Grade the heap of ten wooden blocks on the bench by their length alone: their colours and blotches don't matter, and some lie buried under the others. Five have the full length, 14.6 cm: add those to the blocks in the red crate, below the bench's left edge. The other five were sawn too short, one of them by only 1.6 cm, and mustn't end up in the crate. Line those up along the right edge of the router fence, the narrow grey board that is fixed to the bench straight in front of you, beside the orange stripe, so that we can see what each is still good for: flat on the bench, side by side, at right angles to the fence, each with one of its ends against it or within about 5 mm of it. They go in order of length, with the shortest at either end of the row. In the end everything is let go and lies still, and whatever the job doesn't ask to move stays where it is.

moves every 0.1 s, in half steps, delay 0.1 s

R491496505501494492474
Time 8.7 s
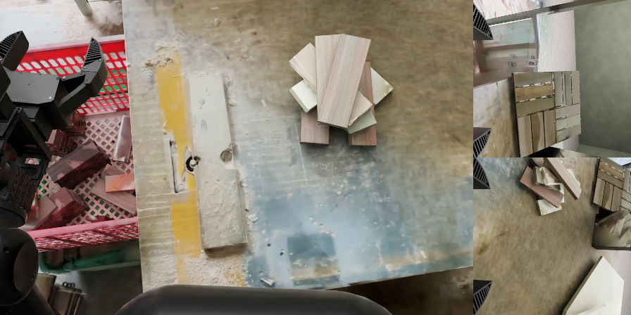C575 R609633279465558574591503541094e600635172 L442632331511527596599500489095e434662211

R483492508500490484474
R471488514501484474477
R466486516502480466488
R465488514500480470500
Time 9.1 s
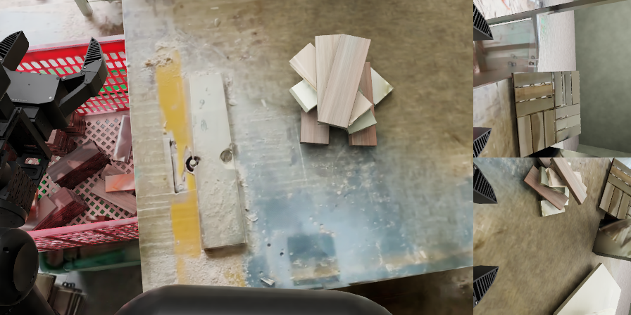C575 R604630282469563571586487549068e605631172 L442632331511527596599500489095e434662211

R469490512499484478500
R460488517498478468500
R447484525499468456500e565434524
R437484526498460452500
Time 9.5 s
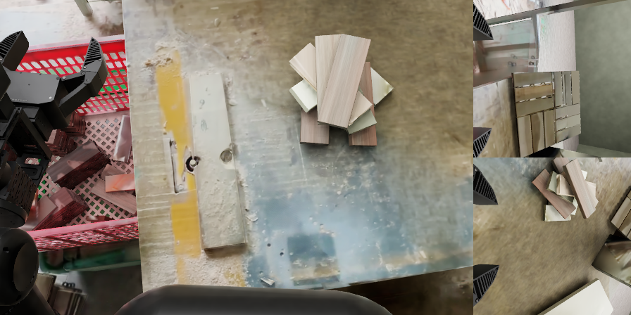C575 R596627286474570566571467563068e614621177 L442632331511527596599500489095e434662211

R439486526496458450500
R439488528494456450500
R439492526492456453500
R439496528492454455500
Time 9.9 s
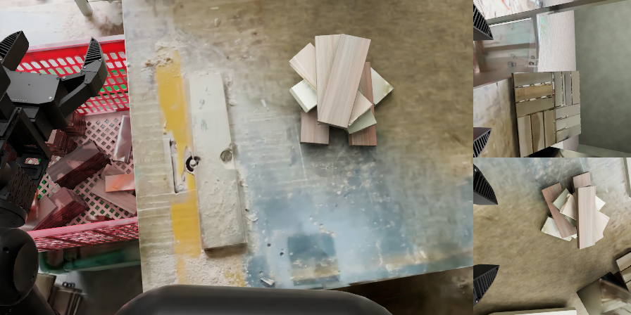C575 R584624292482581556533451581068e628603191 L442632331511527596599500489095e434662211

R437498528493452457500
R441502527489452457500
R443504527489452459500
R441506529487450461500
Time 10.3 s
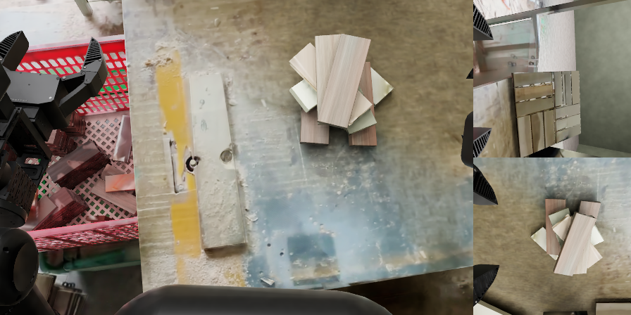C575 R571623298491588546486453587068e633587214 L442632331511527596599500489095e434662211

R441510529485450462500
R443512531485450464500
R443516529484450466500
R445518531482450468500
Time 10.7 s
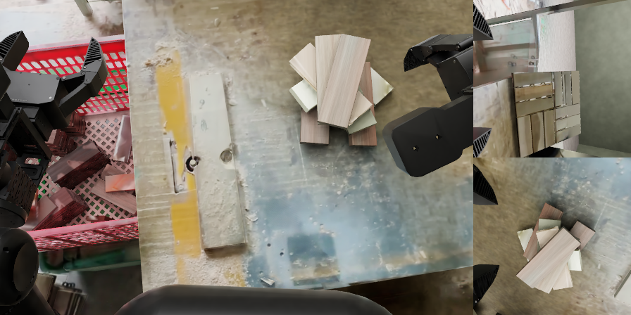C575 R560625304500594535448470580068e630578234 L442632331511527596599500489095e434662211

R446520533480450470500
R453520530483458476500
R459520525485464480500
R470516518486474486500
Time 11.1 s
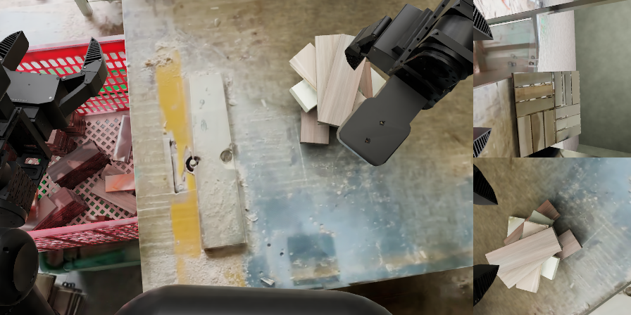C575 R547629310509597524417494555068e619570254 L442632331511527596599500489095e434662211

R480514515489480489500
R476516515488474487500e458472537
R468520516484468484500e443466547
R478512519488476487500
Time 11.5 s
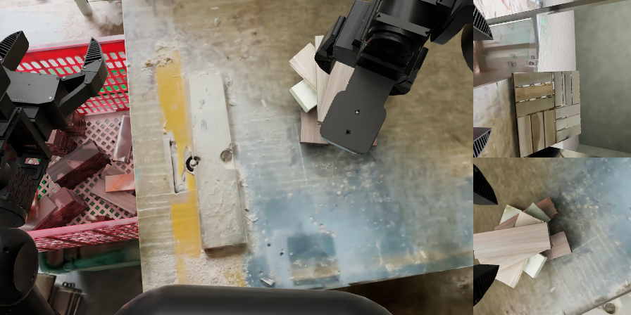C575 R541633313515597517407507537068e611566263 L442632331511527596599500489095e434662211

R488508514493486493500
R495506505496494497500
hold
hold
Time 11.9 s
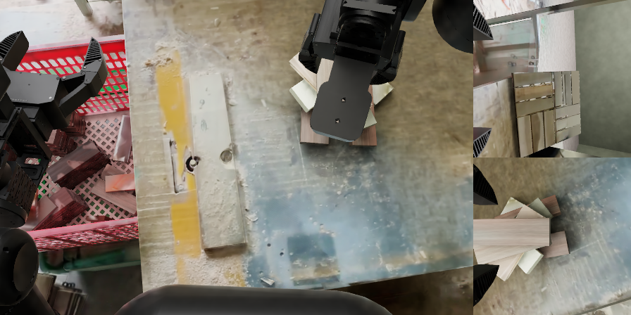C575 R539633314516597515405511531068e606565267 L442632331511527596599500489095e434662211

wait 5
R507514511
R515530520
R526558531500504500500
R531576538
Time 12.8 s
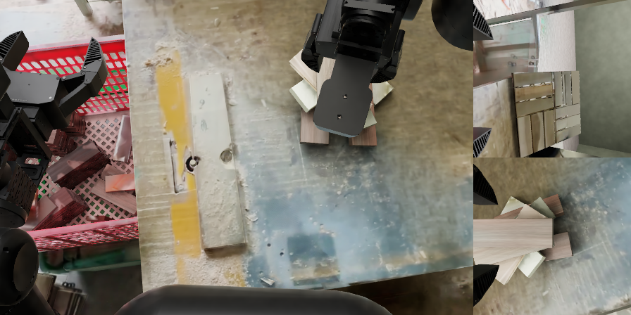C575 R541640319517597515406511531068e606567268 L442632331511527596599500489095e434662211

R525574525e497518508
R515560510e495512507
R509538505
R507526505
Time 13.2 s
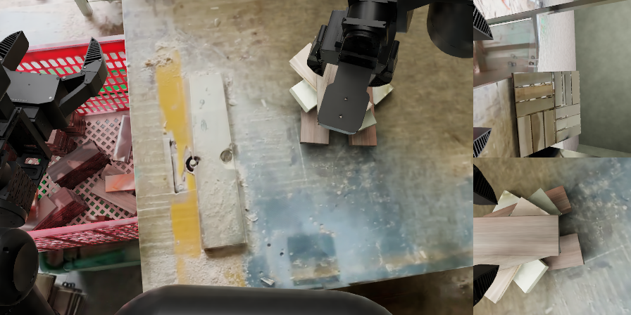C575 R545652322517598514406512532068e605570269 L442632331511527596599500489095e434662211

R503512506500500500468
R500506502500500500468
R498500502500500500475
R500500500500500500489
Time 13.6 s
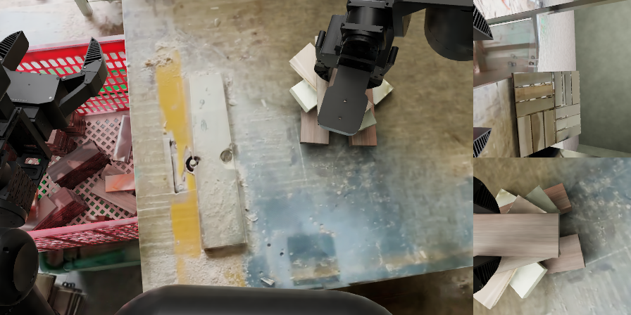C575 R546654322517598514406512532047e605571269 L442632331511527596599500489095e434662211

R500500500500500500489
R500500500500500500489
R498478498 L510498497496508502473
R496458497 L519498492493516507473
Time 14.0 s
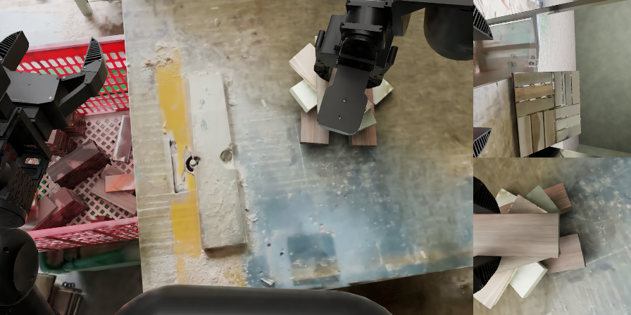C575 R546653322518598513406513532047e605570269 L443633330513529595599500486091e430661213

R490428501 L535488486490532513477
R488414499 L552486478484546518489
R482436502502490502490 L552478478483550522500
R480466502502480502490 L550482478479550525500e317378587
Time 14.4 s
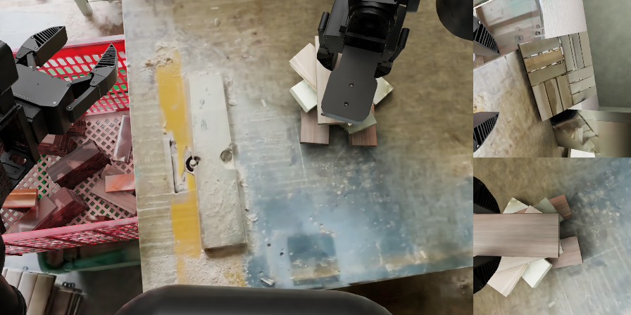C575 R544640321517598514405512529047e604566269 L454632326535540585591507458068e414653224

R470484500498456502490 L557482471473558527500e325350600
R458486499496436502490 L562476464472568532500e340324608
R452492500494430503490e457488527 L560474462470570532500e374312606
R445498499494428503490 L540476483479552529500
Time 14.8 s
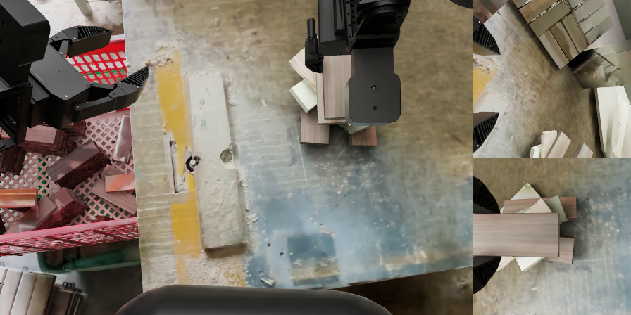C575 R535638320508598516402510486047e599565272 L467629319557561555563510423068e392629240

R447500498496430500490 L560488477481552525500
R445500497496430500490 L560488477481554523500e497378573
R443500495494428503490 L550488482482546520500e506392562
R441500495494428503490 L537492487486538520500
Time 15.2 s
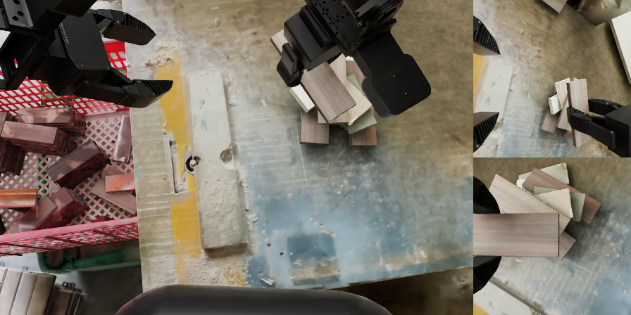C575 R525639318500599514424509436047e587566279 L479627313561576521528503404068e387605255

R439500493494428503490 L529494490492526513500
R434500490493428505490 L520496496495516509500
R434494490493428505490 L510498499498508502500
R437492492494414503490e474442489 Le496480499
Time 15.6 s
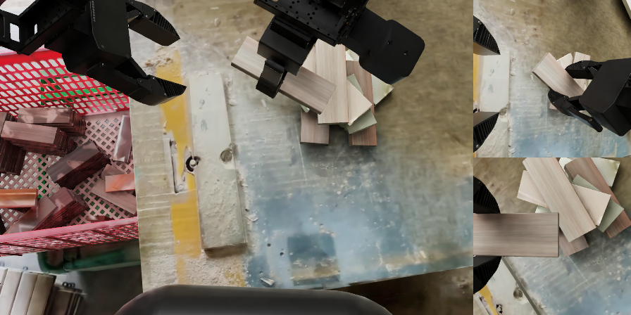C575 R516641317494599509453505412047e576569283 L483626312558581509514500401068e390596262

R428490487492404501490e476428483 Le491480495
R428486485492394499490e475422479 L494500503
R443486479493402495490e477434481
R464488472493414491490e484448484
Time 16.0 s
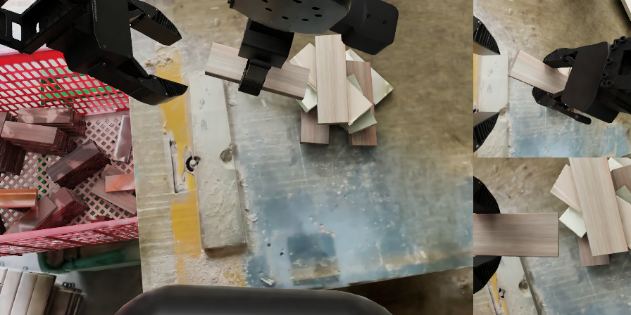C575 R505641318486599505483503401047e574562282 L483627312559581508514500401068e389594261

R489494473495444489490e491468489
R504500487499480492490 Le498488498
Le498488498
hold
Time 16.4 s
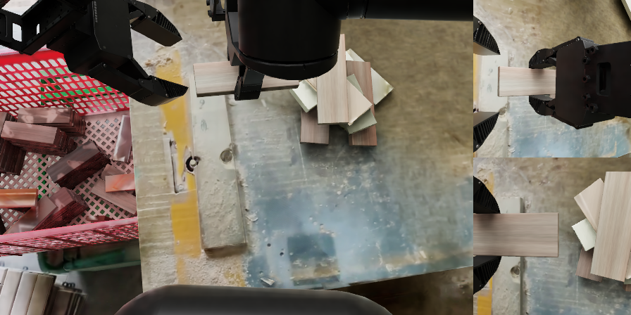C575 R503640315490599499513500401047e571557281 L483627312558581508514500401068e389593261

hold
hold
hold
hold
hold
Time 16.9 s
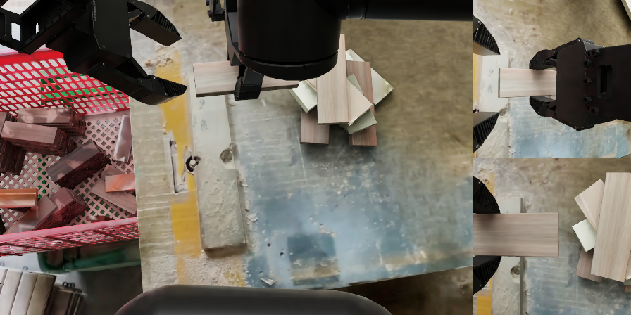C575 R502640315490599499514501401047e571557280 L483627312559581509514500401068e389593261

hold
L512516502
L527534505502502498500
L536548502
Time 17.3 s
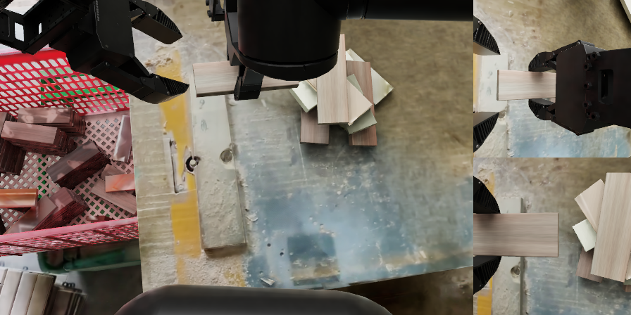C575 R502640315490599499514501401047e571557280 L486629313559580509514502401068e389594261

L534550502500504498500
L530540500
L524532499
L514518500498500500468
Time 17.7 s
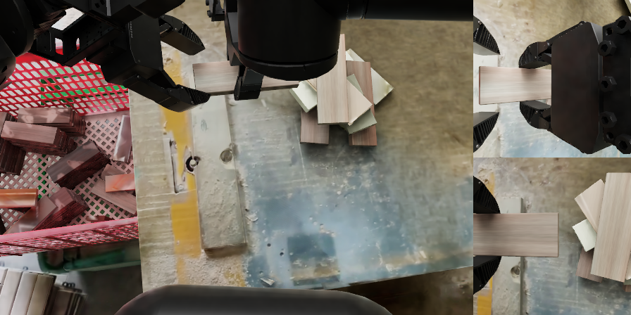C575 R502640315490599499514501401047e571557280 L491637314560580509512502401068e392598263

L506508499498500500468
L502502500500500500476
L502502500502500500489e498492498
L502502500500500500489e498492498
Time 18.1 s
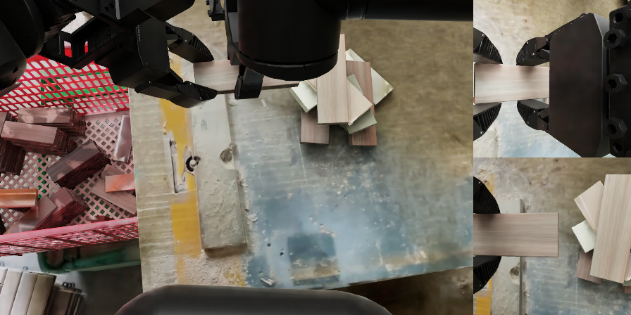C575 R503640315490600500514501401047e571557280 L492638313560579508513501401047e393599264

R498498496 L500500500500500500489
R498498498
hold
hold
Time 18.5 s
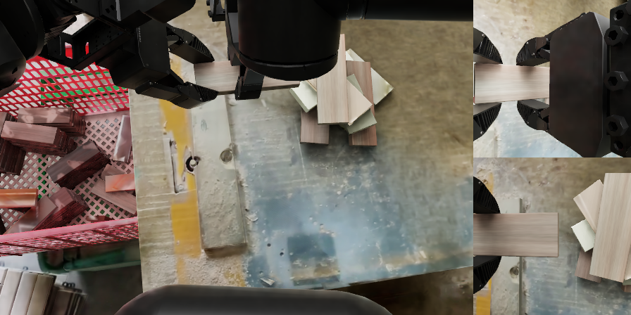C575 R503640315490600499514501401047e571557280 L492638313560579508512501401047e392599264

hold
R498498498500500502521
R498498498500500502521
R500500500500500500517
R505502505500500498507
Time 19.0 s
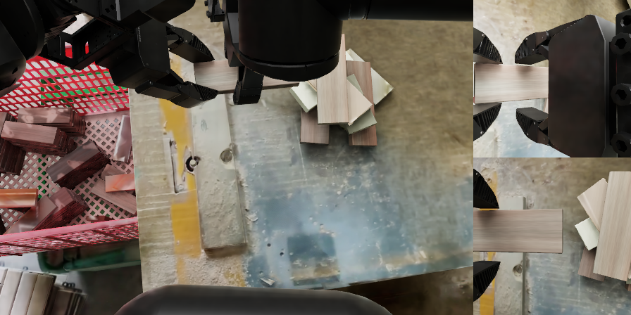C575 R502639314489599499514500401066e572556280 L492638314560580509513501401047e391598263

R515488506 L479502496
R525472507 L457504493
R533470508502502500500 L425512493
R537476506 L408520487
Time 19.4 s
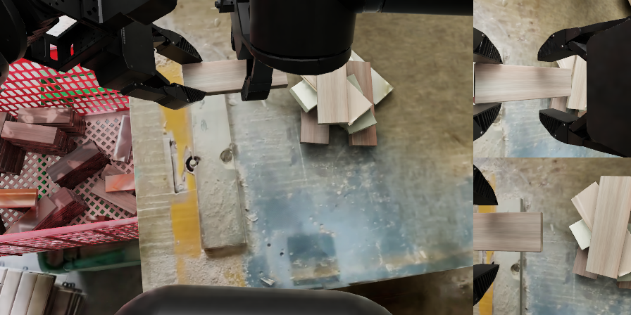C575 R506635315489599499514501401067e574554279 L484639313561579508512501401047e387597257

R534486502502522498500 L414522490498490502490
R529494503504540498500 L433522492496482502490
R527500503504554498500 L422524491497470504490
R533506504506566497500e493512507 L403532494495456507490
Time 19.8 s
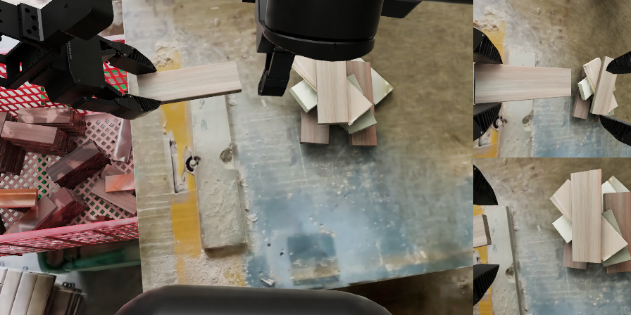C575 R512634316492600504493503400067e577554278 L469643311558580514522500402047e378596245

R532510502506570499500e495480493 L396536493495454507490
R548508510507578495500 L397538495495454505490
R556510513509588495500e506438465 L394540493495454505490
R564512514509596493500e509432459 L395540495495454507490
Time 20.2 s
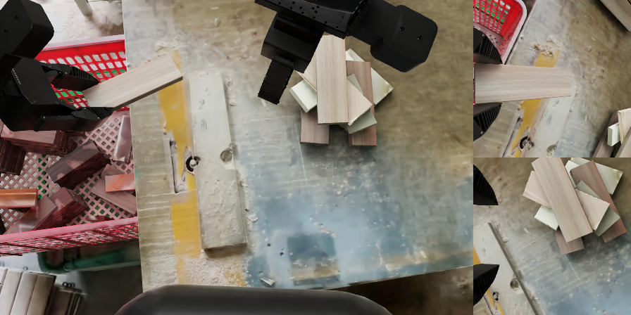C575 R517636314494599509450505413067e577551276 L445652311546583531557499418047e372592229

R575512517511600491500e515438458 L397546495493452507490
R581514516509598489500e519450461 L401552496493452505490
R576518511507588489500 L407562495493450505490
R561518505505574491500 L413568495493450505490
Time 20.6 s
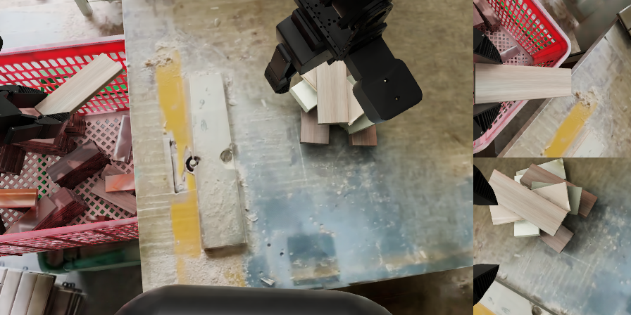C575 R529639317507599515408512463067e580542270 L424661311529586542583500444047e369588220

R546516498505560493500 L429570493493456505490
R540514499505550495500 L439570495493460505490
R526510497502534498500e517500492 L443584497492464501490
R518506498502520498500e514504496 L443600499492464499490
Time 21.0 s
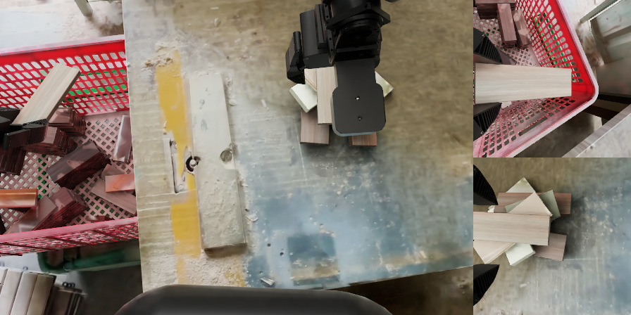C575 R536641317515598514401516497067e582539266 L412674311514588545595501468047e369589218

R506504499500508500500 L451614498490462499490
L460620501490464499490
L470624502490466499490
L474626501490466499490
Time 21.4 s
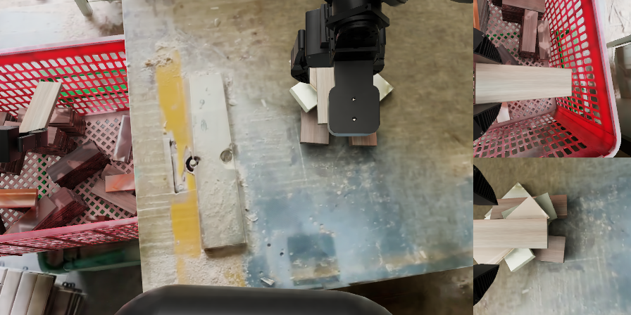C575 R537641317516598513401516503067e584539266 L401699313501591542600500498047e371599223

L482614500492470499490e523578525
L484602500494472501490e527578519
L488572501496480500490
L494546499496488500490
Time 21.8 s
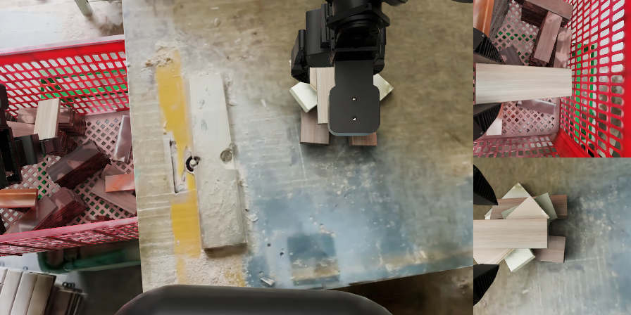C575 R537642317516598513401516503067e584540266 L398720314493593537599500517047e375611228

L494518503498494500490
L502506498
hold
hold
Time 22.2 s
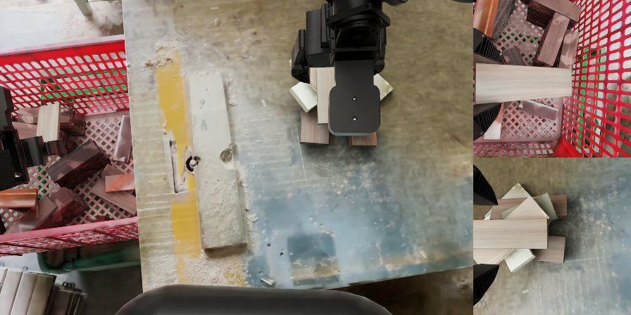C575 R537642317516598513401516503067e584540267 L398722314492593536598501519047e377615230

hold
R505524493 L500520502
R510550487502502498500 L500540502
R514570484 L498584498
R513576488 L496618497500498500490
R511558493 L497636488
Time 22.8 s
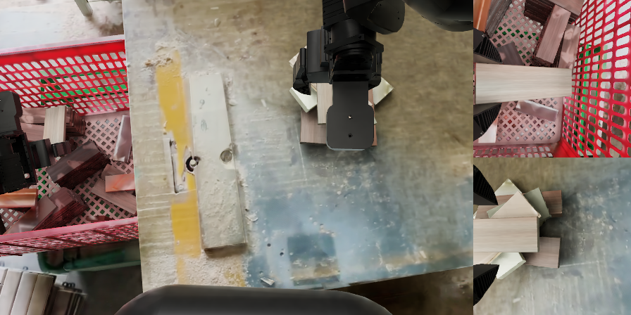C575 R540654316517598514402517505067e584543269 L398737316493592537598500519047e383623233

R507538495 L495636491
R500516500500500498469 L491620493
R500506500500500498469 L491604493
R498500502500500500476e504506501 L489572495e562550516
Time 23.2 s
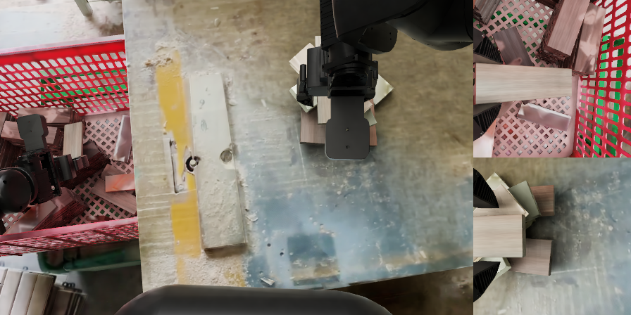C575 R541659315518597513402518504048e584546271 L398762315493593537598499520047e395637238

R498500502500500500489e506506501 L494546497e548534510
R498500500500500500489 L494530499
R498500500502500500489 L496524497
L496512500500498500517
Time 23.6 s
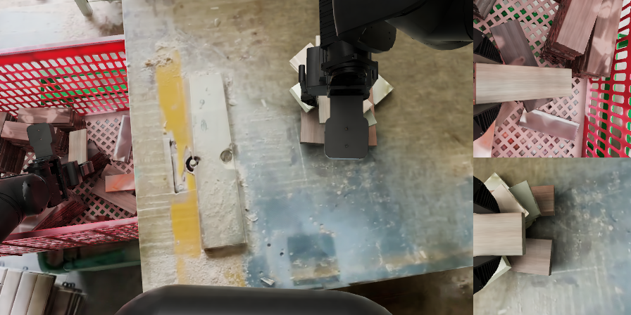C575 R541659316518597513402518505048e584546271 L397769314492593536598500520047e404643241

L498504502500498500517
L500500502500500500514
L502500502500500500506
hold
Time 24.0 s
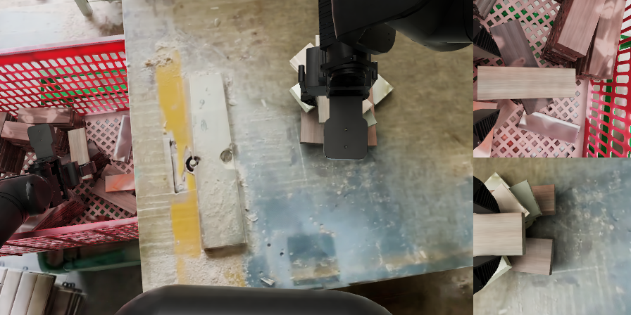C575 R541659316518597513402518505048e584546271 L397770314492593536598500521062e406643242

hold
hold
hold
R498484498 L500478500
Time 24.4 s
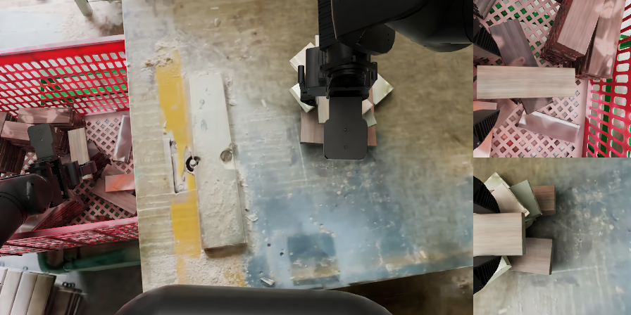C575 R540659316518597514402518505048e584546270 L397770314492593536598500521063e403642241

R496468497 L500458500
R496436499 L496416500
R496416500 L502384498
R489424505 L508370501504512498500
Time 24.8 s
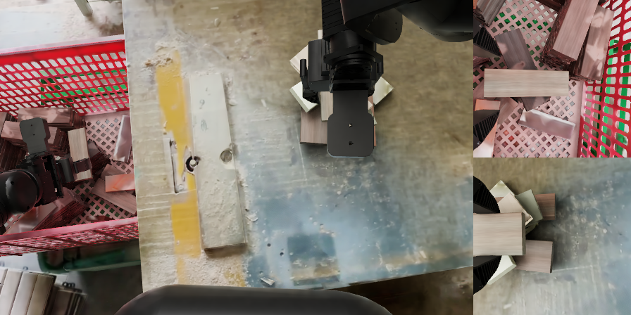C575 R540648314519597512402518504048e585542268 L396754314491593535598501522063e392634236

R483442506 L518374498506520497500
R482466504498484502490 L515374492506522499500
R483480506498470502490e503510506 L515372492506524499500e446424458
R474490503496456502490 L515368494506526499500e455422461
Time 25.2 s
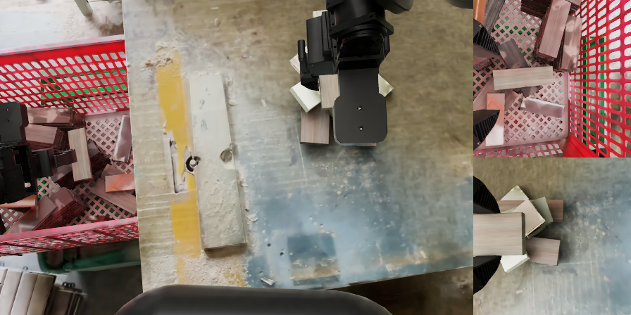C575 R537640315517598514402518493048e585540266 L399728313498592540600500506063e378617228

R460492501495444505490 L515368494506526499500
R452494504495440505490 L515370494504524500500
R450498504493438505490 L516368496506524499500
R448500502493438505490 L522366499508526499500
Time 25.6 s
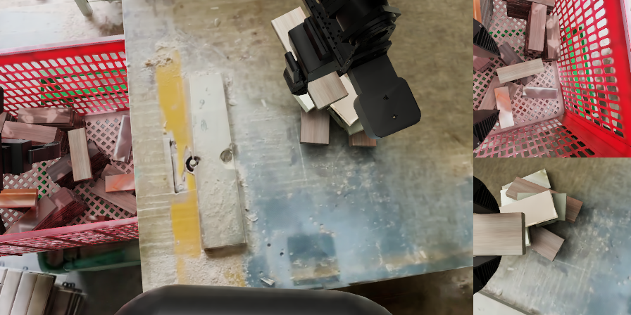C575 R528639315507599515415514450048e581545271 L402701311506591542599499488063e371601221

R446500503493440505490 L526370497506526501500
R445498499493440505490 L538376499506526501500
R443498499493438507490 L547380502508524501500
R441498497493438507490 L551398502506528499500
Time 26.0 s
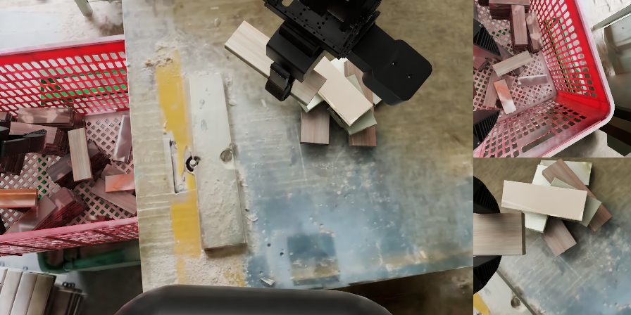C575 R520639316500599512442510419048e577552277 L408679310513589543596500472063e369589217

R441500493491440507490 L551414502504532500500
R440500489491438507490 L559416505504538500500
R440500489491434507490e487476494 L573412507504544500500
R446498489493434505490e486448484 L582414508504544500500
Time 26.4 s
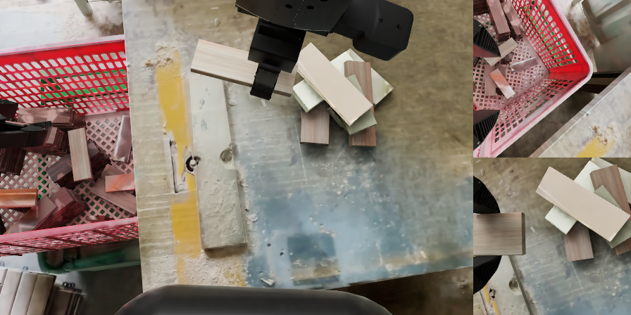C575 R509640316491599506477504403048e574561282 L420662309525589539585499448063e370588219

R467498494496440499490e486452484 L590420509506544497500
R489504495498464496490 L596426510506544497500
R494504499500482498490 L598430508504544500500e531538591
R498502498500492498490 L602432508504544500500
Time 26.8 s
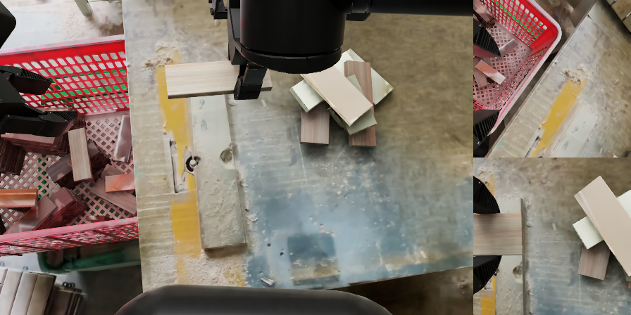C575 R502640315489599499513501401048e572555280 L441645310538588528561499421063e374596235

L604434507504544500500
L601438506504544500500
L599440504504542500500
L587446501502538500500e533446558
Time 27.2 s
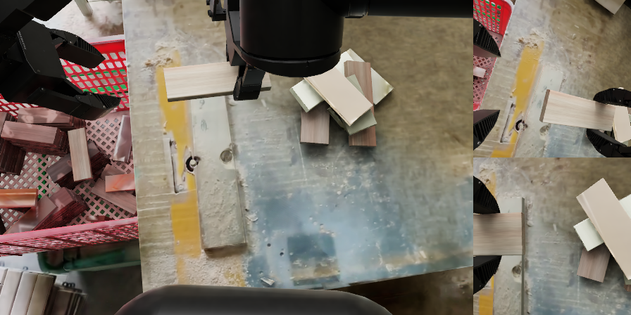C575 R502640315489599499514500401048e571555280 L463632310547587516533499406063e382594251

L577452503502534500500e532444548
L549466506502522502500
L531480504502514502500
L512492502500506500500
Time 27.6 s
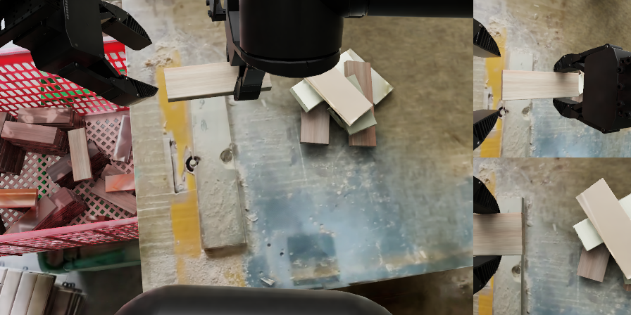C575 R502640315489599499514500401048e571555280 L475625311549587508515500401063e387587259

L504498501
hold
hold
hold
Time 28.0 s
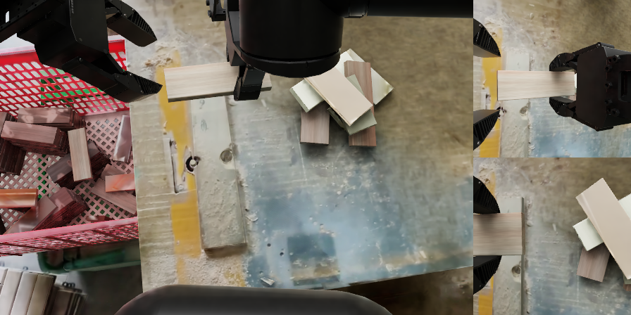C575 R502640315489599499514500401048e571555280 L475625311549587507514500401063e388587261

hold
L510520499
L518540500502498500500
L526552495
L526550497
L522542497e509508509
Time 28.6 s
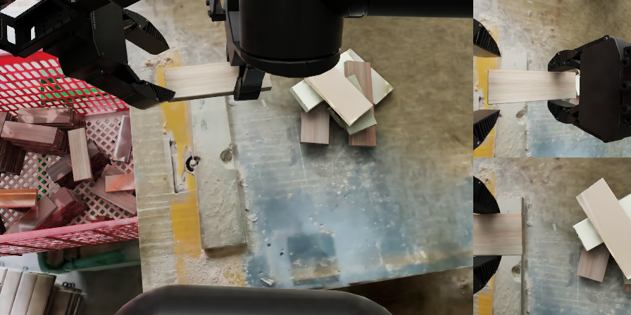C575 R502640315489599499514500401048e571555280 L479633312549587509516501401063e389591262

L518532498e505500505
L506516501498498500472
L504506500498500500472
L500504500500500500479
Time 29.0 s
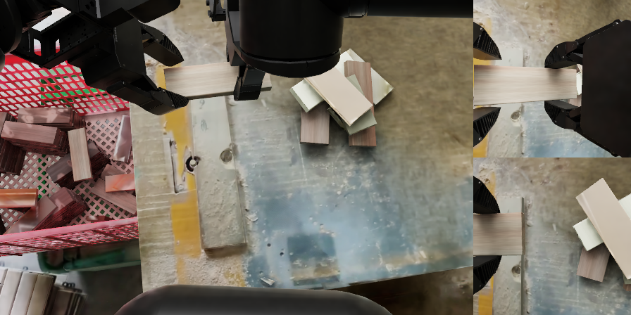C575 R502640315489599499514501401048e571555280 L482637311549587508515500401052e391592263

L500502502500500500489
L500502500500500500489e498492498
L498502500500498500489
hold
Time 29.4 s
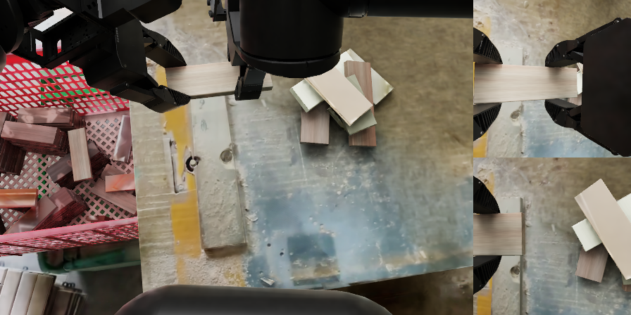C575 R503640315490599499514501401048e571555280 L482638311549587508515500401047e391591263

hold
hold
hold
R498498500500500502521
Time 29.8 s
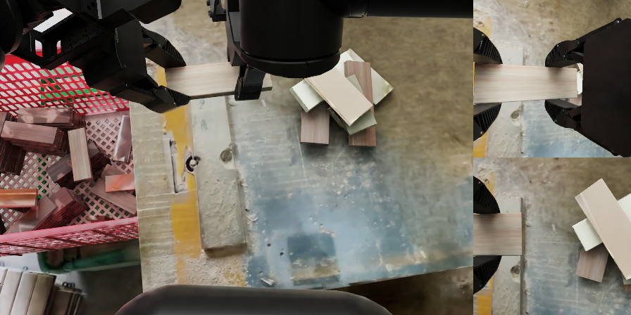C575 R502640315490599499514500401048e571555280 L482638311549587508516500401047e390591263

R498498500500500500521
R502500502500500500517
R504500503500502500507
R513492504 L481500496e482480482
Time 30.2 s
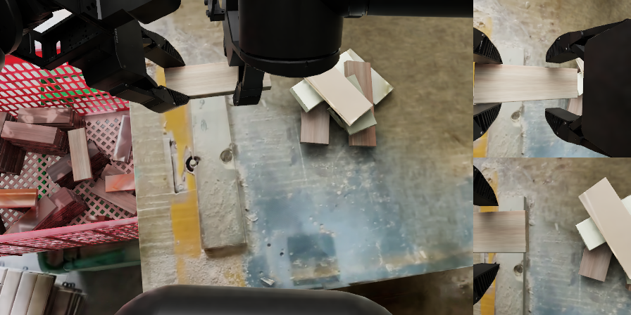C575 R502639314489599499514500401067e572554279 L482638311549587508516500401048e389590261

R517484504 L461502495e468478466
R527476507 L429510495
R535472506 L412518489
R531480506502504498500 L422520489500494502490
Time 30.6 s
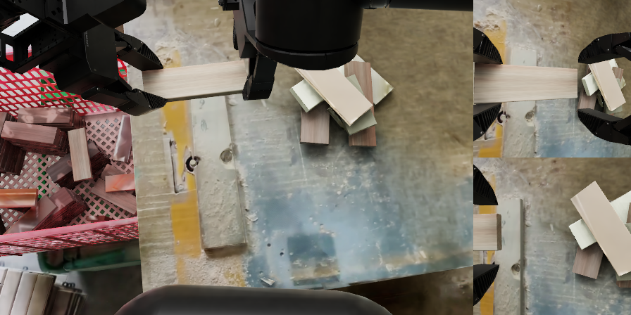C575 R507635315489599498513500401067e575552278 L468639310549587508516500401047e382588253

R521490505502508498500 L443520493500488502490
R527500505503524496500 L437526494498474500490
R535502508505538493500 L419532494498458500490
R537508509505544491500 L409536495498454500490
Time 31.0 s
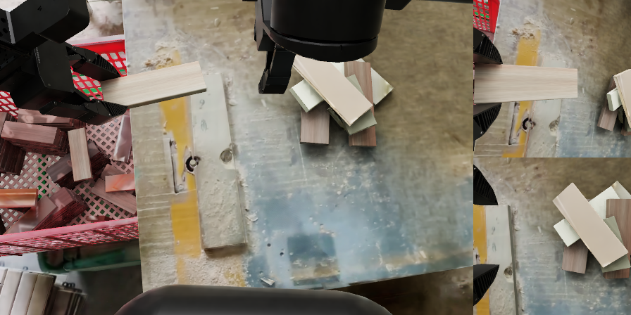C575 R513634317493600503496503400067e576552277 L454645310546587518536501407047e375589240

R540514511507546491500 L407540495498454500490
R541518509505546493500e490498501 L405544498498454502490
R541518509505548493500e487478492 L407544497498454500490
R553514524509552489500 L411548497498452500490
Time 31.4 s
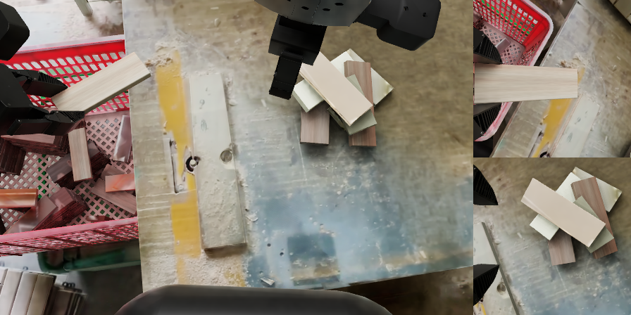C575 R521638318501600509463508408067e575553278 L434653310537587532565501424047e371588226

R551518520507550491500 L411556497496450500490
R551520518507548491500 L421566498496452500490
R552518516507546489500e486464484 L425572497496452500490
R544514515507538491500e486470486 L443570493496460500490
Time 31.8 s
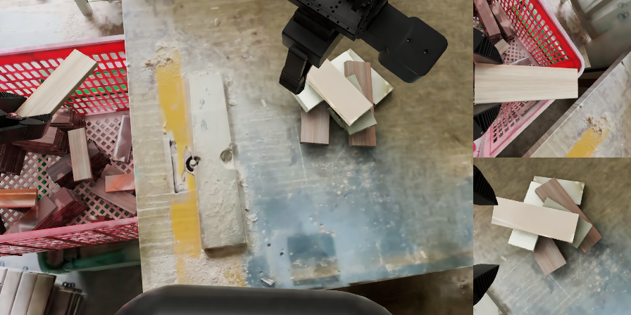C575 R529641320509599511437514424067e574550277 L419663311524588542586501449047e369588218

R540510513507530491500 L453566494496466500490
R527508507503520494500 L459580495496472499490
R517506504501512496500 L453598498494474499490
R508502503 L459616497492474501490
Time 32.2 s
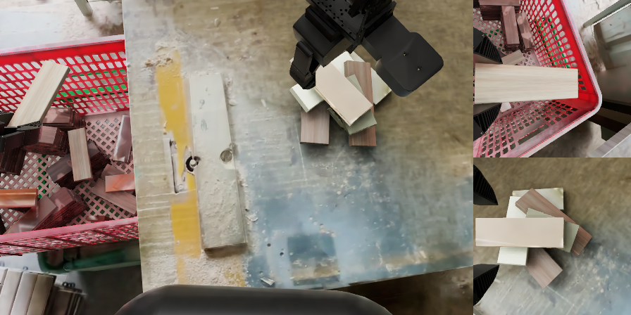C575 R535643322515598512424519438067e572546275 L408678311513588545596500472047e369590216

R504500501 L468622500494474501490
Re509512505 L479628496492476499490
Re511514507 L483632496492476499490
L490632499494478499490
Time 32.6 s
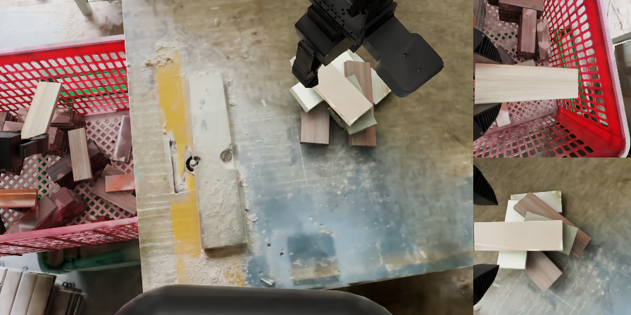C575 R536643322517598512423521439067e572546275 L401702313504590544600500491047e371598223

L489632495492478499490e528582535
L490630497492476501490e534590530
L488632499494474499490
L492616499496478499490
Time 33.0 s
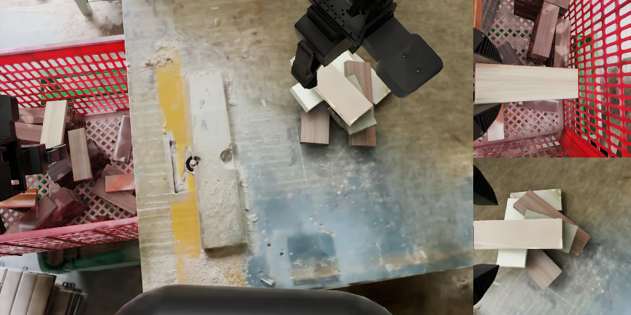C575 R536643322516598512423520439067e573547275 L398732314496592540599500510047e378614232

L490600499496482500490
L496570497496488500490
Re507512505 L498544498498492500490
Re507510505 L500520500
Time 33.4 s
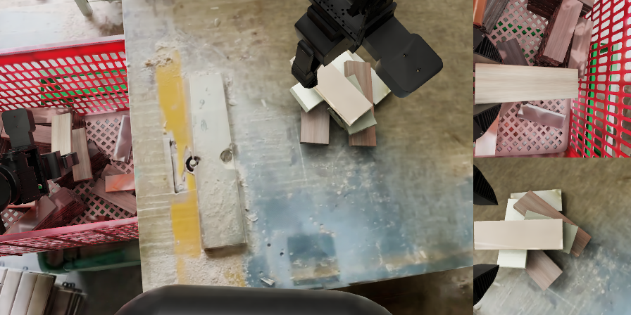C575 R536643322517598512423521439067e573547275 L396746314491592538598501520047e384624236

L504508498
L506502499
L506502499
L506502499
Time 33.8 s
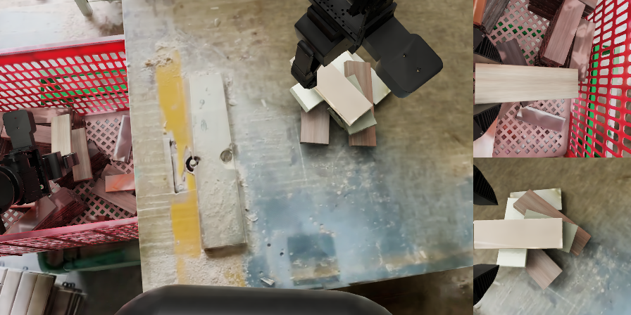C575 R536643322516598512423520439067e574548276 L396747314491592538598501521047e385626237

L506502499
L504502500
hold
hold
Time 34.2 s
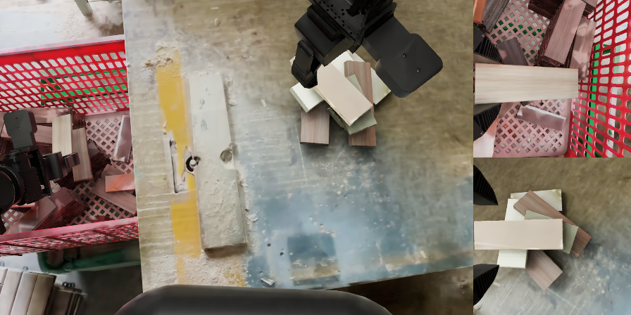C575 R536643322516598512423520439067e575549276 L396747314492592538598500521047e387627237

hold
R509512493 L502520500
R518522486 L502540498
R528548482502498500500 L501566494
R532568482 L497582494
R522566485 L497568494
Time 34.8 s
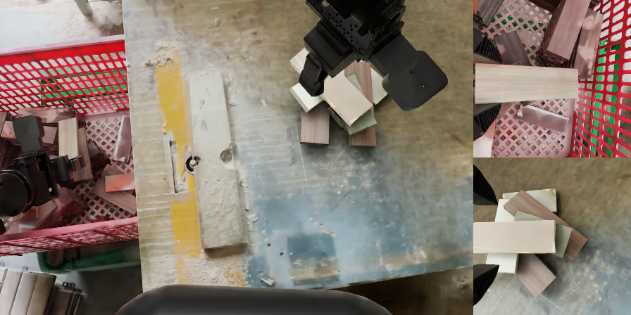C575 R541652320516598514423521439067e580551276 L398759314493592538598499521047e392633240

R511552495 L493546495
R504536500 L490528499
R504526500 L496524499
R502514500500500500469 L496512499498500500517
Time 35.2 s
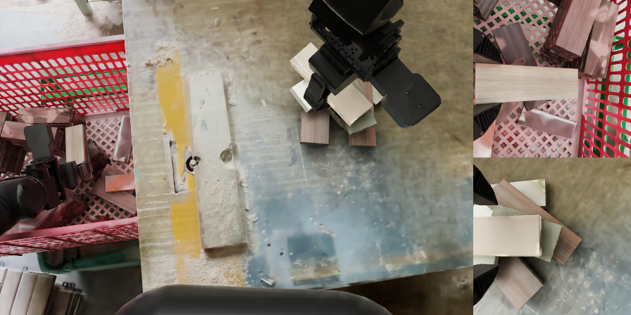C575 R542660320516598513424521439067e582556277 L397767314492592538598500521047e399638242

R502506500500500500469 L498504498498500500517
R502502500500500500475 L496500500500500500514
R502502500500500500489 L498500502500502500506
R502502500500500500489
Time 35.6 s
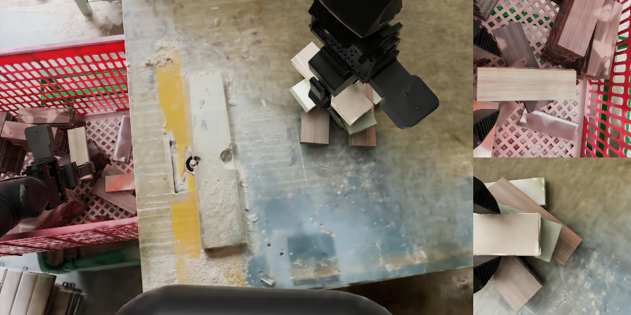C575 R543660320516598513423521439047e582556277 L397768313493593537598500521063e400639243

R500502498500500500489
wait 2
R500490498 L500478500
R498480496 L500456500
R496452499 L496414502
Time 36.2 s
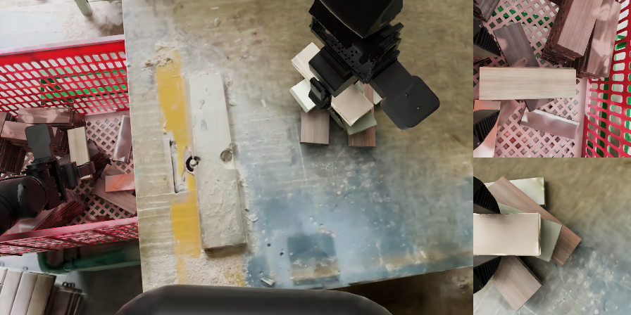C575 R542659319516598513423520439047e582555276 L397764313492593537598501520063e396635241

R498432500 L502382504
R495426505 L509370507504508498500
R491430505 L519374504506518497500
R486448504502498500490 L516372500506522499500
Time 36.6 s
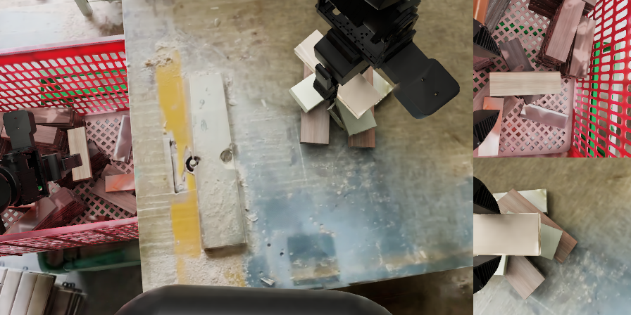C575 R542647319516598512423520439047e582550274 L397742313493592537599500516063e383622235

R484466504 L514368498506524499500e452424454
R478478499499486504490 L516366500506526499500e460426453
R472482499497474506490 L516368498506526497500
R455488497495464507490 L516368498506524497500
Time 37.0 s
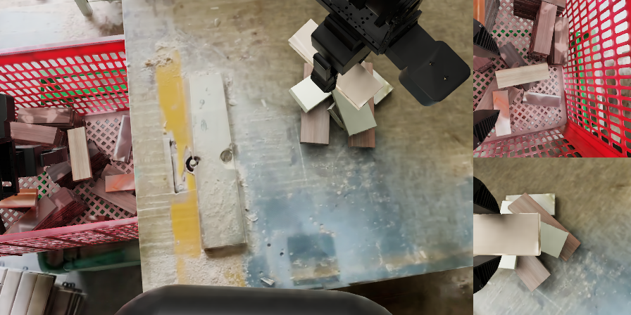C575 R538641319513598513430519431047e580548274 L401713311503591541600499496063e373605225

R443492495493458509490 L514364500508524501500
R433496492493456511490 L526366501508526499500
R431498492493456509490e480516515 L532370502508526499500
R430498488491456509490e475504509 L541378503506526499500
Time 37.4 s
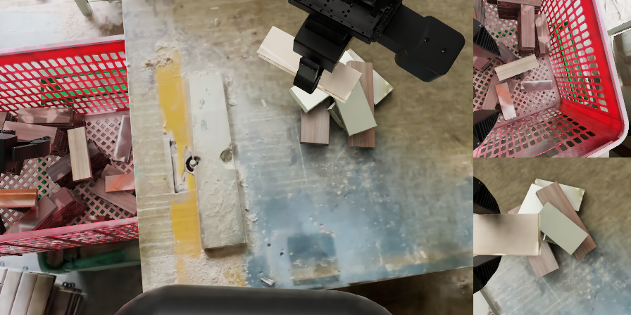C575 R527640318504599511454511412047e578553277 L405687310511590543597499477063e370592219

R434496490493456509490 L549384504506526499500
R436498490493456509490 L555398505506530499500
R434500486493454509490e477480497 L557410505506534499500
R438498488495456507490e475472491 L569414506504540500500
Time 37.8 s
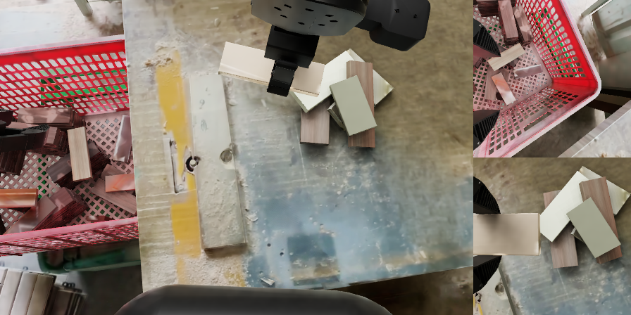C575 R513640316493600504485503401047e574554279 L416667309521589541590499456063e369588218

R453496494496460502490 L580414508504544500500
R459500493495468505490 L588418511504544500500
R467500496497474504490 L594424509504542500500
R480500498498484502490 L602430508504542498500
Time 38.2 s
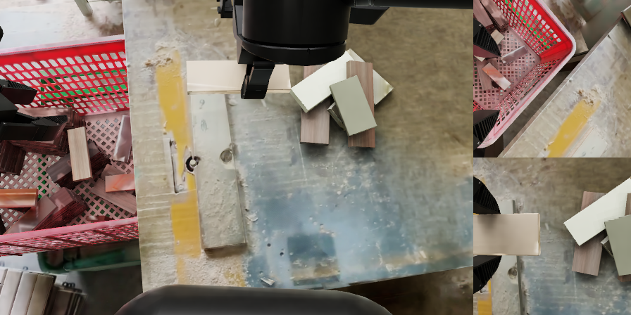C575 R504640315490599499510500400047e571551278 L434651309533589533571499430063e372591229

R486498498498490500490 L602436510504542498500
R492498499 L602438508504542498500e537516588
R496498502 L603436505504542500500e541502588
L603438505504542500500
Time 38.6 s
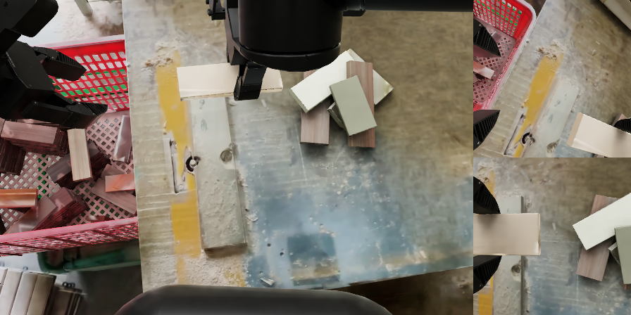C575 R502640315490599498514499401047e569551278 L455639310543588522546499411063e378593246

L601440506502542500500
L591448505502536500500
L581452504502532500500
Re506510503 L553468502502522500500e524458527
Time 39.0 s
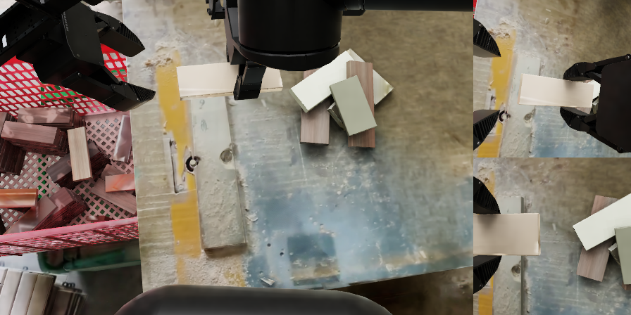C575 R502640315490599498514499401047e569551278 L473629311548587511523500403063e386589258

Re507512505 L533480504502514500500e512464513
R500500496 L510492503
L504498501
hold
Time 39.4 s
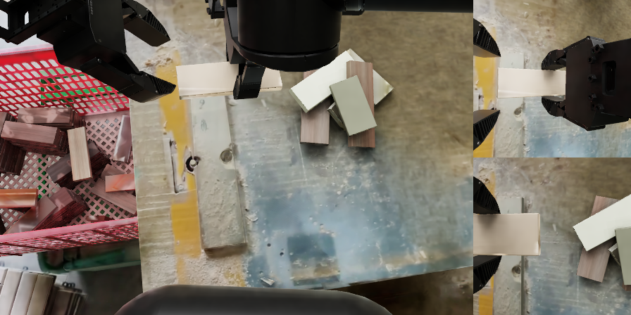C575 R502640315490599498514499401047e570552279 L479626311548587507514501401063e390583262

hold
hold
hold
hold
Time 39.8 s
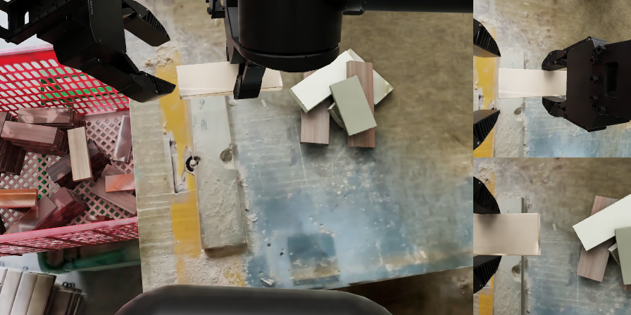C575 R502639315490599498514499401047e570552279 L479626311548587507514501401063e390584262

hold
L510518501
L519538504
L526550501496500500500
L526554501
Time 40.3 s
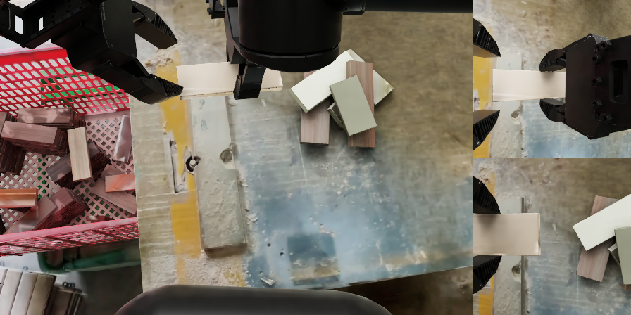C575 R502639315490599498514499401047e570552279 L482631313548587508514501401063e391586264

L522544499e511508511
L516536498e507500505
L506516501500500502472
L502506498498500502472
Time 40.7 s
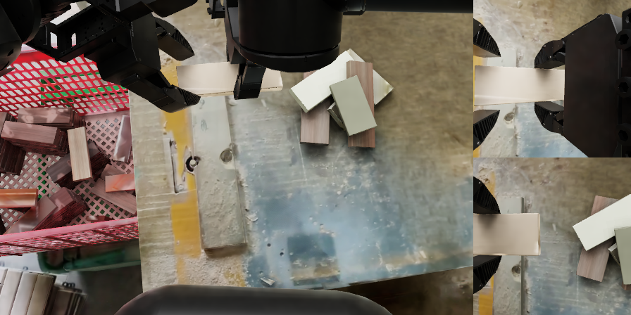C575 R502639315490599498514499401047e570553279 L486638313548587507514500401057e393588266

L500500500500500500479
L498502502500500500489
L498502502500500500489
L498502500500500500489
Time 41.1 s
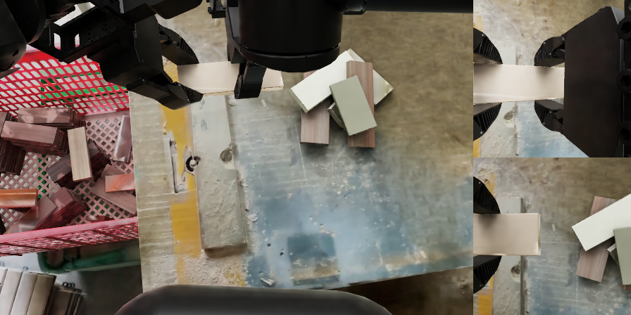C575 R502639315490599498514500401047e570553279 L486638312548588506514499401047e394588266

hold
R498500498500500502521
R498500500500500502521
R500498500500500500518
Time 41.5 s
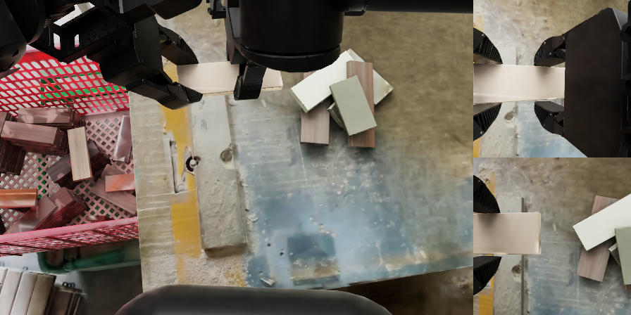C575 R502639315489599498514500401055e570553279 L486638312548588506514500401047e393588266

R502500502502500500508
R511488505 L481502496
R521474504 L461504495e468484468
R531470504 L431510492e449488446
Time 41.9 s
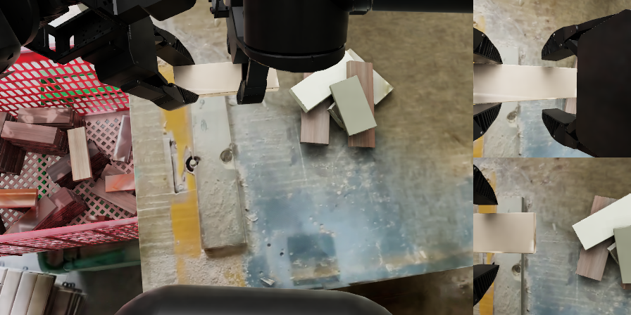C575 R504637315489599498514500401068e572551278 L482639312548587506514499401047e390587262

R539472503 L410514489
R536484502502514498500 L420518492500492500490
R530492500504528498500 L440518491500486500490
R538502495506544499500 L433522492500474500490
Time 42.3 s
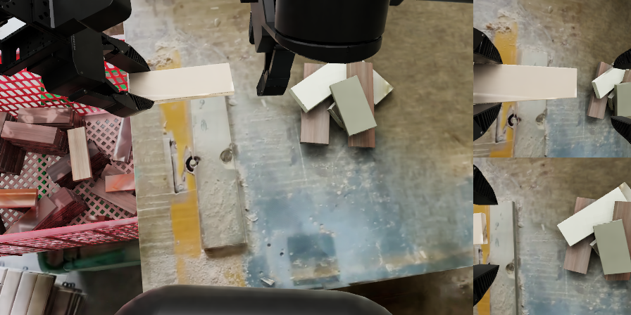C575 R511633315490600501504501400068e578550276 L466642311547588509519500402047e380587249

R550510496508554499500 L417526494498460500490
R556516493506556499500 L407534495498454500490
R554516493506558499500e524484483 L405536496500454500490
R560518495508560497500e524458467 L403540494498454502490
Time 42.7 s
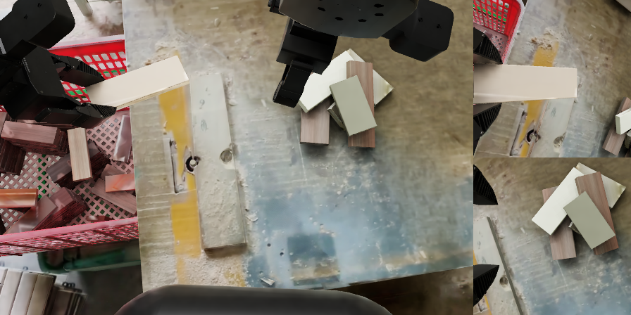C575 R520637312492599508465505406068e583552275 L447649310542588524549500413047e374588236

R573516503511564495500 L405538496498456502490
R575520501509562495500 L407542497498454500490
R570522495507560495500 L407550497498452500490
R567520492507558495500 L415560494498452500490
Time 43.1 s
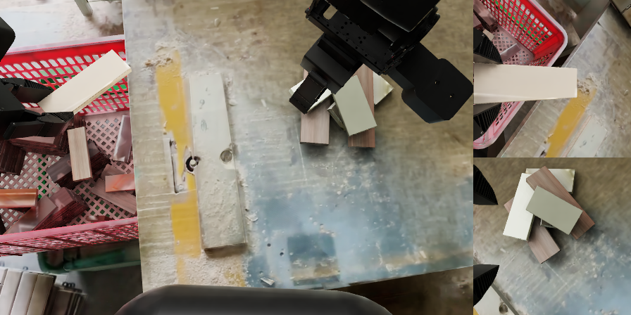C575 R533640312501599517427512433068e589546268 L427658310531588536576501435047e370588223

R567520490507556495500 L421566496498452498490
R557520489506548497500 L435566494496456499490
R547516488504540498500 L445564495496460500490
R531510492504528498500 L451574498496468500490
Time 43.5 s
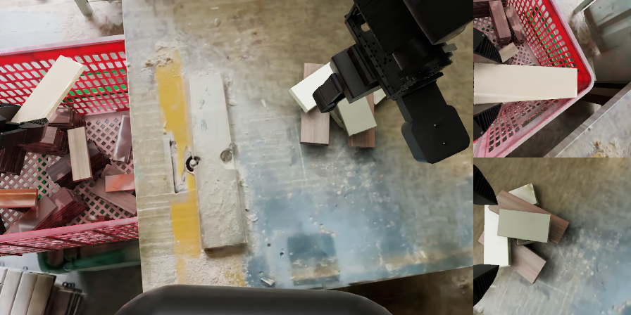C575 R545644311510598520408516464068e596545263 L413670310517588544593500463047e369589217

R520506496502516500500 L451586496494474499490
R509504495500506500500 L455604497494476499490
R504502498 L460616501494474501490
L471626495492474501490
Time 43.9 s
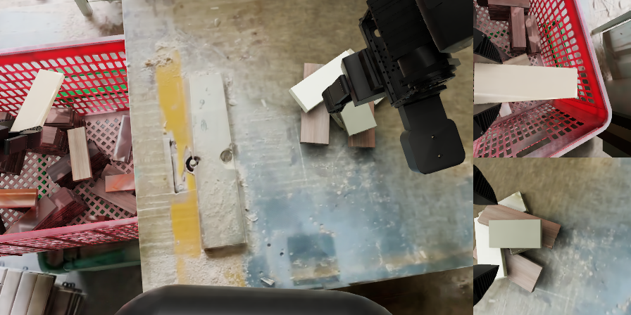C575 R547645310511597520406517470068e599545261 L403690312508589545598500482047e370593220

L482628498492474499490
L488630498492476499490
L486630500494476501490e525576539
L488630499494476501490e530584535
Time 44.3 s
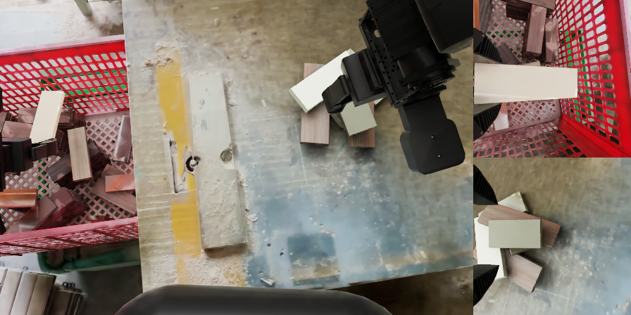C575 R547645310511597520406517471068e599545261 L400712313501591542600499498047e373602228

L488630498494474499490
L488614499494478499490
L488598501494482501490
L494568501496486500490
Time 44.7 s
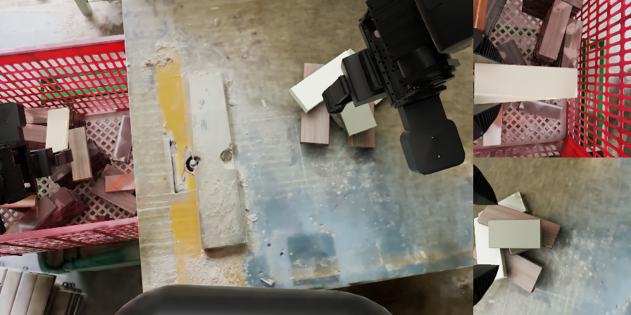C575 R547645310511597520406517471068e599545261 L397737313495592539599500515047e379617234

L498542500498492500490
L498518500
L502506500
L504502501
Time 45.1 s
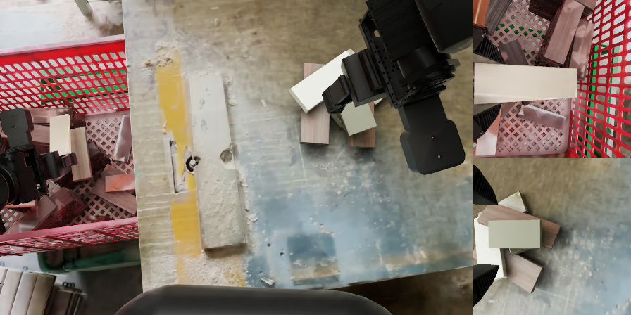C575 R547645310511597520406517471068e599545261 L396744313492592537598500520047e384622237

L504502501
L506500501
L504500501
L504500501
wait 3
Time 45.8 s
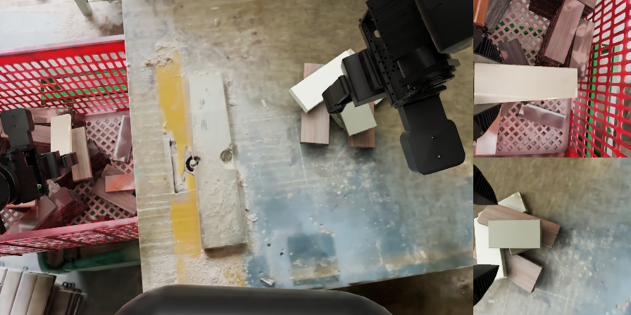C575 R547645310511597520406517471068e598546262 L396744313492593537598500520047e385624238

hold
R502516504 L500520500
R505532507498502498500 L502540502
R509556509496502497500 L501568496
R512572517496502497500 L498584496500500502490
R511566511 L495568493
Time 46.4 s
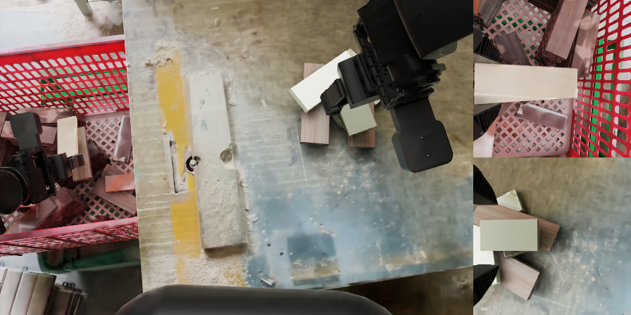C575 R549655313513597518406518471068e597549265 L398756315493592538598499520047e390630240

R509552509 L493546493
R505536507 L490530499
R502526504 L496524497
R500512502500500500468 L496514497500500500517
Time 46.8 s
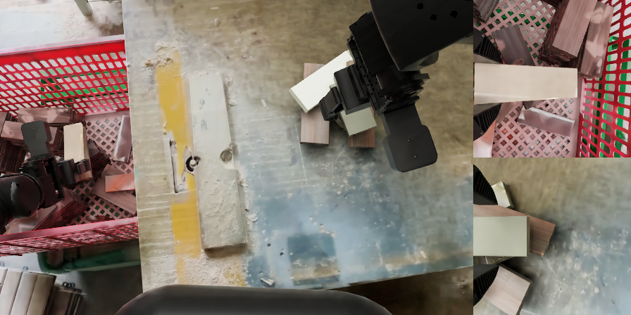C575 R550663314514597518406518471068e596553269 L397764314492592538598500520047e396635243

R502506502500500500468 L496506497500500500517
R500502502500500500475 L496502499500500502514
R500502502500500500490 L500502498500500502506
R500502502500500500490
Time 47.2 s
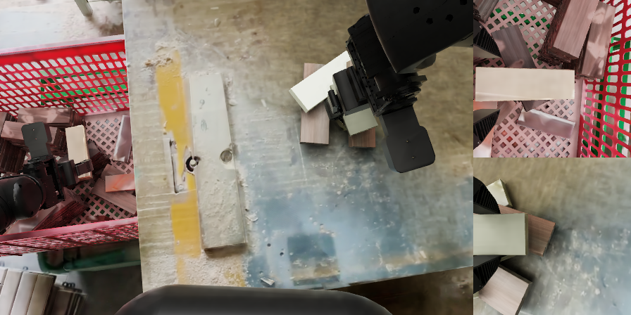C575 R550663314514597518406519471047e596553269 L397764314492592538598500521063e397636243

R500502502500500500490
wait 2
R500482500 L500478500
R498464496 L500456500
R496424500 L495422505
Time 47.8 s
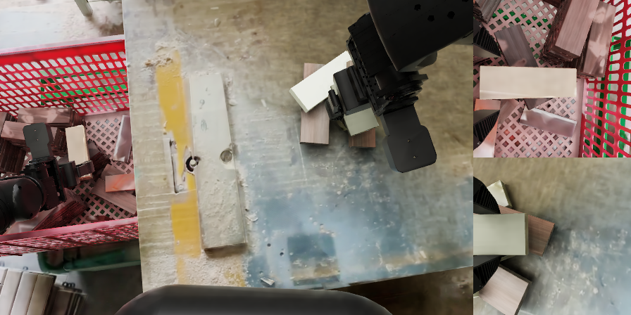C575 R550660313514597517406519472047e596551268 L397761313491592537598501520063e393633241

R496398500 L499400506
R489408507 L501418510
R484434504 L503448508
R480460500498484500490 L502476504
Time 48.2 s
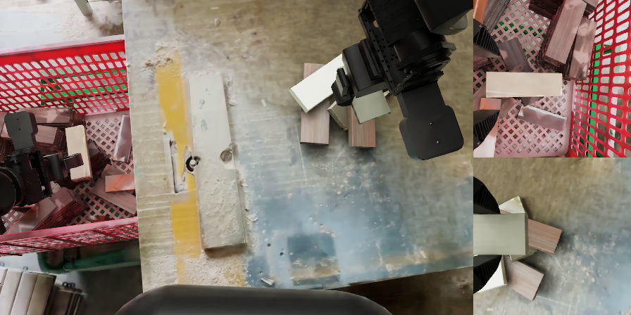C575 R548645313514598517406518471047e595545264 L397747313492592538598501520063e385624238

R476474501496468500490 L497490504
R461486497492450501490 L498496502
R447492494490436501490 L496496502
R437494494490434501490 L496496502
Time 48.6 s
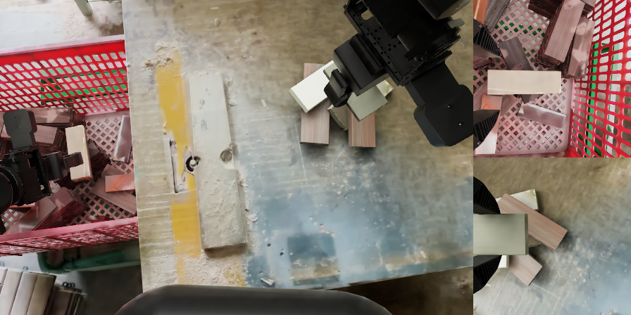C575 R543640312509598516419517444047e591545266 L397745313492592538598500520063e384623237

R432494490488434501490 L494496503
R430494488488434501490 L496498502
R430496488488436501490
R430496486488434501490
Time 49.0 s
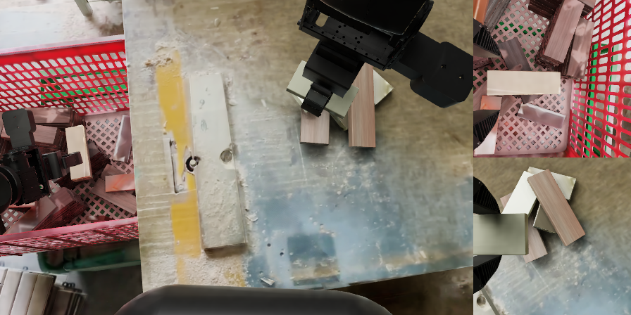C575 R529639310503599510461510409047e583552275 L397745314492592538598500520063e384623237

R428496485486434502490
R431496480486438504490e474478499
R439496481488438501490e472442481
R469496490496452497490e475446481
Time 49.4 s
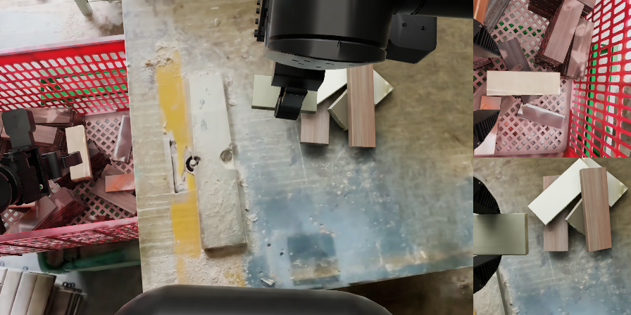C575 R515639307497600501502501400047e578556278 L397745314492592538598500520063e384623237

R491500495499476494490
R498498500500492498490
hold
hold
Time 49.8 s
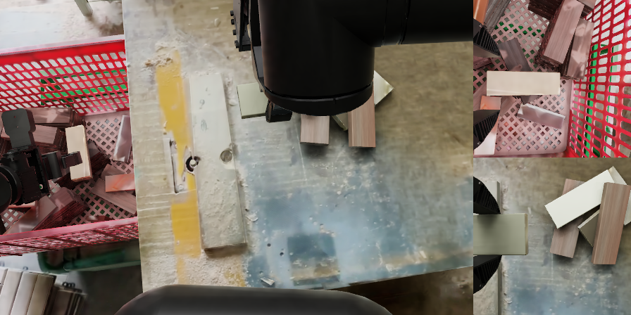C575 R514639307500600501512501401047e576551277 L397745314492592538598500520063e384623237

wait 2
R499516494
R499532488
R499570474
R498596466496500500490
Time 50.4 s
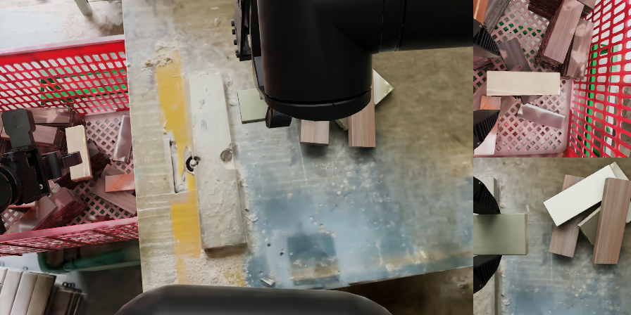C575 R513646305499600502512502401047e575554278 L397745314492592538598500520063e384623237

R499604458494500501490e489546522
R498598464e484538518
R502582480
R500570486
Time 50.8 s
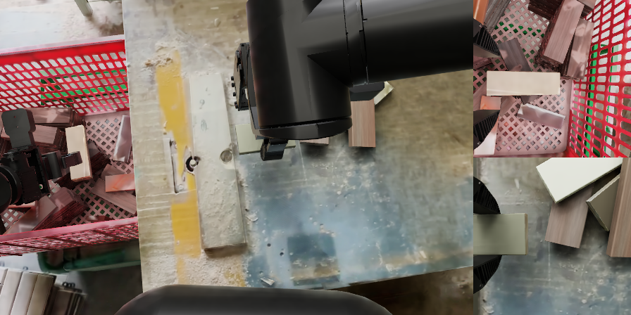C575 R513663299499600500512501401047e574562282 L397745314492592538598500520063e384623237

R495546495
R492530497
R486516500
R486508500
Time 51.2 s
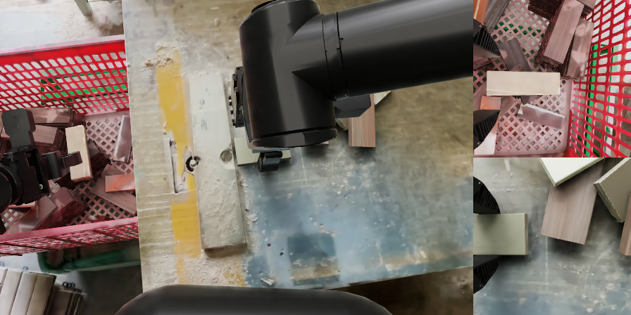C575 R511672298499600500512500401047e572568284 L397745314492592538598500520063e384623237

R492502499
R492500501
R492500501
R494500501
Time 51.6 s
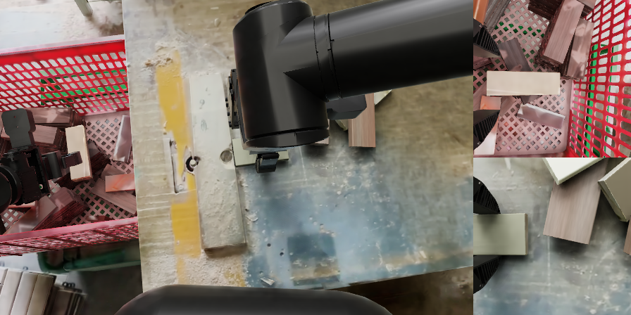C575 R511673298500600500512500401047e570569285 L397745314492592538598500520063e384623237

R494500499
R492500499
R494500501
R494500501
R494500501498498500514
R494500501498498500507
hold
R506500501
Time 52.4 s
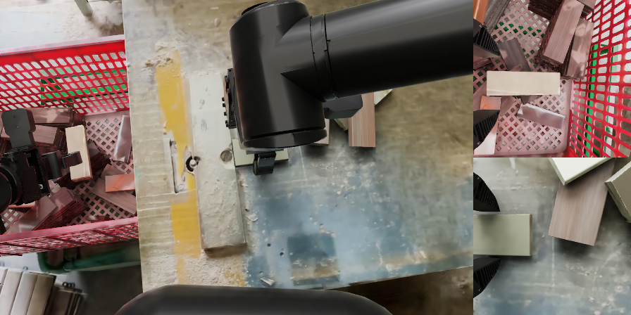C575 R510673298499600499513499401054e570569285 L397745314492592538598500520063e384623237

R506484501500502500514
R504468500500500500514
R512434502500500500511
R525410505500500500505
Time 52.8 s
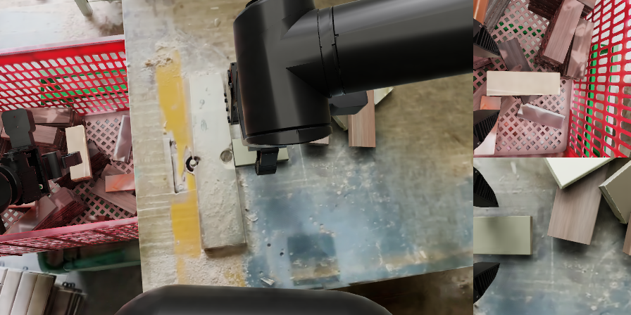C575 R512666297499600498512498401067e573564283 L397745314492592538598500520063e384623237

R534404512
R540408511
R537436509502502500500
R531464508500506502500e527468474
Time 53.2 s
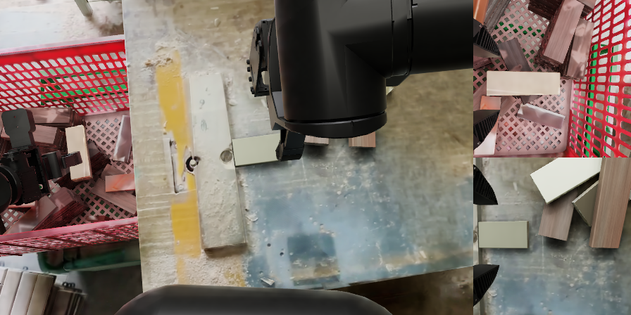C575 R519649300498600499511499401068e581555277 L397745314492592538598500520063e384623237

R535480504495526507500e536486479
R541482507495548511500
R550488514494558515500
R554494513492562517500
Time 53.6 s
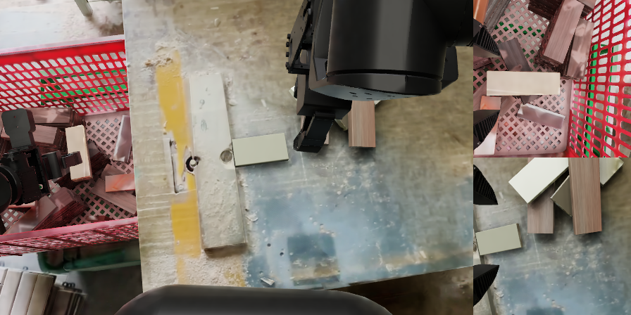C575 R526645300492600497487496401068e589553272 L397745314492592538598500520063e384623237

R560502515492564517500e570512461
R562506516490564517500e567510455
R567506518492564515500
R566506516492564515500
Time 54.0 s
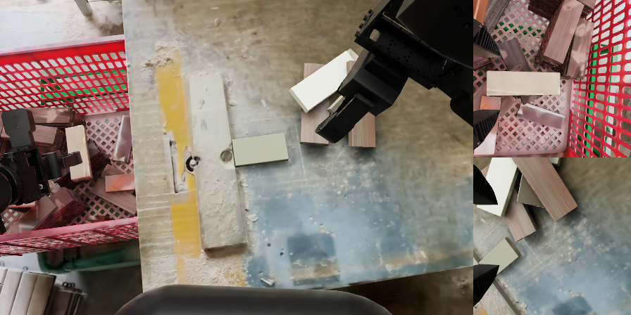C575 R539646303476597499440485421068e606558263 L397745314492592538598500520063e384623237

R564506516492562517500
R564506516492562517500
R564506514492564517500
R564506514492564517500
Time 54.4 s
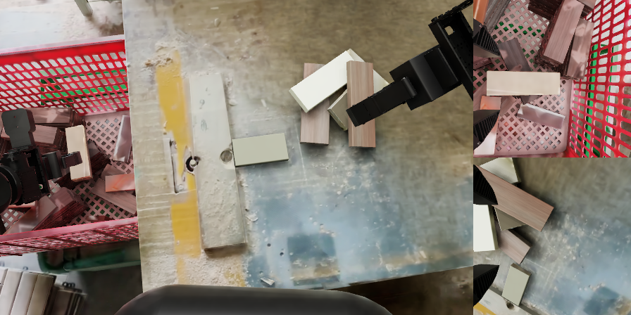C575 R552647307466594507414472458068e619564251 L397745314492592538598500520063e384623237

R558506511494556515500
R550506510496546513500
R529504506495530511500
R517502504497518506500
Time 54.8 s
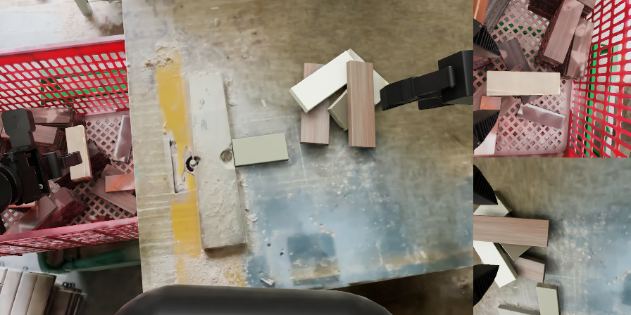C575 R562648308461591516408462490068e627571240 L397745314492592538598500520063e384623237

R508500503500510502500
hold
hold
hold
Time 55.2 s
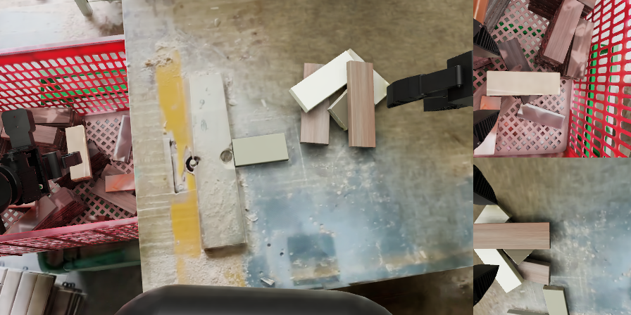C575 R564648309461590518408462494068e628573238 L397745314492592538598500520063e384623237

hold
R490518503
R483536508500500498500
R471568508497500494500
R461586511497502492500
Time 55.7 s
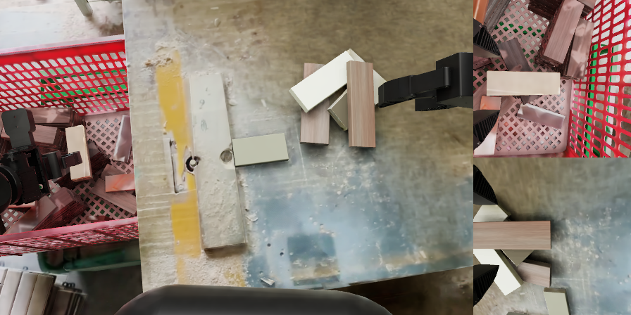C575 R561653311462591519408462494068e627573240 L397745314492592538598500520063e384623237

R468580504497500494500
R476562501
R484544502
R490530501
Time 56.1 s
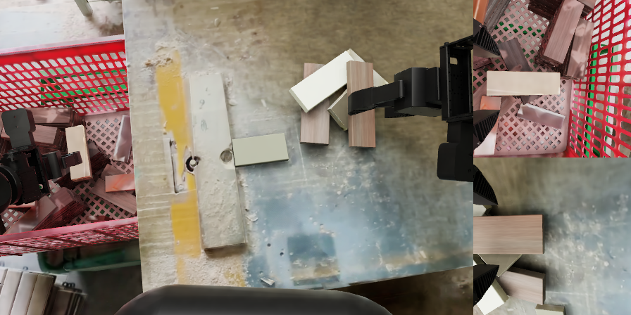C575 R555666313465592518407465495068e624573248 L397745314492592538598500520063e384623237

R496516500500500498468
R500508500500500498468
R500504498500500500475
R500502500500500500490
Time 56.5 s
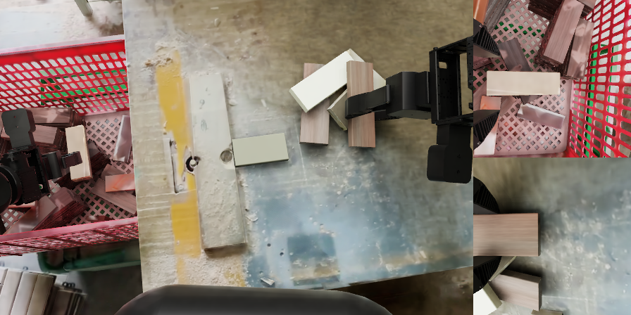C575 R554669313465592518406465495047e622573250 L397745314492592538598500520063e384623237

R500502500498500500490
R500502498498500500489
R506484497 L502480500500504500500
R509466495 L504462498502508500500
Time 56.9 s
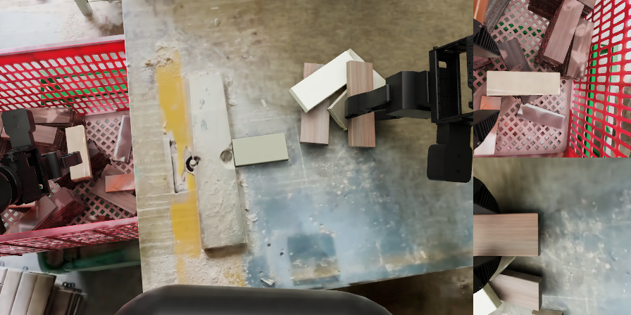C575 R554669313465592517406465496047e623573249 L397743313493592538598500519063e382621236

R506422499 L504424500504514500500
R502388502 L511396495504520500500
R497388508 L512376501506524499500
R495406509 L516376498504524500500
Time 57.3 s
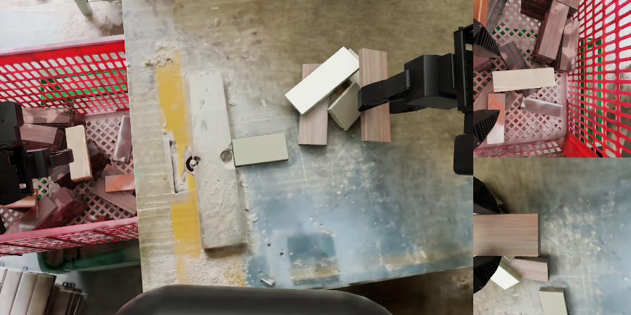C575 R555651312465592516406465496047e624569246 L399725312498592540600500506063e376610230

R489438505504492498490 L516374500506524499500
R483462508506484497490 L518374502508526499500
R463480507507464493490 L518374500506526499500
R448486506509446489490 L522374499506524499500
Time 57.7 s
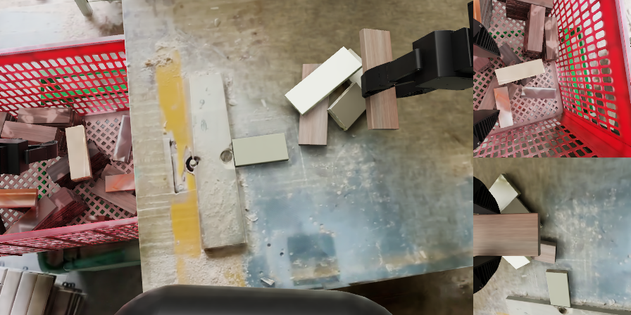C575 R551642312465593514407468481047e620564250 L402700310506591542599499487063e371597222

R434492506509440489490 L531378502508524501500
R431496509511440489490 L542382501506526501500
R428498505509440489490 L549396504506526499500
R426498503509440489490 L547408506506524499500
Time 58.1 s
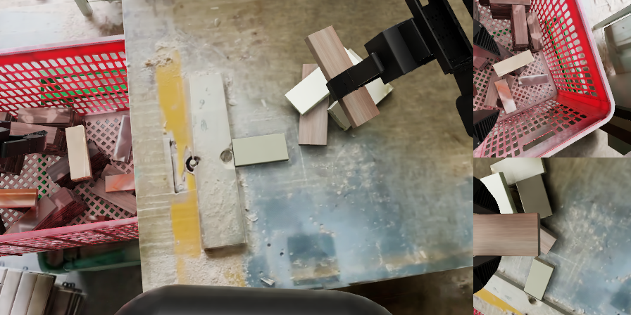C575 R539642313469595507420477444047e608558261 L409679310513589543596499472063e369590217

R426498505509440489490 L555416501504532500500
R424496503509440489490 L563416504504540500500
R424496503509440489490 L574420509504542500500
R426498501509438489490 L582424508504542500500
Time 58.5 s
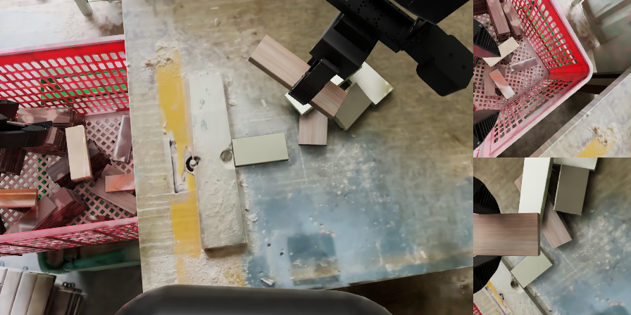C575 R524642314476597501451488413047e592556272 L421662309525589539586499449063e369588219

R426500501509438489490 L590432507504542500500
R425500499509440489490 L594436509504542500500
R435500498507448489490 L598442508504540500500e524528578
R445500499507454489490 L598444508504540500500e530526583
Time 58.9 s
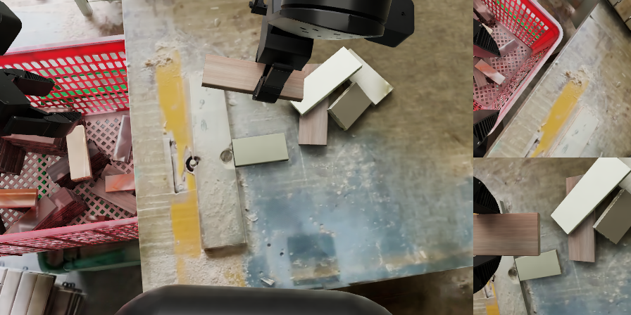C575 R509642315484599498493497400047e577554278 L439649310536588531566499425063e372590231

R466500502505468493490 L603448503502540498500
R480500500503482496490 L599446506502540498500
R492500503502492498490 L599446506502540498500
R496498500 L597450504502540500500
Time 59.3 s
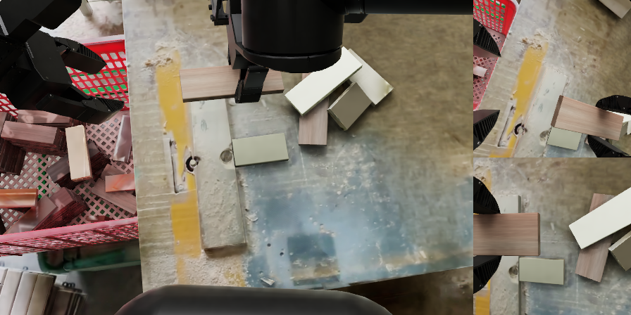C575 R502642314489599498515499401047e570552278 L462637311546587518538499407063e381591250

R500498504 L585456504502536500500e541460557
R500496502 L573462505502530500500e536456546
R500496502 L547474506502520502500
R500498502 L531484502502512502500
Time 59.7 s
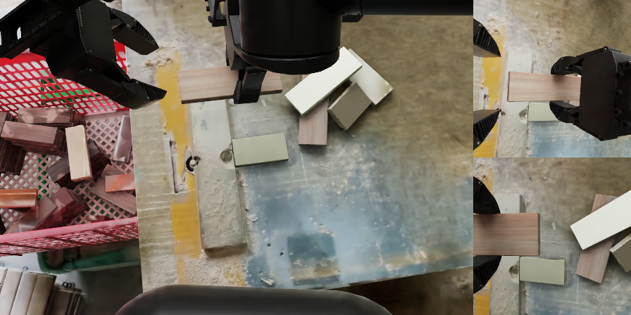C575 R502642315489599498515500401047e569551278 L477629311549587508516500401063e388586260

L512494502
L504498501
hold
hold
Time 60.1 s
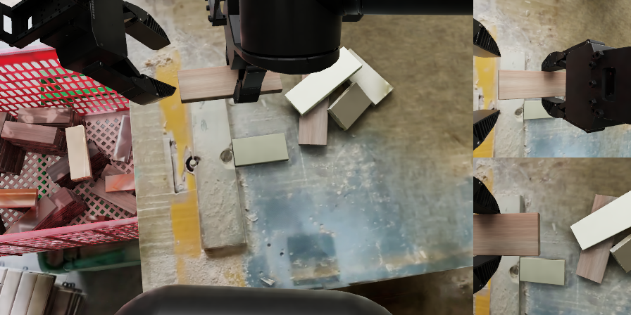C575 R502642315489599498515500401047e569551278 L479628311549587507515500401063e390585262

L512520501
L523540503500500498500
L530552498
L528552499
L524542497
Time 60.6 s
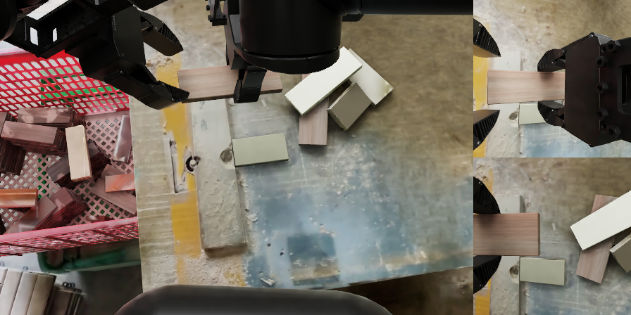C575 R502642315489599498515500401047e569551278 L484636313549587508515501401063e391588264

L518536498e507504505
L510520499498500498472e502494502
L502506500498500500472
L500500502500500500479
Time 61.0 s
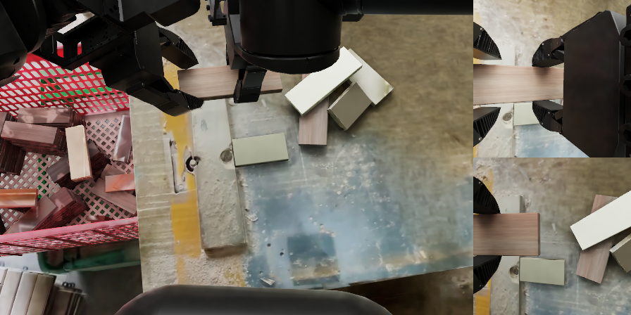C575 R502642315489599498515500401047e569551278 L486641312550586506514499401048e393590265

L498500502500500500489
L498500502500500500489
L498502500500500500489
hold
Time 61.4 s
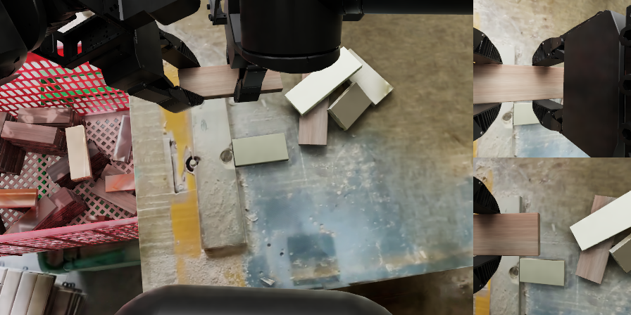C575 R502642315489599498514500401047e569551278 L486641312550586506514499401048e393590265

R500498500500500500521
R500498500500500500521
R500498500500500500518
R500498500500500500508
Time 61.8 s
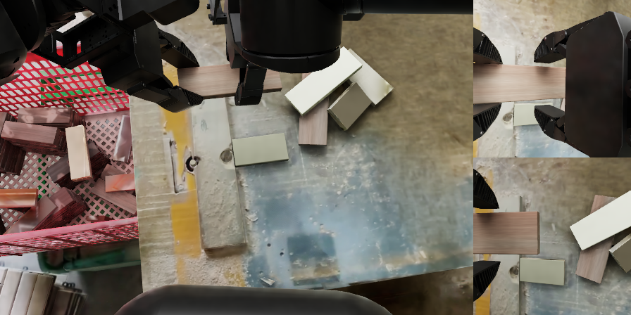C575 R502642315489599498514500401066e569551278 L486641312550586507514499401048e392589264

R504494501 L481502496
R508488501 L463504494e470488471
R521478504 L433510492e451490448
R529472506e529492490 L410514491
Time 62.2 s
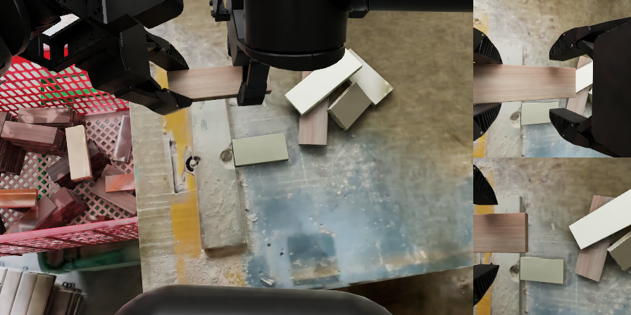C575 R504639315489599498515499401068e571550277 L478642311550586506514499401047e387589259

R529480508e525496493 L420516492500492502490
R521488505 L442516491500488502490
R525496507501492494500 L437520492500474500490
R531502508503486490500 L417524496498460500490
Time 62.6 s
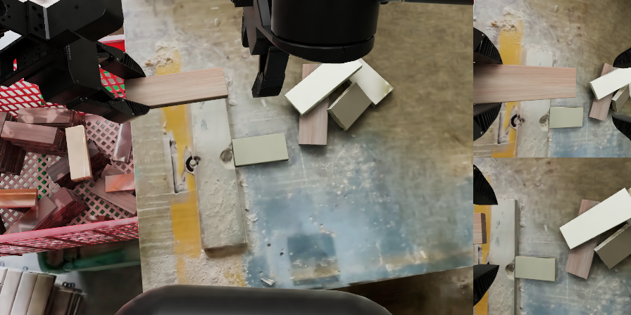C575 R509636316490599498516500401068e575549276 L465645310548587511522500402047e379589248

R540514511502480488500 L407530495498456500490
R550524516502476486500 L407532497500456500490
R557532517502476484500 L405536496498454502490
R556534515502476484500 L405534498498454502490
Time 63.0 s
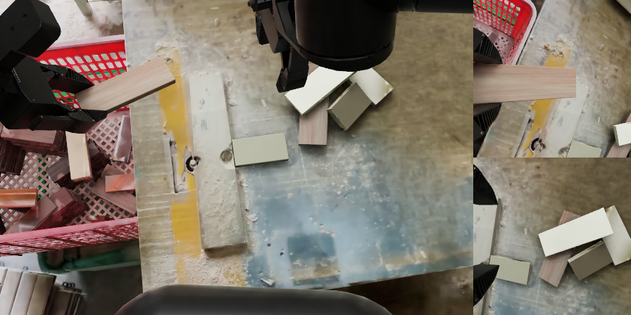C575 R518640320501600500534500406068e577548275 L443653310541587527556500417047e372589232

R556534515502476484500 L405538498498454500490
R559534517502476482500 L407544499498454500490
R552532516502478484500 L415556496496454500490
R546528512500480486500 L421560498498452500490
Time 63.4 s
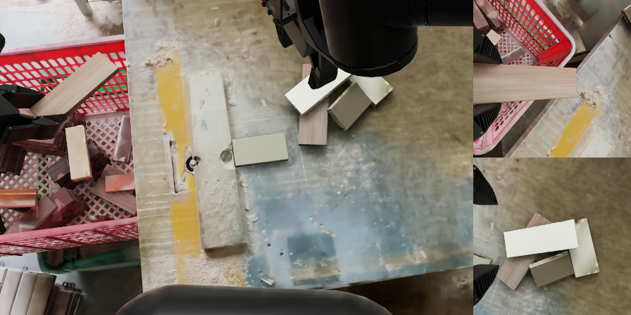C575 R529647324512599503550497413068e579549275 L424661310528588539581500441047e370588221

R537522509501484490500 L433564496498456500490
R531518508501488492500 L443564495496460500490
R521512505501492494500 L451572496496468500490
R514508502500494496500 L451580498496474500490
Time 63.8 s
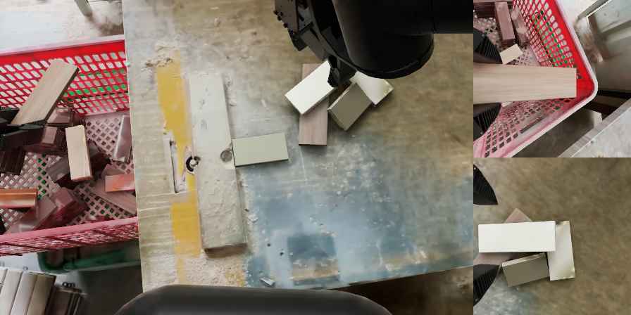C575 R535650325518598505558494419068e579549275 L411674311515588545594500467047e369589217

R508504501 L455598497494474501490
R504500501 L460612501496472499490
L472622499496474499490
L478626499494474501490
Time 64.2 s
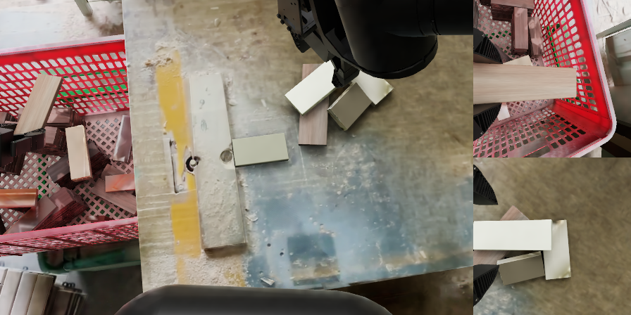C575 R536651325518598505559493420068e580549275 L403692312507589546599500484047e370594220

L488626499494476499490
L488628499494476499490
L486628500494474501490e530584533
L488628499496476500490e537592526
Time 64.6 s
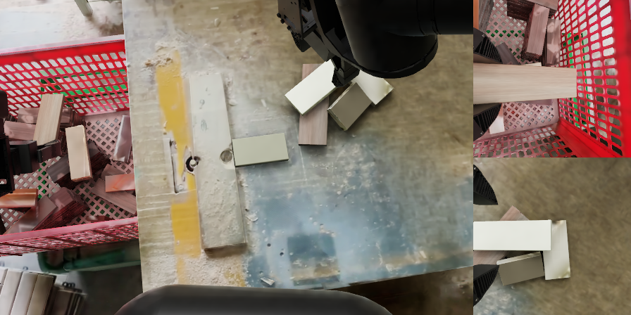C575 R536650325518598505559493420068e580549275 L399718313499590544600500503047e374605229

L490614497498478498490
L490598499496480500490
L494564503498486500490
L498542500498492500490
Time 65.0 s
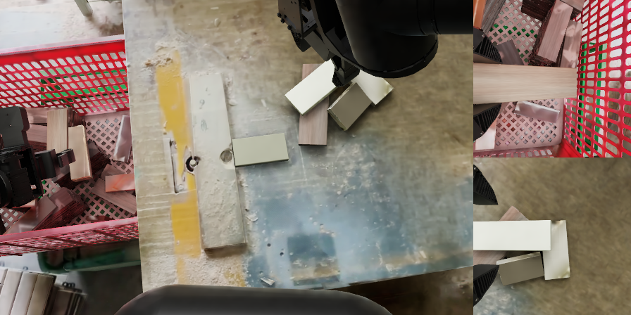C575 R536650326519598505559493420068e580549275 L397740314492591541598500518047e381620234

L496518500
L504506501
L504500501
L504500501
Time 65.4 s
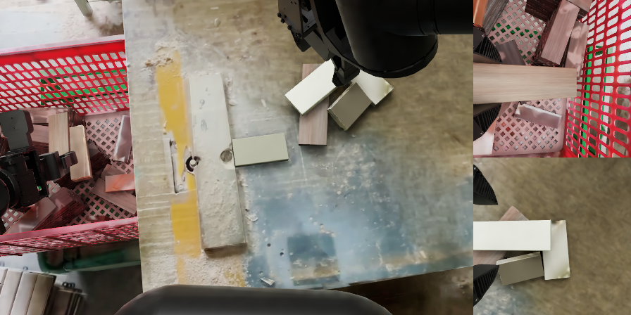C575 R536650326519598505559493420068e580549275 L396743314491591540598501520047e383623235

L504500501
L504500501
L504500501
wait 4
R504516500502500498500 L502520502
R506532501 L502540502496500499490
R508550497499502494500 L500562496
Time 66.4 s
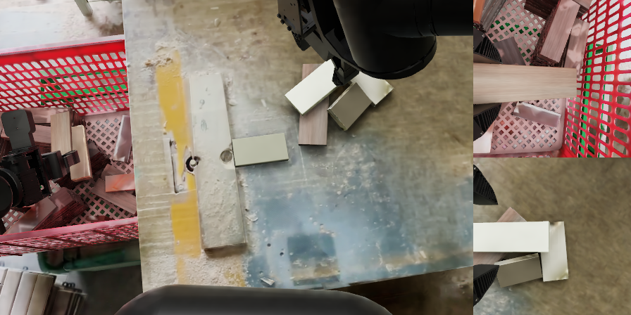C575 R536653326519598507559494420068e579551276 L398747314492591540598499520047e385625237

R510554497501502494500 L494572499
R508552499 L495562495
R510548499 L495544495
R508536499 L492530499
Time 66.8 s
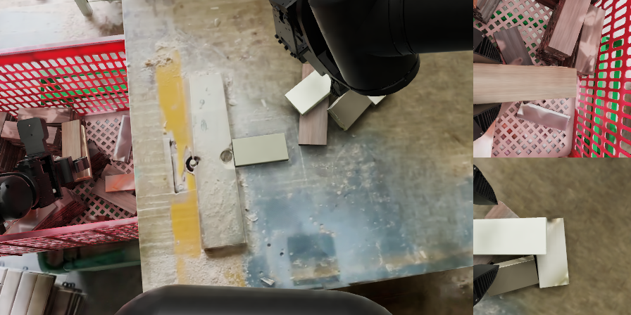C575 R538662326522597507559493419068e577554278 L398757314493592539598499520047e392632240

R508524499 L494524499
R504514501500500500468 L494514497500500500517
R502508500500500500468 L496506497500500500517
R500502500500500500475 L496502499498500502514
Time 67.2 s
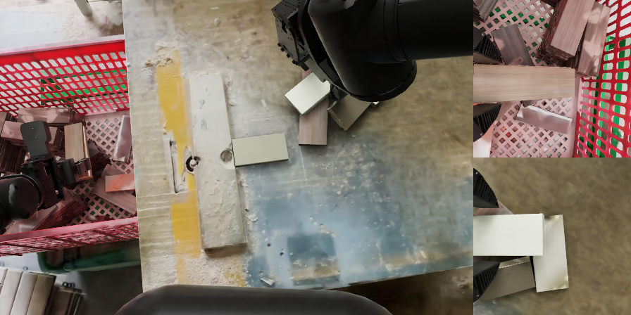C575 R539666326522597507558492419054e577557279 L398761314493592539598499521054e395635241

R498502498498500500490 L498502498498500502506
R498502498498500500490
R500502500500500500490
hold
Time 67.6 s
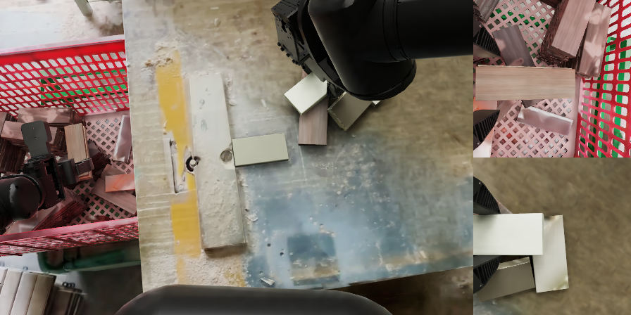C575 R539666326522597507558492419047e577556279 L397762314492592539598500521063e393634241

hold
R496482499 L498476500
R494462497 L500454500
R492424499 L499422504
R494400501 L503402506
R490416499 L503420508
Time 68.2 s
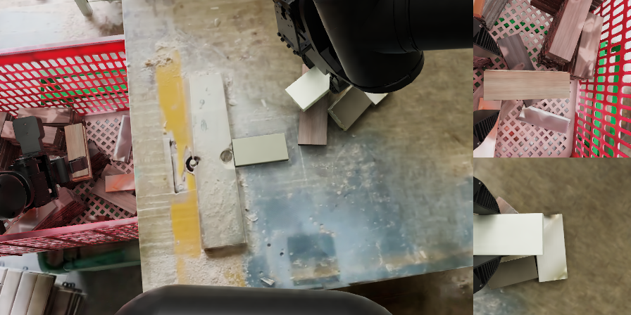C575 R538656325523597506558491419047e577552277 L397751313491592538598501521063e388628238

R485444492502502502490 L507450505
R475466475499516508490 L506478499
R466472470500530514490 L500490502
R450482454500540520490 L500498502
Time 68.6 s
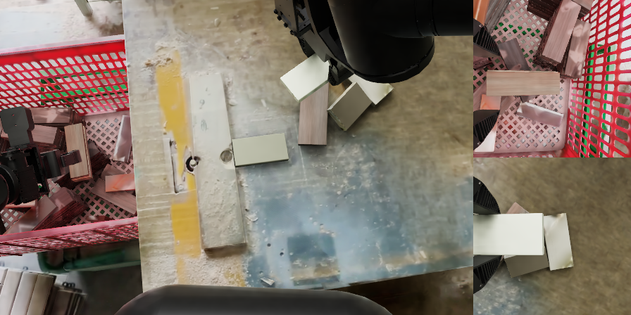C575 R534645321518598503548494413047e578547274 L397742314492592538598500520063e383622236

R436488441501546524490
R438494441500540520490
R445494448500534518490e495506507
R459494465500522514490e496504502
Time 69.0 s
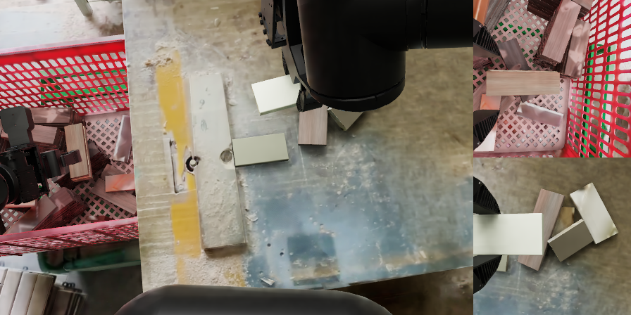C575 R523644311505600501521500402047e578548274 L397742314492592538598500520063e383622236

R475494481501514508490
R489498489499506504490
R496496499
R498498502
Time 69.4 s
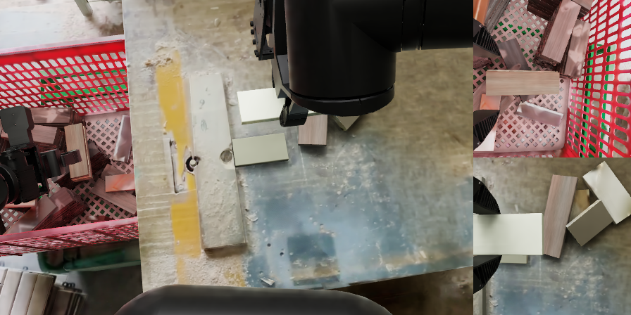C575 R519644307500600500513500401047e578549275 L397742314492592538598500520063e383622236

hold
hold
R502506486
R504516467
R507534429500500498490
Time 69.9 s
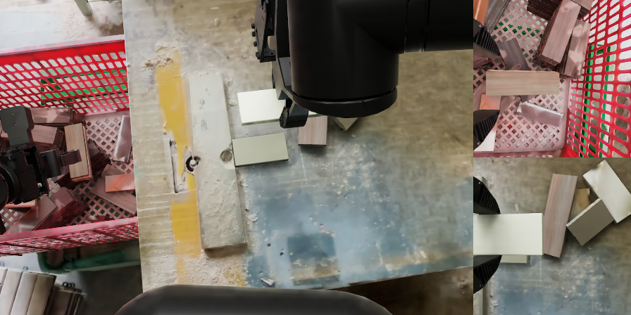C575 R519645305499600501513501401047e579549275 L397742314492592538598500521063e383622236

R508548402
R508556386
R510556384498498498490e491508507
R513556390e481500506
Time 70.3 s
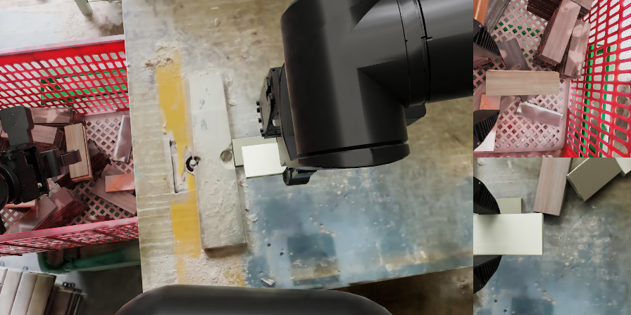C575 R520655286500600501512501401047e580553277 L397742314492592538598500521063e383622236

R516554401500498496490
R512558432
R507562461
R502548480
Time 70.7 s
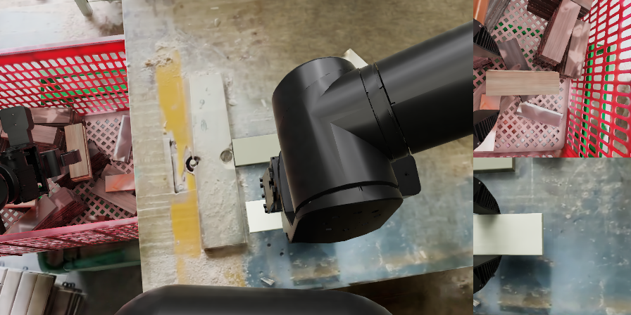C575 R522668269501600501512501401047e576556279 L397742314492592538598500521063e383622236

R495532489
R488516498
R488508498
R492504499
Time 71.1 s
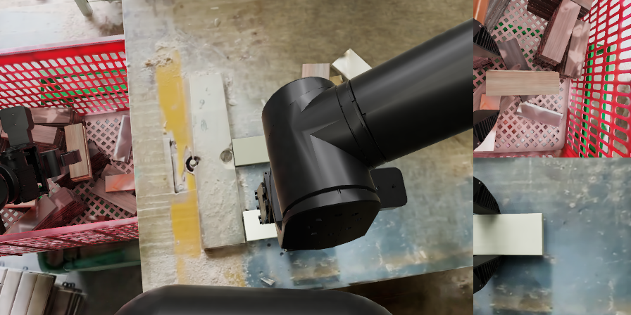C575 R521672268501600501513501401047e573560281 L397742314492592538598500521063e383622236

R494502499e497512504
R494500499
R494500499
R494500499
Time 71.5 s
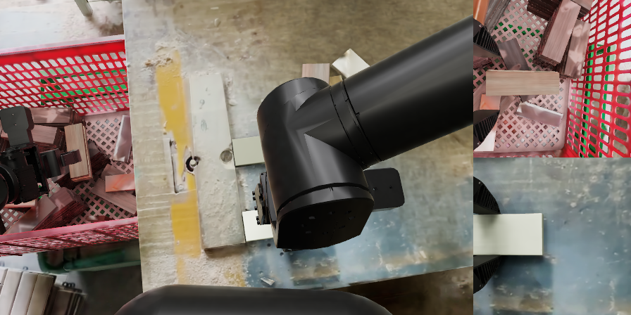C575 R521673268502600501513500401047e572561282 L397742314492592538598500521063e383622236

R494500499
R494500499
R494500499
R492500499
R492500499
R490500499
R488500498
R486500498
R500500500500500500490
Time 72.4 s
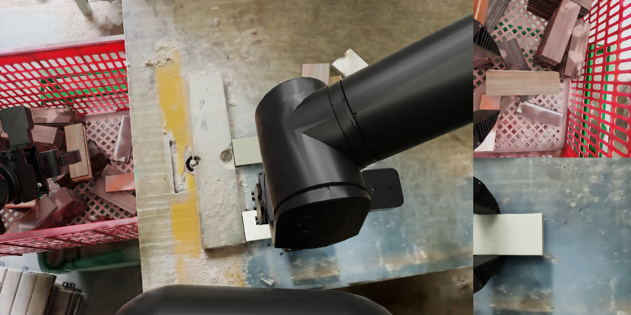C575 R520673267503600501512500401047e572561282 L397742314492592538598500521063e383622236

hold
hold
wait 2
R500500500500500500514
R500500500500500500507
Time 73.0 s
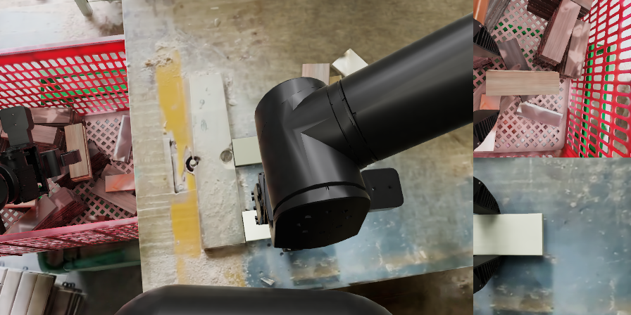C575 R520673268503600501512500401048e572561282 L397742314492592538598500521063e383622236

hold
hold
R502484500500500500514
R504466501500500500514e513488492
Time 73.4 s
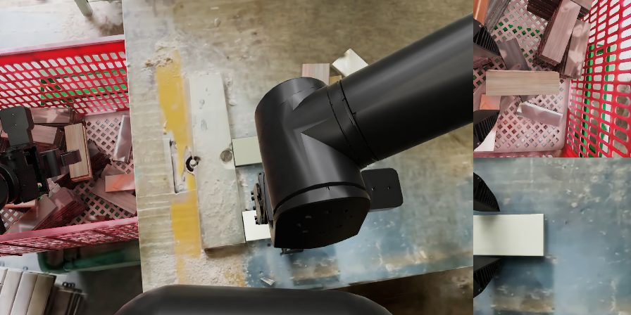C575 R521672267503600500512500401057e573559281 L397742314492592538598500521063e383622236

R512436517500500500511e532472482
R520416528500500500505
R523422541
R527438543
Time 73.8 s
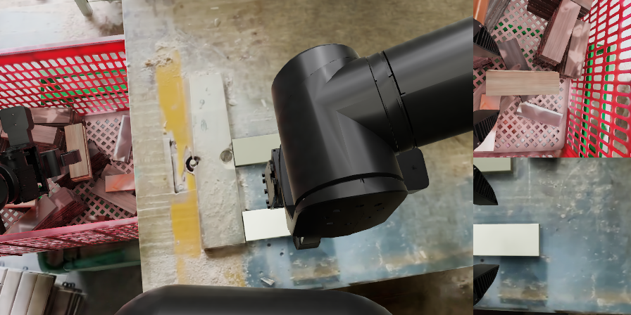C575 R524659271503600500512499401067e580555277 L397742314492592538598500521063e383622236

R529460539507492505500
R527476537511482509500e565496468
R542490547514470512500e598512448
R558498565518464516500
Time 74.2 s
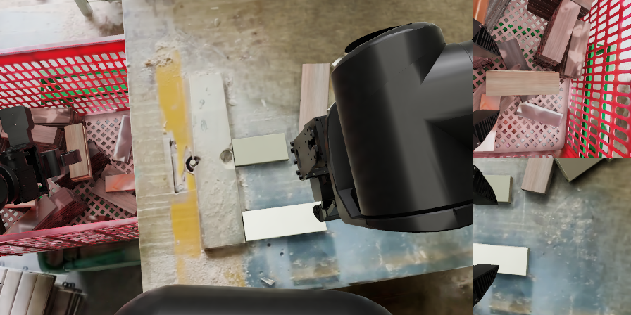C575 R530652281498600506522507403068e593554270 L397742314492592538598500521063e383622236

R571506568520460518500e646542391
R578510573521456520500e643554368
R586514578523452519500e633574355
R595518581523450519500e614592359
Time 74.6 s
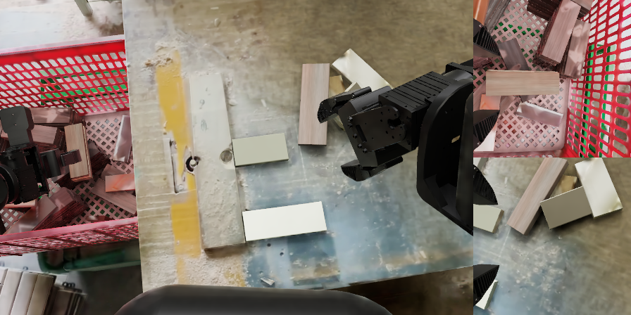C575 R540651297480596519546526415068e617562251 L397742314492592538598500521063e383622236

R594522577520456516500e581588385
R589522570518464512500e547568422
R562516549511480509500e519534461
R536508532507494505500
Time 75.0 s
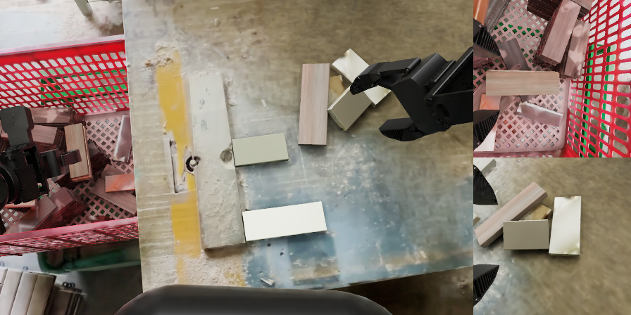C575 R554654310465591523563541434068e629573235 L397742314492592538598500521063e383622236

R512502515
R507500505
hold
hold
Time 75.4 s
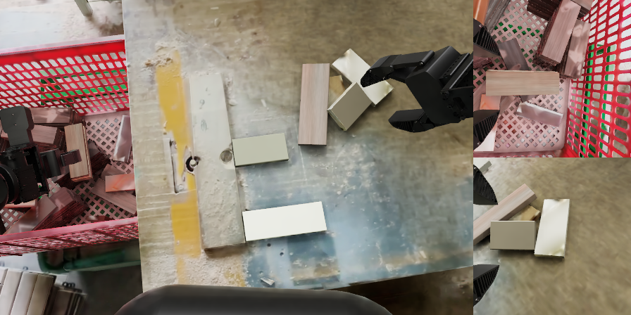C575 R556654312464590524563543435068e630574235 L397742314492592538598500521063e383622236

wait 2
R495514507498500502500
R489528509
R483550510496500502500
R478562515497502504500
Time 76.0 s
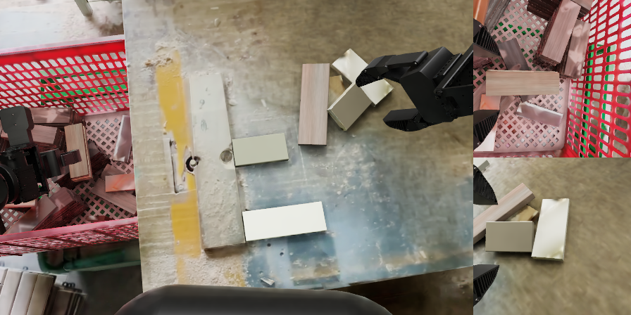C575 R554658313462589524562544435068e628572238 L397742314492592538598500521063e383622236

R481556512e465466559
R485544508e464466553
R495532507
R495524505
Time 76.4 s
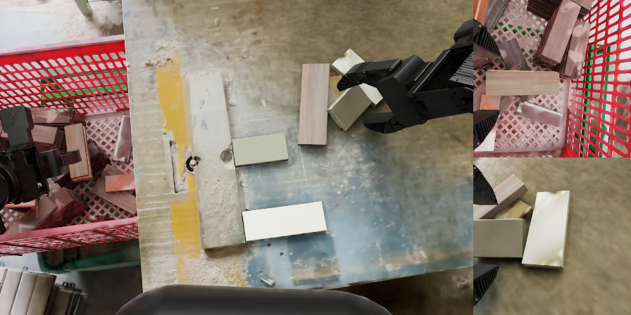C575 R550668316461589523561544435068e622567248 L397742314492592538598500521063e383622236

R496514502500500500468
R498504502500500500468e482474516
R498500502500500500475e483474512
R502498502500500498490
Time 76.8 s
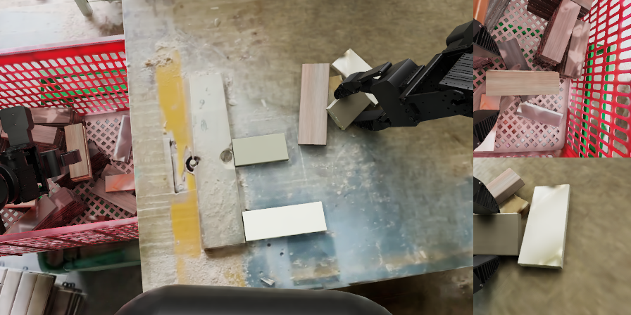C575 R549670316461589523562544434047e620565251 L397742314492592538598500521063e383622236

R502500500500500500490
R500500500500500500490
hold
R504480498
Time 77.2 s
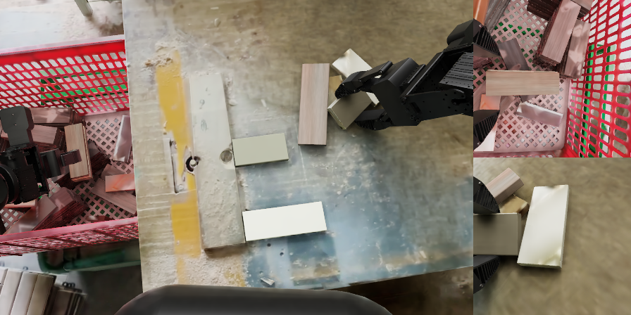C575 R549670316461589523562544434047e620564250 L397742314492592538598500521063e383622236

R509460495
R505426495
R501402496e505452457
R490416501502502500490e491446475
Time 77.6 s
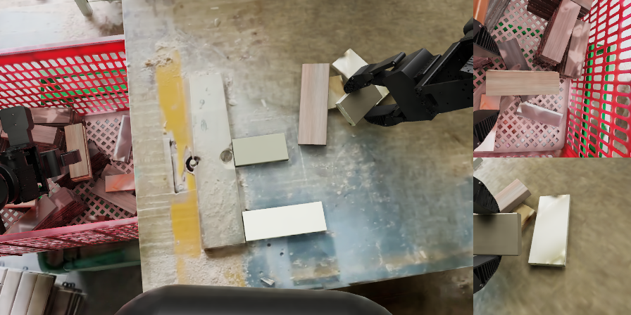C575 R551657315461589522561543434047e621560246 L397742314492592538598500521063e383622236

R486446502
R461472495491516491490
R439480497482530484490
R412488491479532480490
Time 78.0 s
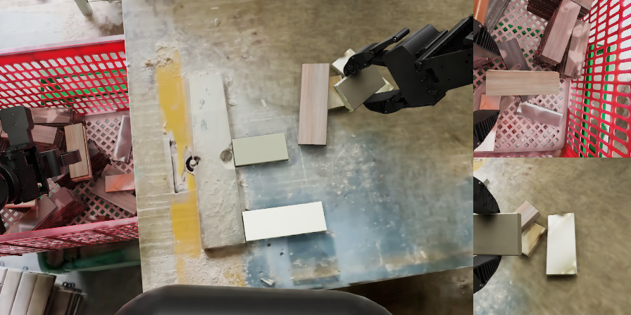C575 R546649316468592522555537425047e614551248 L397742314492592538598500521063e383622236

R403496494477538479490
R392496493477536479490
R393494501479538480490
R403494502482536482490
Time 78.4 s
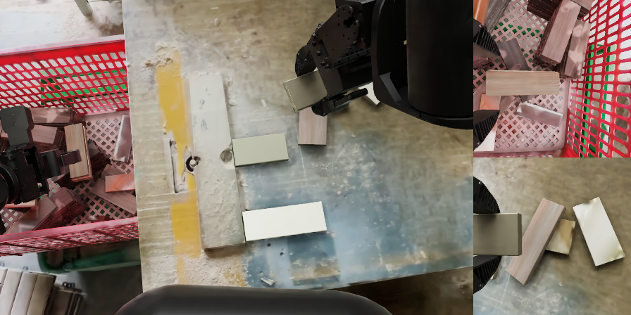C575 R524648314490599509530512405047e585541266 L397742314492592538598500521063e383622236

R416494504484532484490e368506540
R442496505489520489490
R462498505493512495490
R486500504496508499490
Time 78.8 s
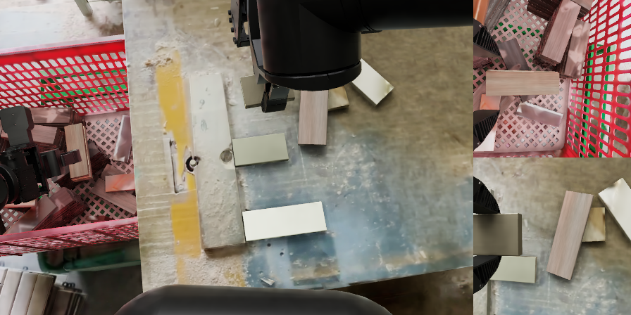C575 R512647314499600501515501401047e565541273 L397742314492592538598500521063e383622236

R494500501e499508506
hold
hold
hold
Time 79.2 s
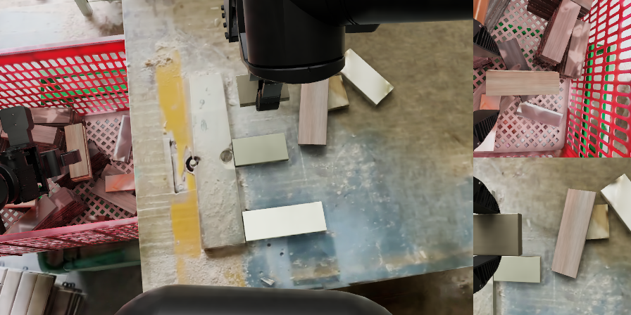C575 R511647314499600500512500401047e563543274 L397742314492592538598500521063e383622236

hold
R498518500
R496536499
R494570497498498500490
R492594497496498502490e501572540
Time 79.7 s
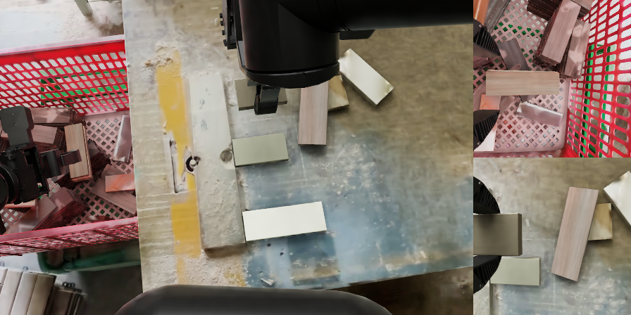C575 R510653314499600500513500401047e562546276 L397742314492592538598500521063e383622236

R496594497e505576540
R493578495
R492550497
R492534497
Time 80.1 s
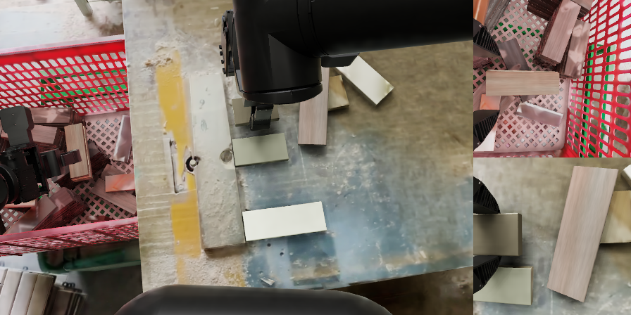C575 R509669314498600499514499401047e562558282 L397742314492592538598500521063e383622236

R486518500e501530510
R486510498e503530510
R487504496
R494500501
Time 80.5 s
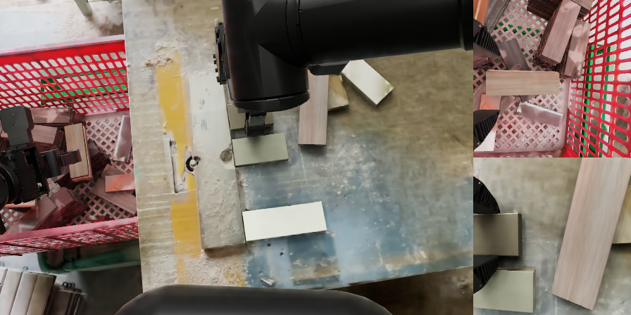C575 R507673313499600499514499401047e561563284 L397742314492592538598500521063e383622236

R494500501
R494500501
R494498501
R494498501
R496498500
R496498500
R496500500500500502514
R496500500500500502507
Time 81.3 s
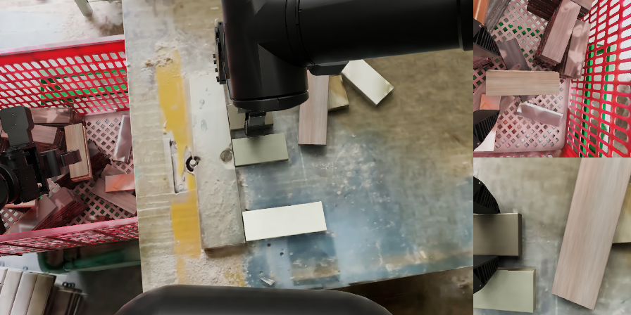C575 R507673313498600498513499401048e561563284 L397742314492592538598500521063e383622236

hold
R508502501
R508484501500500498514e518510502
R508468499500500498514e520502500
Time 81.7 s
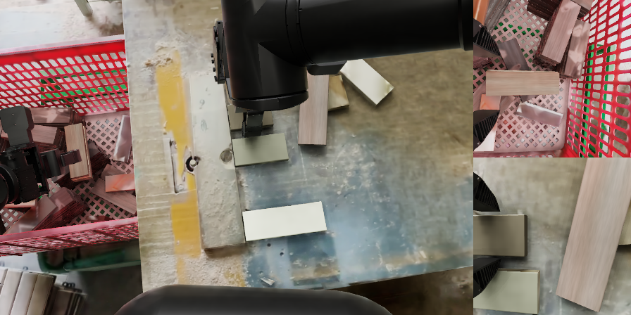C575 R507672314499600499514499401057e563562284 L397742314492592538598500521063e383622236

R503442494498500502511
R516420498500500500505
R527428505
R534450500
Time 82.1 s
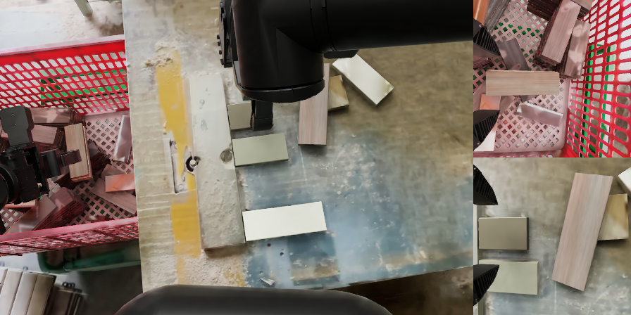C575 R510658313498600499513499401068e567558282 L397742314492592538598500521063e383622236

R528476499502518500500
R516490500504536498500
R512494501505554495500
R516494502509568495500
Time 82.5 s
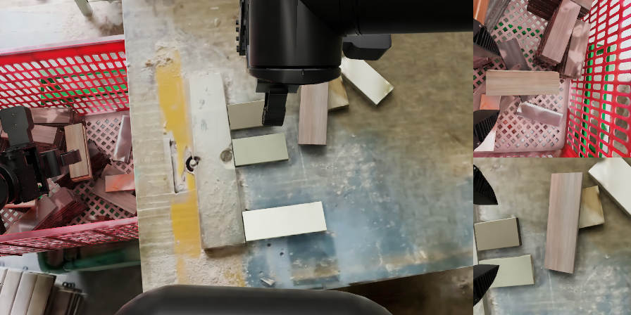C575 R515655313500600501494501400068e570556280 L397742314492592538598500521063e383622236

R518496502510572497500
R523496503507574495500
R533498506509580493500e498464486
R538498511511584491500e508458481
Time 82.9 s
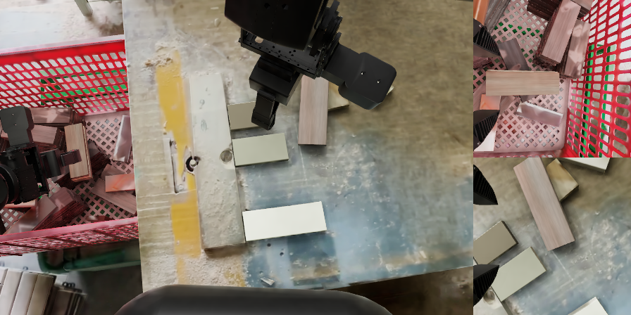C575 R517655312505600506441507419068e570557281 L397742314492592538598500521063e383622236

R548500510511582491500
R547504506511576491500
R544504501509574491500
R540504497507572493500
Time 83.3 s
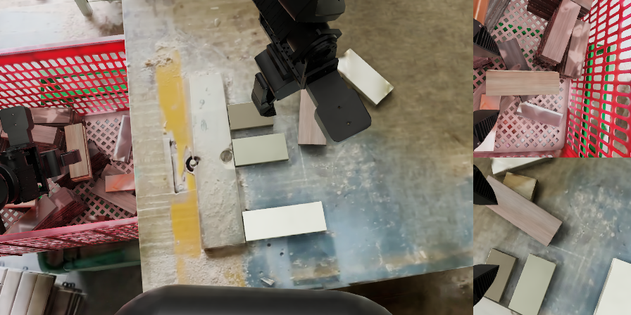C575 R524655314513599508409515461068e573551277 L397742314492592538598500521063e383622236

R536504498507562493500e539500489
R530504496505554495500e535506494
R513504490502536500500
R511502495502522498500
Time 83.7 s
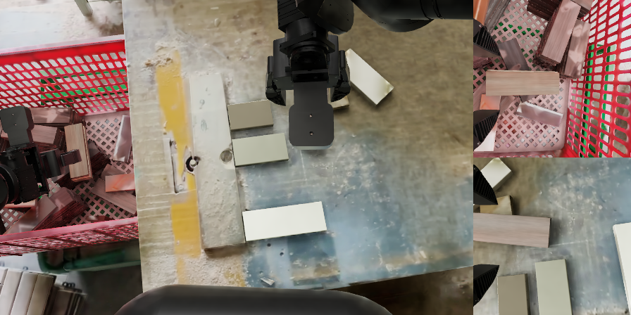C575 R531655314520598505402520507068e578549275 L397742314492592538598500521063e383622236

R506500497502510498500
R504500498
hold
hold
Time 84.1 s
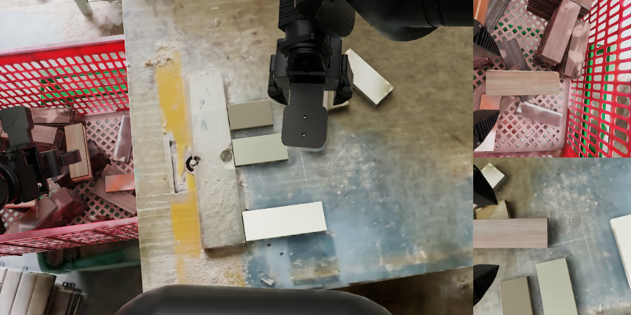C575 R531655314521598505403520511068e579549275 L397742314492592538598500521063e383622236

hold
R506514499
R510528501
R514552500498502496500
R516566500
R514558500
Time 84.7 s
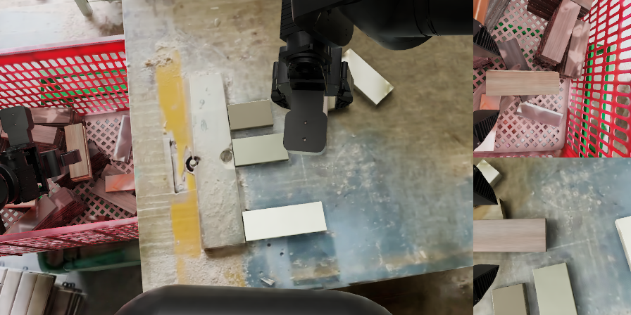C575 R534662314523597505403522511068e578552276 L397742314492592538598500521063e383622236

R512544501e510534513
R506530501e511530511
R504524500
R500510502500500500468
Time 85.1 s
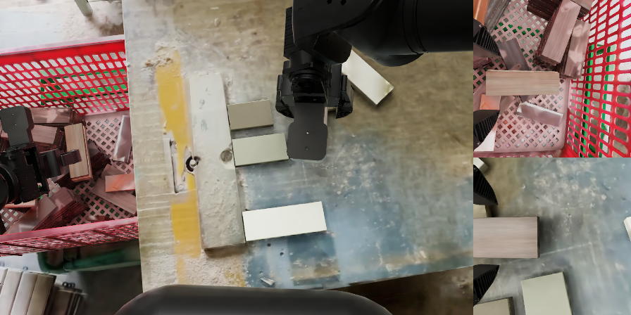C575 R536671314523597504403523511068e579557279 L397742314492592538598500521063e383622236

R500504502500500500468
R500502502502500500475
R500502502500500500489
R500502502500500500489
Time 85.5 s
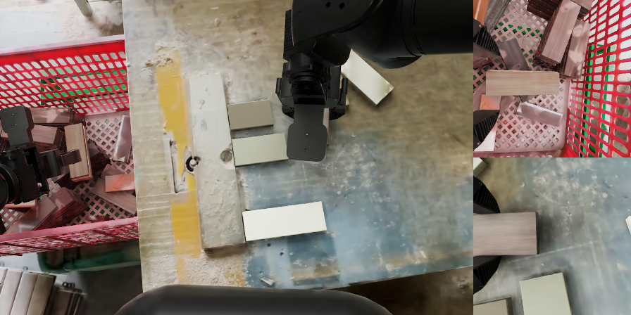C575 R536672314523597505403523511048e579558279 L397742314492592538598500521063e382622236

R500502502500500500489
R496482500 L502480498502504500500
R494462499 L504460498502508500500
R490430499 L506418497502518500500
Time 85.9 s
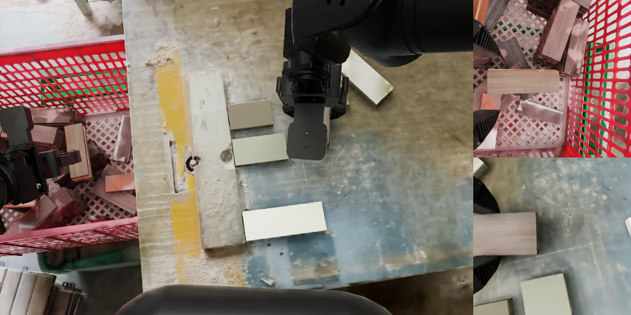C575 R536668314524597504403523512048e579556278 L398738313493592539598500518063e380618234

R490408501 L512386497504524500500
R484426504502496502490 L510368501508526499500
R480452504502494502490 L518368498506526499500
R480470500497472504490e504502500 L516368498506526499500
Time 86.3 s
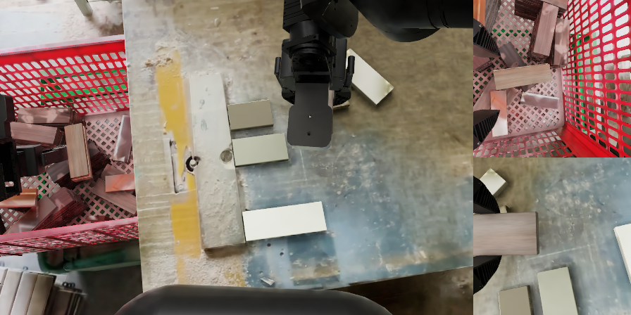C575 R534655314524597505403523510048e580551275 L400714311500591541600500500063e373604226

R474474503495450507490e504510503 L518366500508528499500
R466480502495440509490 L522370497506528499500
R456480503495432509490 L532372500506528499500
R452482504493430509490 L543376503508528501500
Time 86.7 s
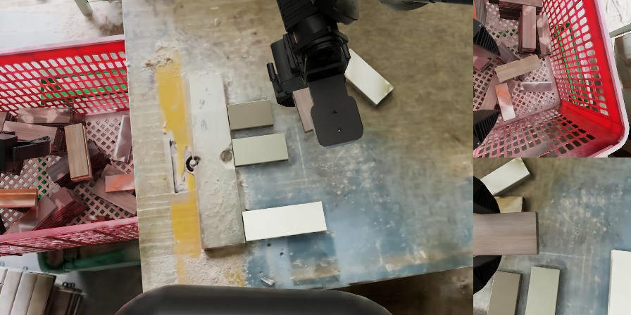C575 R528651314517598509406519472048e579552276 L404691310509590543598499481063e370593219

R450482504493432509490 L549382502508528501500
R450482502493432509490 L555400501506532499500
R448482500493430511490e477548525 L555412505504534500500
R448482500491430511490e479558527 L565418506502538500500
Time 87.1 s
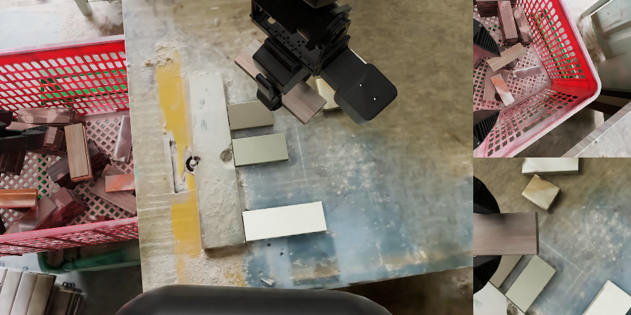C575 R519648315505599511438511423048e573559281 L415667309520589542590499457063e369588217

R443482497491430511490 L580416508504544500500
R441480495491430511490 L590422507504544500500
R440480491489426511490 L594428507504544500500
R447476492493422509490 L600434508504544500500
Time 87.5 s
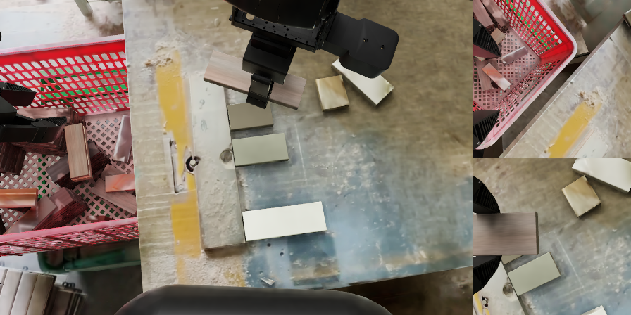C575 R510646316495600505472504404048e571565284 L433652309533588533572499430063e371590227

R449472494493418509490e503428475 L602438508504542500500e526530583
R471478492494430503490e503436477 L606440507504542498500e535526588
R495486491498452496490e502458484 L607442505504542498500
R505496495500484496490 L603442505504544500500
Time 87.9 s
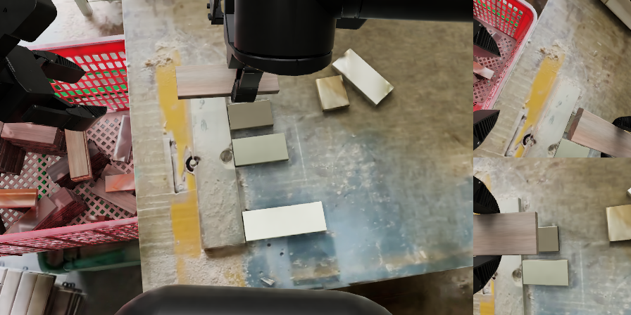C575 R502643315489599499514500401048e571559281 L455640310543587523547500412063e378593244

L605444503502544500500
L593452501502538500500
L581456504502534500500e539456554
L553470504500522500500e526460533
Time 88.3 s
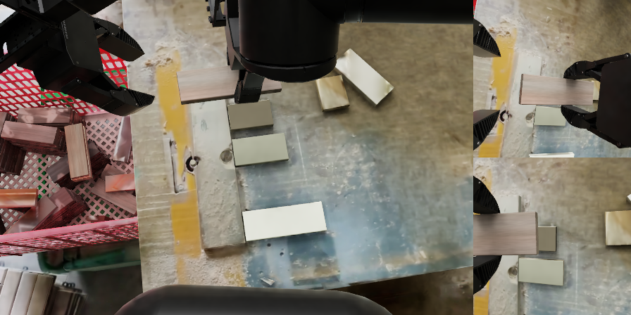C575 R502642315490599499515500401048e571557281 L475630310549587510519500402063e386589257

L531482504502512502500
L514492502
L506498499
hold
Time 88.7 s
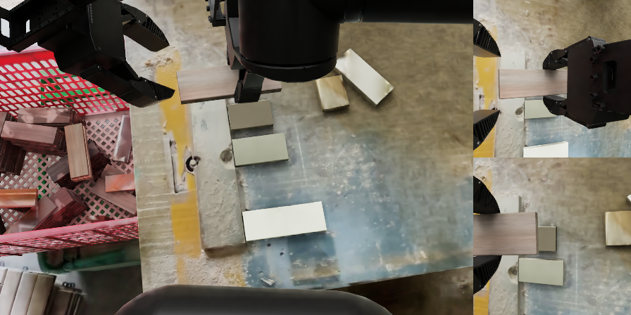C575 R502642315490599499515500401048e571557281 L478627311549587508514501401063e389586262

hold
L510520501498498500500
L523540503498496498500
L530550498
L528552501
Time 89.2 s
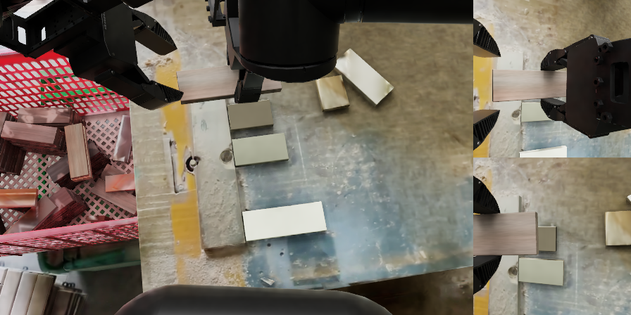C575 R502642315490599499515500401048e571557281 L482634312549587509516501401063e391588263

L524542499e509510509
L518534500e507500505
L508518501500498500472
L504508500500500500472
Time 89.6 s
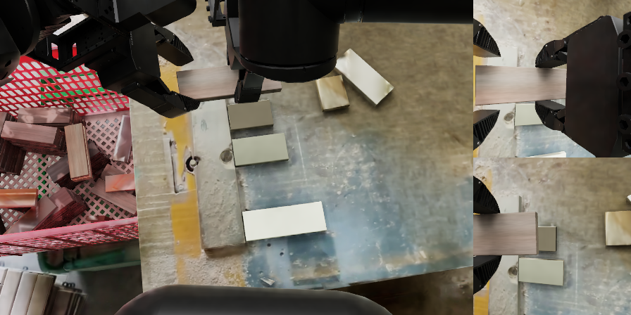C575 R502642315490599499515500401048e571557281 L485640312549587509516500401060e392590265

L502502498500500500479
L500500500500500500489
L500500500500500500489
L502500502500500500489
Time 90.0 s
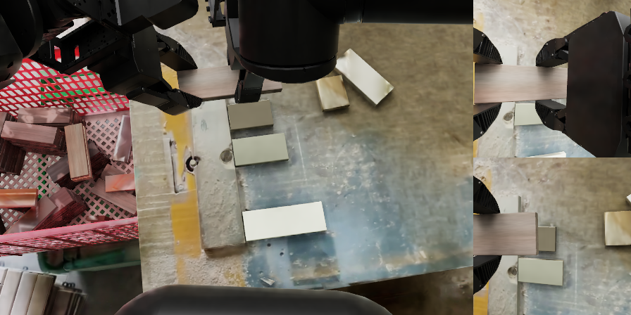C575 R503642315490600499515500401047e571557281 L486641312549587508517500401047e392591265

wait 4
R498500500500500500521
R498500500500500500521
R500498500500500500517
R500498502500500500507
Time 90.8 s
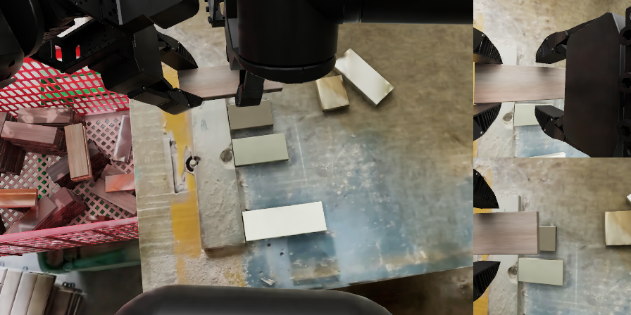C575 R502642315490600499515500401063e571557281 L486641312549587508517500401047e392590264

R508488503 L477502497e479484480
R517478504 L457504493e463482464
R531474508 L422512491
R539474509 L406518487
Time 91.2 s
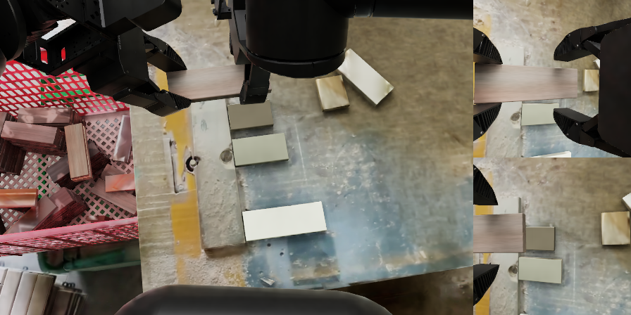C575 R505638315490599498515500401067e574555279 L478642311550586508516500401047e387589258

R546484510500512498500 L414520490500490502490
R543496509500522498500 L435518492500484502490
R556516513500532496500 L426524491498470500490
R569528520500538496500 L405530496498456500490
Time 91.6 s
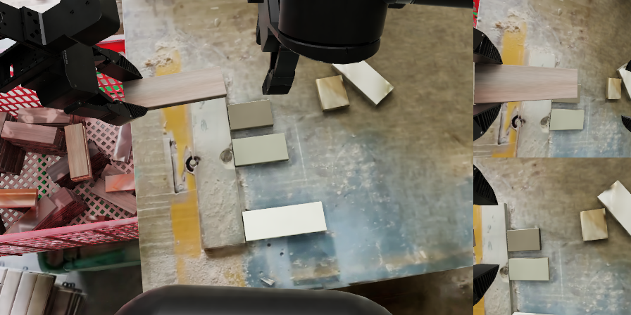C575 R515637318491600500500500400067e579555278 L462646310548587515529501404047e377589244

R575534521497542494500 L395536495498452502490
R575534521497542494500e520508498 L397538495498452502490
R575536521500542496500e519502494 L397540495496452500490
R582534526501542494500 L397540497496452500490
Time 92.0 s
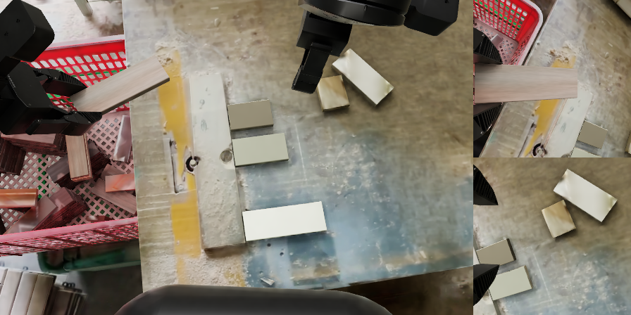C575 R528644321494600501474499403067e583558278 L443652310540587528557501418047e372589231

R581534522499542494500 L399546498498452500490
R579536520497542494500 L405554496496452500490
R577536521497542494500e510500497 L412566493496450500490
R575536519498542496500e505492495 L421570496496450500490
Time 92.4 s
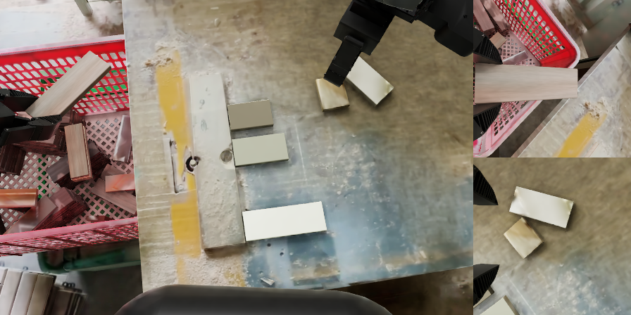C575 R544651326498600501446500416067e588562277 L423662310527587540582501443047e369588220

R573526523499536494500 L435572492494460501490
R561522517499530494500 L447568494496468500490
R537518507500520496500 L449586494496470499490
R527514505500512498500e496490499 L447606494494468499490
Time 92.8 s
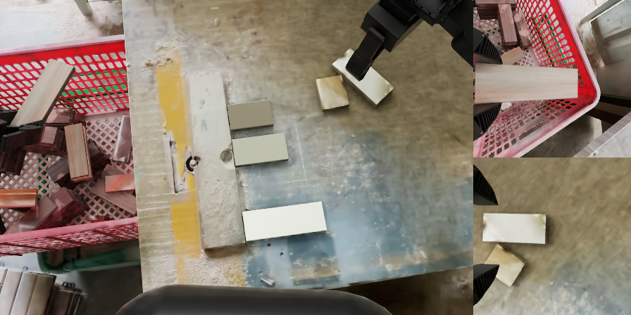C575 R557656330502600501427502432067e589562277 L409678311514588546596500472047e369590217

R512508502e490482497 L455624493492470501490
R510500501 L467628496494472501490
L477632495494472499490
L483634494492472499490
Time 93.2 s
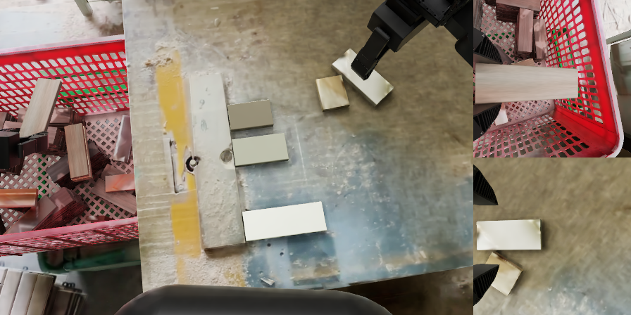C575 R558657330502600501425502434067e588560276 L401703313503589546600499493047e371598223

L483634496492474501490e525580537
Re490486499 L484632498494474501490e532588530
Re488484499 L485622494496474499490
R506500499 L485608494496478500490
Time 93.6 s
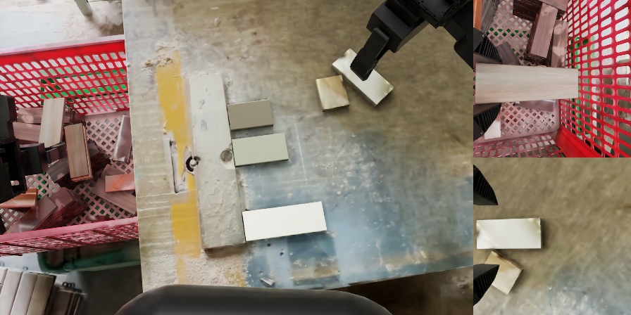C575 R558657330502600501425502434067e588559276 L399726314496590543599499510047e376611230

L488572498496484500490
L493546495496490500490
L494518501
L498506498
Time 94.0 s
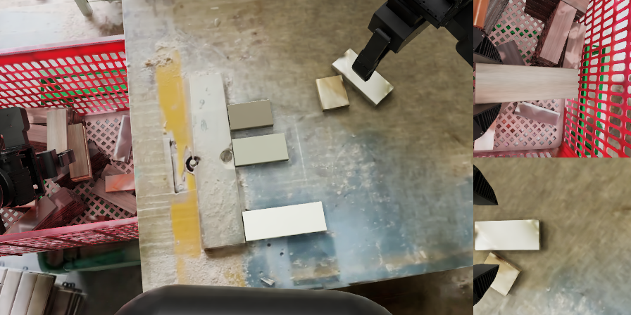C575 R559657330502600501425502434067e587559276 L397739314492591540598500520047e381620234

hold
hold
hold
hold
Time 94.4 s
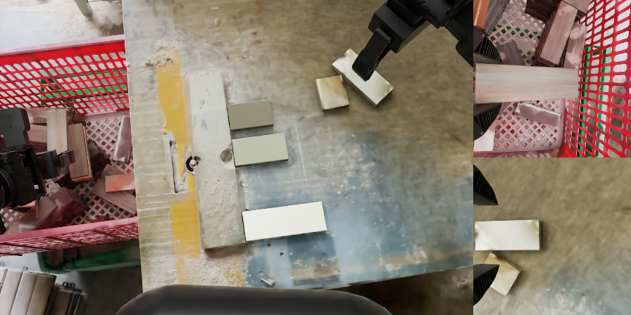C575 R559657330502600501425502434067e587559276 L397739314491591540598500520047e382621235

R500524500 L502520498
R500548502 L502540498
R504570498498498500500 L503568494
R506574499 L500582496
R506558497 L499568494
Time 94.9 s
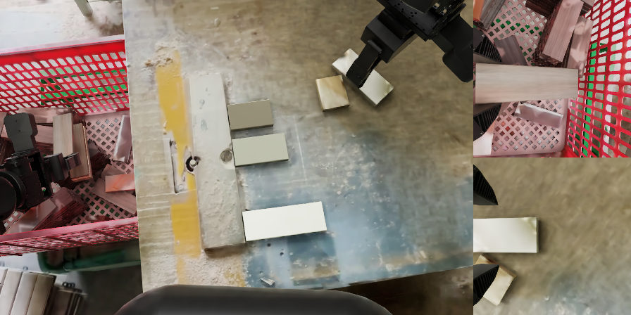C575 R558669331501600501426502433067e587563278 L397751314492591541598499520047e386627237

R506538499 L495546495
R502516502500500500469 L494530499
R502506502500500500469 L498524498
R502502502500502500476 L500512500502500500517
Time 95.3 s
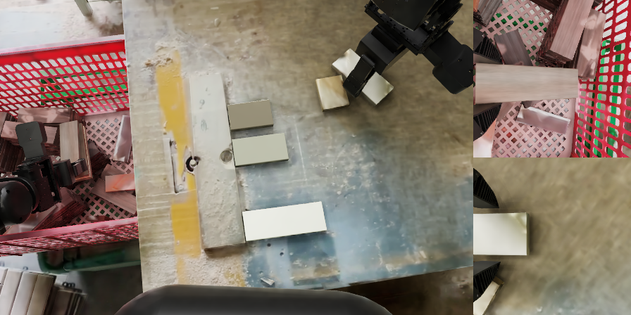C575 R559673330501600501426501433047e587567279 L397759313492591540598500521047e391632239

R502502502500502500490 L500504500502500500517
R502502500500500500490 L500502498500500502514
R502502500500500500490 L500502498500500502506
hold
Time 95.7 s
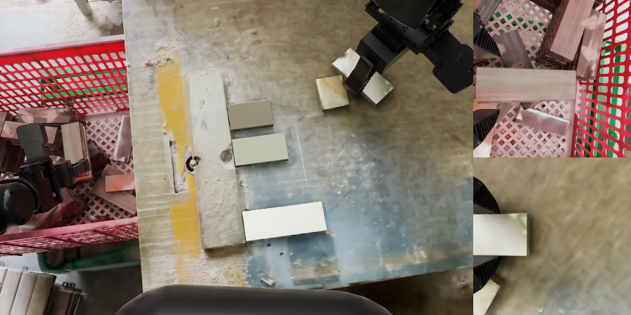C575 R559673330501600501426501433047e587567279 L396759313491591541598500521063e392633239

L504502500
hold
hold
hold
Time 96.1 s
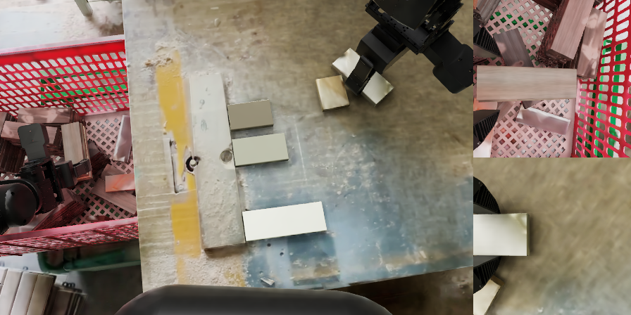C575 R559673330501600501426501433047e587567279 L397759313491591541598500521063e392633239

R502484500 L498480500
R502466500 L498462500
R496436500 L496420502
R490420499 L500388504
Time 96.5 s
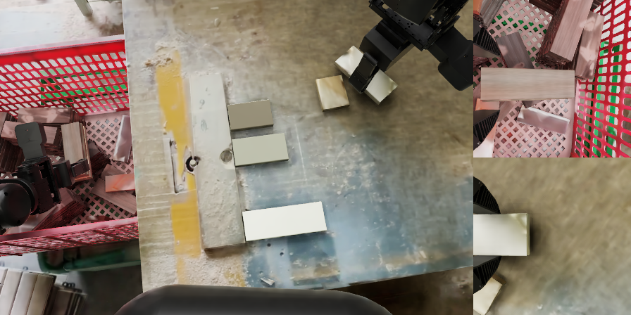C575 R560669330502600500425501433047e588565278 L397754312491591540598501520063e388629237

R482436498502494500490 L501370508
R477460493502488500490 L506370503
R457474477500470500490 L504368500
R438476467500456500490 L504368500
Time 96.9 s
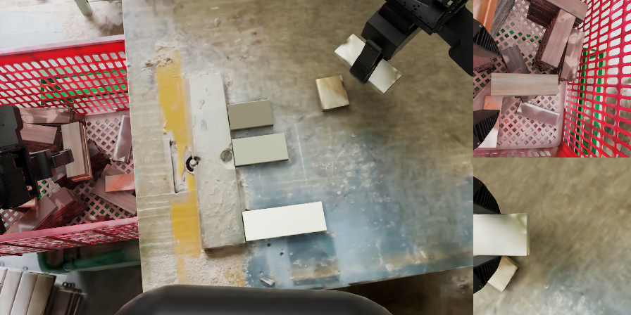C575 R555658328502600501433502426047e586558276 L397726311491591540598501521063e376612230

R418480460498450502490 L502382502
R416482456500450502490 L504398501
R416484454500450502490 L502430500
R416482454500448500490e461466497 L500454504
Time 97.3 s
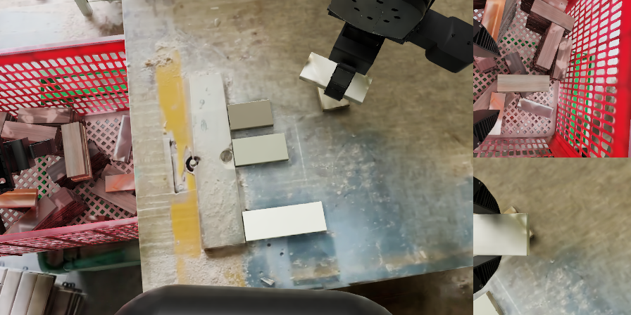C575 R538655319500600501464501407047e582553276 L397706311491591541598500521063e372602224

R416482456500448500490e457466495 L500478502
R420484457500448500490 L498490502
R431486462500456500490 L498496500
R439486465500462500490 L496498500
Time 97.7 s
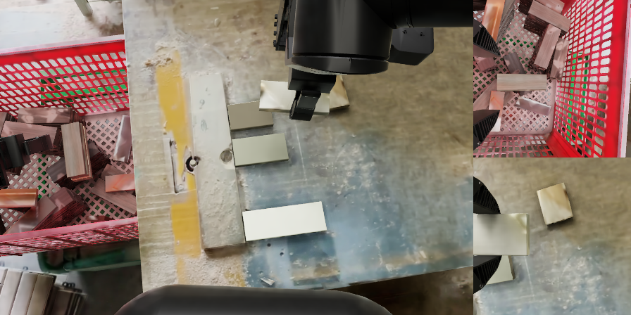C575 R522653310500600500499500400047e575548276 L397704311491591541598500520063e371600223

R459490477500474500490
R472492485500484500490
R487496496500492500490
R496496499
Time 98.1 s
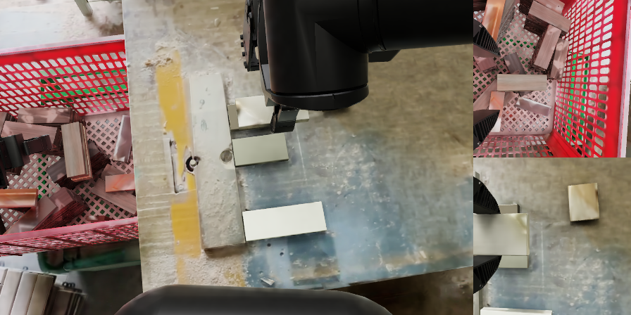C575 R516652307500600500512500401047e571547275 L397704310491591541598500520063e371599223

hold
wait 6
R500508484
R502516469
R508534437
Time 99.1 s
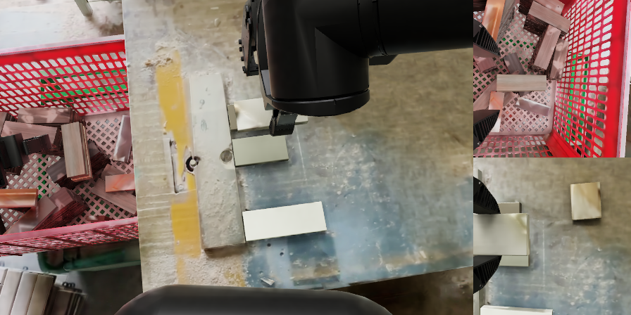C575 R516653304500600500513500401047e572547276 L397703311491591541598500521063e371599223

R511550410
R512556402
R511554412
R507556443
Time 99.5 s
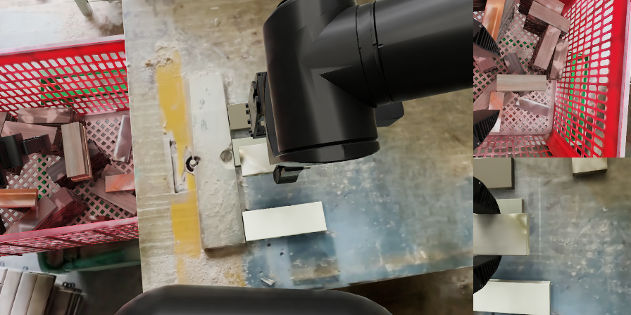C575 R518662289500600501512501401047e573550277 L397703311491591541598500521063e371599223

R502560469
R498546484
R495530491
R488514499e495524511
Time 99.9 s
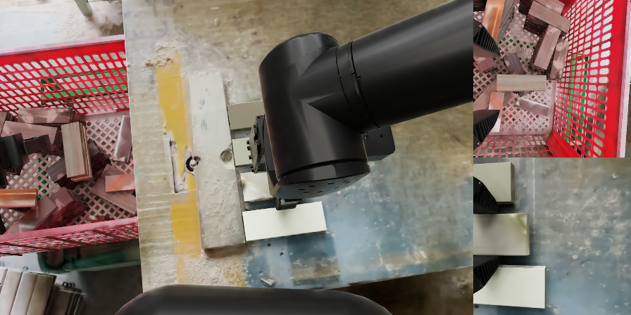C575 R517672283500600500513500401047e572557280 L397703311491591541598500521063e371599223

R488508498e495524511
R488504499
R494502499
R494500499
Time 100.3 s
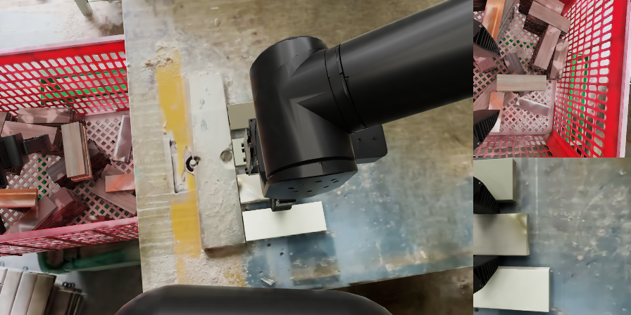C575 R517673283501600500513500401047e571559282 L397703311491591541598500521063e371599223

R494500501
R494500501
R494500501
R494500501
R494500499
R494500501500498502514
R496498500500498502507
hold
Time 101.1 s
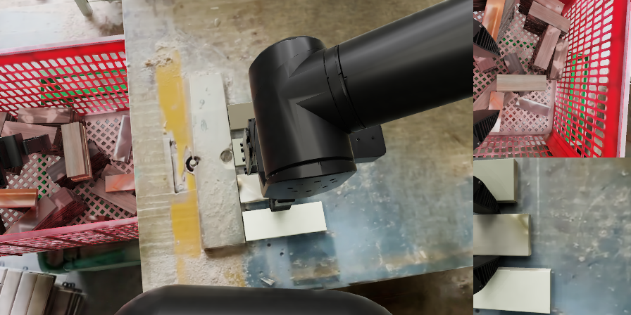C575 R515673283499600500513500401054e571559282 L397703311491591541598500521063e371599223

R506500499
R506484501500500498514
R506466501500500498514e515490492
R517444520502500500511e534478484
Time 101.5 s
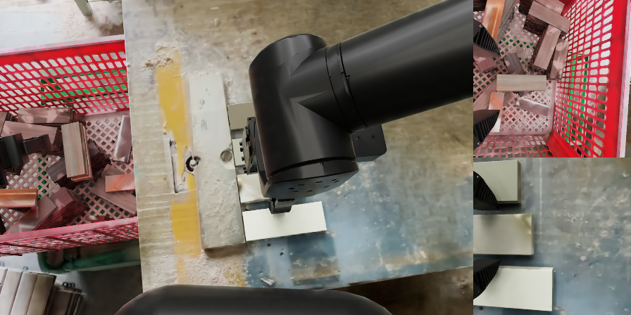C575 R516670283500600500513500401063e573558280 L397703311491591541598500521063e371599223

R526434535500500502505
R529450543502504500500
R527470537502506500500
R526484535502528500500
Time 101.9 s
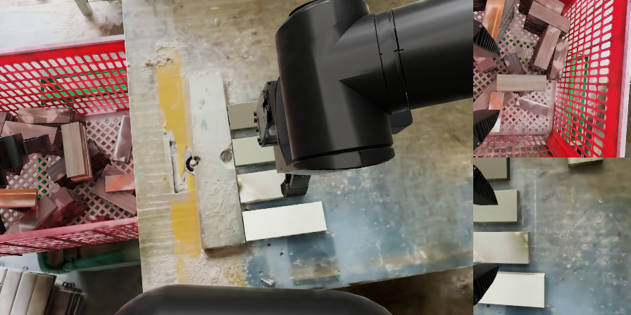C575 R521660290499600500512500401068e579554277 L397703311491591541598500521063e371599223

R527490537502550500500
R532494546500562500500
R539496556500568500500
R546498561502572500500
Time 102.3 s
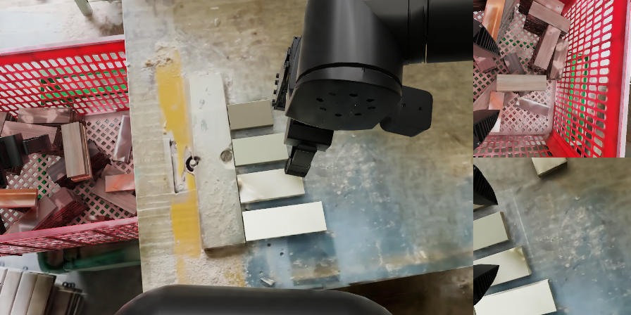C575 R526658298498600501470500405068e583554276 L397703311491591541598500521063e371599223

R546498563502572502500
R548500563502570500500
R546500563502570500500
R546500563502570500500
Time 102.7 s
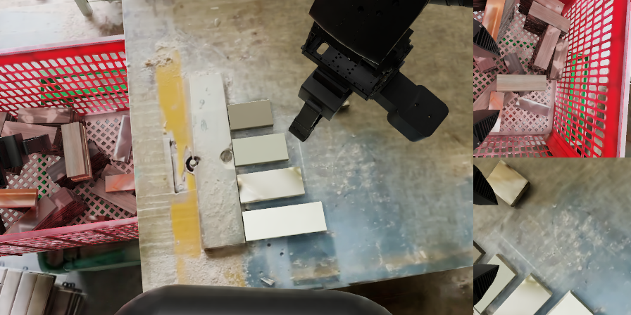C575 R533658310498600502426500433068e586554275 L397703311491591541598500521063e371599223

R550500562502570500500
R547502555500562500500
R542502547500556500500
R530500535502538500500
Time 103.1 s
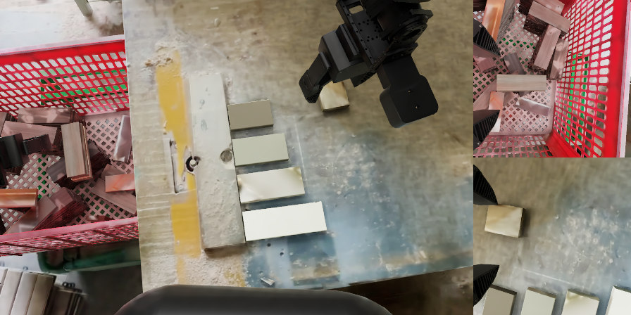C575 R541658321498600504404499473068e587553274 L397703311491591541598500521063e371599223

R523500521502522500500
R511500509500512500500
R508500503
R504500500
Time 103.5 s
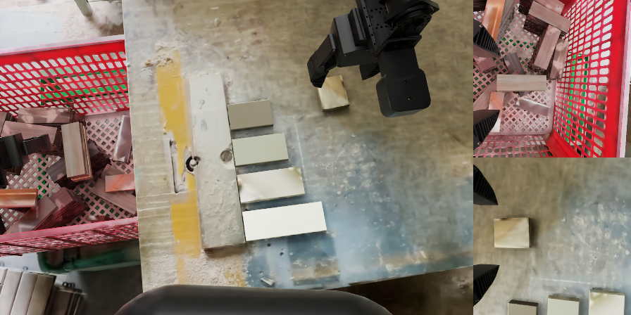C575 R543657324498600505401499483068e588553273 L397703311491591541598500521063e371599223

R504500500
R504500500
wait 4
R502518500498500498500
R502534500496500497500
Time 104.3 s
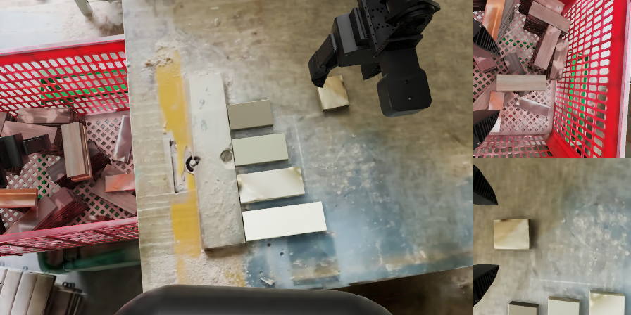C575 R544658324499600504401499484068e588554274 L397703311491591541598500521063e371599223

R502546498491498495500
R500546500491500493500
R500548502
R502548500
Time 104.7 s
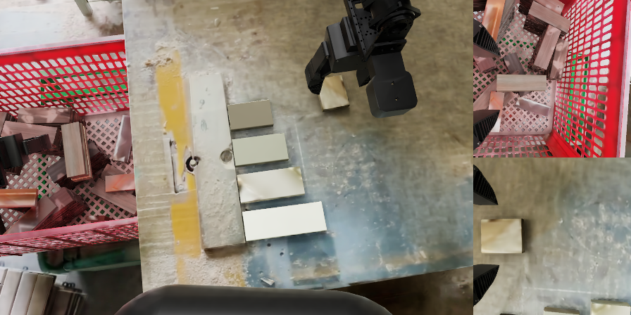C575 R544666324502600500401502484068e584558278 L397703311491591541598500521063e371599223

R502540498
R500528498
R498516498500498502468
R498508500500498502468
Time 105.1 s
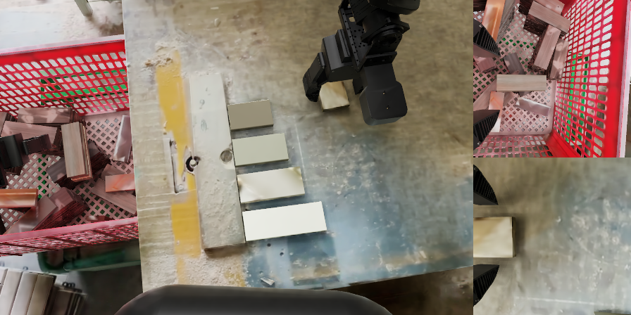C575 R545673324502600499401502483062e583562279 L397703311491591541598500521063e371599223

R498502500500500500475
R496502499500500500490
R496502499500500500490
R498502498500500500490
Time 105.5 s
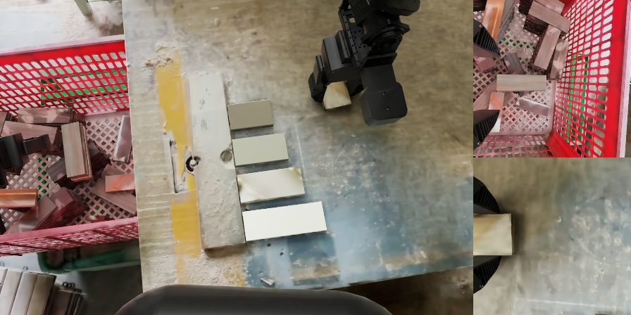C575 R545673324502600500401502484047e583562279 L397703311491591541598500521063e371599223

hold
R498484498
R498464498
R494444503
R490436503
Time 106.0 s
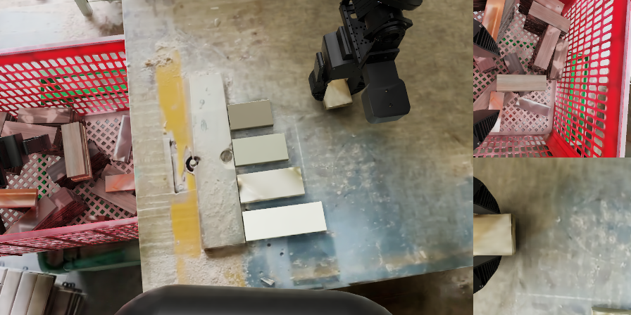C575 R544667323502600499401502484047e583560278 L397703311491591541598500521063e371599223

R484454504502490500490
R483474506502480500490
R470482504500460502490
R456480505500442502490
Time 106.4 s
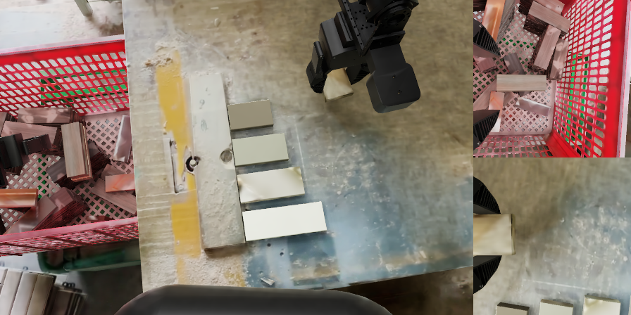C575 R541661324503600500404502472047e581557278 L397703311491591541598500521063e371599223

R442480505500436502490
R436482506500436502490
R434482502498438502490e462522517
R434482500498436502490e465516512
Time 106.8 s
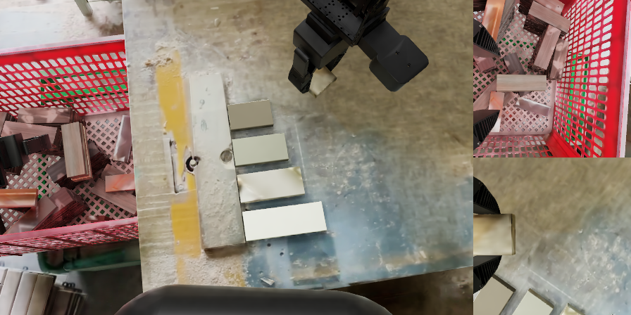C575 R530657325503600501432502427047e572559281 L397703311491591541598500521063e371599223

R432482500499436504490
R433484496498434502490
R437486496498434502490
R441484497498434502490
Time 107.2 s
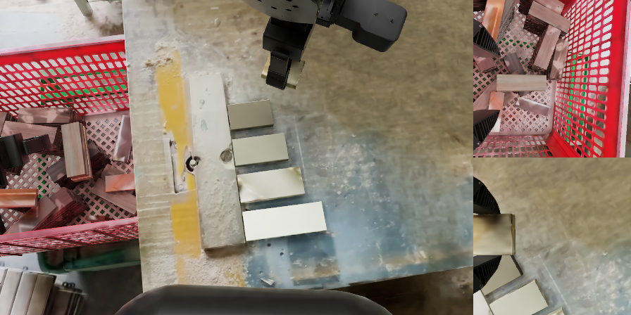C575 R516654326500600500474500403047e565559282 L397703311491591541598500521063e371599223

R456486499500444500490
R464488498502452498490
R476492499502468498490
R486496500500482500490
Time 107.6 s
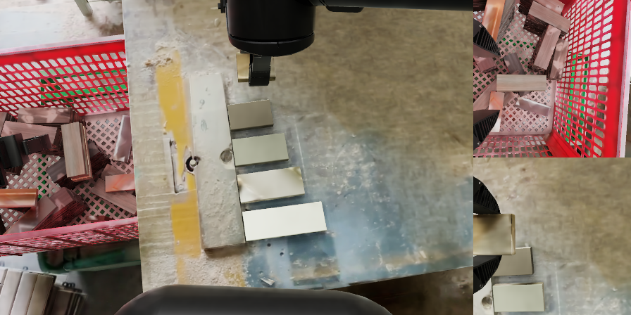C575 R508651325500600500509500400047e562555281 L397703311491591541598500521063e371599223

R494498503500492500490
hold
hold
hold
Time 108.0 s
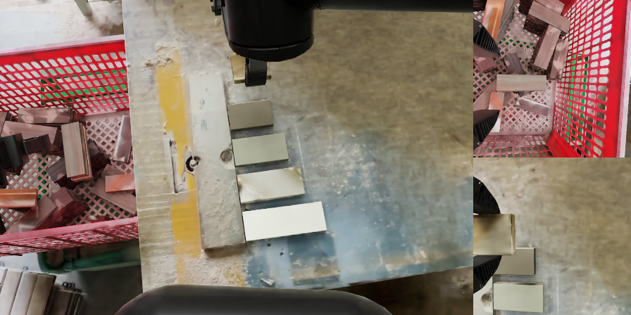C575 R507651325500600500513500401047e561555281 L397703311491591541598500521063e371599223

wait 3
R499516504
R495532509
R491562511
R490580515
R495580509e495566521
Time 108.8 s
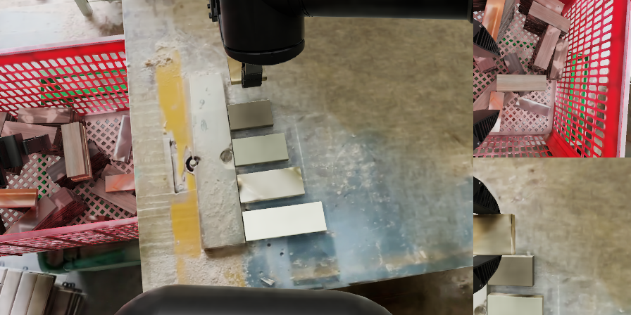C575 R505662328500600501513501401047e559561283 L397703311491591541598500521063e371599223

R497570504e502560518
R489548495
R487528496
R486514498
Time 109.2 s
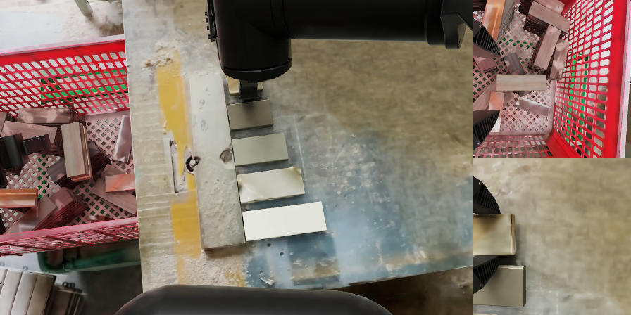C575 R504672329500600500513500401047e557570286 L397703311491591541598500521063e371599223

R486508498
R492502499e504516503
R494502499e508514503
R491502495
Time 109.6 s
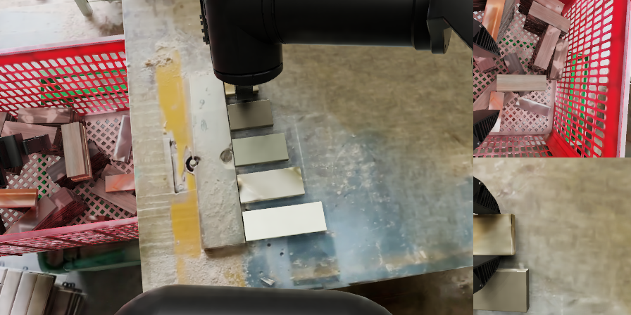C575 R503673329501600501512501401047e556572286 L397703311491591541598500521063e371599223

R493500495
R493500495
R493500495
R493500495
R493500495
R495500495500498502514
R496500497500498502507
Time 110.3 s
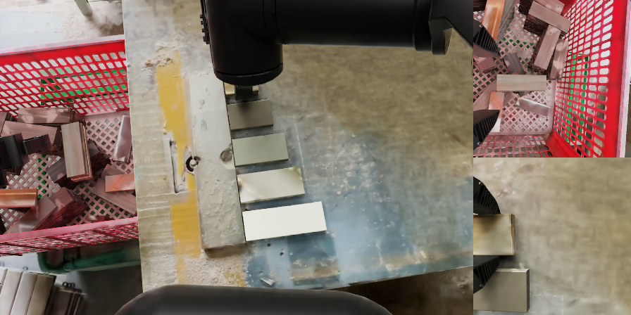C575 R503673329500600501513501401048e556573286 L397703311491591541598500521063e371599223

hold
R504502501e512514502
R506482501500502500514e516504500
R504464498498502502514
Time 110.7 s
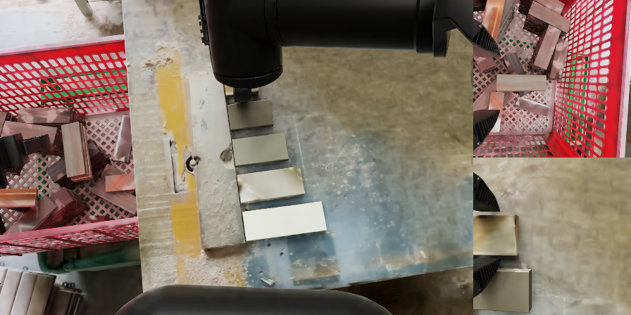C575 R503672328500600500513500401056e558572286 L397703311491591541598500521063e371599223

R515420506502500500511
R527390509502500500505
R530378512
R530384510
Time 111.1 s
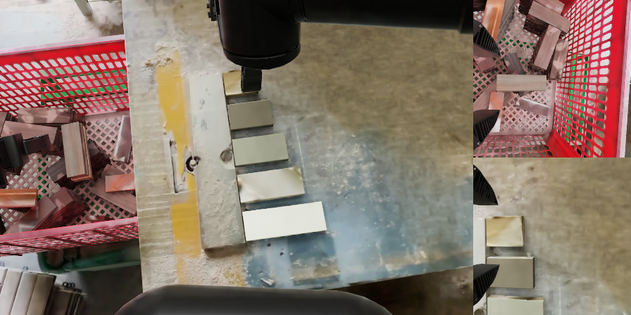C575 R506656328499600499512499401067e562564284 L397703311491591541598500521063e371599223

R521416507
R513446508
R509478505
R505492505
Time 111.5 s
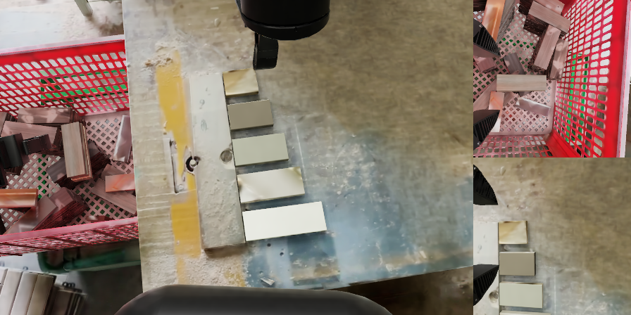C575 R509641329499600500512500401068e566555281 L397703311491591541598500521063e371599223

R504498503
R504498503
R504498503
R504498503
hold
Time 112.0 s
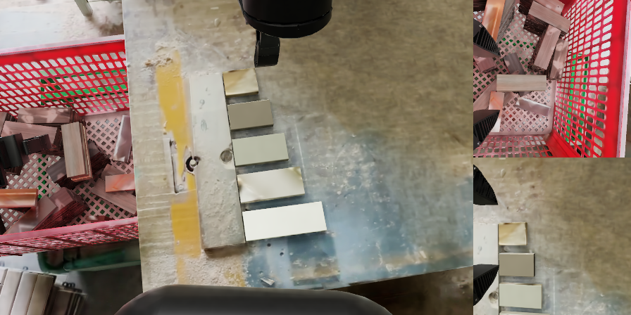C575 R510640329499600500513501401068e566555280 L397703311491591541598500521063e371599223

hold
hold
hold
hold
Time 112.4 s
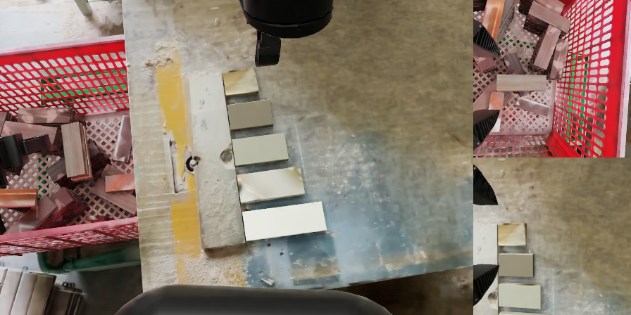C575 R510640330499600501512501401068e566555280 L397703311491591541598500521063e371599223

hold
hold
hold
hold
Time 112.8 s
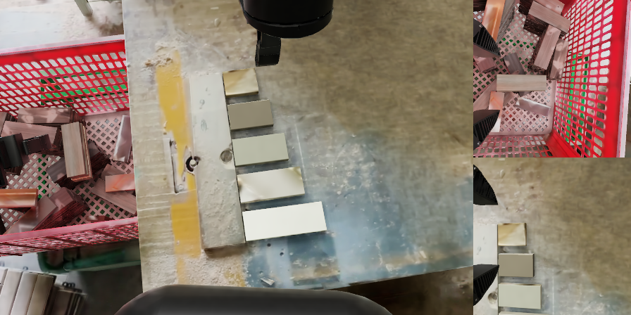C575 R510640330499600501512501401068e566555280 L397703311491591541598500521063e371599223

hold
hold
hold
hold
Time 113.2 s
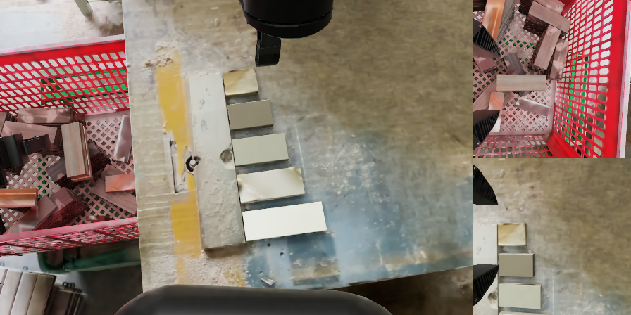C575 R510640330499600501512501401068e566555280 L397703311491591541598500521063e371599223

hold
hold
hold
hold
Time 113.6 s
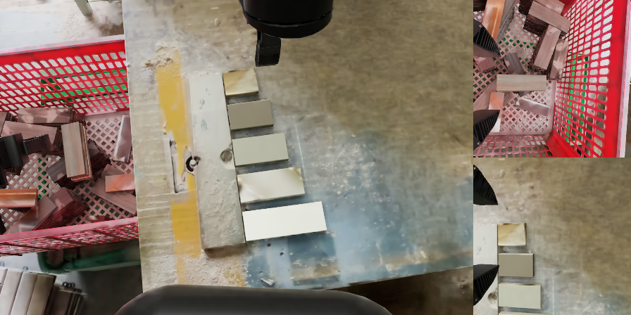C575 R510640330499600501512501401068e566555280 L397703311491591541598500521063e371599223

done
